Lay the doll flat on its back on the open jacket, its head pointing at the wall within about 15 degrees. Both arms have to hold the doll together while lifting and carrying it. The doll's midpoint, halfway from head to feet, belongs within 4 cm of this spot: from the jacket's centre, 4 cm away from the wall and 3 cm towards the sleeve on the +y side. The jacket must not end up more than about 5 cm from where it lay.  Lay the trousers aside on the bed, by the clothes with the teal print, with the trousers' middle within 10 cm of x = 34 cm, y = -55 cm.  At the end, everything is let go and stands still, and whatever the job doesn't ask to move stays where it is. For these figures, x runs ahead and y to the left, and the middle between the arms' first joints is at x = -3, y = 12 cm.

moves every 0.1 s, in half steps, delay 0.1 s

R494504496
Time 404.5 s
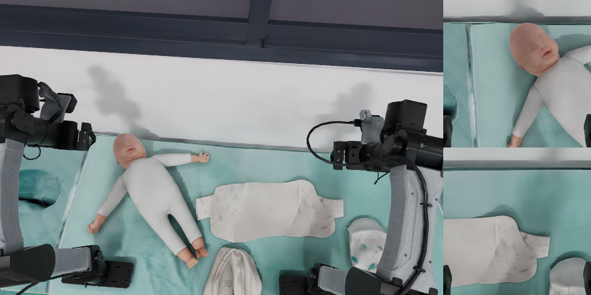C557 R590649338504589546600499493098 L407648352504587549600500492098

R486508493
R469514482498500502500
R452514475502500504500
R440516468504500506500
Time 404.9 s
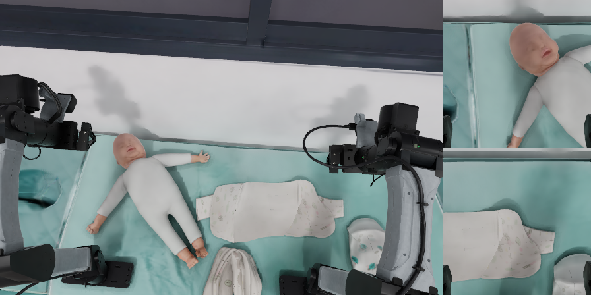C557 R586654335501591542600501495098 L407648352504587549600500492098

R436520464504502506500
R442518469502504506500
R444520469502506506500
R442522469502506506500
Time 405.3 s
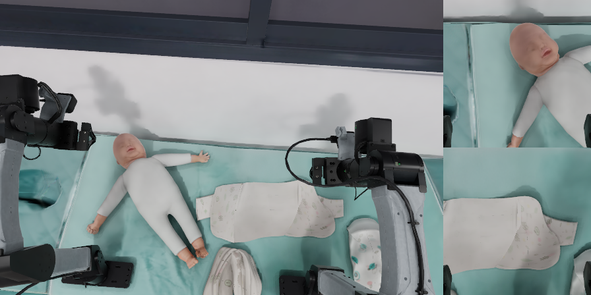C557 R575658330497591541600504498098 L407648352504587549600500492098

R436526466500506508500
R456516477502510506500
R458516474502510506500
R452520469502510506500
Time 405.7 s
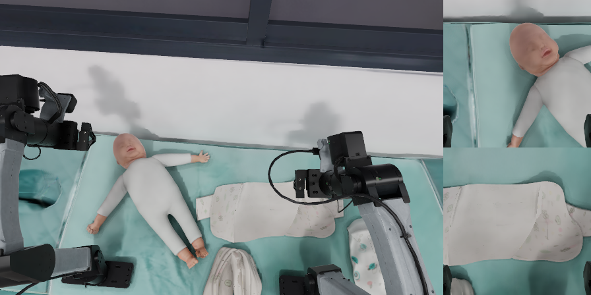C557 R565663324495592539600506500098 L407648352504587549600500492098

R442526462502508508500
R460514474504510506500
R466516472504512506500
R462520464504512508500
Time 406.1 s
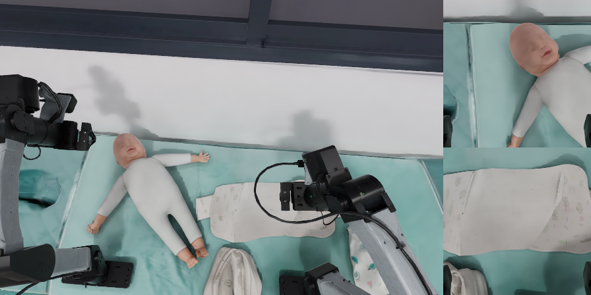C557 R556668318492593537600508501098 L407648352504587549600500492098

R451524453502510508500
R468512470504512508500
R472514468502514508500
R469518458502512508500
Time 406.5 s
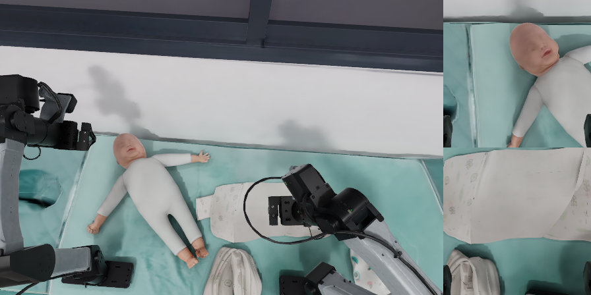C557 R549673310490593535599510502098 L407648352504587549600500492098

R461522446503510510500
R476512463504514508500
R478514463504516508500
R475516453504516508500
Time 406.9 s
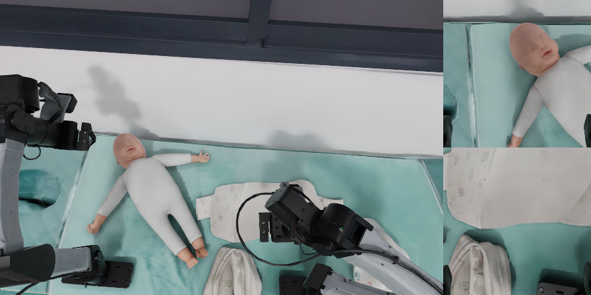C557 R543677301487593534599512504098 L407648352504587549600500492098

R470522442503514510500
R484514461502516508500
R482514461503518510500
R475518453503516510500
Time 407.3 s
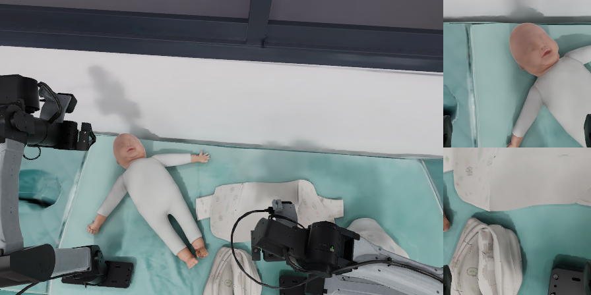C557 R537681291485593533599514504098 L407648352504587549600500492098

R468524442501514510500
R478518461502516508500
R476518463503518510500
R472518462503514510500
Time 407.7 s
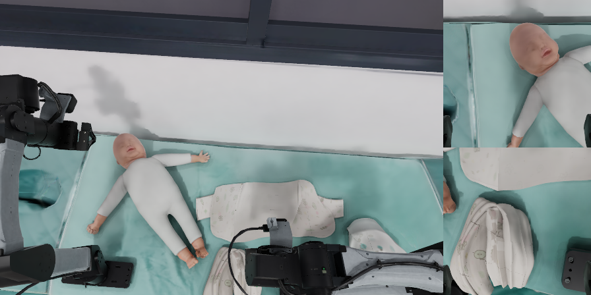C557 R533685282484593532599515504098 L407648352504587549600500492098

R469516458503512512500
R476510469503512510500
R479508477503512510500
R479506481505510510500
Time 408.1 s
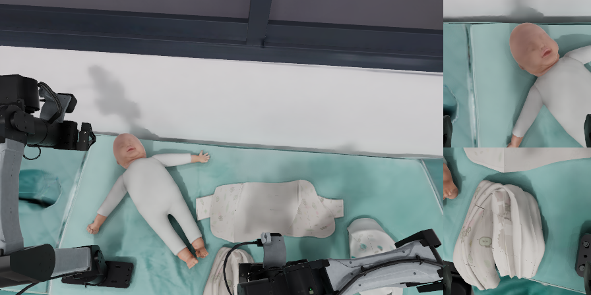C557 R530688275483593532598517502098 L407648352504587549600500492098

R481506483504508508500
R483506487504506508500
R485504489504506508500
R488502493504504508500
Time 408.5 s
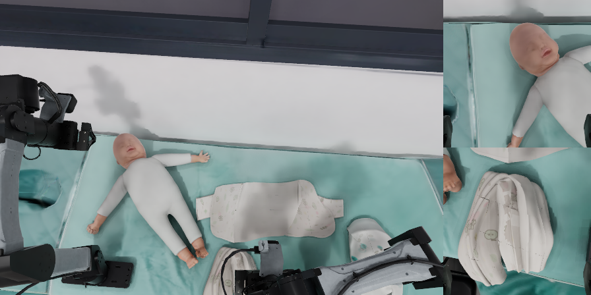C557 R528690271482593532598519501098 L407648352504587549600500492098

R488502493504504506500
R488502493504504506500
R485502491502502506500
R488498495502502508500
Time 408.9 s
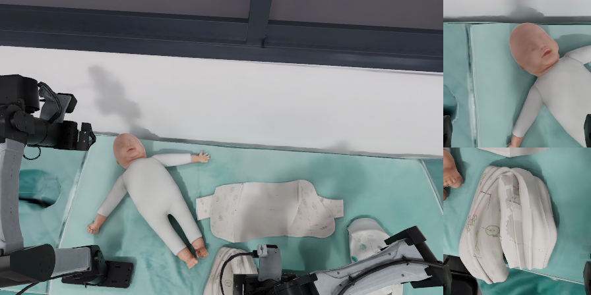C557 R526691269482593532598519500098 L407648352504587549600500492098

R492496498504502506500
R494496500504502506500
R494496502504502506500
R494496502504502504500
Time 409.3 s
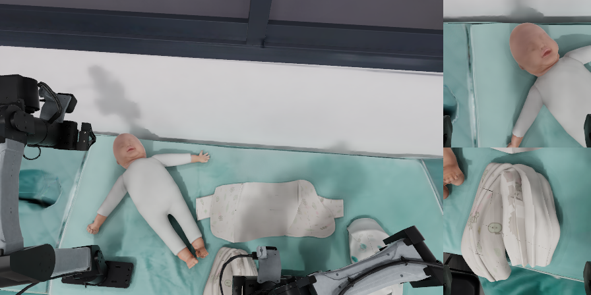C557 R526691269481593532598520500098 L407648352504587549600500492098

R494496502504502504500
R494496502
R494498502
R496498502
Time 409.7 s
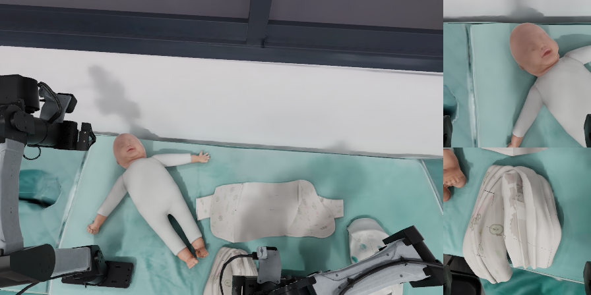C557 R526691269480592533598521499098 L407648352504587549600500492098

hold
hold
hold
R498518504
R496536508
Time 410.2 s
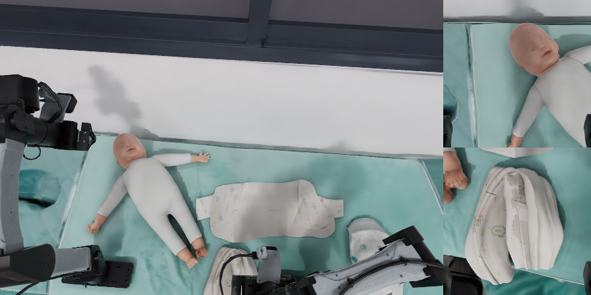C557 R525691269479592533597523499098 L407648352504587549600500492098

R501562516502498498500
R503576524
R508566526502496494500
R510566527502496494500
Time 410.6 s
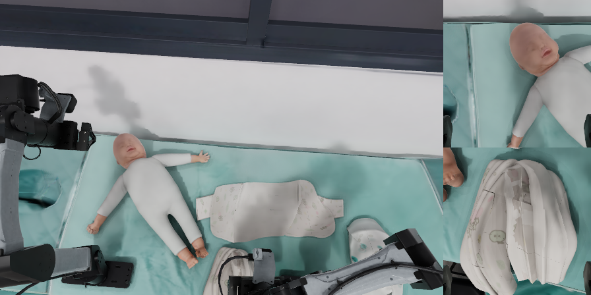C557 R524702271477591534597524499098 L407648352504587549600500492098

R505566524500496494500
R511558519500496492500
R513552517500496492500
R509544513498496494500
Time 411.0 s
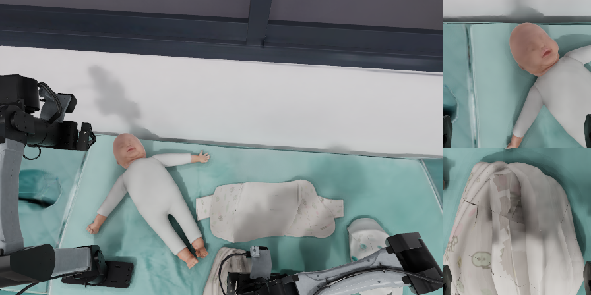C557 R523712274476591534597525500098 L407648352504587549600500492098

R511542511498496492500
R511536509498496492500
R510532507498496494500
R508526505496498494500
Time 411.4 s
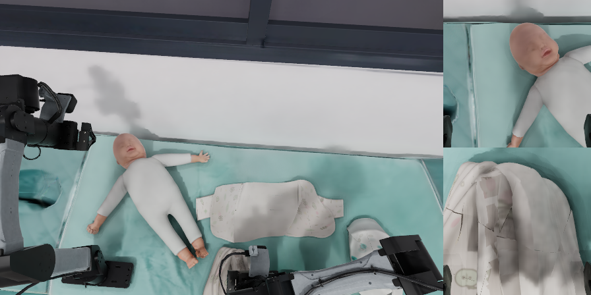C557 R523717276477591535597525501098 L407648352504587549600500492098

R508524505496498494500
R508524505496498494500
R508524504496498494500
R510524503496498494500
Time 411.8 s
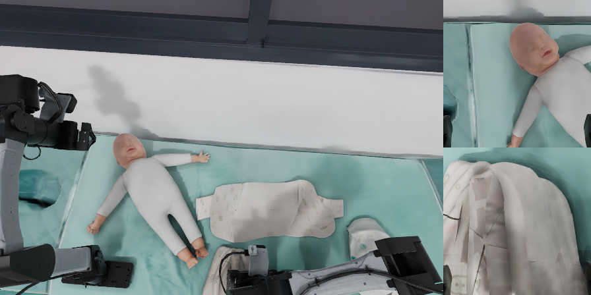C557 R523720277477591535597524501098 L407648352504587549600500492098

R510518501496498494500
R512514501496498494500
R510512501496500494500
R510510501496500494500
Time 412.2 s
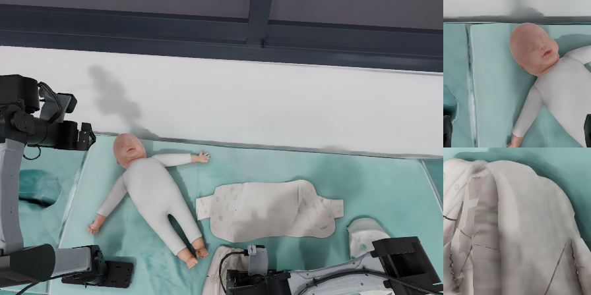C557 R523721277477591535597524501098 L407648352504587549600500492098

R510510499496500494500
R510510499496500494500
R510510499496500494500
R510508499
R508508500
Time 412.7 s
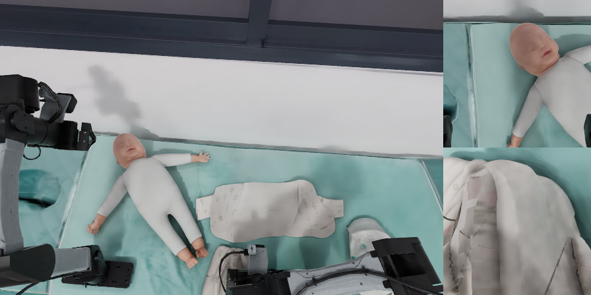C557 R523721277477591534597524501098 L407648352504587549600500492098

R508508500
R508508500
R510506499
R510506499
R508506500
R508506500
R506506500
R506506500
R508506500
R508506500
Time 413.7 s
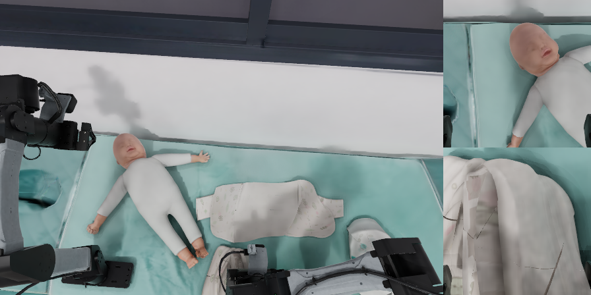C557 R523721277477592533597524501098 L407648352504587549600500492098

R508506500
R506506500
R506506500
R506504500
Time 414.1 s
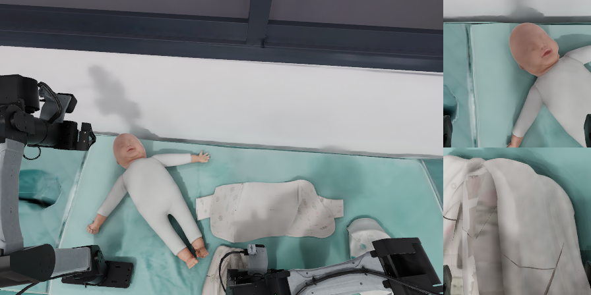C557 R523721277477592533597524501098 L407648352504587549600500492098

R506504500500500498460
R504504500500500498460
R506504500500500498460
R510506501500500496460
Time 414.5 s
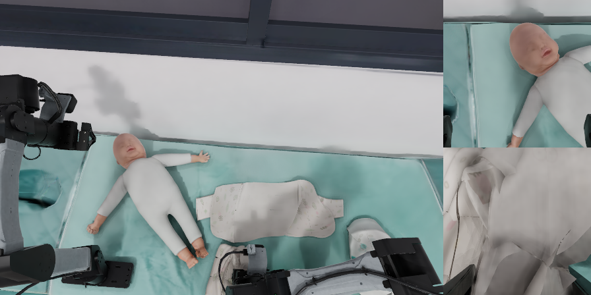C557 R522721277475591533597526501052 L407648352504587549600500492098

R514508501500500494460
R516508499500498492460
R516508499500498492460
R516508499500498492460
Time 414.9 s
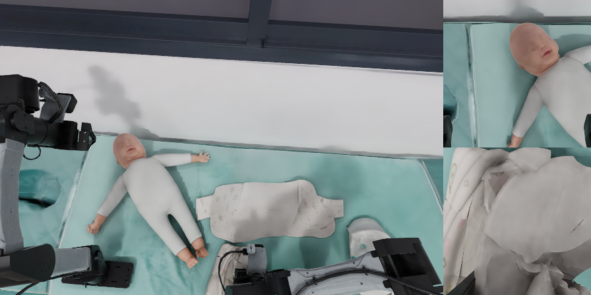C557 R522721277475591533596526500045 L407648352504587549600500492098

R516498499500498492490
R516488499500498492490
R514462499500498494490
R504438498
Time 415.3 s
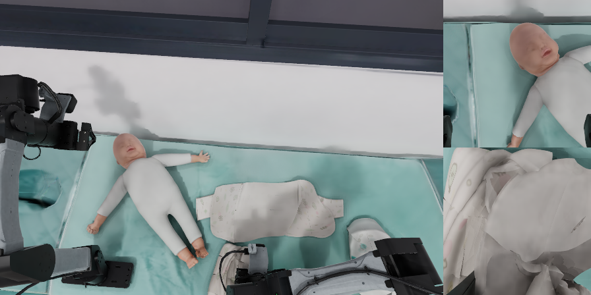C557 R526720278480592533598521500045 L407648352504587549600500492098

R488410499
R466386502499498514490
R451364513499500524490
R453356523502500526490
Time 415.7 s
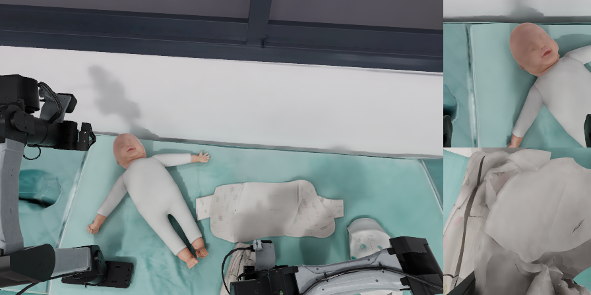C557 R529709278488594532599513500045 L407648352504587549600500492098

R460358529501498524490
R462358530503496522490
R465380524503494520490
R469402520505494520460
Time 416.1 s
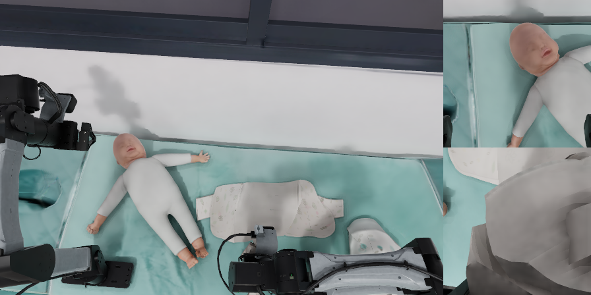C557 R527693283486594531599515499044 L407648352504587549600500492098

R475432512503496518460
R476448507503496518460
R478454503505498516490
R478456503505498516490
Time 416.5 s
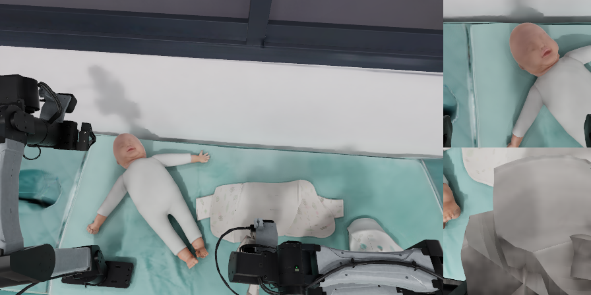C557 R527690284485594530599516500039 L407648352504587549600500492098

R478454503505500518463
R478454503505500518463
R482462505505500516463
R490474505505500510490
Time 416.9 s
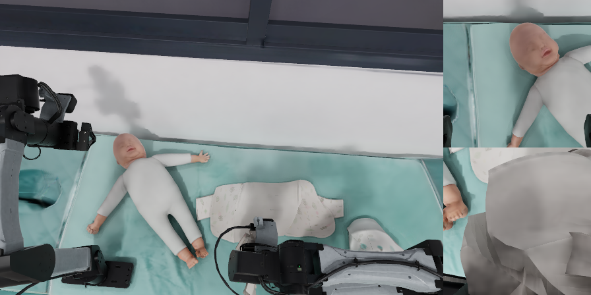C557 R525686284481593531598520500038 L407648352504587549600500492098

R496486504504500506490
R498494504
R498496502
hold
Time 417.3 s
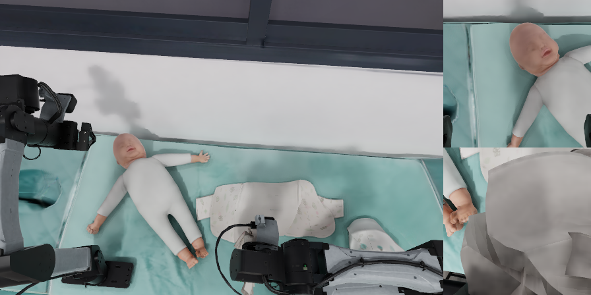C557 R525685285479592532598522500038 L407648352504587549600500492098

hold
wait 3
R502500508498504500490
R505498518498506502490
R514496539494514504490
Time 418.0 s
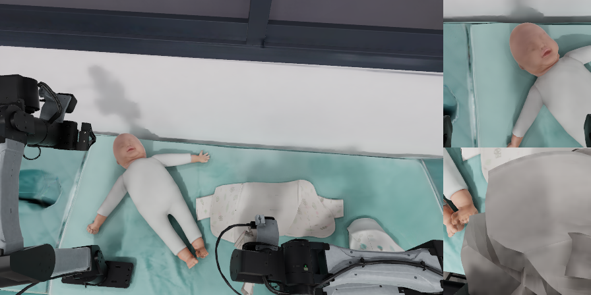C557 R525684285479592533598522500038 L407648352504587549600500492098

R524494559492522506490
R528494568488524507490
R530496568487522509490
R526498563487518509490
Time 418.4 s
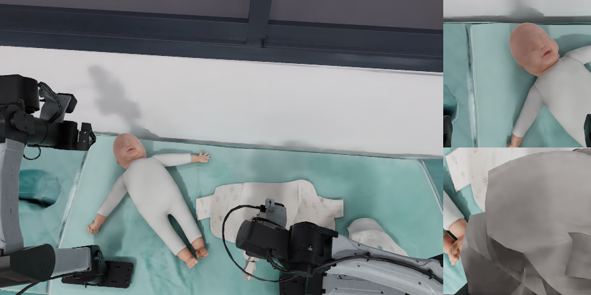C557 R530683297482592534595525481038 L407648352504587549600500492098

R528496558489516511490
R532496558489518513490
R536496560487518513490
R540498558489518515490
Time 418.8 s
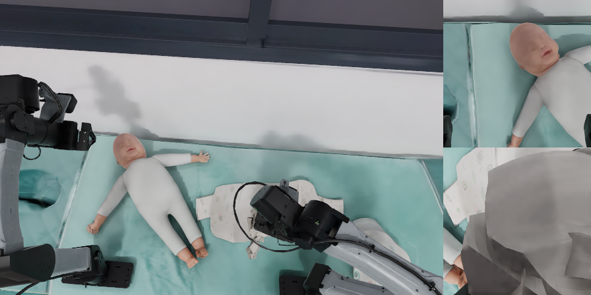C557 R537682309484593534589528465038 L407648352504587549600500492098

R542500558489518515490
R543504555489516515490
R524504537491508513490
R528502534493508514490
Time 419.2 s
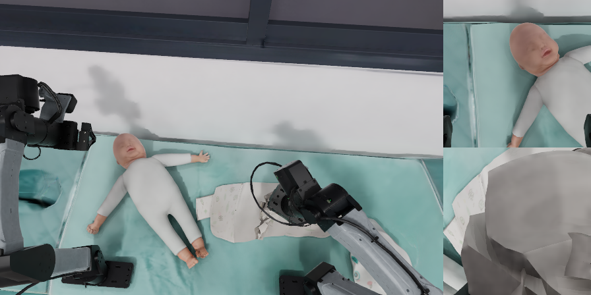C557 R546682318485593533582531451038 L407648352504587549600500492098

R537502540493512516490
R551500551493518516490
R534502538495510514490
R536502536497508516490
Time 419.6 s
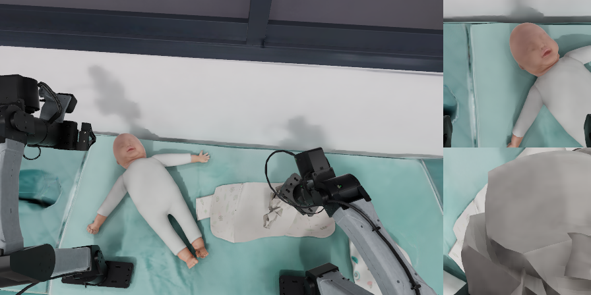C557 R555682325485593533574533441038 L407648352504587549600500492098

R544500537497512516490
R557502545497516516490
R538502536497510516490
R540502532499508516490
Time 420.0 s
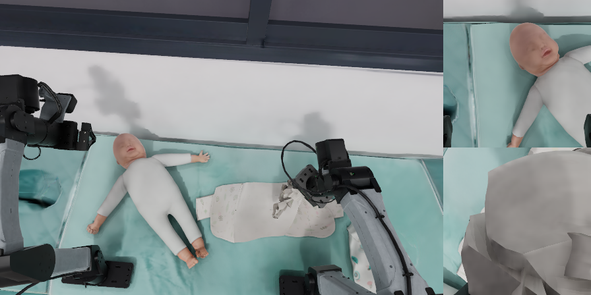C557 R565683331485593533565535432038 L407648352504587549600500492098

R550500535501510518490
R563500540501516518490
R544502531501510516490
R544502529501508516490
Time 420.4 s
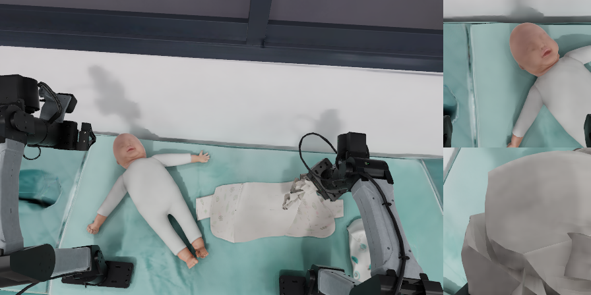C557 R575683336484593534556537426038 L407648352504587549600500492098

R554502533503510516490
R568504536503514516490
R548504529503510514490
R550506525505510516490
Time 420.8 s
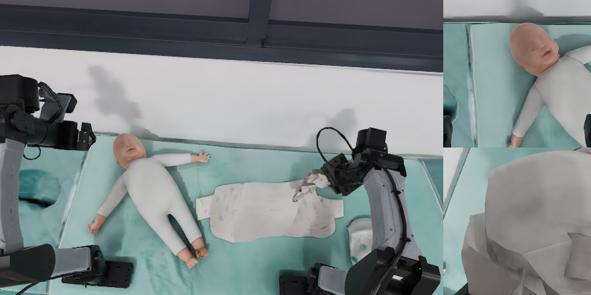C557 R586684340484592535548538421038 L407648352504587549600500492098

R558508527505512516490
R574512528505514516490
R551510523505508514490
R551512519507508514490
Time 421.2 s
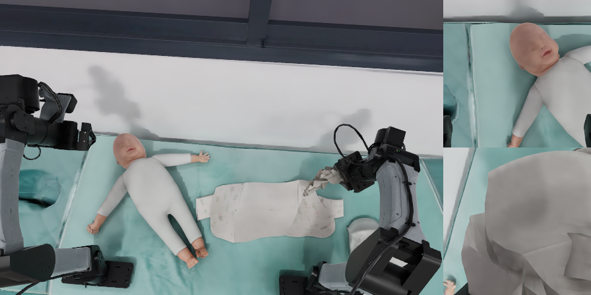C557 R597686343484592537539540417038 L407648352504587549600500492098

R559514518507510516490
R575520517507514516490
R555518515507508514490
R553518513507508514490
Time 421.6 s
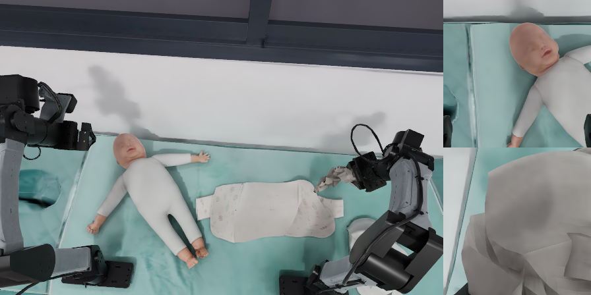C557 R608689345484591539530542414038 L407648352504587549600500492098

R561516514509508513490
R577524513509512513490
R557522509507508514490
R555522509507508514490
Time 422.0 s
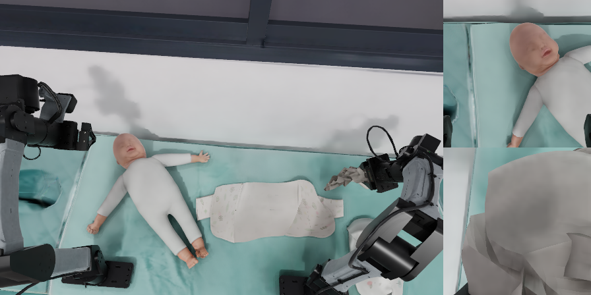C557 R619692345485590540523543413038 L407648352504587549600500492098

R563522510509508513490
R577528509509512513490
R559526506509510511490
R554526505509508511490
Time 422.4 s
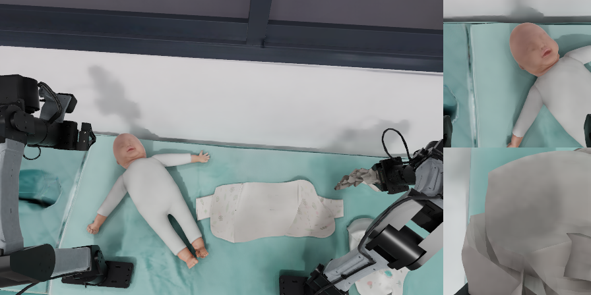C557 R630696346485590542516544412038 L407648352504587549600500492098

R560526506511508511490
R576534505511510513490
R558532500509508513490
R556532501509506511490
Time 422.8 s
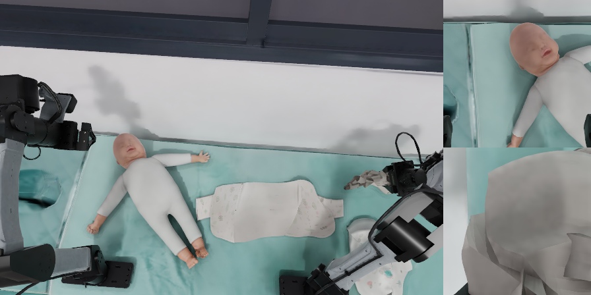C557 R640701346486589544509545411038 L407648352504587549600500492098

R562530502511506509490
R574536501511508511490
R552532499509506511490
R548530497509504511490
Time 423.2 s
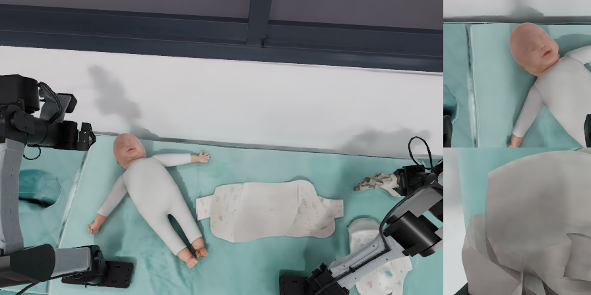C557 R651705346487588545505546412038 L407648352504587549600500492098

R546528499509502509490
R550536493507502510490
R539540488505502512490
R531538488503502512490
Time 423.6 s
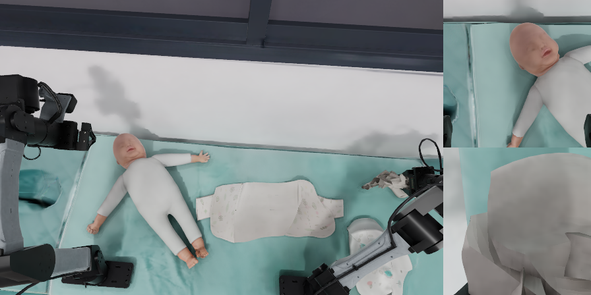C557 R659706347488586549504550413038 L407648352504587549600500492098

R527538486503502512490
R525540484501502510490
R521538483501502510490
R519538483499502510490
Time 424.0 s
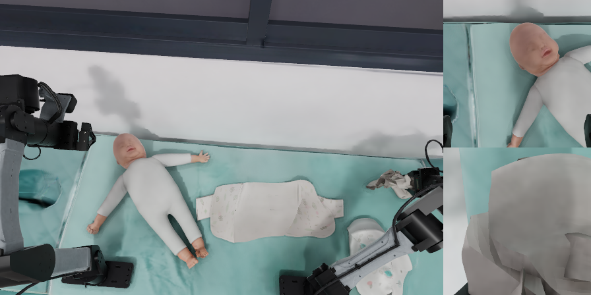C557 R663707347488586550504551414038 L407648352504587549600500492098

R515538483499502510490
R515538483499502510490
R517540483499502510490
R515538483499502510490
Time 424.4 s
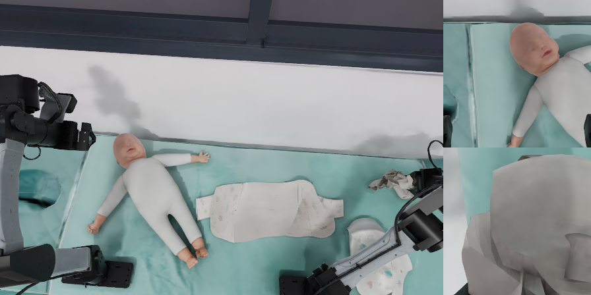C557 R665708348487586550503551414038 L407648352504587549600500492098

R511538481499502510490
R505536482499502510490
R503536482498500508490
R503536482499502510490
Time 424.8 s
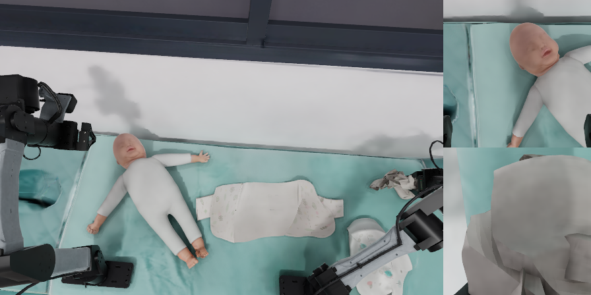C557 R666708348487586550503551414038 L407648352504587549600500492098

R503536482499502510490
R501534484498502508490
R497528488496500506490
R494526492494500506490
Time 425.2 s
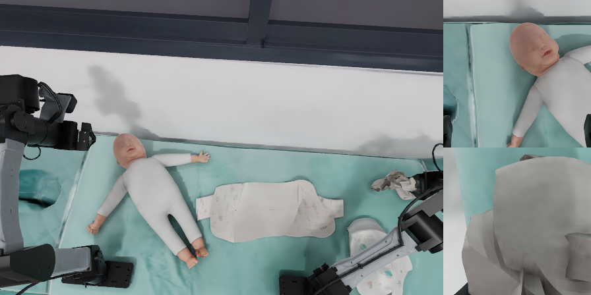C557 R667710346486584552502553415038 L407648352504587549600500492098

R492522495494500504490
R494518494
R494512494
R494512494
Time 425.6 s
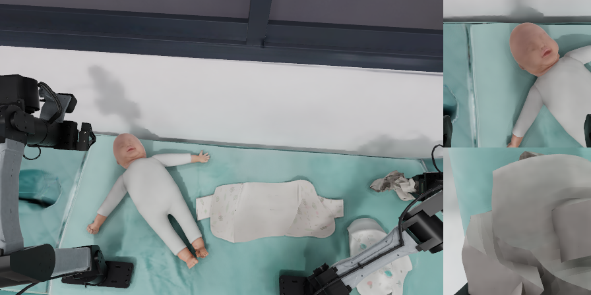C557 R667711346485584552502552415038 L407648352504587549600500492098

R494512494
R494512496
R494510496
R496508496
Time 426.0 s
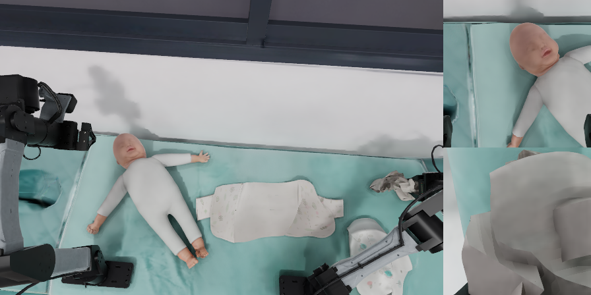C557 R667711346485584552502552415038 L407648352504587549600500492098

R496506496
R496506496
R496508496
R496506496
R496506498
R496506498
R498506496
R498506496
R496506498
R496506498
R496506496498500502540
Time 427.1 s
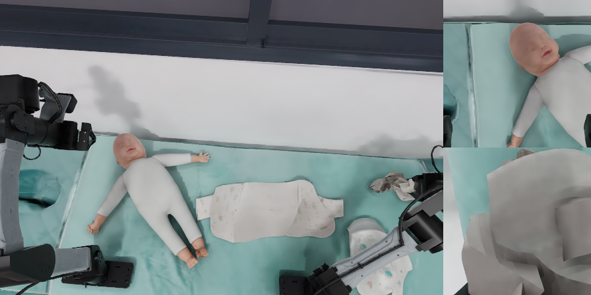C557 R667711346485584552502552415038 L407648352504587549600500492098

R498506496498502502540
R498504498498500502540
R504486504502500498523
R506480506504500496517
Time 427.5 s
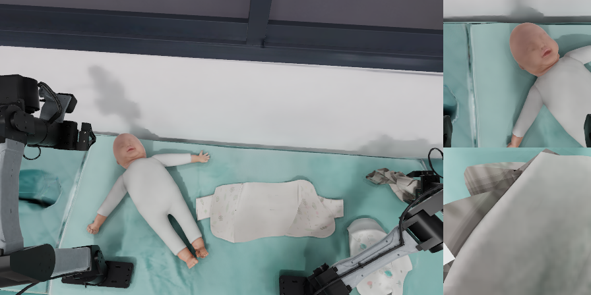C557 R666715345482586549500549413092 L407648352504587549600500492098

R508480507506500494506
R505476512508500498500
R503476512508500498500
R503476512508500498500
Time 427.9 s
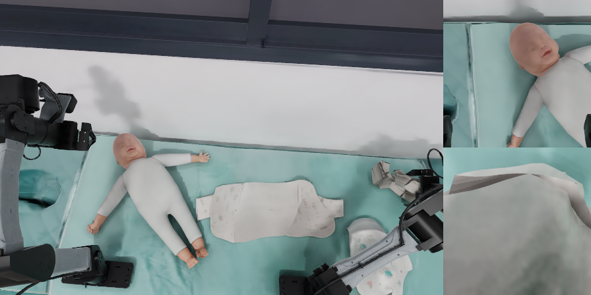C557 R666715344483587547500547412098 L407648352504587549600500492098

R504466504508500498500
R506454498508500498500
R511430483508500498500
R522406471510500493500
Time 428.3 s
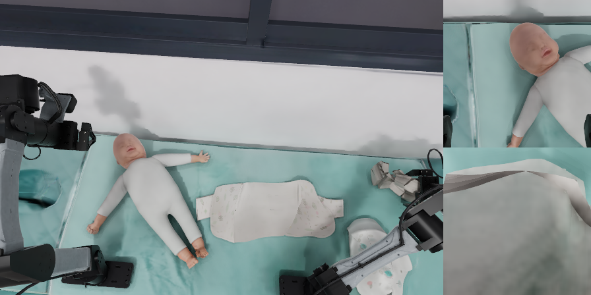C557 R665714343480587546498546411098 L407648352504587549600500492098

R530406474511500489500
R530398472511498485500
R524388470511496485500
R522390475513496485500
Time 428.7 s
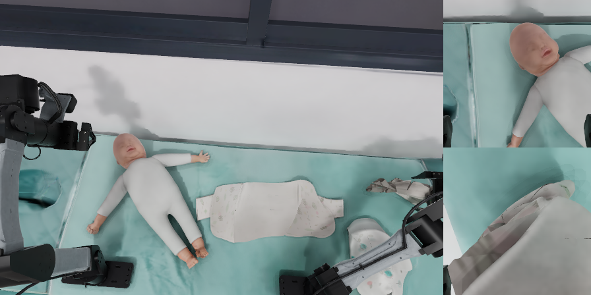C557 R667705336479587545496546411098 L407648352504587549600500492098

R524388470513494483500
R518386467511494485500
R517404477511494483500
R497428488509484481500
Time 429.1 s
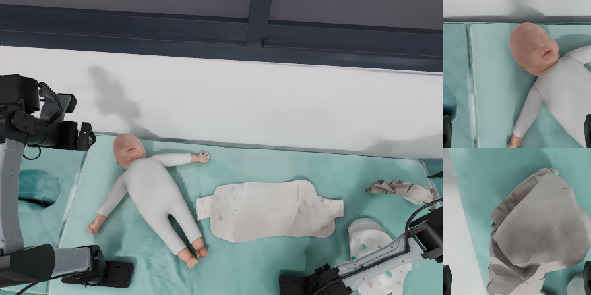C557 R670690330482586547498547412098 L407648352504587549600500492098

R472448494505474486500
R446452505503462480500
R431452514502456474500
R411456521500448472500
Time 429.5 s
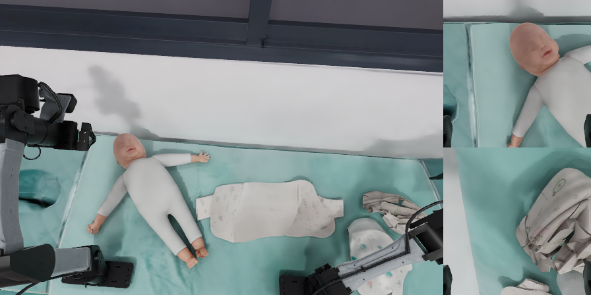C557 R664688328478587544510546412098 L407648352504587549600500492098

R408466528500446470500
R409478522500446472500
R411484517500448474500
R411482517500448474500
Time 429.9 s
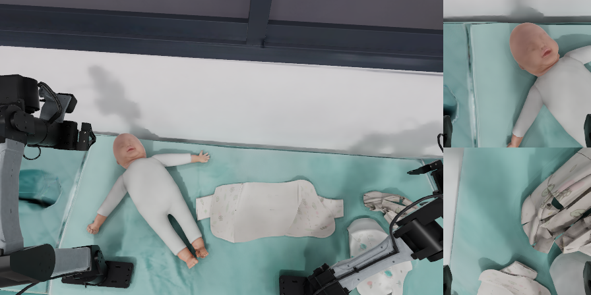C557 R649686333476590537537544418098 L407648352504587549600500492098

R411482517502448472500
R411482517504448472500
R411482515504450474500
R411484515505450476500
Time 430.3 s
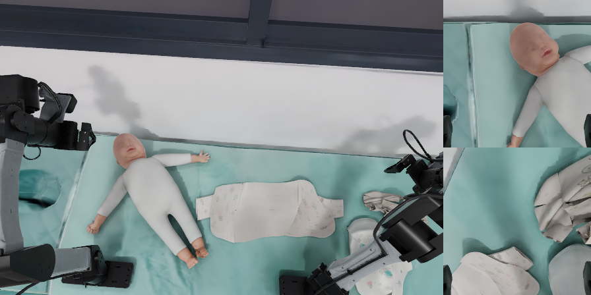C557 R636685337477592531561538431098 L407648352504587549600500492098

R411488517507450476500
R441490512505464482500
R438492510505464482500
R432496510505462482500
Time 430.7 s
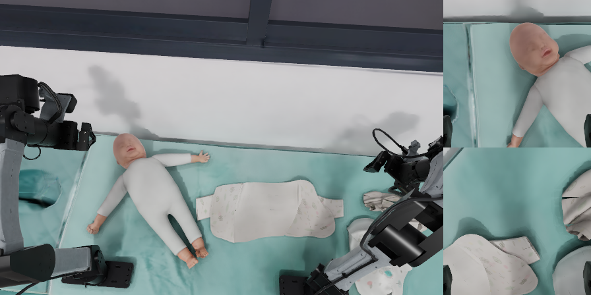C557 R625685340479594528577534446098 L407648352504587549600500492098

R434494508505466484500
R431490512507464484500
R429494512509462483500
R434496510507464486500
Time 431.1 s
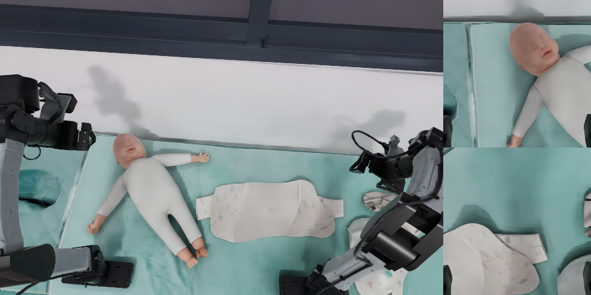C557 R614686343480595526588529462098 L407648352504587549600500492098

R430496510507462486500
R427498513509460483500
R434496510509466485500
R430496510509464487495
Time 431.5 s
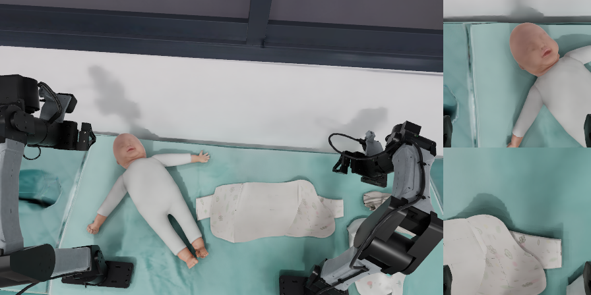C557 R603687346480595524595525481098 L407648352504587549600500492098

R429498510511462485495
R434498508509466487500
R432496508511466487500
R429498512513464487500
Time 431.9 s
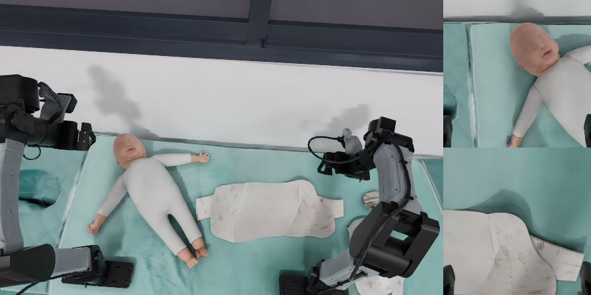C557 R593688349481595524598520499094 L407648352504587549600500492098

R434498508511466489500
R432498506511464489500
R429498510513462489500
R436496508511468491500
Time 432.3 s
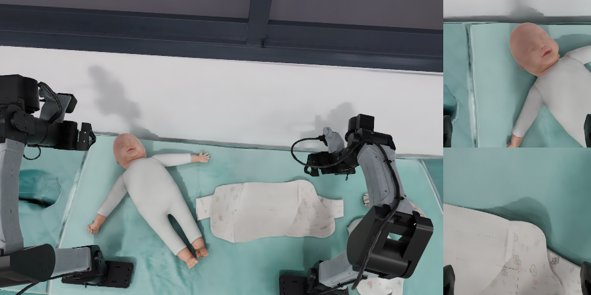C557 R581689352480595525597515518094 L407648352504587549600500492098

R432498508513466491500
R429500510515464491500
R434498506514466493500
R432498506512466493494 L500504498
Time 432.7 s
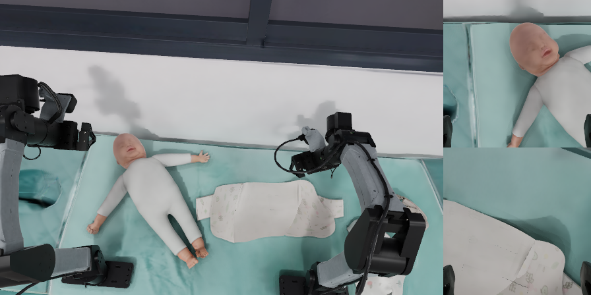C557 R570690355479594527593511536094 L407648352504587549600500492098

R429500510514464493494 L500508496500502500500
R434500508514468495500 L500508496
R432506508512466495500 L502512492500506500500
R426512509512462495500 L503516488502508500500
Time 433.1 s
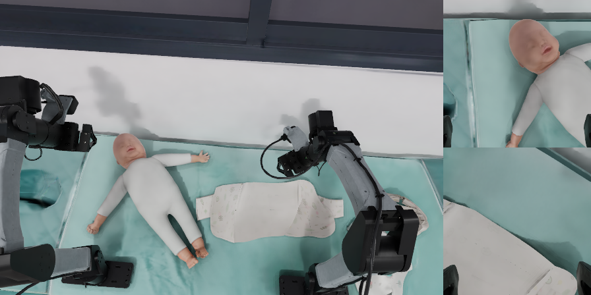C557 R560689358476592530586505551088 L407650351504588547600500491098

R434514508510466495500 L503514488502510500500
R432518508508466496500 L503520484502512500500
R427516511510464497500 L505530482502516498500
R432512510508466498500 L507528482502516498500
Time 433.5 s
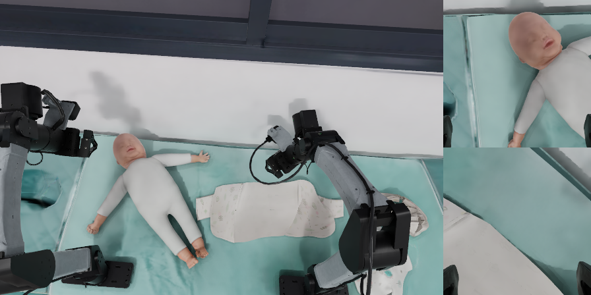C557 R548691361472591531575501566088 L407655349505589546599501488098

R429508512510464499500 L509532481502518498493
R419502519514462501500 L511540479502520498493
R425494521516466503500 L509536479502520498500
R419490521516464507494 L511536477500520498500
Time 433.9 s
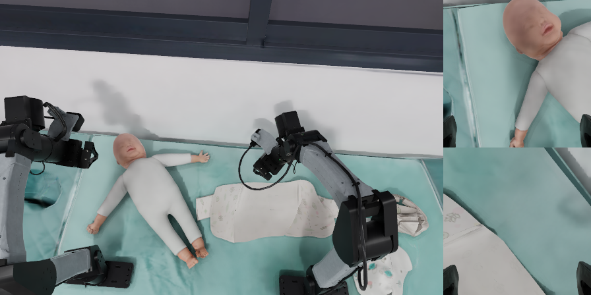C557 R538695362469591528563497578088 L407662345508590543598500482092

R413488525517460509494 L511540477502522498500
R419486523515464509500 L511534481502520498500
R415488519515462509500 L511536479502522498494
R409486522517460509500 L511540479502522498494
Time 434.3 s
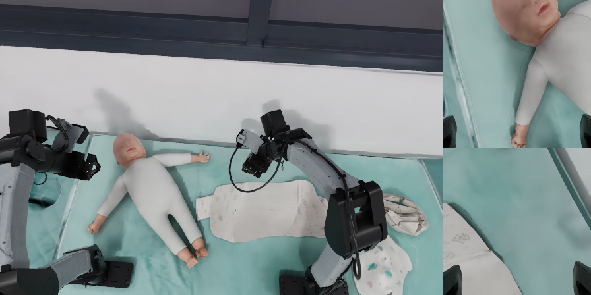C557 R528696365463589527550494586083 L407669342511590541597500474089

R417486519515464509500 L509536479502520498500
R413490517515460511500 L511538481502522498500
R407488520515458513500 L511542479504522498500
R417486517513464513500 L511536481502520496500
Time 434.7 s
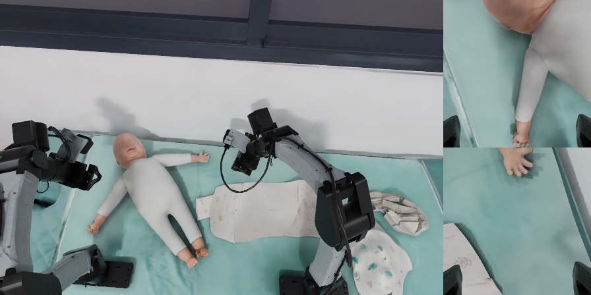C557 R516697369456586525534490593083 L408677337513591538594500467087

R411488513513462513500 L511536481502522496493
R405486518513458515500 L511540481504524498493
R415486515513462513500 L511536483504520498500
R413490511511460515495 L511534483504520498500
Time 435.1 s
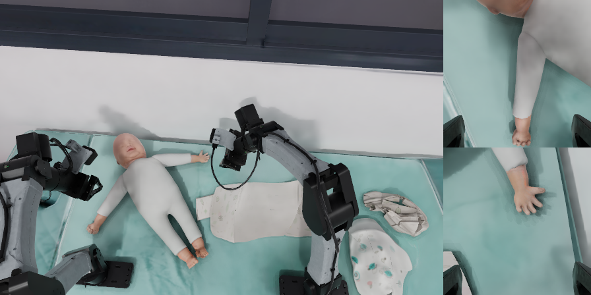C557 R504698373449584521519487597083 L408684333516592535591499459080

R413488511511460515495 L509532485504520498500
R416488509509464515500 L511530485502518496500
R424492501507466514500 L511522489504516496500
R432490498505470512500 L510514495506512496500
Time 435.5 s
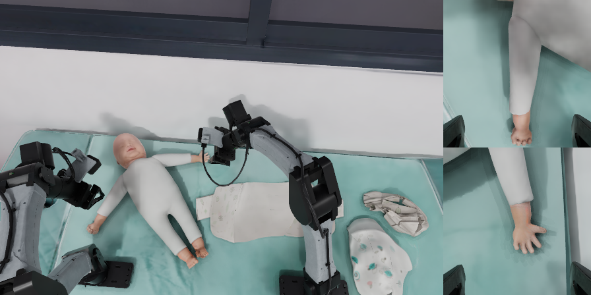C557 R494699376443580516504484599078 L408689331519593533588499453080

R438488500505472512500 L510510495506510496500
R446490499505476512500 L508508498506510496500
R454490497505478510500 L508506498506508496500
R460490494503482510500 L508504500506508496500
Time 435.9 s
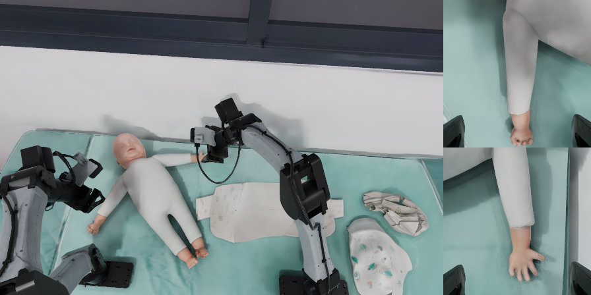C557 R488699377439579511495482598078 L408691330519593532587499451080

R462488494503484510500 L510504499506506496500
R462488494503484510500 L510504501504506496500
R462490494502484508500 L508504500504506496500
R461492492500484508500 L508504500504506496500
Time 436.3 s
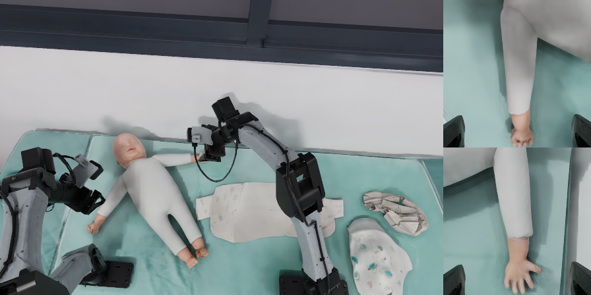C557 R485699378437577510491481598078 L408692329520593532586499450080

R467492492500486508500 L508504500504506496500
R473490492500490508500 L508502502504504496500
R477490491500492506500 L508500504506504496500
R479488491500492506500 L508498504506504496500
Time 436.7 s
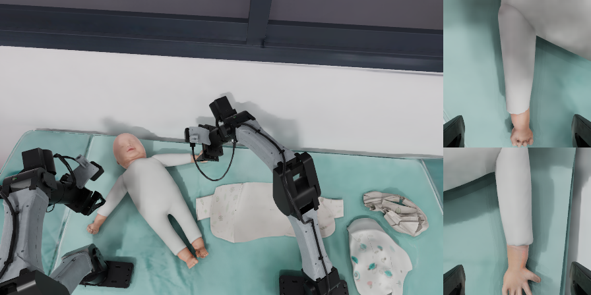C557 R483700378437577508489481598078 L408693329520593532586499449080

R479488491500492506500 L508498502504504496500
R479490491500492506500 L508498502504504496500
R483494491500494506500 L506498502504502496500
R490498493 L504498502
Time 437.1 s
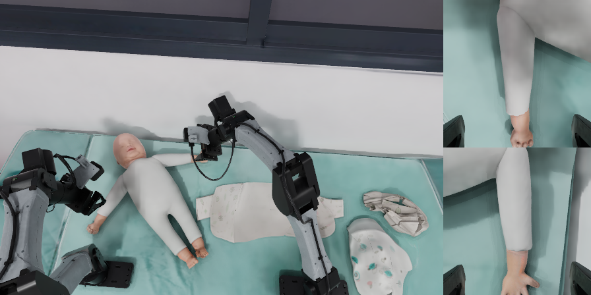C557 R481698377435576506487480597078 L409693329521592533585499448080

R496500498
hold
hold
hold
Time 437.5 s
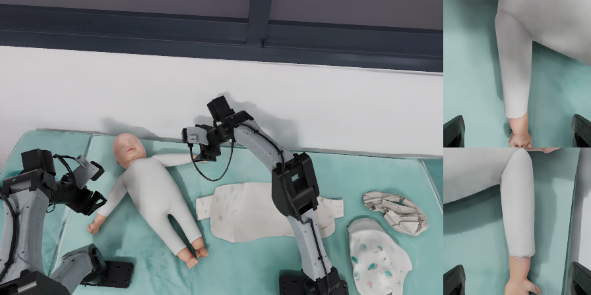C557 R480698377434575506486480597078 L409692329522592533585498448080

hold
hold
R502504500
R486518501 L504522508
R468534502498498498500 L509542513
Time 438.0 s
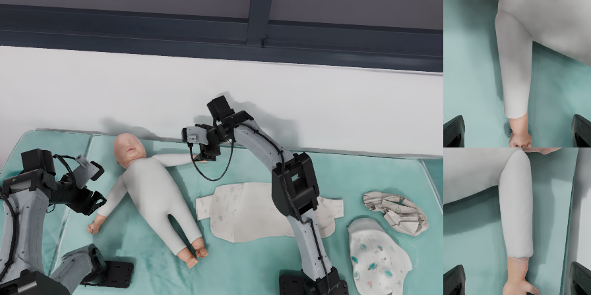C557 R480698378433574507486479597078 L409693330522591535585500448080

R450552499 L515564517
R436558502498498498500 L519574519494498498500
R434548506 L519578517490496499500
R443540512 L517572513490494499500
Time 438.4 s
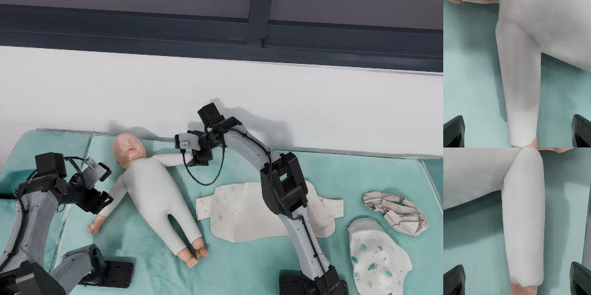C557 R470709376434575502482481597078 L412704335523590537584501445080

R455532513 L513562511490492501500
R465526514504506498500 L510554507490492501500
R473520514504506498500 L508546505490492501500
R477514513504506498500 L506538504492494500500
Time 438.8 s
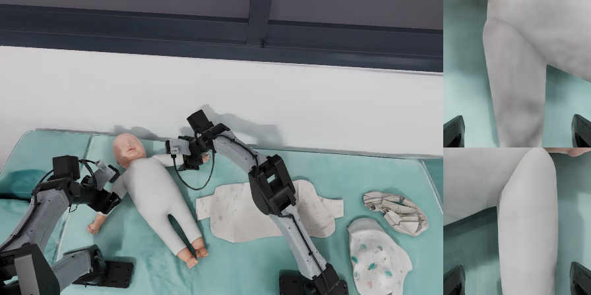C557 R463716377434575502481481596078 L414713338523590536584500446080

R481510513502506498500 L504532502492494502500
R483508513502506498500 L502526502494496502500
R485506511502506498500 L502524500494496502500
R487508509 L502524500494496502500
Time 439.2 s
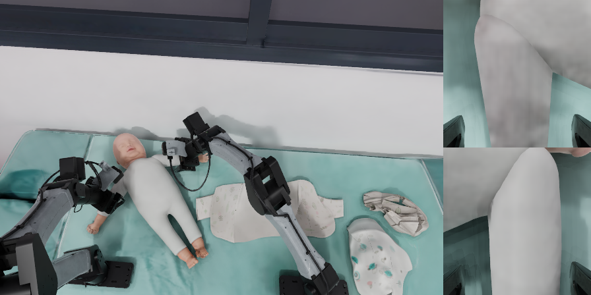C557 R461719377434575502482481596078 L415716339523590536585499447080

R487508509 L504524500494496502500
R487508509 L502524502494496502500
R491504509 L502518500492496502500
R495498508 L500512496492496502500
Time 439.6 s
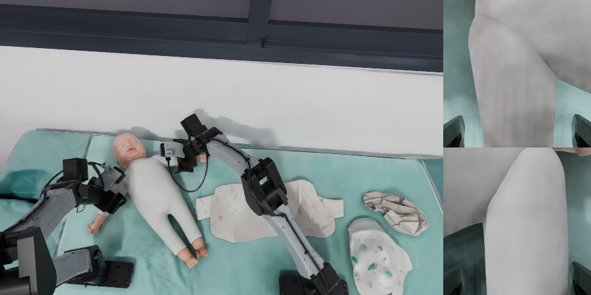C557 R459721377434575502482482597078 L415719340523591535585499447080

R497494510 L500508496494496502500
R497492510504504500500 L498506498496496504500
R498494508 L498506498496496504500
R498494508 L498506498496498504500
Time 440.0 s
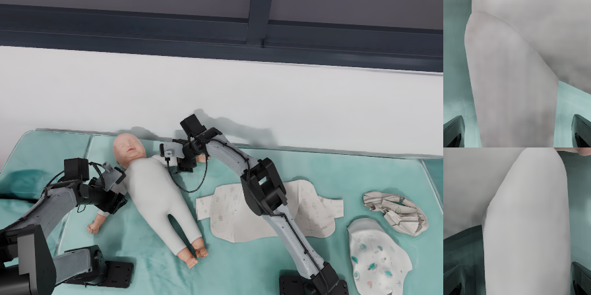C557 R459721378434575502482481596078 L415719340523591535585499447080

R498496506 L498506498
R498494506 L498504498
R498496504
hold
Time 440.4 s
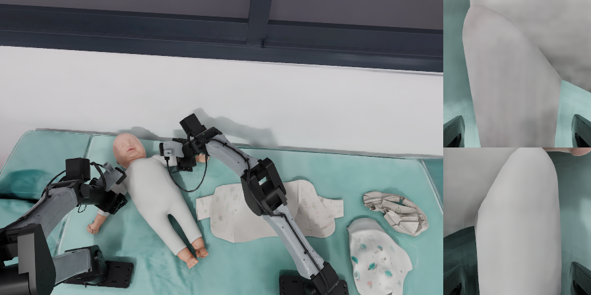C557 R458720379434575504483480596078 L415720339521592534586499448080

hold
R502504498
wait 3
R500502498500500500460 L502500500500500498460
R500502498500500500460 L502500500500500498460
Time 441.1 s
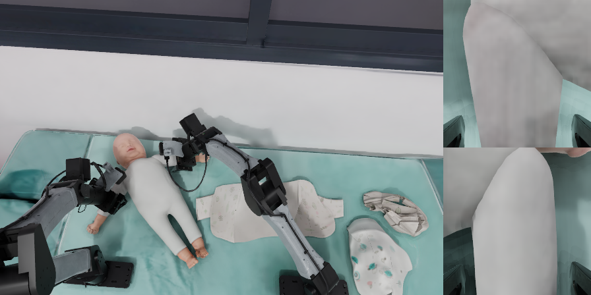C557 R458720379434575504483480597057 L415720339521592534586499448058

R500502498498500498460 L502500500500500498460
R502502498500500500460 L502500500500500498460
R500502500500500500463 L502500500500500498464
R502502498500500500464 L502500500500500498466
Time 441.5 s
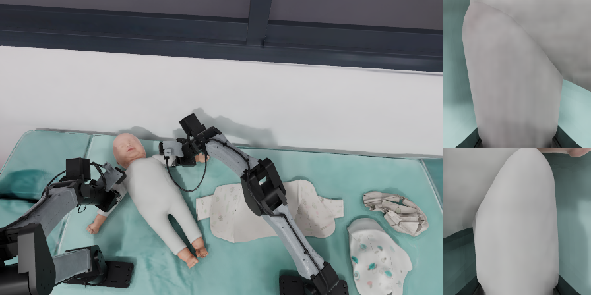C557 R458720379434575504483480597037 L415720339521592534586499448036

R502502498500500500465 L502500500500500498466
R502502498500500498465 L502500500500500498466
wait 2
R502492500 L502490500
R502484498 L502480500
R502458500 L502454502
R500430500 L500428506
R496404506 L500412508
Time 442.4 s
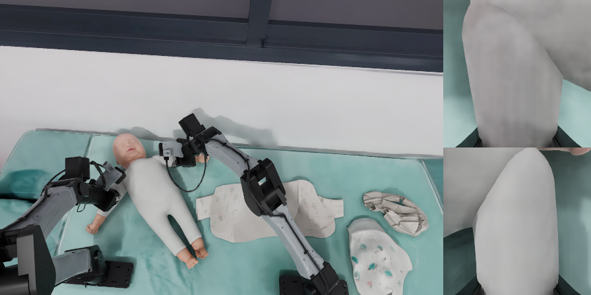C557 R459719376438578502482484597037 L416717337522593529585496448036

R493388518507500510490 L497402520512500501490
R490392527509500515490 L496408530518500503490
R491402525509502515490 L498422530518502503490
R493426516507500516490 L499444524514502501490
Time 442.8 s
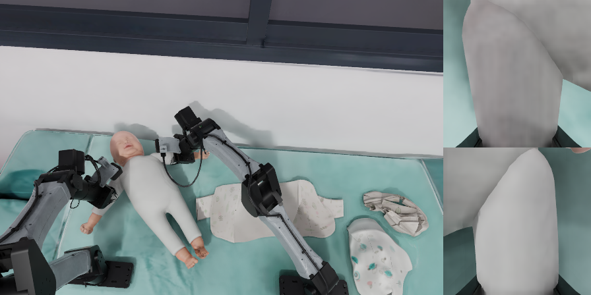C557 R458710376439580502481483597037 L415708337521593528586496449036

R495442512503500516490 L499456522514502501490
R495446512503500514490 L499462520514500499490
R495446512503500514490 L501462520512500499490
R495446512503500514490 L501462520512502499490
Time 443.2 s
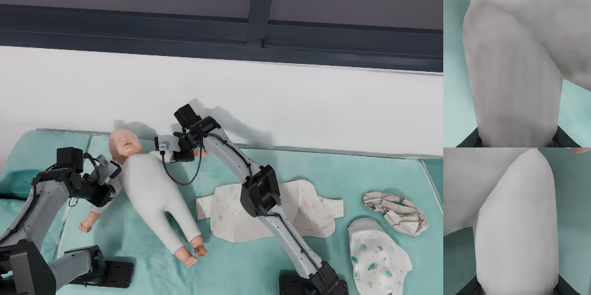C557 R458710377440580502481483597037 L415707337521593528586496449036

R495446512503500516490 L501462520514502499490
R495450510503500514490 L501470518512500499490
R496464504501500512490 L503480512508500500490
R498478500498500508490 L504490506
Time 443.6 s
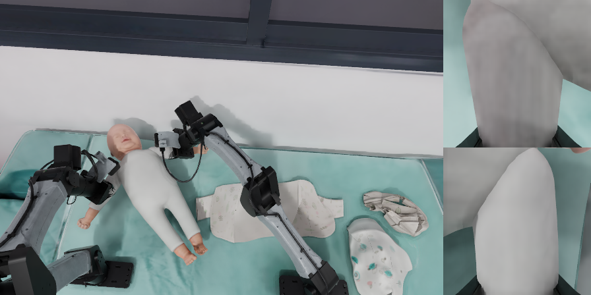C557 R458705379436577505482480596037 L415703339520592533586499448036

R498486496 L504496502
R498488496 L502496502
R500488494
R502478494
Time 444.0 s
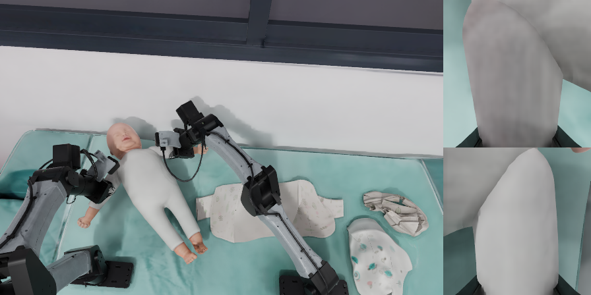C557 R458707379435576503482481597037 L415703339521592533586499449036

R500470496
R500472498
R500480500
R500494500
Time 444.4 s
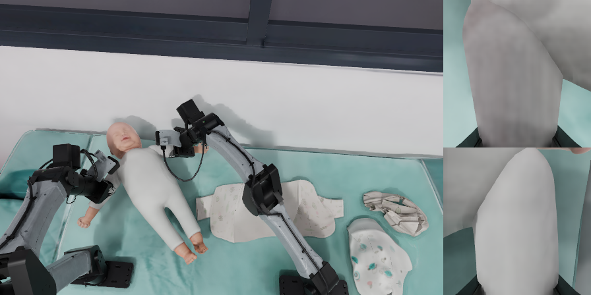C557 R458703378434575504483480597037 L415702339521592533586500448036

hold
R500508500
R500508500
R500506502
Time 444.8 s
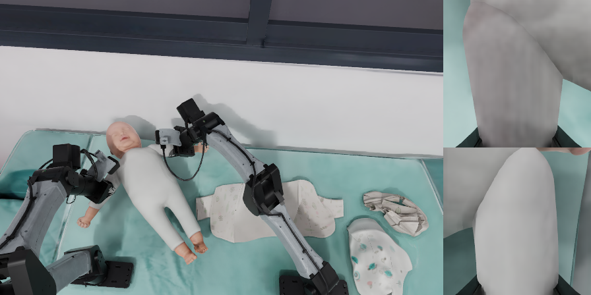C557 R458703378434575504483480597037 L415702339521592533586500448036

hold
hold
R510500499500502498490 L508502502500502498490
R520500497500504498490 L516502503500504498490
R547502489500510498490 L536504504500510498490
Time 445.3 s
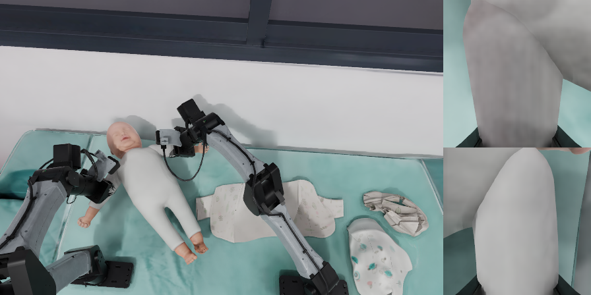C557 R459704378435575504484480597037 L416702339521592534585499448036

R569498484500514500490 L550504505500514500490
R583494477500516500490 L562508504498516498490
R585494475498516500490 L564510502496516500490
R582500473498516498490 L562512502496516502490
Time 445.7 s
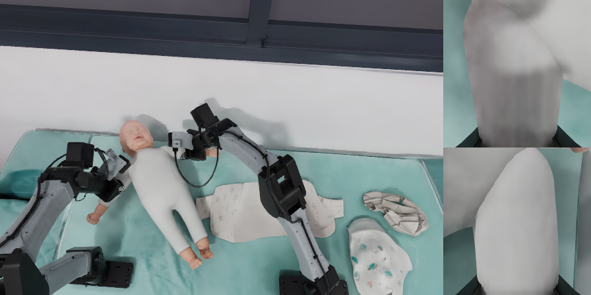C557 R473703376435575511493480598037 L426702341525591533580500440036

R555506481498512498490 L540510502496512502490
R555510483500512498490 L540506504498512502490
R563512482500514498490 L549504507498514502490
R581514479500516498490 L565504508498516500490
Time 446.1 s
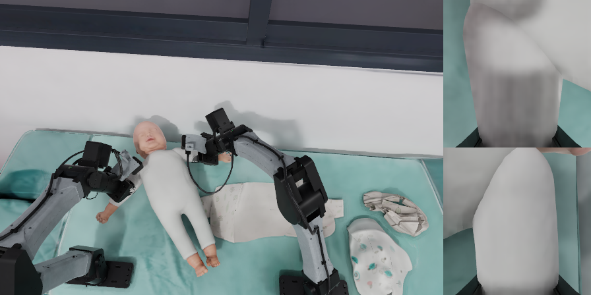C557 R483703372436575515500480598037 L434704341526592529575499434036

R561508484500512498490 L551500511500512500490
R561508484500512498490 L551500509500512500490
R567512482500514498490 L553502509500514502490
R581516477500516498490 L565504510500518502490
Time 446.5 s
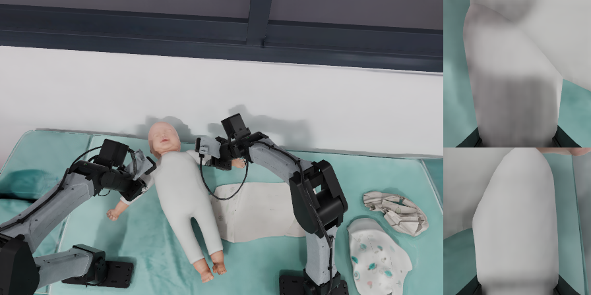C557 R495703368437575520508481598037 L443704342529592527570499428036

R561514482500512498490 L551500509502514500490
R561512482502512498490 L551500509502512500490
R569516482500514498490 L557502509500514502490
R583520475500516496490 L569504510500518502490
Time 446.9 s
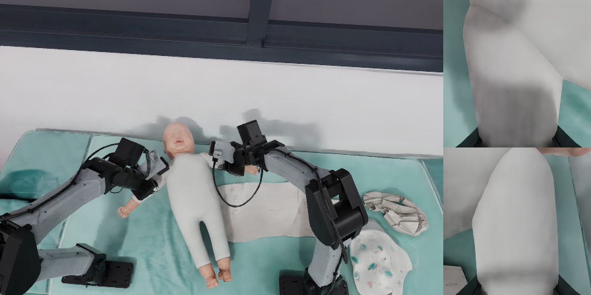C557 R506702365439575526517481597037 L453705342531592524563499423036

R563518484500512496490 L553502511502512502490
R561516482502512496490 L553500511502512502490
R569520482500514496490 L559502510502514502490
R583522475500516496490 L573502512500518500490
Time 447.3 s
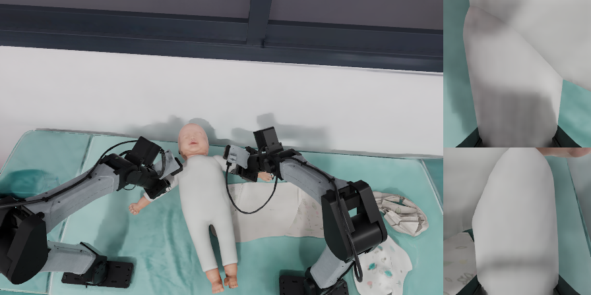C557 R518702361441575531525480595037 L463705343533592521557499418036

R563520482500512496490 L555500511502512500490
R561522482500512496490 L555500511502512500490
R569524480500512496490 L561502508502514500490
R583524475498516496490 L575504509500516500490
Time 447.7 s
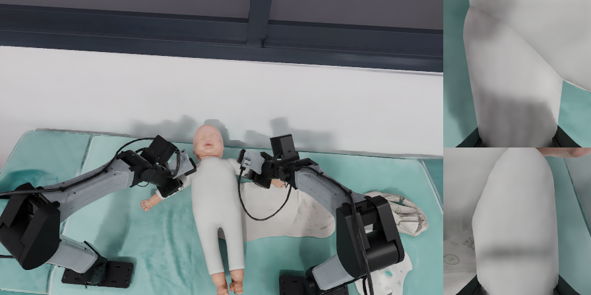C557 R529702357444575536533480592037 L473706344535592519549499413036

R561522482498510498490 L557502509500512500490
R561522480498510498490 L557502507500512500490
R569524476498512498490 L562504504500514500490
R582524469498516496490 L576506505500518500490
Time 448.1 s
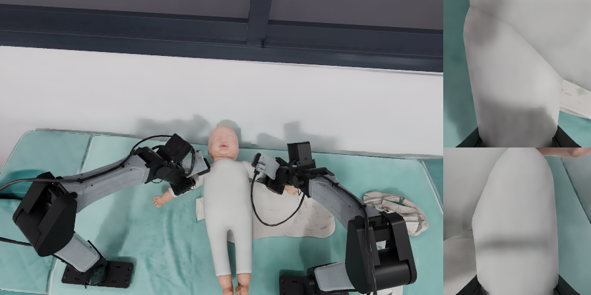C557 R541702353447574542541479589037 L484706345536592516542500409036

R559522476496510496490 L556506503498512500490
R559528476496510496490 L556510503498512502490
R564534472494512498490 L562512502498514502490
R574538467494514498490 L570516500498516500490
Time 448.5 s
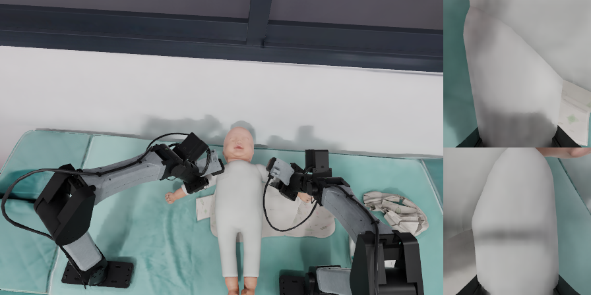C557 R552702349451574547548478585037 L494707346537592514534501406036

R570544466494512498490 L568526498498516500490
R562550468494512500490 L562532498496514500490
R552550473494510498490 L552532499496512502490
R539552480494506498490 L538536500498510502490
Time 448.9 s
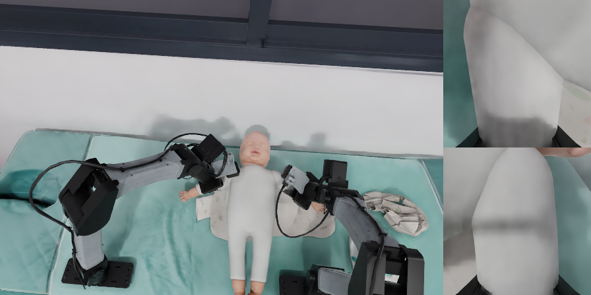C557 R563707344456574550555479580036 L505711346538592510526500404036

R529550484 L528532500498506500490
R521550487496502500490 L522532499
R517550487494502500490 L516530497498504502490
R511550487492500500490 L510530495
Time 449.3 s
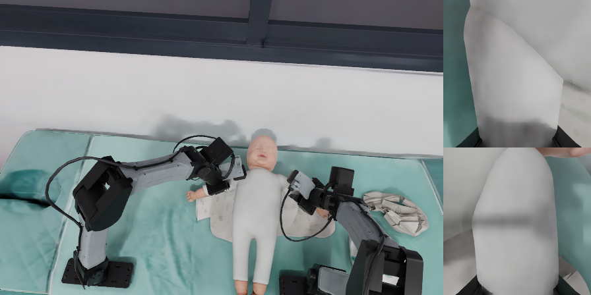C557 R567710343458573553558477578036 L509715347539592510523501403036

R509548489492498500490 L508528496
R507548490492498500490 L506528496
R505548490490498501490 L504528494496502502490
R503548488490498501490 L502528492
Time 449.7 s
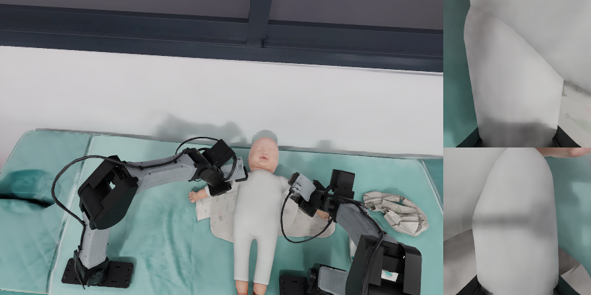C557 R568713343458573553558477578036 L510717347539592510523501403036

R503546490492498500490 L500528494
R503542490492498500490 L500526494
R501538490492498498490 L500522494
R501536490492498498490 L500522494
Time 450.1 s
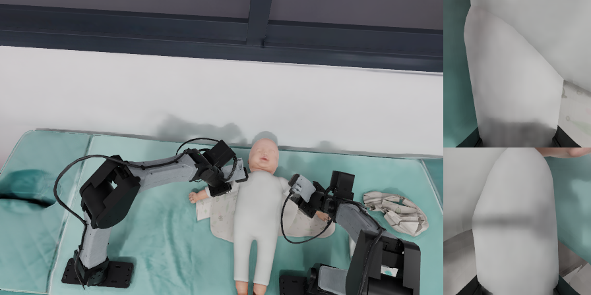C557 R568714343457573553559478578036 L510718347539592509523500403036

R501534490492498498490 L498520494
R501534490492498498490 L498520494
R501530490492498498490 L498520494
R499522490494498498490 L498518496
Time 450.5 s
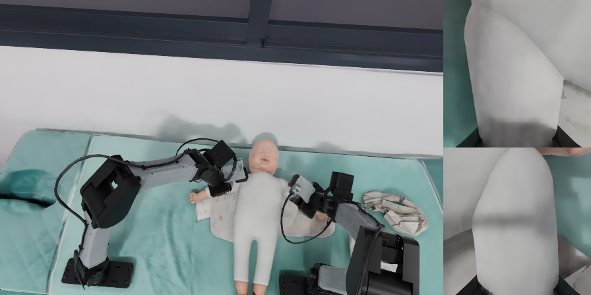C557 R568717343457574552559479578036 L511719347539592508523499403036

R500514492 L496514496
R500508494 L496512498
R498506496 L494510498
R498504496 L494508498
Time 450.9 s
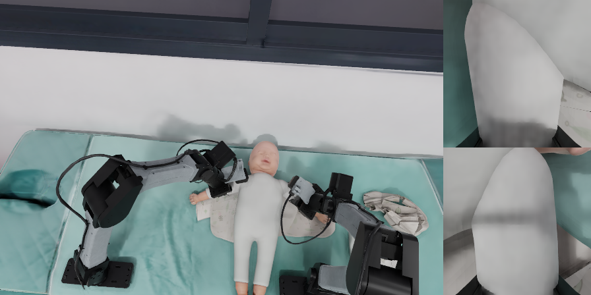C557 R569718342458575551559480578036 L511720346540591507523498403035

R498502496 L494508500
L494506500
L494506500
L494504500
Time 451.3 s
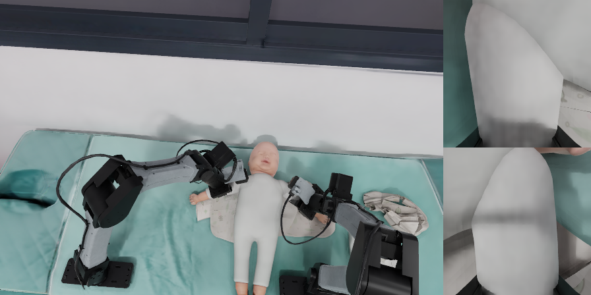C557 R569718342458575551559480578036 L511720346540592507523498403035

L494504500
L496504502
L496504500
L496502500
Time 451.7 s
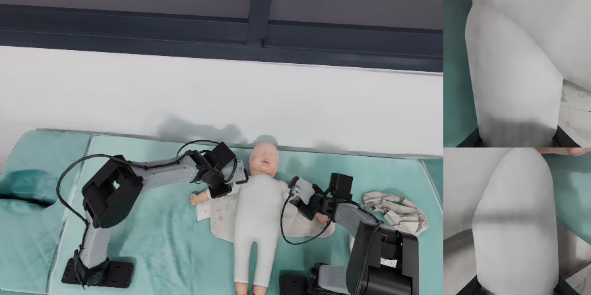C557 R569718342458575551559480578036 L511720346539592508523499403035

L498502500
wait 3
R500498502502498500535 L498502500500500500536
R500498502502498500535 L498502500500500500536
R500500502500500500527 L498502500498500500528
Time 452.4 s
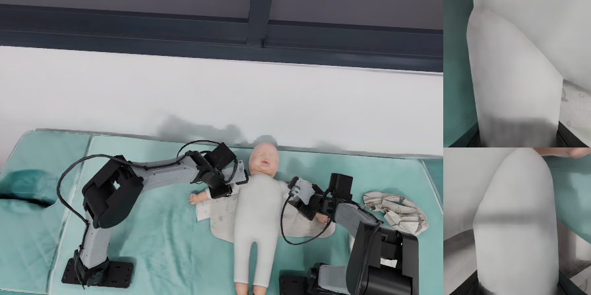C557 R568718342456574551557480579069 L511720346539592509521501402069

R504502502 L492502502
R506502502 L492502504
R506502502 L494502502
R506502502 L496502500
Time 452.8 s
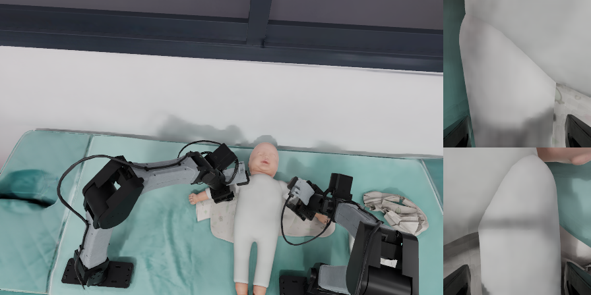C557 R568718342456574551557480580070 L511720346539592509521501402070

R512494495 L490490499
R517484489 L488478499
R531456476 L478446497
R546430471508500496500 L470412498
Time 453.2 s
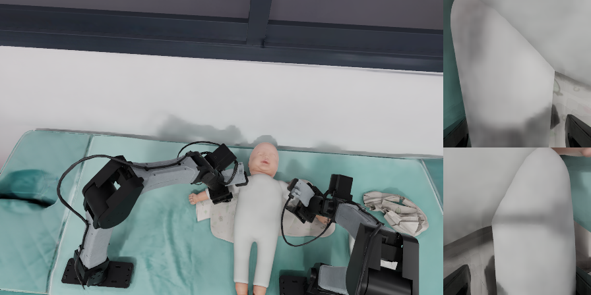C557 R569718337456577547559486579070 L508721344534594505521498402070

R554410473514498493500 L468376500505500490500
R554404471518494495500 L472354504509500485500
R552404473520492495500 L474356504509502485500
R551404475522490493500 L478362505509502485500
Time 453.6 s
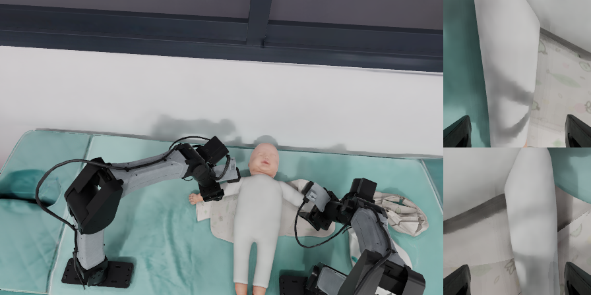C557 R577705328457578546562489577070 L500707342532595504523496403070

R541420485521488491500 L486384507511502485500
R532438492521488491500 L492402506511502485500
R520460501518490493500 L500430506509502487500
R512474505516492493500 L504446508507502488500
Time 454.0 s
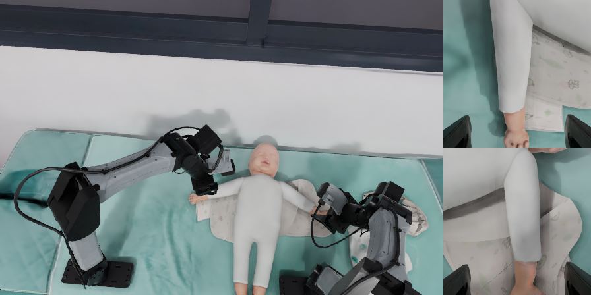C557 R582697325456576548560485579070 L497697341534594505522497403070

R507480510512494495500 L506454508507502488500
R506482508510498497500 L506456508507502490500
R506482508508500498500 L506456508507502490500
R506482508508500498500 L506456508507500490500
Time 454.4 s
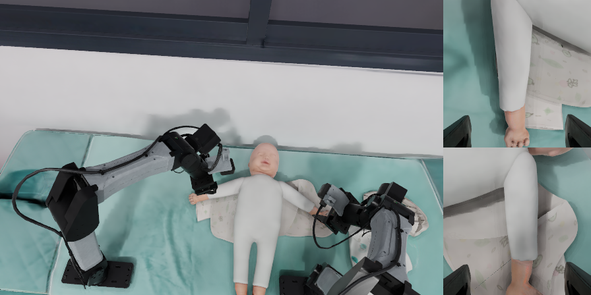C557 R582696325457576549558482579070 L497696342535594505522497402070

R504486506506500500500 L506460506507500490500
R502492504 L504474504504500494500
R502496502 L502490502
hold
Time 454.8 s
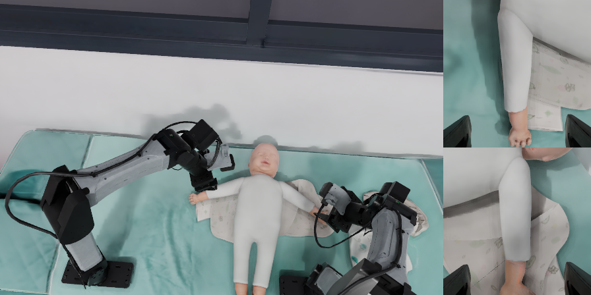C557 R582694326457574551558479579070 L498690343539592508522499402070

L498506498
L498506498
L498506500
L500506500
L500504500
L500504500
L500504500
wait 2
R510500499498500498500
R518498501498500494500
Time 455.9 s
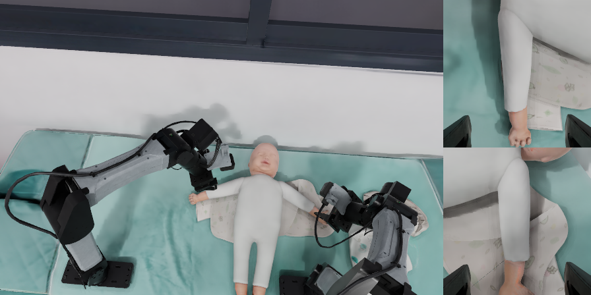C557 R583694326457574551558480579070 L498690343539592508522499402070

R544492505495500488500
R564490506491500483500
R583490507487500477508
R588492505486498473508
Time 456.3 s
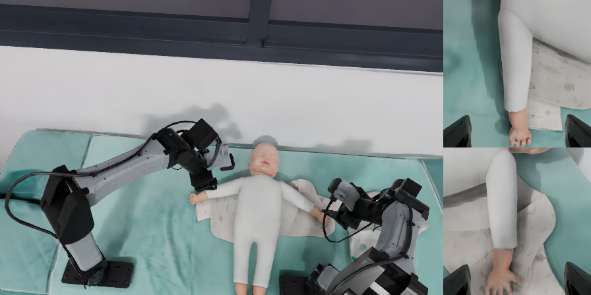C557 R591691328460577549559480578074 L498690343539592508522499402070

R588492501484498473500
R588496499482498473505
R590496498482500471505
R594498496480500471500
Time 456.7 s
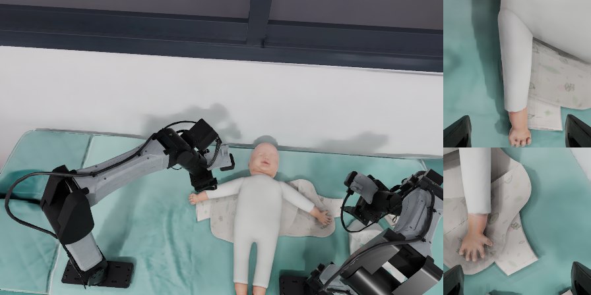C557 R605687330470584545557478579082 L498690343539592508522499402070

R566502492485500479500
R566508490483500479500
R573510489481500479500
R590510491478500475500
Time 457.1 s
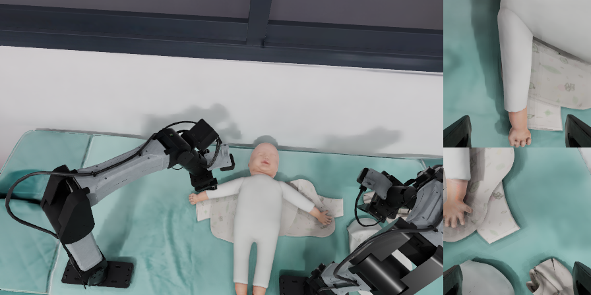C557 R617686330479589540556478580082 L498691343539592507522499402070

R593516486476502475509
R593520482476502475509
R595522480476502475500
R565520480481500481500
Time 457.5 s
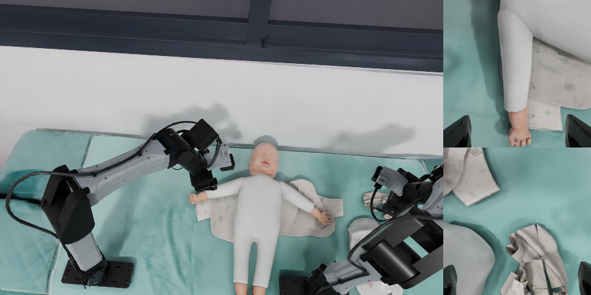C557 R631688330489594532555479581091 L498691343539592507522499402070

R567520480481500481500
R573520482481500479500
R579522483479502479500
R565522484481502481500
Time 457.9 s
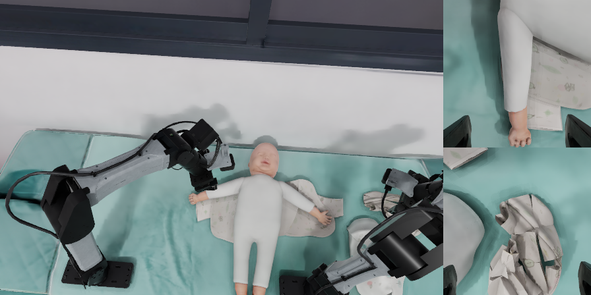C557 R641690328496597525554481582091 L498691343539592507522499402070

R557518484483502483507
R551514485485502485507
R547514487487502485500
R541514489487500487500
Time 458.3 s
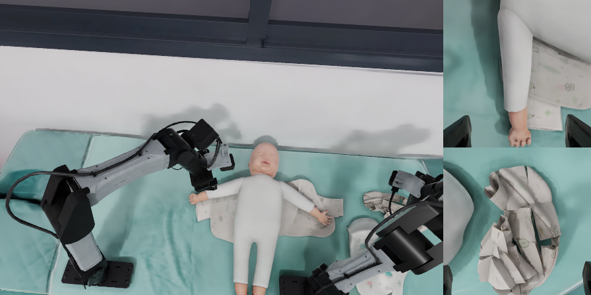C557 R648692327502598521554482582097 L498691343539592507522499402070

R535512490489500489500
R531512490489500491500
R529510490489500491500
R529510490489500491500
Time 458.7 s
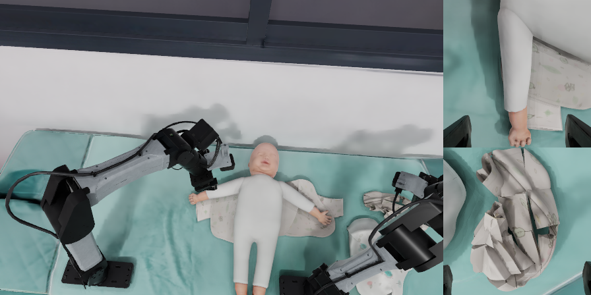C557 R651692327504598518554483582097 L498691343539592507522499402070

R529510490491502491500
R525510490491502491500
R522510493492500493500
R516508493494500494500
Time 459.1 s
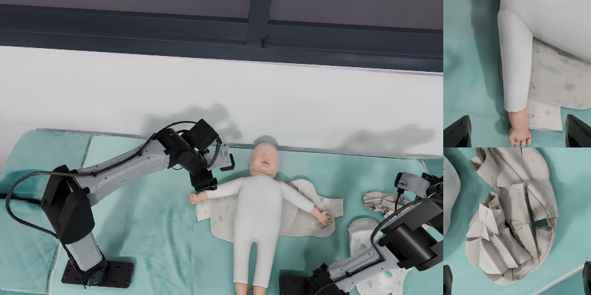C557 R653693327506598517554483582097 L498691343539592507522499402070

R514508493494500494500
R512508493494500494500
R512508493494500494500
R508508494494500496500
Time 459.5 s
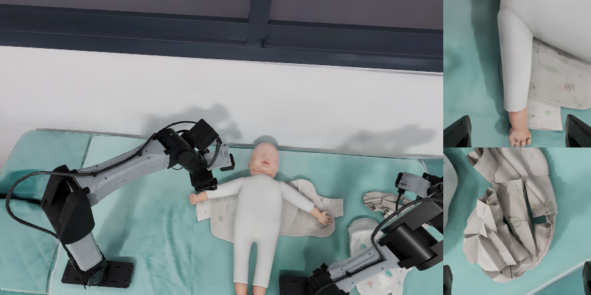C557 R655693326508598516553482583097 L498691343539592507522499402070

R504508496
R502504498
hold
hold
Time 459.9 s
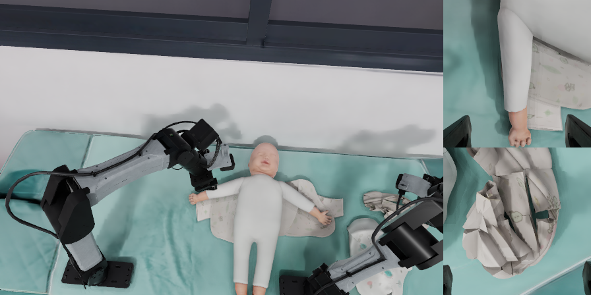C557 R655694326509599514553484583097 L498691343539592507522499402070

hold
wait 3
R496522500
R494542498498500502500
R483572491494500506500
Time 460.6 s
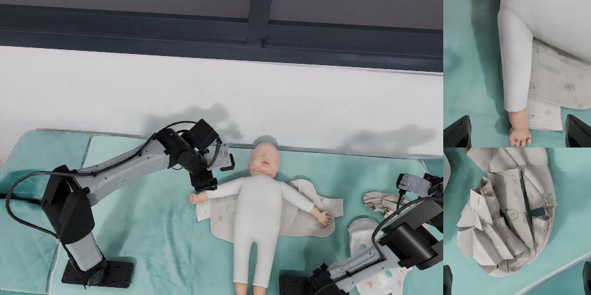C557 R657695326512598515553481583097 L498691343539592507522499402070

R477590485493500510500
R477588483491500511500
R479582485493500508500
R485570491494500506500
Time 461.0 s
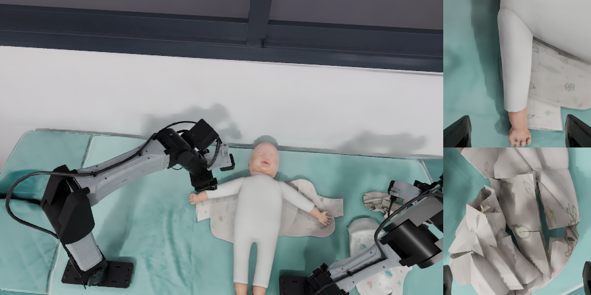C557 R656708326510599513553484583097 L498691343539592507522499402070

R483556491494500506500
R484550493494500506500
R484546493494500506500
R484546495494500506500
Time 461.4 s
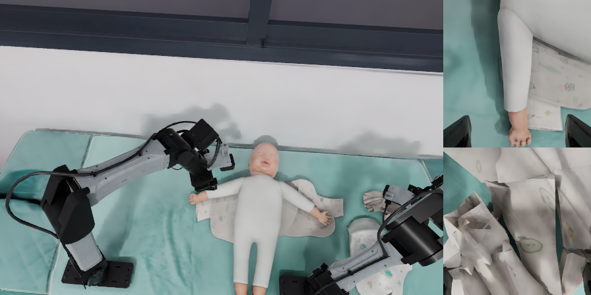C557 R656713326510599513553484583097 L498691343539592507522499402070

R482548495496500506500
R482550495495500508500
R480556495495500508500
R478554495495500510500
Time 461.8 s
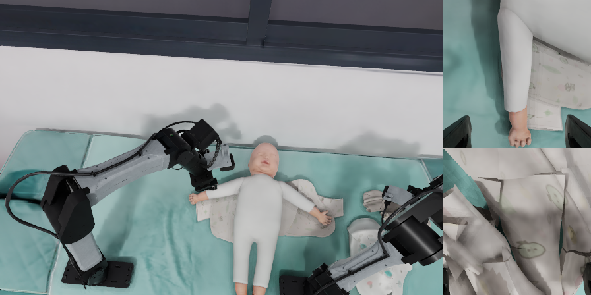C557 R657717326511599513553483583097 L498691343539592507522499402070

R478542495496500508500
R478536495496500508500
R476534493495500508500
R476530493495500508500
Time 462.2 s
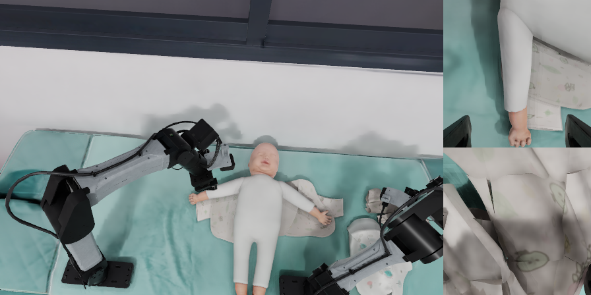C557 R658718326511599513553483583097 L498691343539592507522499402070

R476530493495500508500
R476530493495500510500
R476530493495500510500
R476528493495500508500
R476528493495500508500
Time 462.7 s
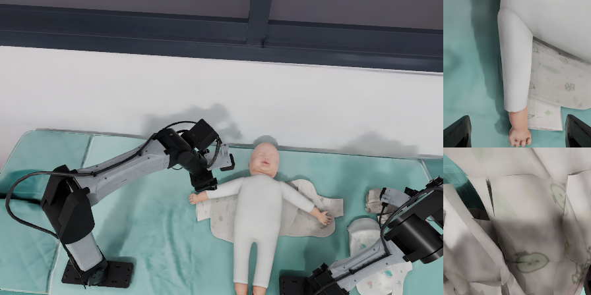C557 R658719326511599513553483583097 L498691343539592507522499402070

R476526493495500508500
R476526493497500510500
R476526493497500510500
R476526493497500510500
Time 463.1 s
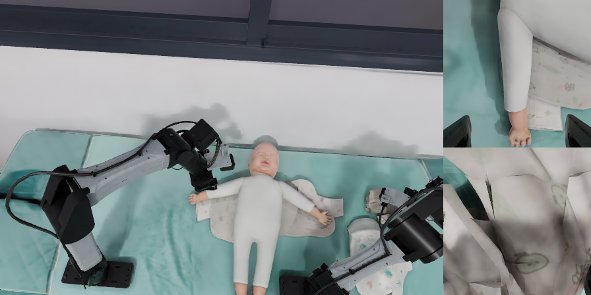C557 R658719326511599513553483583097 L498691343539592507522499402070

R476526493497500510500
R476526493497500510500
R476526493497500510500
R476526493497500510500
R476526493497500510500
R476526493497500510460
R476526493497500510460
R478526495497500510460
R476532493495500512460
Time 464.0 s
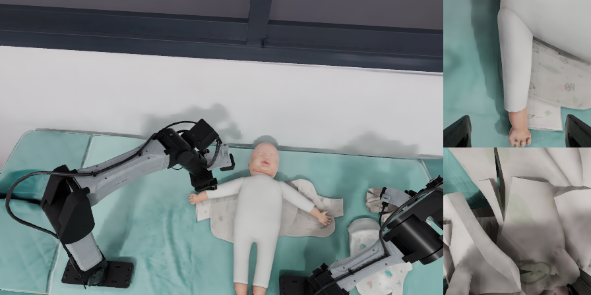C557 R658718326512598513553483583069 L498691343539592507522499402070

R476532493495500512460
R476532493497500512460
R478524497497500512490
R478516499497500512490
R484494507497500510490
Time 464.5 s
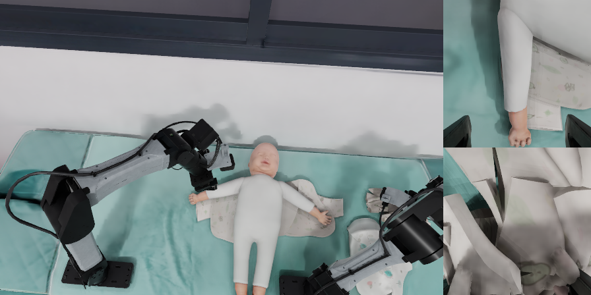C557 R658718326512598513553483583068 L498691343539592507522499402070

R491472515499500510490
R497452522500500508460
R508434530504502502460
R518430533510502495460
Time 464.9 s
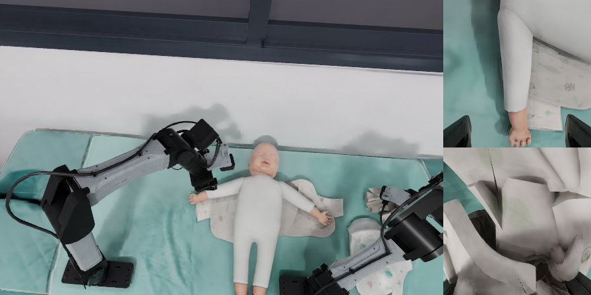C557 R655715326505600508553491584063 L498691343539592507522499402070

R520434533511502491460
R513452523510502493490
R507460520508500496490
R507464518508500496490
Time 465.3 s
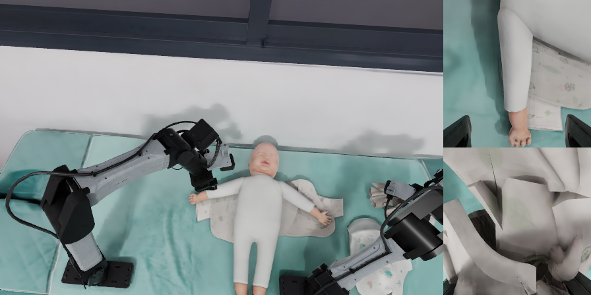C557 R657711328506599509554489584063 L498691343539592507522499402070

R509466517508500496490
R509466517508500496490
R509468517508500496490
R505474514508500496460
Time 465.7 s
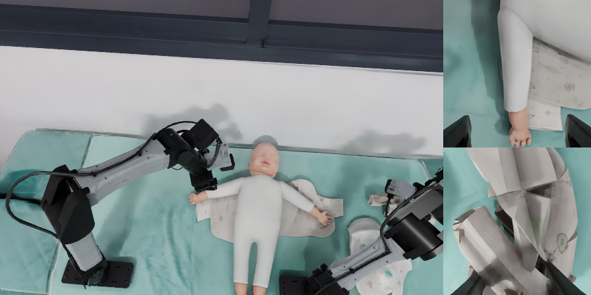C557 R658709329508599510553487584040 L498691343539592507522499402070

R501482510506500498461
R500484506504500498462
R502484504504500498462
R502486502
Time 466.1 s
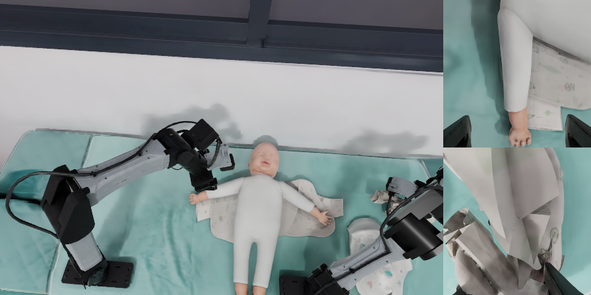C557 R658708330507599512553486583039 L498691343539592507522499402070

R500490500
R502490500
R502490500
R502492498
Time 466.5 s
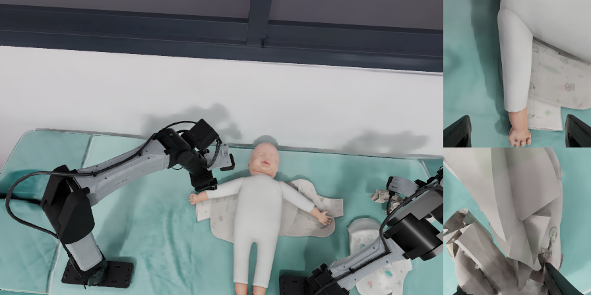C557 R658708331508599513553485583039 L498691343539592507522499402070

R500496498
hold
hold
hold
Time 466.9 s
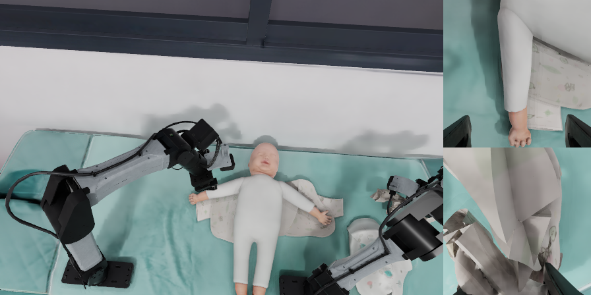C557 R658707331509599513553484583039 L498691343539592507522499402070

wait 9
R502504508
R505504518
R513506547
R520508573
R524526591
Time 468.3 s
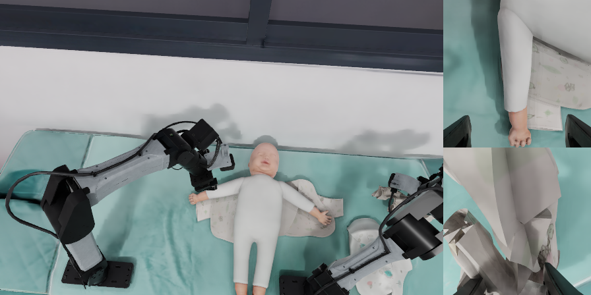C557 R660704336510598515552482583039 L498691343539592507522499402070

R521540583494502504490
R518538561494504504490
R515542547494504502490
R514542539496504500490
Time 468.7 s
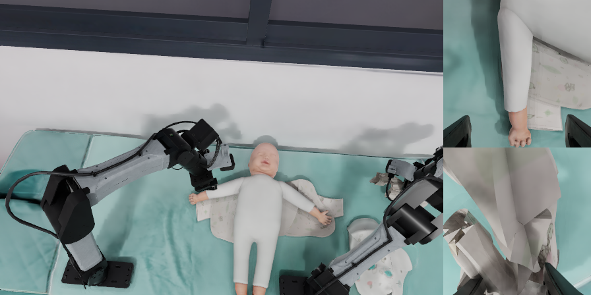C557 R662707347509598515552483584039 L498691343539592507522499402070

R512546537494504500490
R508544526494502502490
R507542522494502502490
R507542516494502502490
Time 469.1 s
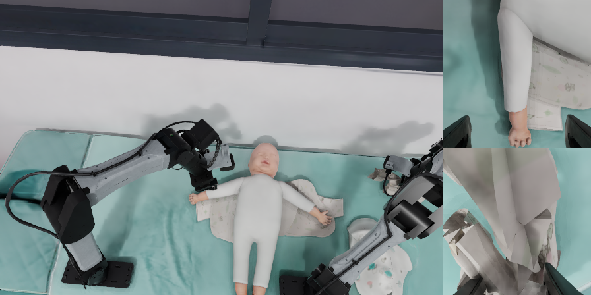C557 R663709351509598515553483583039 L498691343539592507522499402070

R507546516494502502490
R503548516492502502490
R503548516492500502490
R503548516494500502490
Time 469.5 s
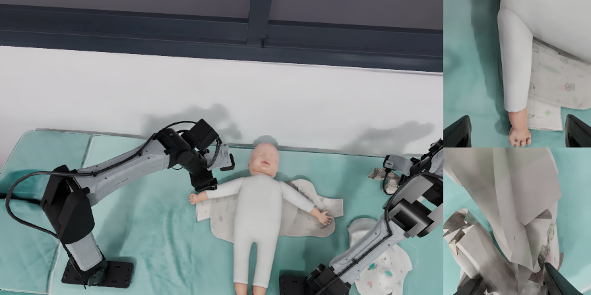C557 R664711353509598515553483583039 L498691343539592507522499402070

R503550514494500502490
R503548512494500502490
R501544510494500502490
R501540510494500502490
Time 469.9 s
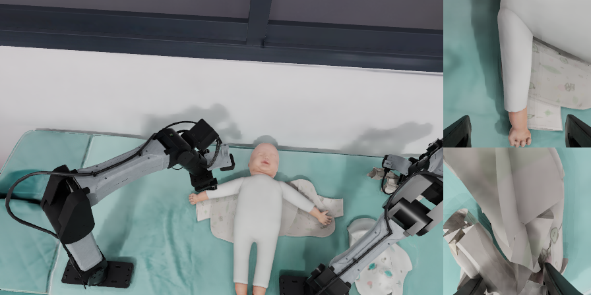C557 R664712354509599515553483583039 L498691343539592507522499402070

R500540508494500502490
R500540508494500502490
R500540508494500502490
R498536506494500502490
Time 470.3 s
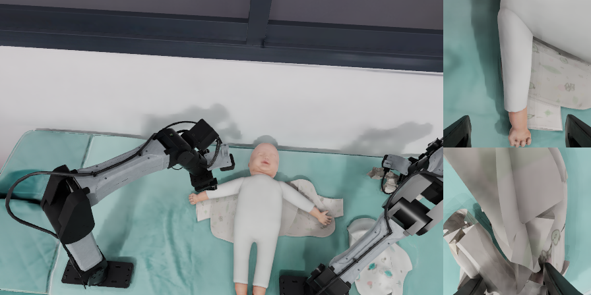C557 R665713355510598515553483583039 L498691343539592507522499402070

R496536502494500504490
R496534498494500504490
R496534496494500504490
R494534496494500504490
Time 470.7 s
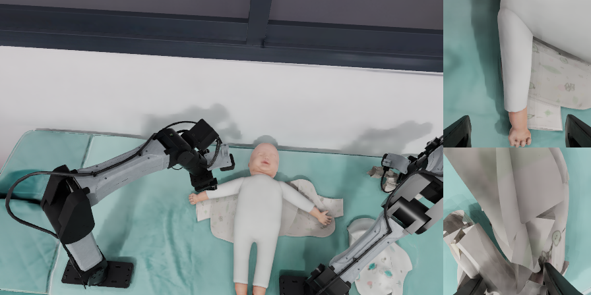C557 R665713355511598514553482583039 L498691343539592507522499402070

R494534496494500506490
R494534494494500506490
R494534496494500506490
R494534494494500506490
R494534494494500506490
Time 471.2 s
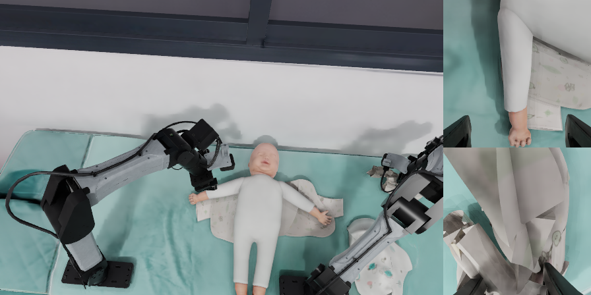C557 R665713356511598514554482582039 L498691343539592507522499402070

R494534494494498506490
R494532494494498506490
R494534494494498506540
R492532493494498506540
R492534493494498506540
R487534485493500508523
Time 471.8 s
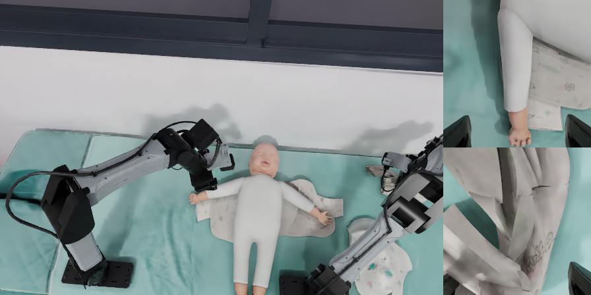C557 R666713357512598516553480582082 L498691343539592507522499402070

R487530487493500508517
R489520487494500506506
R489516489494500504500
R491512489
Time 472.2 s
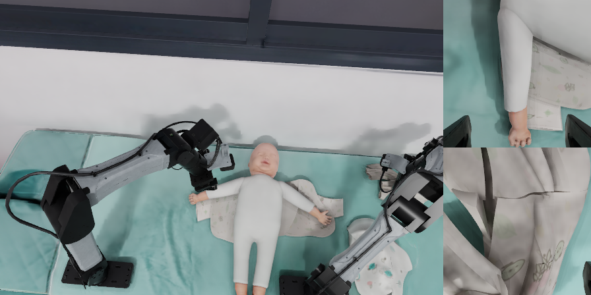C557 R666716356510599514553483583097 L498691343539592507522499402070

R494508492
R496494492
R496482492
R498452492502500500500
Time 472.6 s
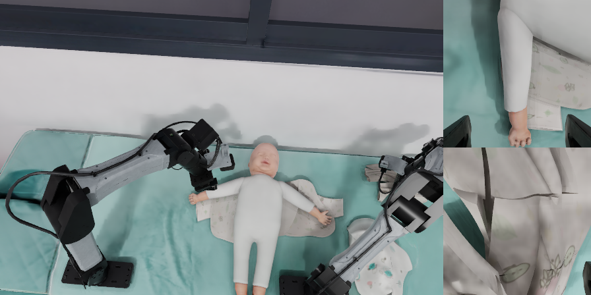C557 R664717355507599511554487583097 L498691343539592507522499402070

R502420496506500496500
R510388499509500491500
R521356509517500483500
R529336516523500479500
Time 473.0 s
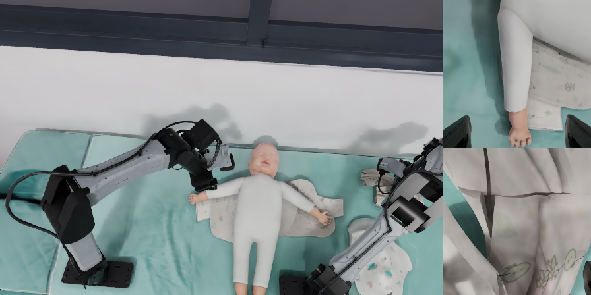C557 R659714350500600504554497584098 L498691343539592507522499402070

R529358518523500477500
R529348518524500474500
R521342511523500479500
R525356513525500476500
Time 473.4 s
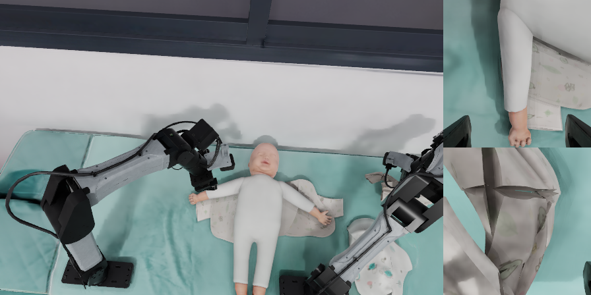C557 R659701350500600504554497584098 L498691343539592507522499402070

R527364512525500476500
R518384505521502483500
R523386509523502481500
R523418509519502483500
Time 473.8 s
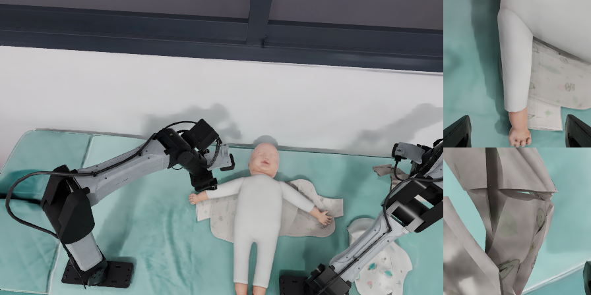C557 R659688351504600509553490584098 L498691343539592507522499402070

R520444505515502487500
R520452505515502487500
R518448503515502487500
R518446503515502487500
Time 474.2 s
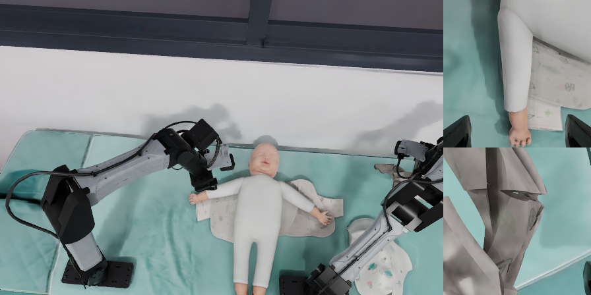C557 R660688351504600509553490584098 L498691343539592507522499402070

R516446503515502487500
R514450503513502487500
R506458502509500491500
R504460504509500491500
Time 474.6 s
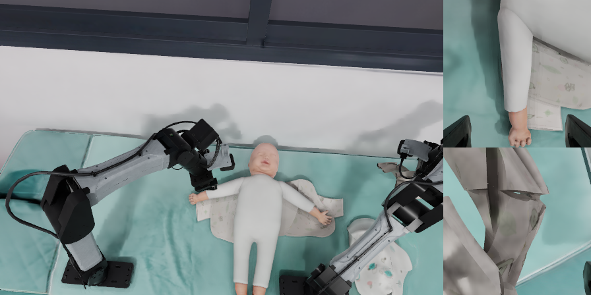C557 R662685351507599512554486583098 L498691343539592507522499402070

R502470502508500494500
R498484498
R498492496
hold
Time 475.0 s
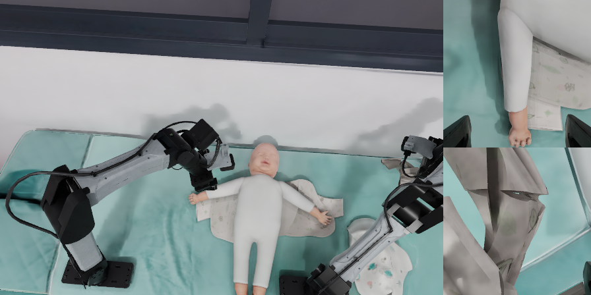C557 R662681351510598516553481583098 L498691343539592507522499402070

R498504498
hold
R498504498
hold
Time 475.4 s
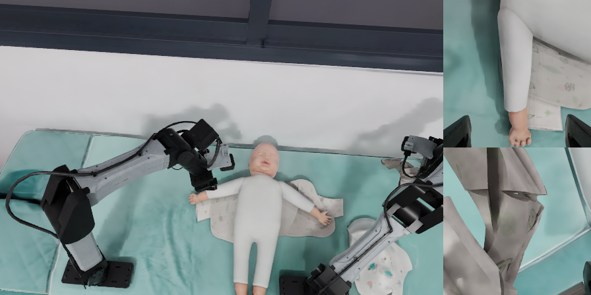C557 R662681351510598515553482583098 L498691343539592507522499402070

hold
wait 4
R500510500
R502516500
R506532506500504498500
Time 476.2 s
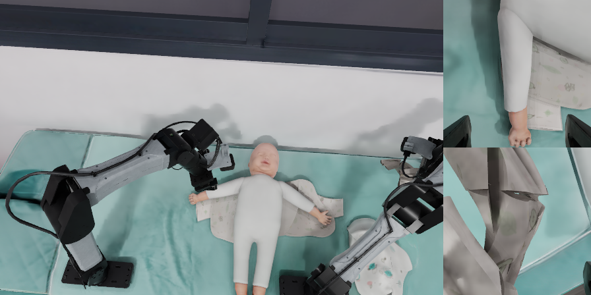C557 R662683351508599514553483583098 L498691343539592507522499402070

R508540507500506498500
R508552505498508500500
R510562507498510500500
R512570507498512500500
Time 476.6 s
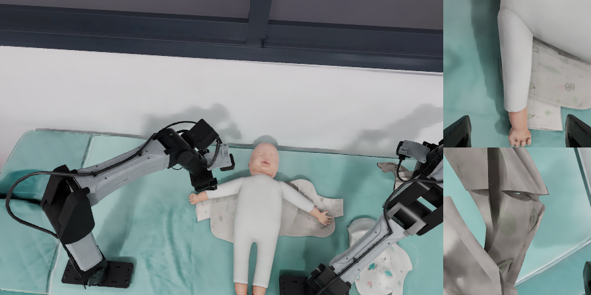C557 R664693353509598515555483582098 L498691343539592507522499402070

R512570507496512500500
R512558505498518500500
R514554503496522500500
R510548497496532502500
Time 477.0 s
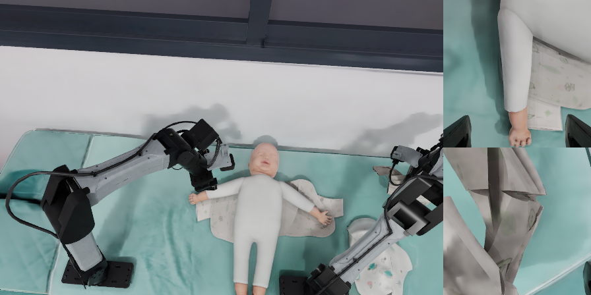C557 R665702354509598515560482578098 L498691343539592507522499402070

R512540497496542502500
R510534493494550504500
R510528493496554504500
R512528493496556504500
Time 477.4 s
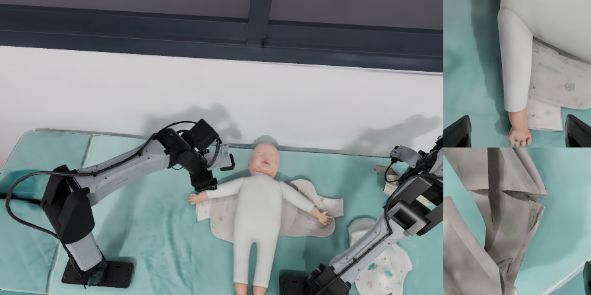C557 R666704353511599513574483565098 L498691343539592507522499402070

R512528493496558504500
R511530491496558504500
R511530491496560504500
R511530491498560504500
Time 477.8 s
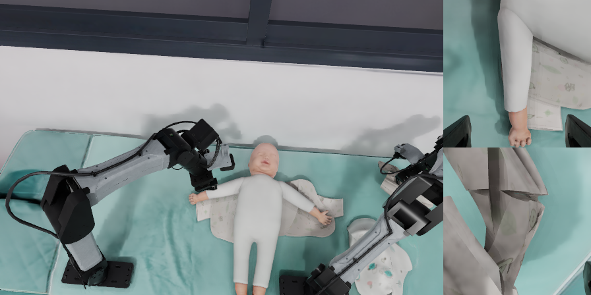C557 R667704352512599511589484544098 L498691343539592507522499402070

R511532491498560504500
R511532491498560504500
R511532489496560504500
R511532489498560504500
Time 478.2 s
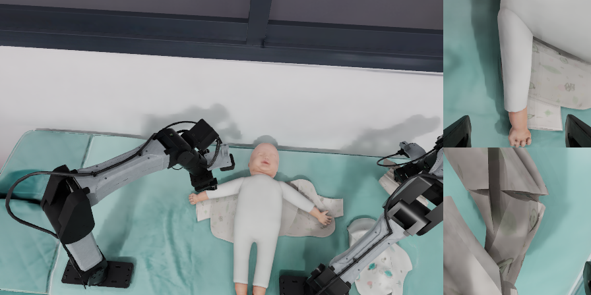C557 R668704350514599509597485518098 L498691343538592507522499402070

R509532487498560504500
R507532486498560504500
R505530486498560502500
R505524486498560502500
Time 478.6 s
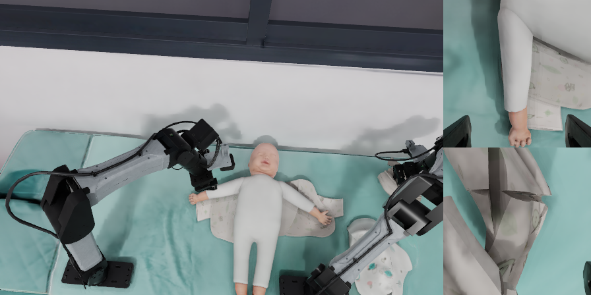C557 R667706349513599507599488492098 L498691343538592507522499402070

R505518484498560500500
R505514486500560498500
R503512486500562498500
R505502488502560496500
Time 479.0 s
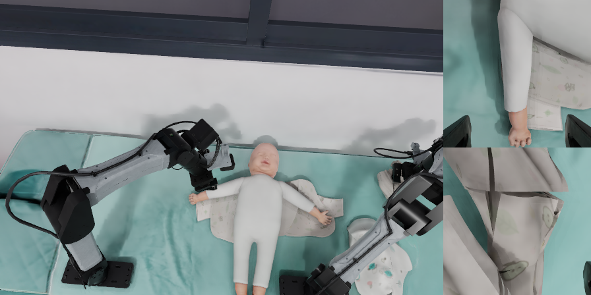C557 R666709346512599502593490465098 L498691343538592507522499402070

R505496490502560494500
R505492490504560492500
R505490490504560492500
R503490490504556492500
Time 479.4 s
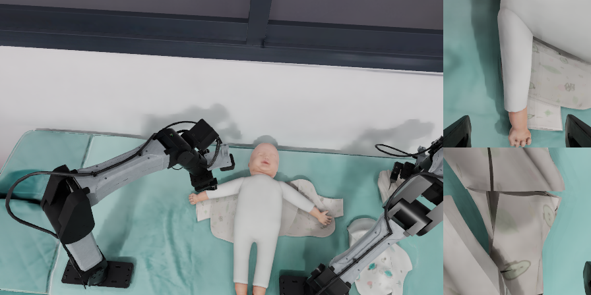C557 R666710344512599500580490441098 L498691343539592507522499402070

R504490492502550492500
R506492494502540492500
R508492496499532490500
R506492498500520492500
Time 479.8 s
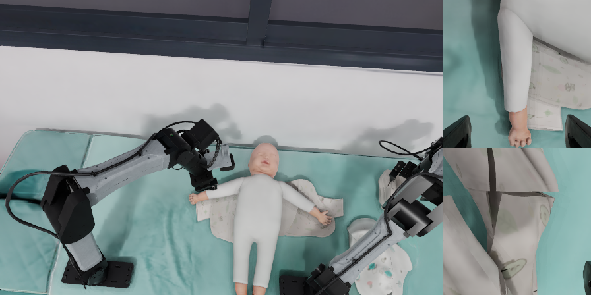C557 R665710342512599498567491426098 L498691343538592507522499402070

R508490500500514492500
R508490500500508492500
R508490502498506492500
R508490502498504492500
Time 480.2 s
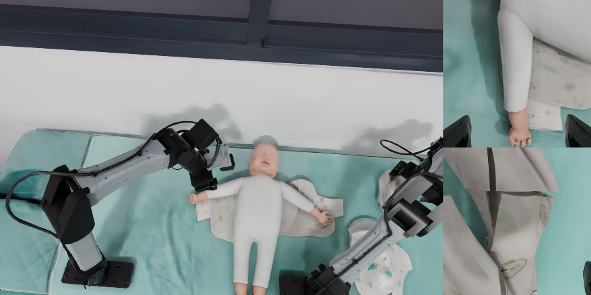C557 R665710342513599497563490423098 L498691343538592507522499402070

R508490502500502492500
R506492504500502494500
R502494504
hold
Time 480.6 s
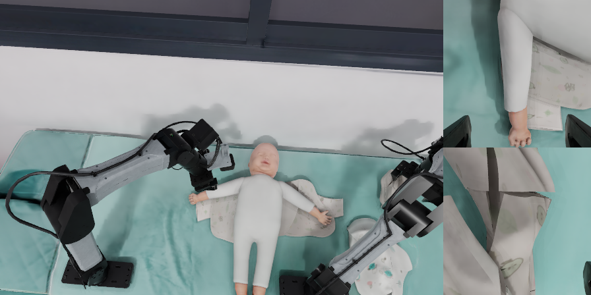C557 R666708341516599497561488422098 L498691343538592507522499402070

R496500504
R496500504
R496500504
hold
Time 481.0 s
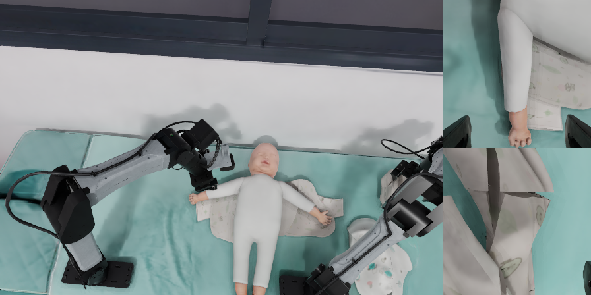C557 R666708342516599496561487422098 L498691343538592507522499402070

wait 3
R498502504500498500492
R495502508502498500492
R489502513502498502478
R485504517502500502482
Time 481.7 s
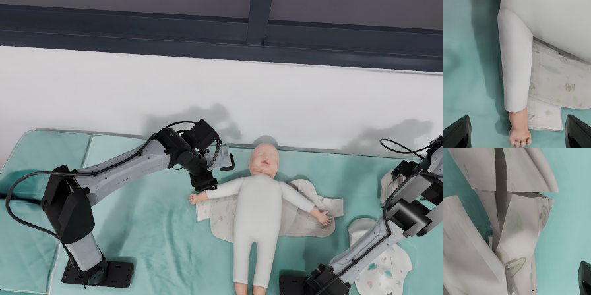C557 R665708342516599497562487422081 L498691343538592507522499402070

R483506521502500502474
R481506521502500504482
R485514517509500509484
R489520515515500515492
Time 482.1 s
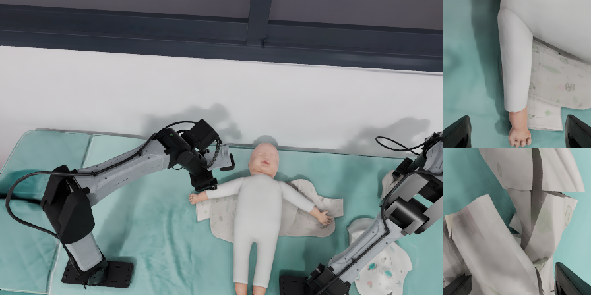C557 R663708345516599497562488423052 L498691343538592507522499402070

R493526508521498519500
R494532504523498523500
R494536492522496527500
R496530492522496525500
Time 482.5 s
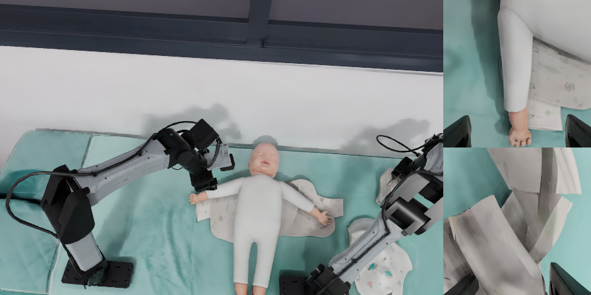C557 R662711347509599507563499422048 L498691343538592507522499402070

R494530496521494523500
R490532497521494523500
R490528497515494519500
R490524495511496515500
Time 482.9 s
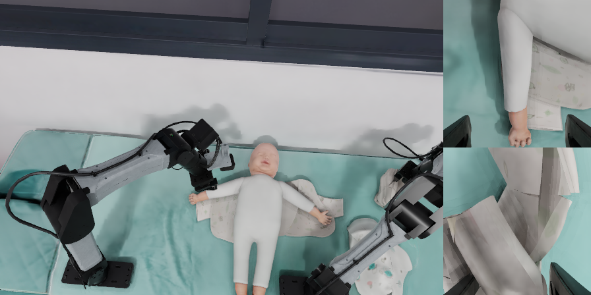C557 R663713347502599516563511423048 L498691343538592507522499402070

R490522497507496512500
R490522497505496510500
R492522495505498510500
R494520492505498510500
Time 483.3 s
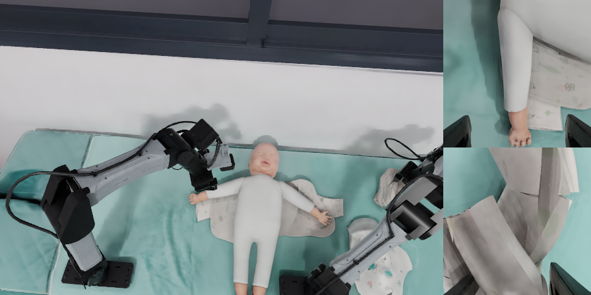C557 R662713347500598518564513424048 L498691343538592507522499402070

R494518492502498508500
R498512496
R496510498
R498510498
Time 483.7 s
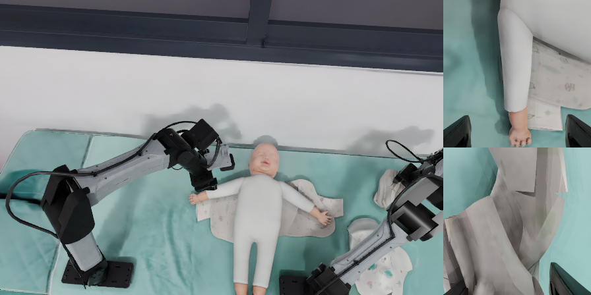C557 R662714347498598520564516425048 L498691343538592507522499402070

R498510498
R498508498
R500508498
R500508498
R500508498
R500508498
R500508498
R500508498
R500508498
R500508498
R500508498
R500506498
R500506498
R498506498
R498506500
R498504500
R498504498
R498504500
R498504500
hold
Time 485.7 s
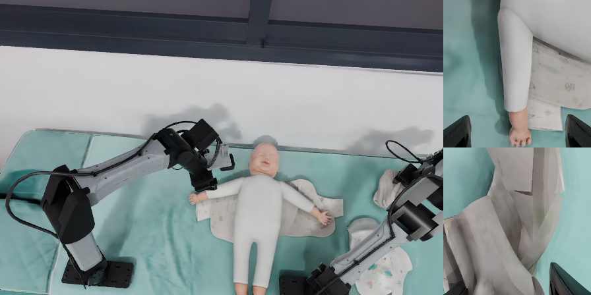C557 R662715346497598519564516425048 L498691343538592507522499402070

hold
hold
hold
hold
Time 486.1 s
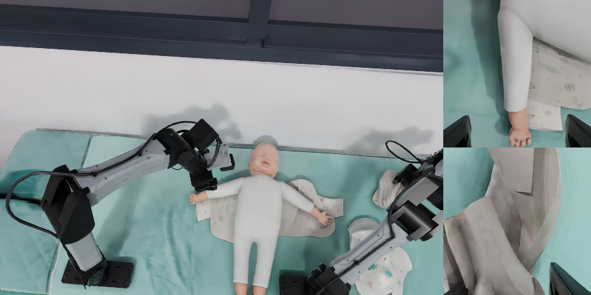C557 R662715346497598519564516425048 L498691343538592507522499402070

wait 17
R500498500500500500495
R500500500500500500495
R500498500500500500494
R500498500500500500495
R500498500500500500495
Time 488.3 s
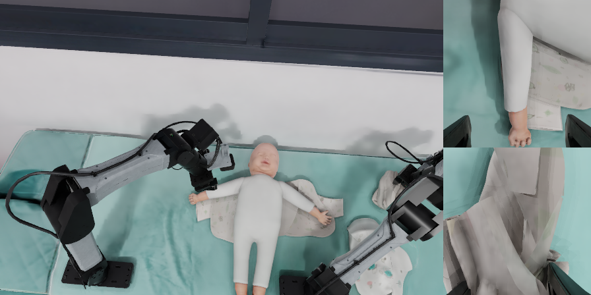C557 R662715346497598519564516425045 L498691343538592507522499402070

R500492498500500500507
R498484498502500500500
R494464496504500498500
R490444497508500496500
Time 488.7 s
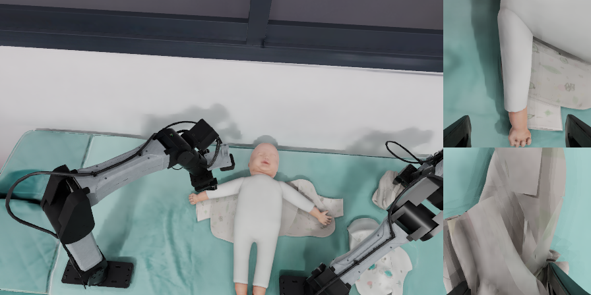C557 R662715346497598519564516425045 L498691343538592507522499402070

R484416493510500493500
R481388491513500489500
R492384498515500485500
R492366502519500481500
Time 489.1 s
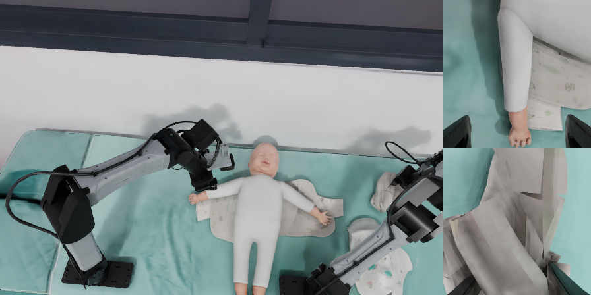C557 R658711344494598519564518425044 L498691343538592507522499402070

R484358501519500481500
R486368501519502483507
R472372504517502485500 L502498500502500498500
R452380505515504489500 L506494498
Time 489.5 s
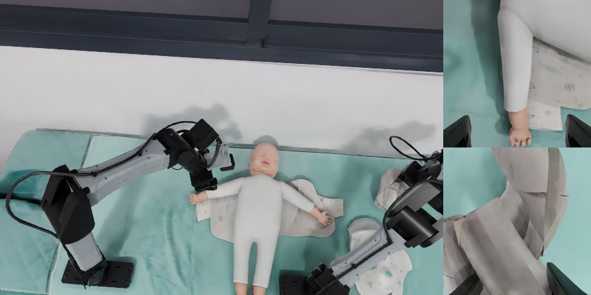C557 R655701342496597522564519425042 L498691343539592507522499402070

R452394507513504489500 L506494498
R441398512513506491500 L508488496502498494500
R430406508512508493500 L512482495502496492500
R424412507512508495500 L513478491501496490500
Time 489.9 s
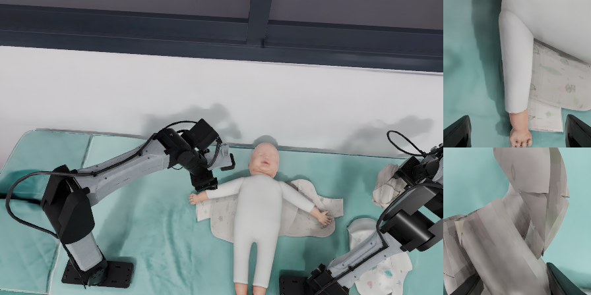C557 R646695342494598521562520424042 L499690343540591508523499403070

R418414507512510497500 L519470485503496488505
R416416505510510499500 L523462481503496486505
R412420503510512499500 L525456476503496484500
R440428506512510495500 L515464483503496488500
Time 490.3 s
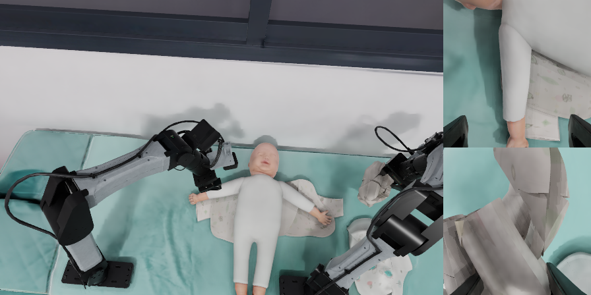C557 R632691342490598519558522422042 L502688342544589510524500403075

R438428504512510497500 L517462481503494486500
R432430500512512499500 L521460481503494484500
R414430501512512501500 L525454476505494482500
R438432504514510497500 L515464479503494488500
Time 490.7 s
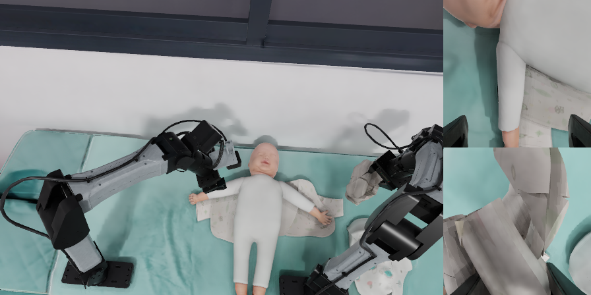C557 R621688342486597518554523419042 L506683341550586513526500403075

R438434504512510499500 L515466479501494488508
R430438498510512501500 L519464481503492486508
R412438499510512503500 L525458480505492484500
R436438500514510499500 L515466483505494488500
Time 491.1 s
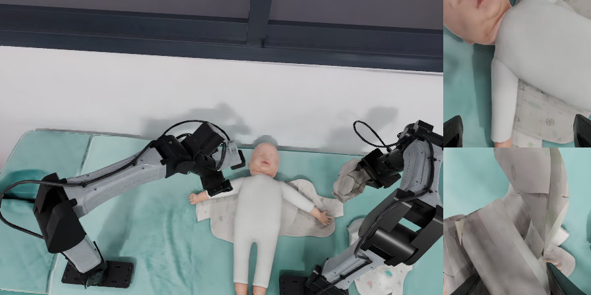C557 R609686342482597517551524417042 L510679338555582516528499404083

R438440498514512499500 L513466483505492488505
R430446494512512501500 L517466483505490486505
R412446495512512505500 L523462479507490482500
R438446498514510501500 L513468483505492488500
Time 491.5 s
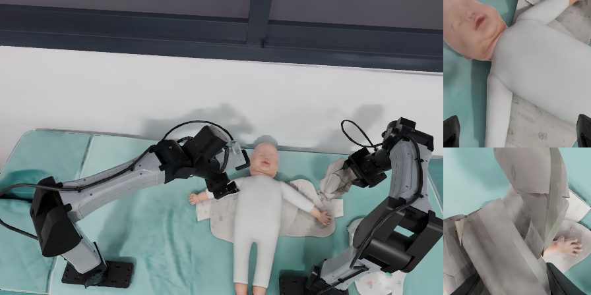C557 R598685341479596516547525415042 L515675336561577519530500405087

R438446496514512503500 L511472483503492488500
R430450494512514505500 L517470483505490486500
R411450493512514507500 L525464478507490482500
R438448498514512503500 L513470481505492486500
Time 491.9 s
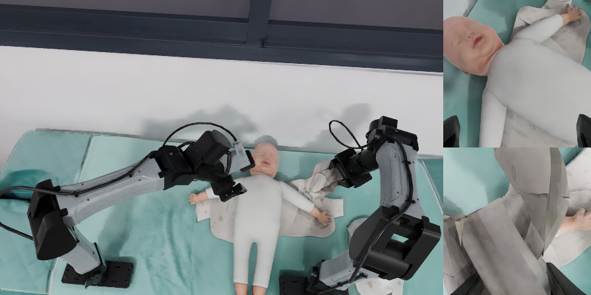C557 R586684340475596515542525413042 L519672334565572523532500405087

R440448500516514503507 L511472485505490488508
R436452500516514505500 L511474487505490488508
R428452496516512505500 L515472485505490486500
R444452497516512505500 L507478486503492490500
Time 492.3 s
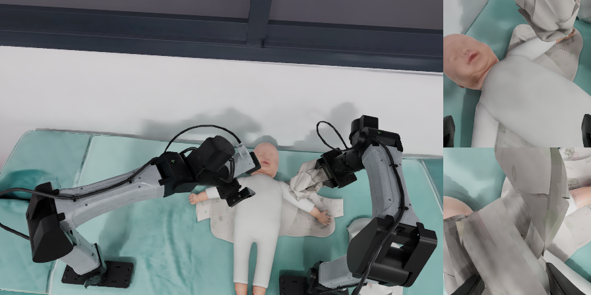C557 R576683339472595516538526411041 L523669331570567526535500406095

R456452499516512505500 L503478490503492490500
R462454500516510503500 L503478490505492490500
R462454500516508503500 L503478490505494492500
R468454500516508503500 L499480490504494494500
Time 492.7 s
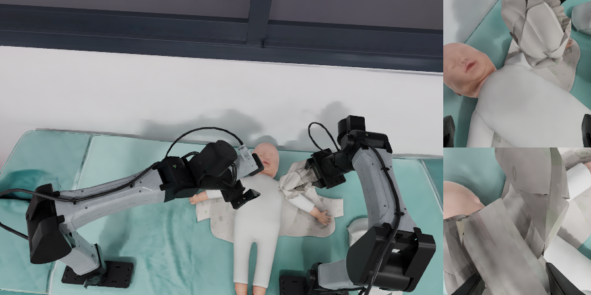C557 R569682339470594516534526409041 L525667330571564528537500407095

R474456502518508501500 L500480494504494494500
R478456501518506501500 L500480494504494492500
R480456501518504501500 L500480494504496492500
R480454501518504501500 L498482492504496494500
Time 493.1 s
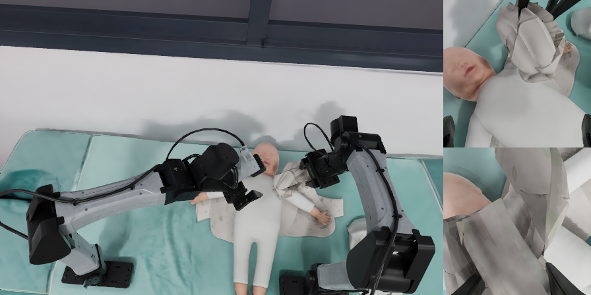C557 R565682339469594516531526408041 L526667330572562530538500408095

R478454501518504501500 L498482492504496494500
R482454501518504501500 L498482492504496494500
R488456501518502501500 L494484494502496496500
R494456500518502499500 L494484496
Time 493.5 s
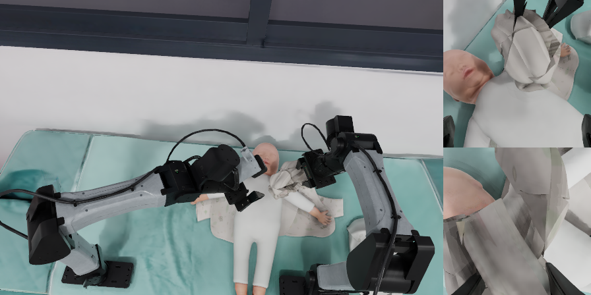C557 R563682338469594516529526408041 L527666329573562531539500408095

R494456502520500499500 L494484496
R496456502520500499500 L494484494
R496456502520500499500 L494486494
R496462500516500499500 L496492496
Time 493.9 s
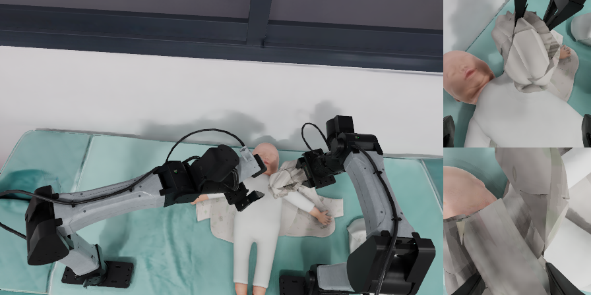C557 R563680338469593520529529409041 L526664329573560532540500408095

R498474502510500499500
R500486504506500500500 L498506500
R500490506 L500506500
R500490506
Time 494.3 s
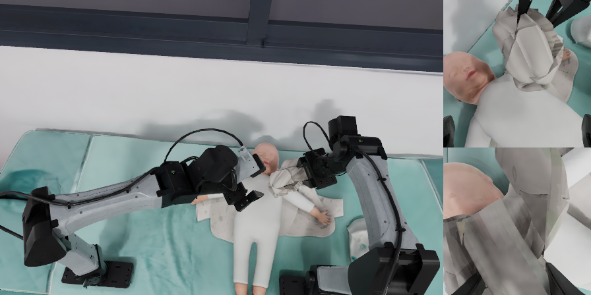C557 R562678338469592523529532410041 L526664329573560532540500408095

R500490506
R500490504
R500492504
R500494502
hold
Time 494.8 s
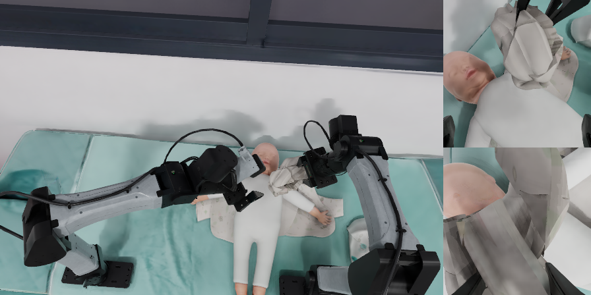C557 R562677338469592524529533410041 L526664329573560532540500408095

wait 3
L510506501
L518510501
L540526502
L560542504
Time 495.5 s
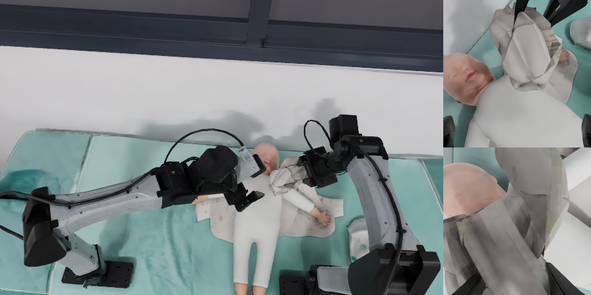C557 R562677339469592524529533410041 L528664328574559532539501408095

L573550510
L575542513
L569528518
L561522520
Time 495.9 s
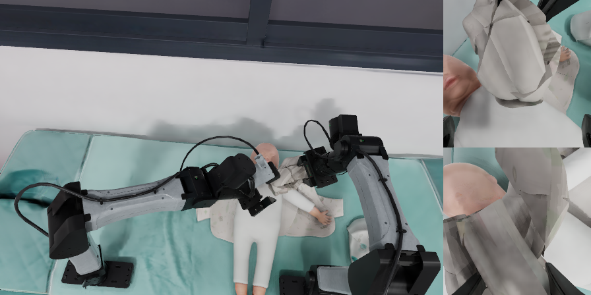C557 R562677339469592524529533410041 L538674329573561531539501408095

L553522523
L547520521
L539514518
L533510516
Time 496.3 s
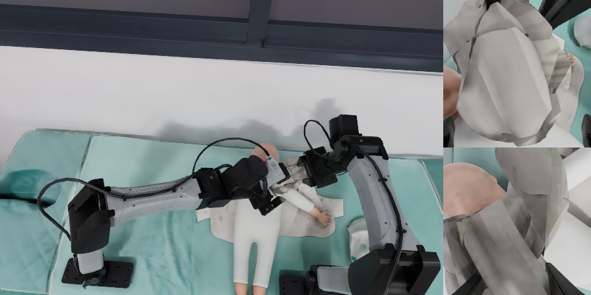C557 R562677339469592524529533410040 L544679331572561531539501408095

L531506516
L529506514
L527508514
L525508515
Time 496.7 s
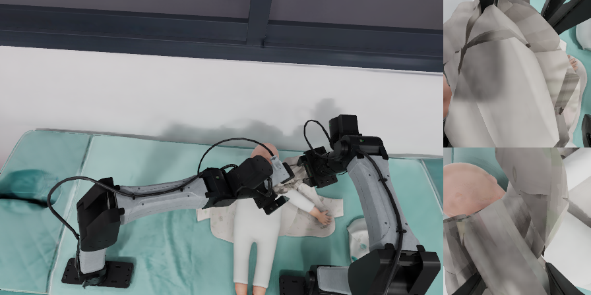C557 R562677339469592524529533410040 L547680332573561531539501408095

L525508515
L527508514
L523506513
L517502511
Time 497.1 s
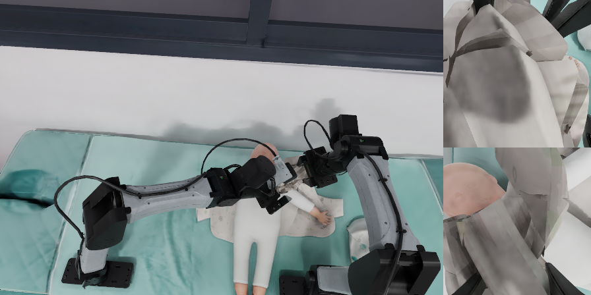C557 R562677339469592524529533410040 L549682333573561531539501408095

L513498509
L513496509
L513496509
L513498509
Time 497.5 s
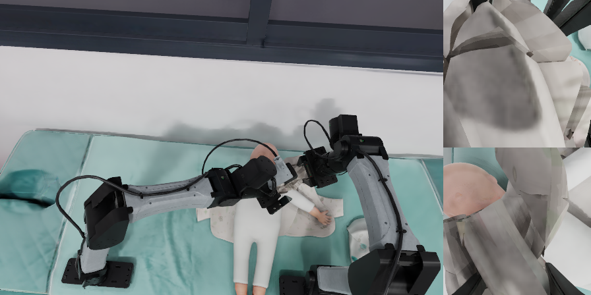C557 R562677339469592524529533410040 L550682333573561531539501408095

L510500507
L504504506
L502504504
hold
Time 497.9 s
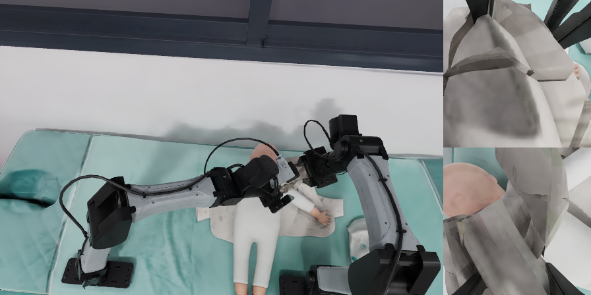C557 R562677339469592524529533410040 L551682334573561532540501408095

hold
hold
R502500500500500500505 L500498502500500500495
L500500502500500500495
L500500500500500500490
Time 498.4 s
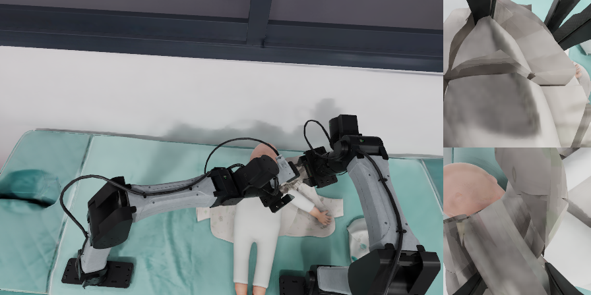C557 R562677339469592524529533410039 L551681334573560532540501408091

L500502498500500500490
L500502500500500500490
L498502500500500500490
L500502500500502500490
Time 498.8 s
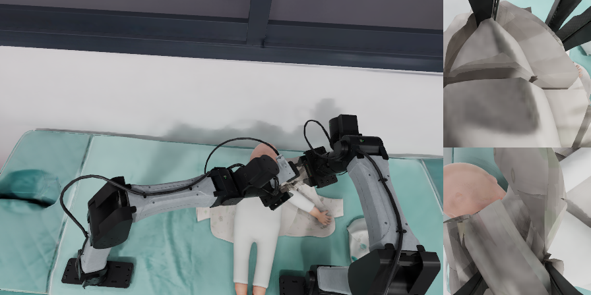C557 R562677339469592524529533410039 L551681335573560533541501409075

R500500500500500500505 L500502498500502500490
L500502496500502500490
L500502496500502500490
L500502494500504500490
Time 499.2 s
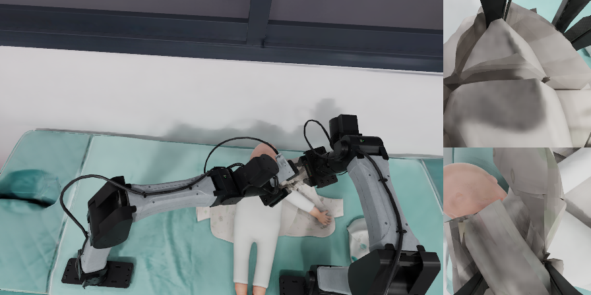C557 R563676339469592524530534411039 L551681336573560534542501409065

L500504494500504500490
L500504494500504502490
L500504492500504502495
L500504492500504502495
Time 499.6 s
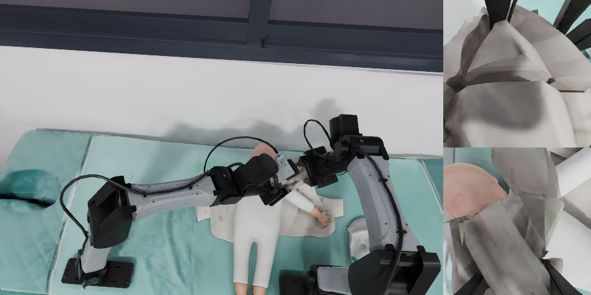C557 R563676339469592525530534411039 L551681336573559534542500409064

R500504496498502500514 L500504492500504502495
R502506492498502500511 L500504492500504502505
R505508486498502500523 L500504492
R507512480500500500517 L501502490
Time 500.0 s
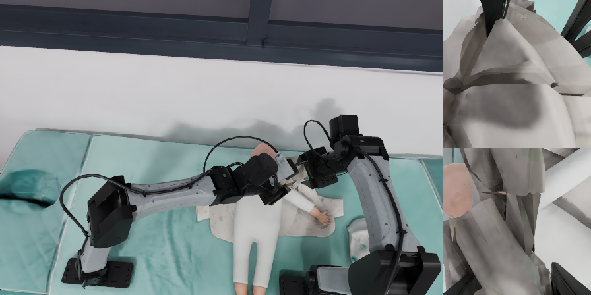C557 R563676338470592524530533411058 L551681337572560535542501409064

R509518475500500500527 L503504488
R508522471498498502519 L503504484
R508518473498498502522 L503502486
R509514475498498502514 L503502486
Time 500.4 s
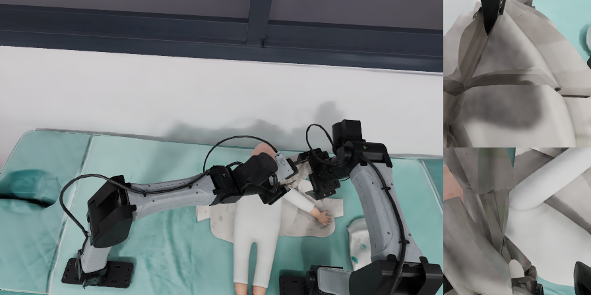C557 R564677334470592525529533410091 L550682337572560534542502409064

R511498479498498502508 L503500490
R513484481 L503500490
R513472485 L500500496
R514456493506496502500 L496498506
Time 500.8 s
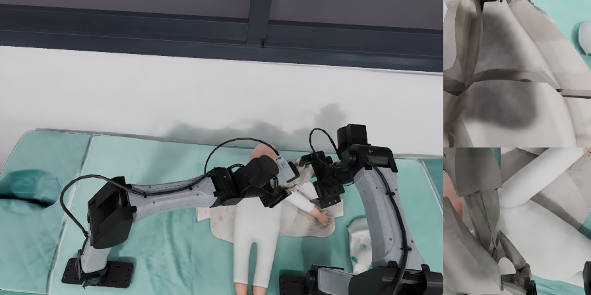C557 R566675330470593521528530409098 L552682333574560531538500408063

R514450497508496502500 L495498512
R516452499508496500500 L493498514502494500500
R512464503508498500500 L493498514502494500500
R510472503506498500500 L493498514500494500500
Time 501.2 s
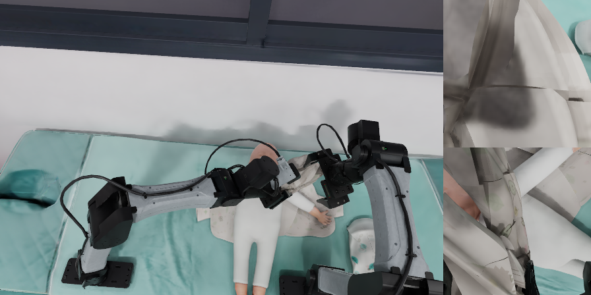C557 R568668328470593523529532410098 L551682333574560531538501408063

R508476502 L495496512
R508480498 L497492512502494498505
R510486497 L497492512
R510494497 L497492512
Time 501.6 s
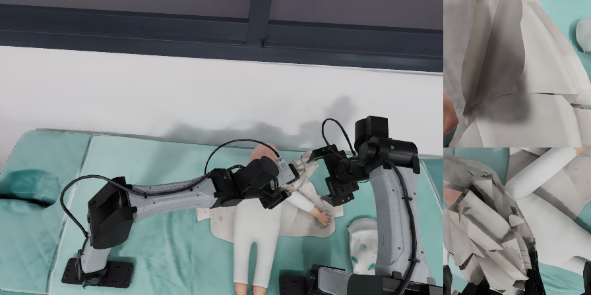C557 R569664328470592526528534410098 L551683333573561530538500408060

R508496498 L497492512
R508496498 L498492508500496498505
R508496498 L500492506
R508500500 L500492504
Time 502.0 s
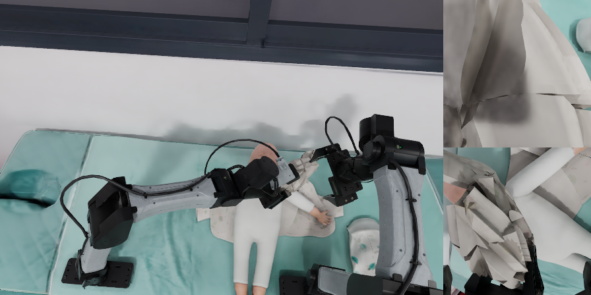C557 R569661327470592526528535411098 L551683333573561531538501408060

R506506502 L500492504
R504508502 L500492504
R504510502 L502492502
R504508502 L502492500
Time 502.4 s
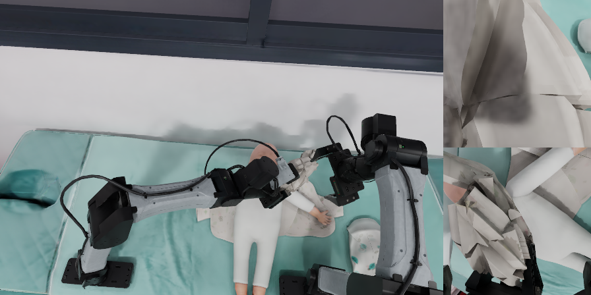C557 R569661327470592526528535411098 L551683334573561531539501408059

R504508502 L502492500
R504508502 L502492500
R502504500 L502494500
L502494500
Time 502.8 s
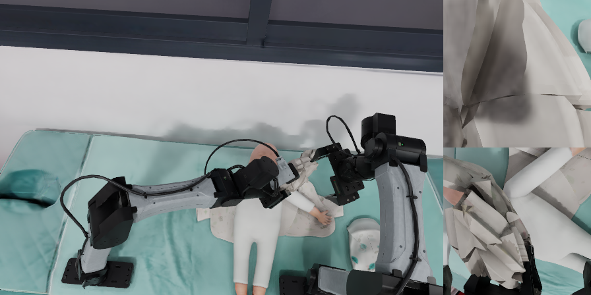C557 R570662327469592525529534410098 L551683334573561531539500408059

L502494502
L502494502
L502494500
L502494500
L502494500
L500494500
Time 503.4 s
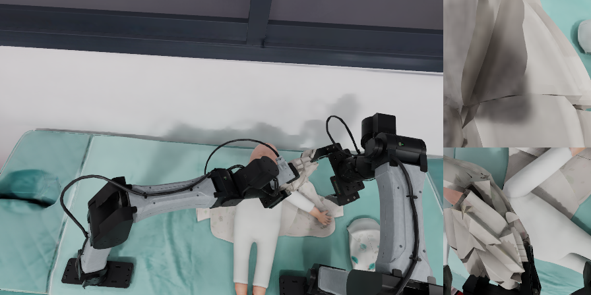C557 R570662327469592524529534410098 L551682334573560531539500408059

L500498500
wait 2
R500500506502494498500
R499500510504488496500
R499496518507476492500
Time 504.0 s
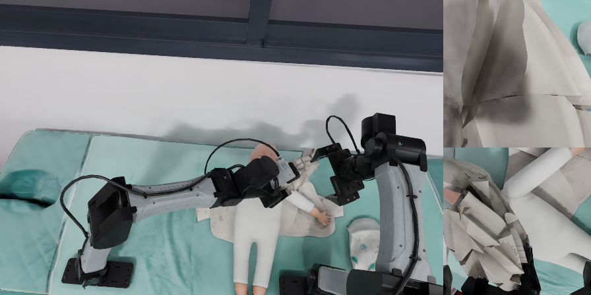C557 R570662328469592524531533411098 L551682334573560532539500408059

R498492526511466489500
R498490530513460487500
R496492528513458487500
R493492518511466489500
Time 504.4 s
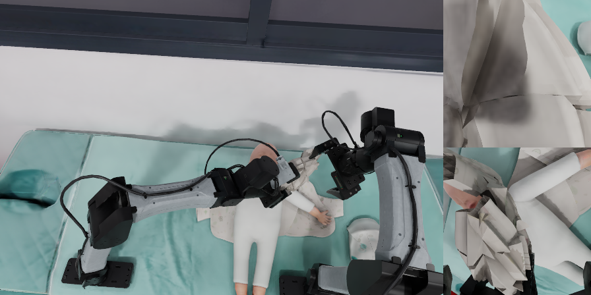C557 R571662332469592523545536418098 L551682334573560532539500408059

R491492515511468489500
R491492517511470489500
R491494519511470489500
R493496514509476491500
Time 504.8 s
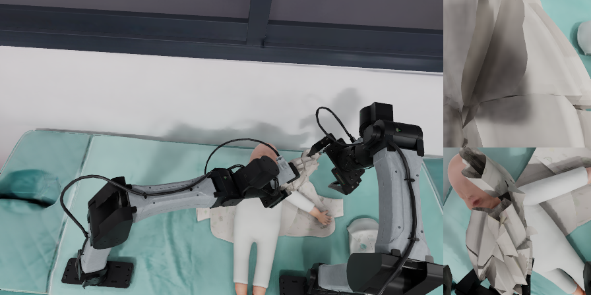C557 R571661335469592523556537426098 L551682334573560532539500408059

R493494514509476491500
R493492518511476491500
R493494516510480493500
R493496510508486496500
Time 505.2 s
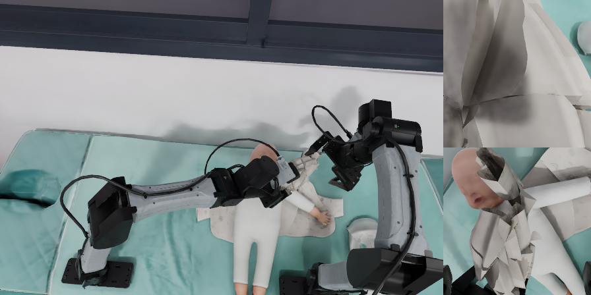C557 R571661336469592523564538433098 L551682334573560532539500408059

R495494508506490496500
R492494506506492498500
R492494506504494498500
R492496506504496498500
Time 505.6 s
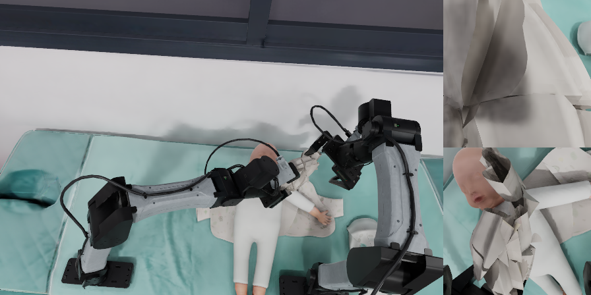C557 R571661337469592523566538435098 L551682334573560532539500408059

R494496506
R498498504
hold
hold
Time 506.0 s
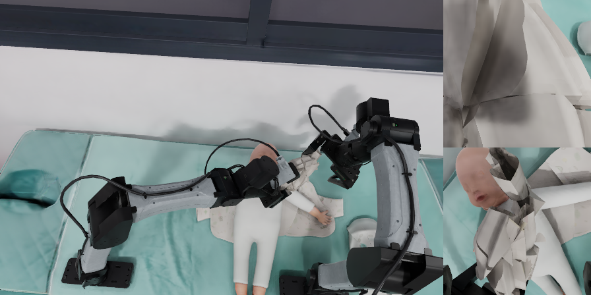C557 R571661337469592524567539436098 L551682334574560532539500408059

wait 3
R494506502
R486512507
R478528507
R476546503494502500500
R478560497490504503500
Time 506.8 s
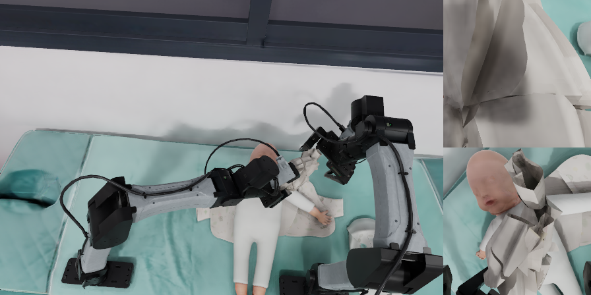C557 R567663341470591527569540440098 L551682334574560532539500408059

R484558493490506503500
R489544489492506500500
R491538487492506500500
R493532486494506500500
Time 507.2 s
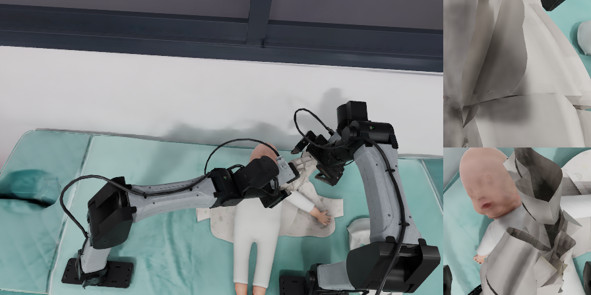C557 R565669343469592526569540440098 L551682334573560532539500408059

R495534486494506500500
R495530486494504500500
R495526484494504500500
R495526484494504500500
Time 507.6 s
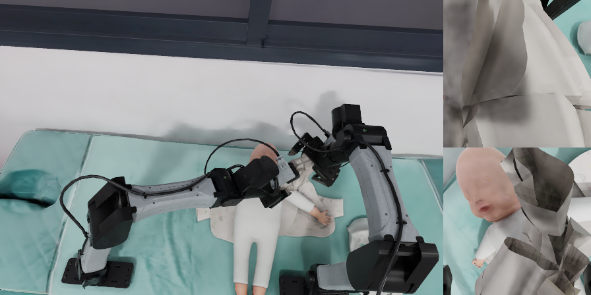C557 R564672344470592526569540439098 L551682334573560531539500408059

R495528484494504500500
R495528486494504500500
R497522484494504502500
R499518484494504502495
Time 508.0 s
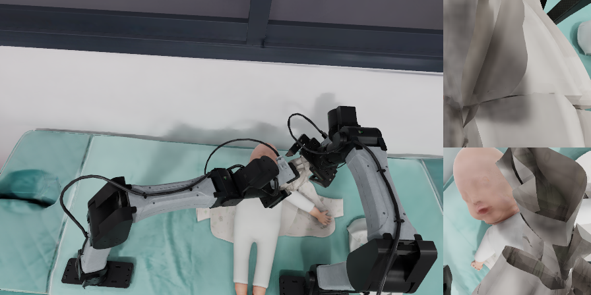C557 R563675344470592526569540439098 L551682334573560531539500408059

R501514482494504500495
R501514482494504500492
R501514482494504500492
R501514482494504500492
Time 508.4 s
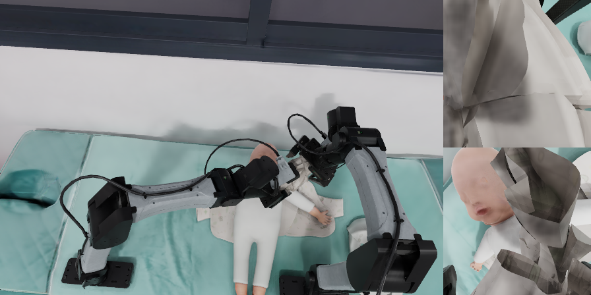C557 R563675344470592525569539438087 L551682334573560531539500408059

R499508486496504502492
R499504490498502502492
R498504494498500502492 L502496502
R498504494496500502492 L502496502
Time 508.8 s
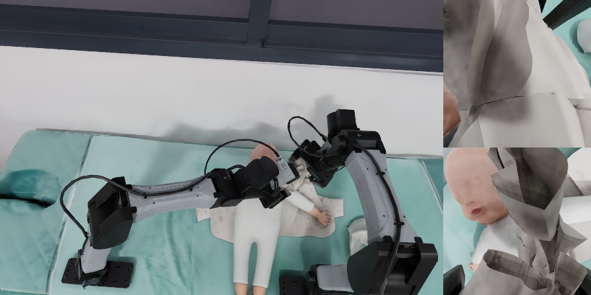C557 R563676343471592525568538437076 L551682333573560531539500408059

R498504496498500502492 L500496502
R498502498498498502492 L500496504
R498500498498498502492 L500496502
R496498500500498502492 L500496502
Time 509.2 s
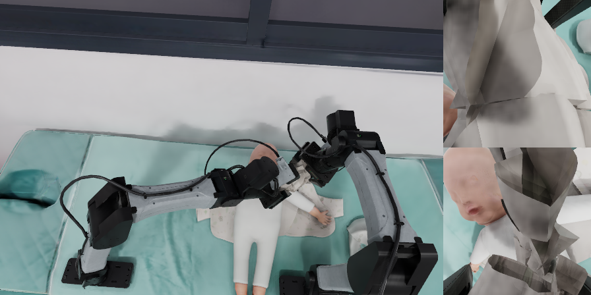C557 R563677342471593525568538437064 L551682333573560531539500408059

R496498500500500502492 L500498504
R496498500500500502492 L500498504502500500505
R498500500498500502492 L500498504
R498498500500500502492 L500498506
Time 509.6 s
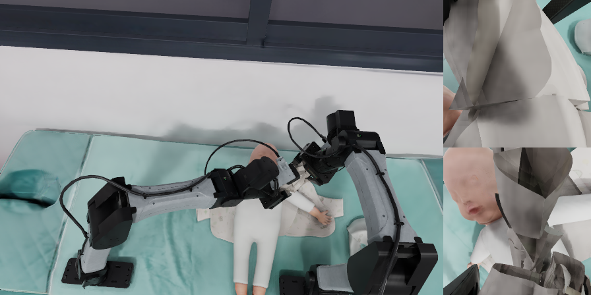C557 R563677342471592525567538437054 L551682333574560530538500408058

R498498502500500502492 L500498506
R500500502500500500492 L498498508
R502500502500500500492 L498498508
R502500502500500498492 L498498508
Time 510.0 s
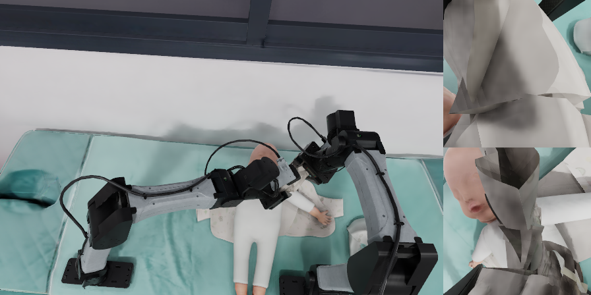C557 R563676342470592524567539437048 L552682332574560530538500407057

R502500502500500498495 L498498508500496500505
R502500502500500498495 L498498508
R502500502500500498506 L498498508
L498498508
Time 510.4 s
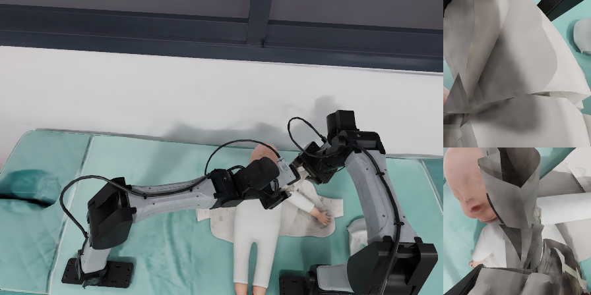C557 R563676342470592524567539437048 L552682332574560530537500407057

L498498508
L498498506
L498498506
L498498506
L500498506
L500500504
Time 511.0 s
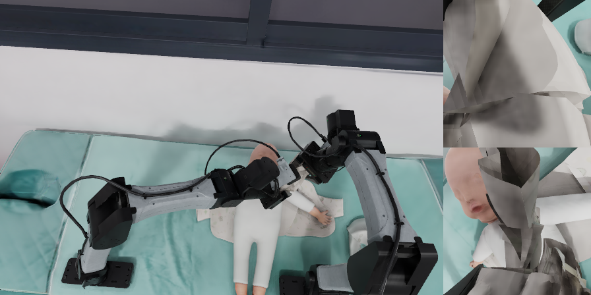C557 R563676343470592525567539437048 L552682333574560531538501408057

L500500504
L500502504
hold
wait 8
L500502502500500500540
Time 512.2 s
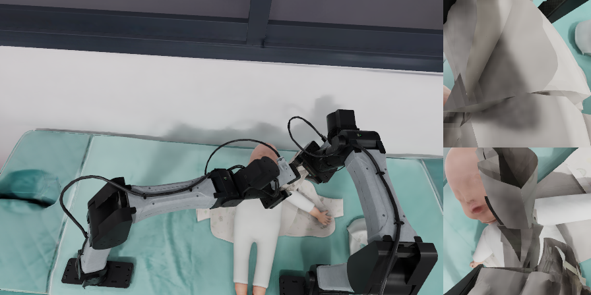C557 R563676343470592525567539437048 L552682333574560531539500408057

L500502502500500500540
L500508496500502502522
L505512480498506502500
L505512480498506502500
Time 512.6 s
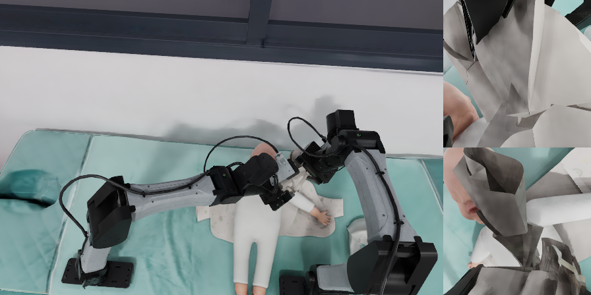C557 R563677342471593524567538436048 L551680336573559534541501409098

L505512480498506502500
L503512482498506502500
L503512484498506502500
L495506482498506502500
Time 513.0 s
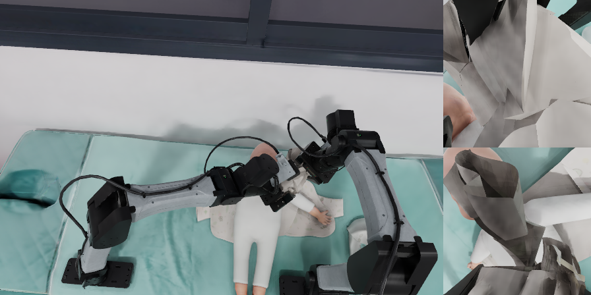C557 R563677342471593524567538436048 L551680335573559534541501409098

L485502481498504502500
L466486474
L448466465
L436438462
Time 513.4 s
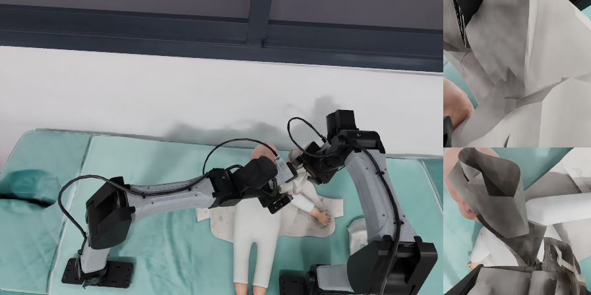C557 R563677342471593524568538437048 L548682334572561533541501409098

L429424458
L429428458
L427438458
L429450458
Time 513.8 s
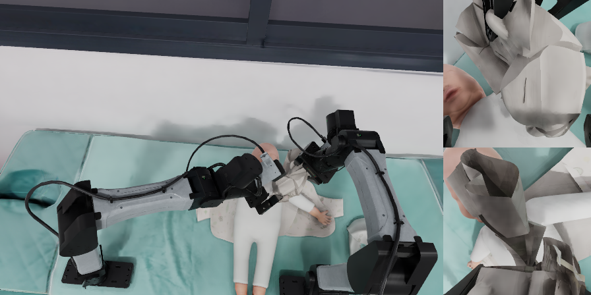C557 R563677342470593524568538437048 L537670330573559535542502409098

L433454458496506502500
L448464463496506502500
L462474466498506500500
L476492471498506502500
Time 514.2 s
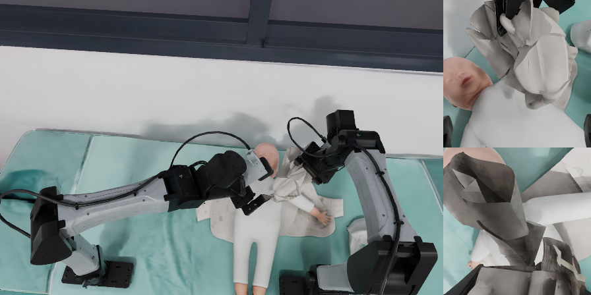C557 R563677342470593524568538437048 L529662327573558535542502409098

L484504475496506504500
L489508477496506504500
L491506479496506502500
L491506479496506502500
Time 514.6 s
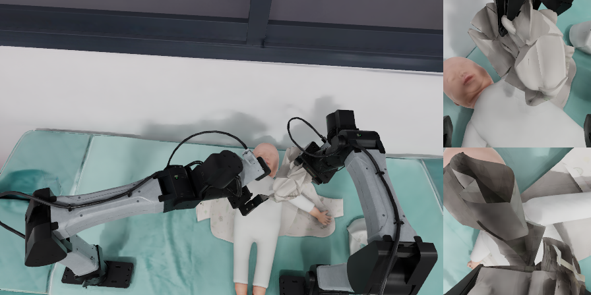C557 R563677342470593524568538437048 L528662326573559535542502409098

L491506479496506502500
L493500480496506500500
L495496486
L499498490
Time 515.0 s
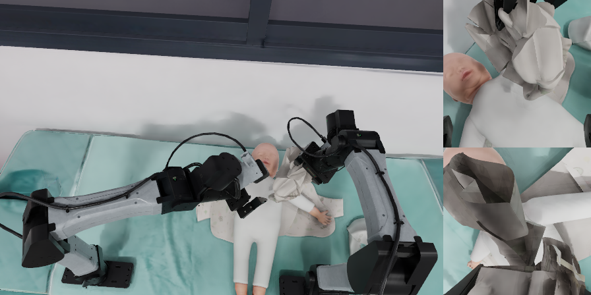C557 R563677342470593524568538437048 L527662325573559534541502409098

L502502494
L502506496
L500504498
hold
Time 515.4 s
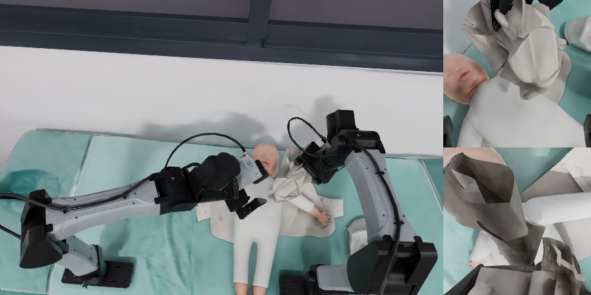C557 R563676342470593524568538437048 L527662324574560532540501408098

hold
hold
hold
R514502501
R526502502500500496500
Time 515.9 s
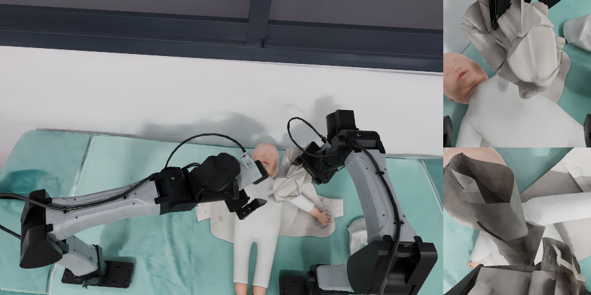C557 R563676342470592524568538437048 L527662324574560532540500408098

R552506503500500492500
R578510505499502488500
R572508506499500488500
R577508507499498484500
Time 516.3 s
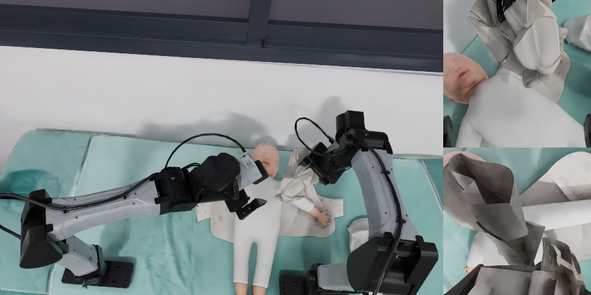C557 R571678342473593524567536435048 L527662324574560532540500408098

R585504509499498482500
R601502512501500480500
R579494511503498482500
R579492511503498480500
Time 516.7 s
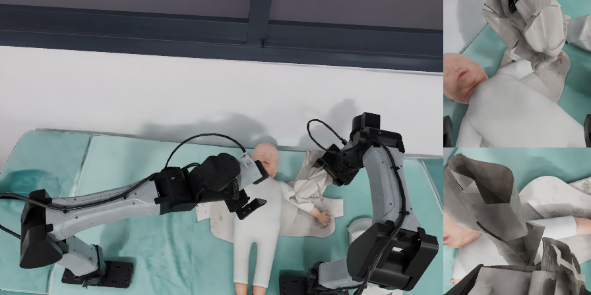C557 R583681342478595522568531434048 L527662324574560532540500408098

R587492511503498480500
R605496514501500478500
R583496509501498482500
R581494509499498482500
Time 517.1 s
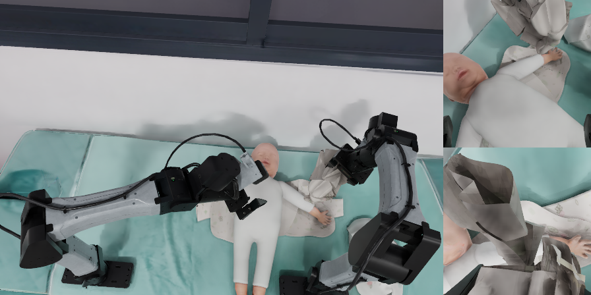C557 R594682343483596521569527433048 L527662324574560532540500408098

R587494509501498480500
R605496510501500478500
R583496507499500480500
R585494509501500480500
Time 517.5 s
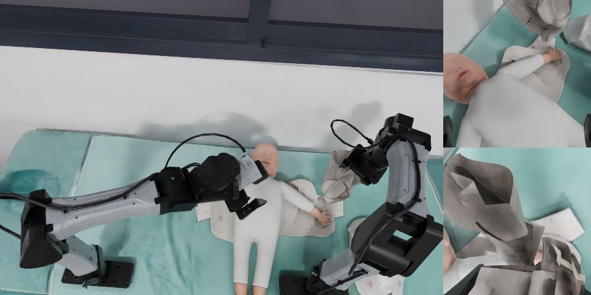C557 R605683344489597520570522432048 L527662324574560532540500408098

R593492512501500478500
R609494511501502478500
R587494509501502480500
R587496509501500480500
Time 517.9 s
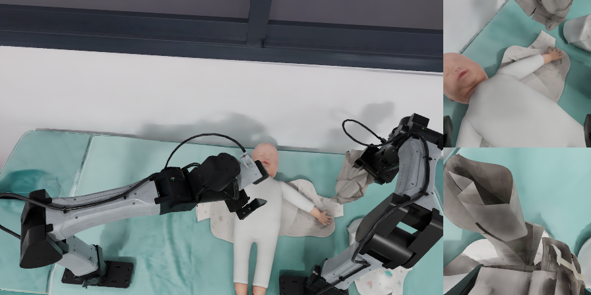C557 R616684345495598519571517431048 L527662324574560532540500408098

R595494510501502478500
R611496511501504476500
R588496505497502480500
R586496503497502482500
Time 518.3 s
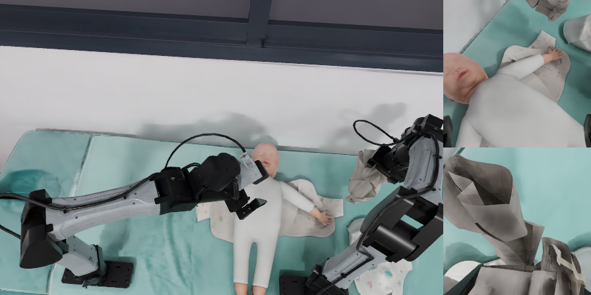C557 R628686346501598519571513430048 L527662324574560532540500408098

R594496504497502480500
R608502503497504478500
R612512501493504478500
R610520501491504481500
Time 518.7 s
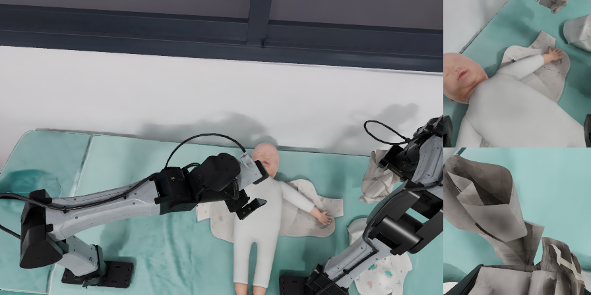C557 R640687347507598518570508429048 L527662324574560532540500408098

R600520500489504483500
R598526498487502485500
R596530496487502485500
R588530493485502487500
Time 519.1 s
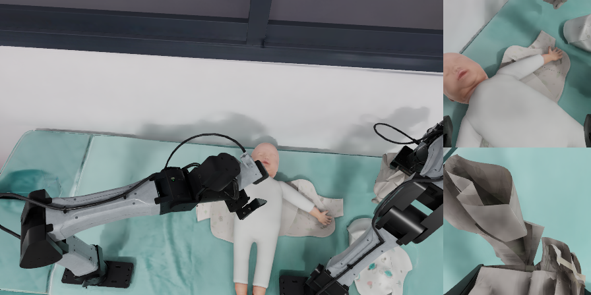C557 R653693349511598513570502428048 L527662324574560532540500408098

R585536489483504489500
R584536491483504489500
R573532489485504489500
R563532486487502489500
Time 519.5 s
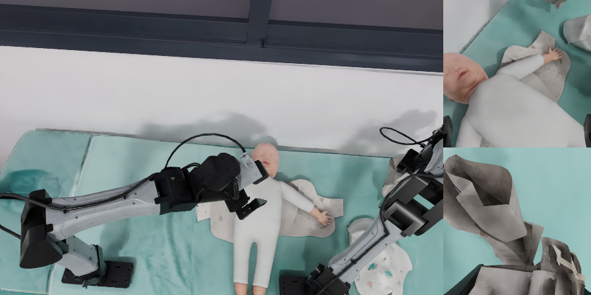C557 R663701349513599506569496428048 L527662324574560532540500408098

R553526487487502491500
R549522489489502491500
R543518487491502491500
R537516486492502493500
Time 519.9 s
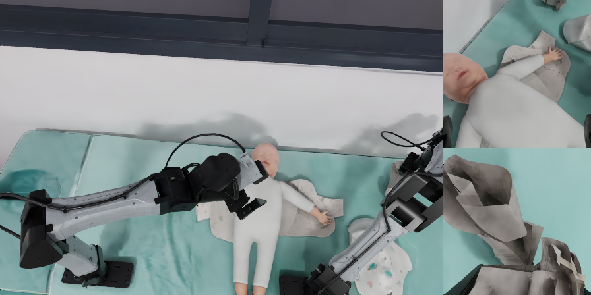C557 R667706349514599502569492428048 L527662324574560532540500408098

R535512488494504492500
R535516490494504492500
R533516488494504492500
R531514490494502494500
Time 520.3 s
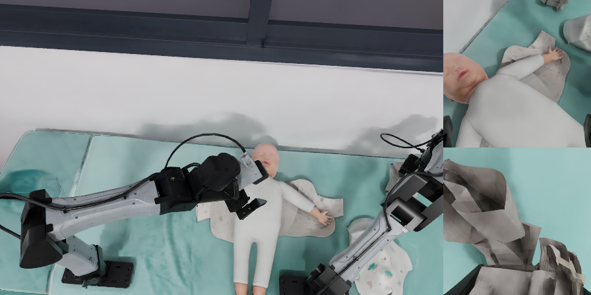C557 R668708349515599500569490429048 L527662324574560532540500408098

R531516490494502494500
R529518488494502494500
R525514486494504494500
R525510488494504494500
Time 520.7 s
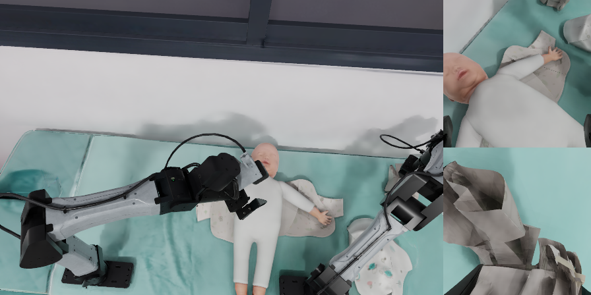C557 R669709349515599500570489429048 L527662324574560532540500408098

R523510489496504494500
R523508489496504496500
R521508489496504496500
R521508489496504496500
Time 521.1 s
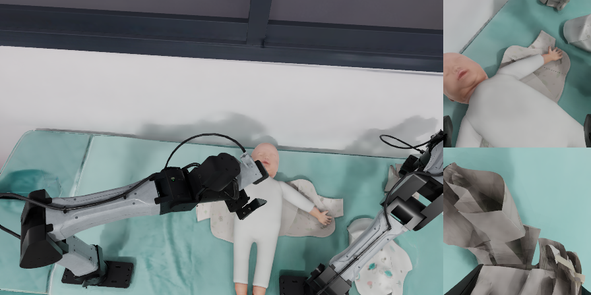C557 R670710349516599499569488429048 L527662324574560532540500408098

R517506489
R512502493
R506500496
R502498498500500498506
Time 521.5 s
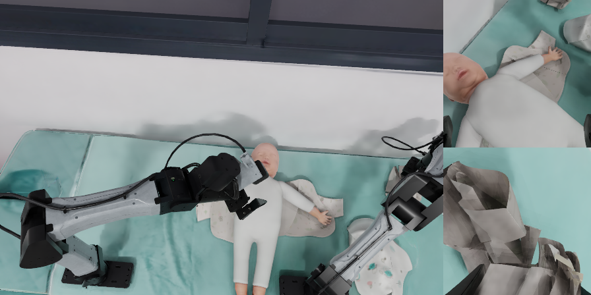C557 R672711348517598497568486428046 L527662324574560532540500408098

hold
hold
hold
hold
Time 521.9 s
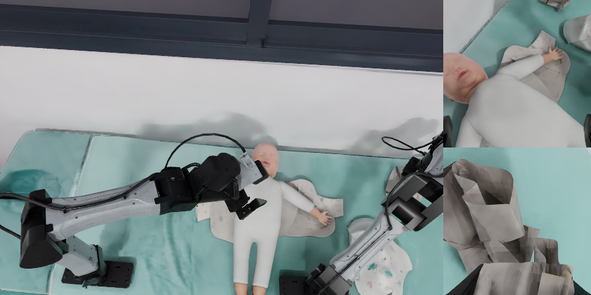C557 R672711348517598497568486428046 L527662324574560532540500408098

hold
hold
R496498498
R496496498
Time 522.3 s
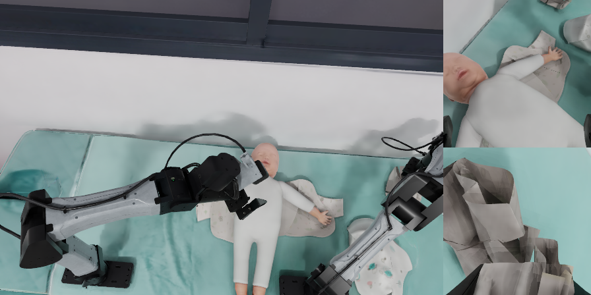C557 R672711347517598497568486428045 L527662324574560532540500408098

R498492500
R500488502
R500488502
R500488502
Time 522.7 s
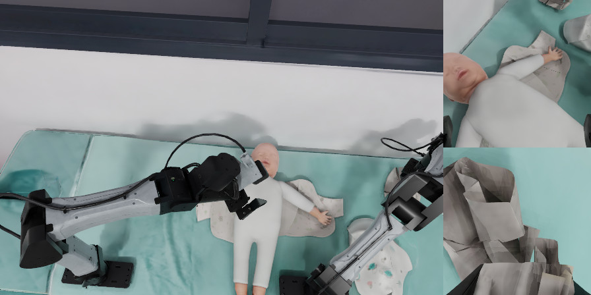C557 R672712347517598496568486428045 L527662324574560532540500408098

R500488502502500500540
R500488502502500500540
R500490502502500500533
R502488504502500498514
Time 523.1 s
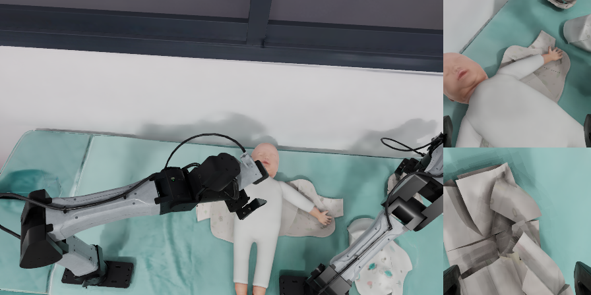C557 R672712347517599496568486428092 L527662324574560532540500408098

R502490504502500498507
R502490504
R502492504
R502492504
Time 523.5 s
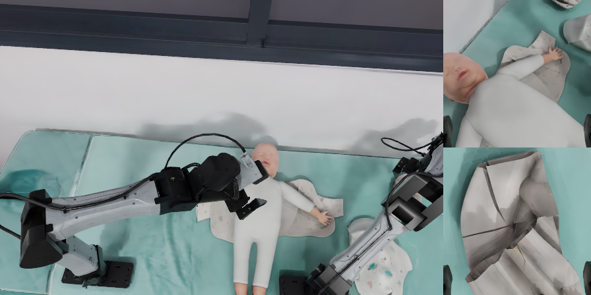C557 R672711347517598497568486428098 L527662324574560532540500408098

R502494504
R502496502
hold
hold
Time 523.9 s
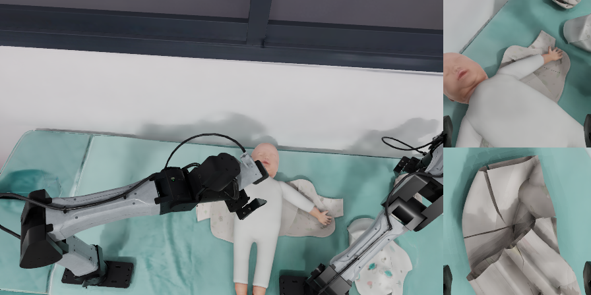C557 R672711348518598497568486428098 L527662324574560532540500408098

hold
R498490500
R496480500
R492454502504500498500
R488434505506500494500
R486416507507500492500
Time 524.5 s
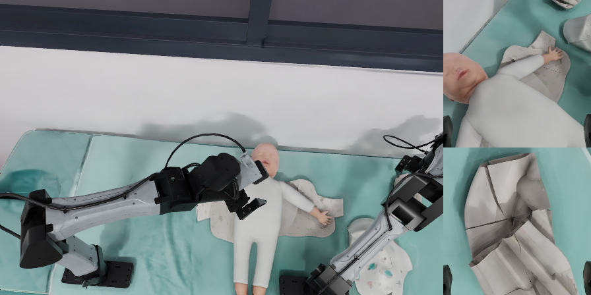C557 R671705346518598497568486428098 L527662324574560532540500408098

R486406507509500491500
R485410511509500491500
R483418513508500494500
R483442515506500496500
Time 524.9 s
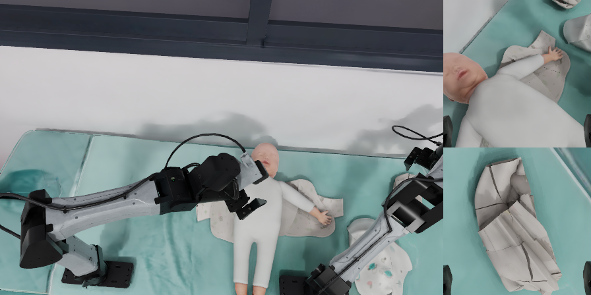C557 R669687345522598501567486427098 L527662324574560532540500408098

R489468519506500496500
R491510517
R491524513496500504500
R493524512
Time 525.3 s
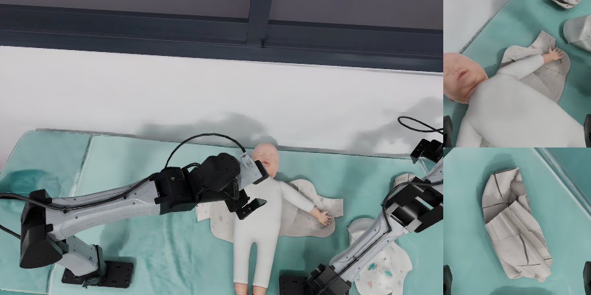C557 R669680346525597504567486427098 L527662324574560532540500408098

R493524514
R493526512496500506500
R493526514
R497534514496500506500
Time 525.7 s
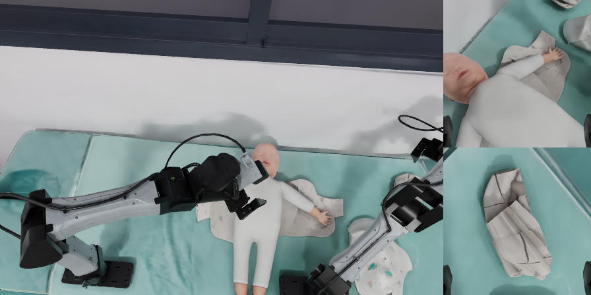C557 R668678346526596506567486427098 L527662324574560532540500408098

R498540508494502506500
R500528502496502504500
R500516498
R498508498
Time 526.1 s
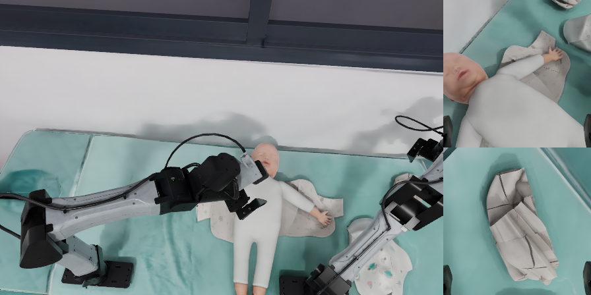C557 R668683347524597503567486427098 L527662324574560532540500408098

hold
R500496500
R500496500
R500496500
R500496500
R500496498
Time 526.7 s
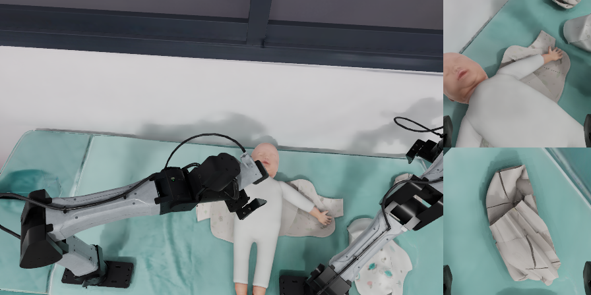C557 R668684347523597503567486427098 L527662324574560532540500408098

R500496498
R498492498
R500486500
R500486500
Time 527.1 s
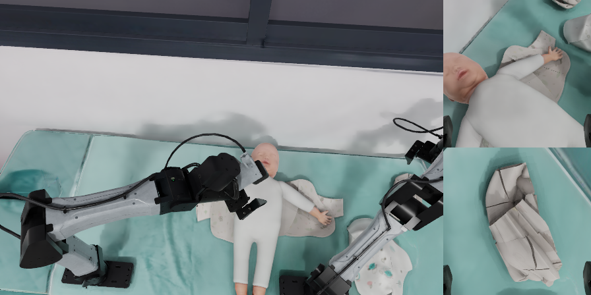C557 R668685347522597502567486427098 L527662324574560532540500408098

R500486500
R500486500
R500486500
R500488500
R500490500
R500492500
hold
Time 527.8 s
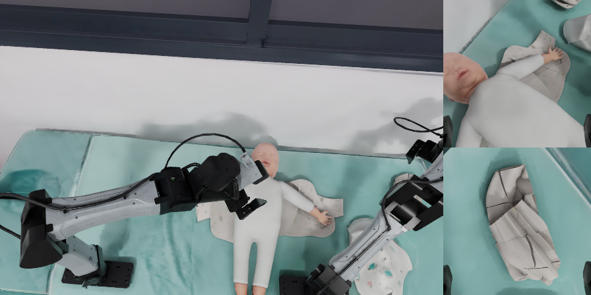C557 R667684347523597503567486427098 L527662324574560532540500408098

hold
hold
hold
hold
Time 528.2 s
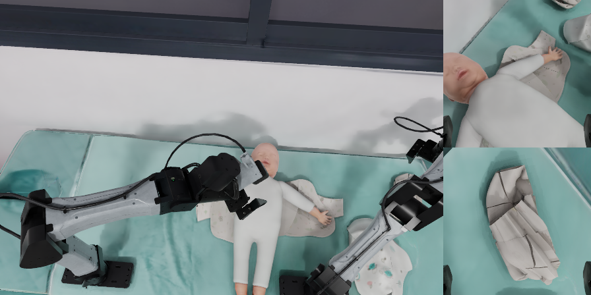C557 R667683347524597503567486427098 L527662324574560532540500408098

done
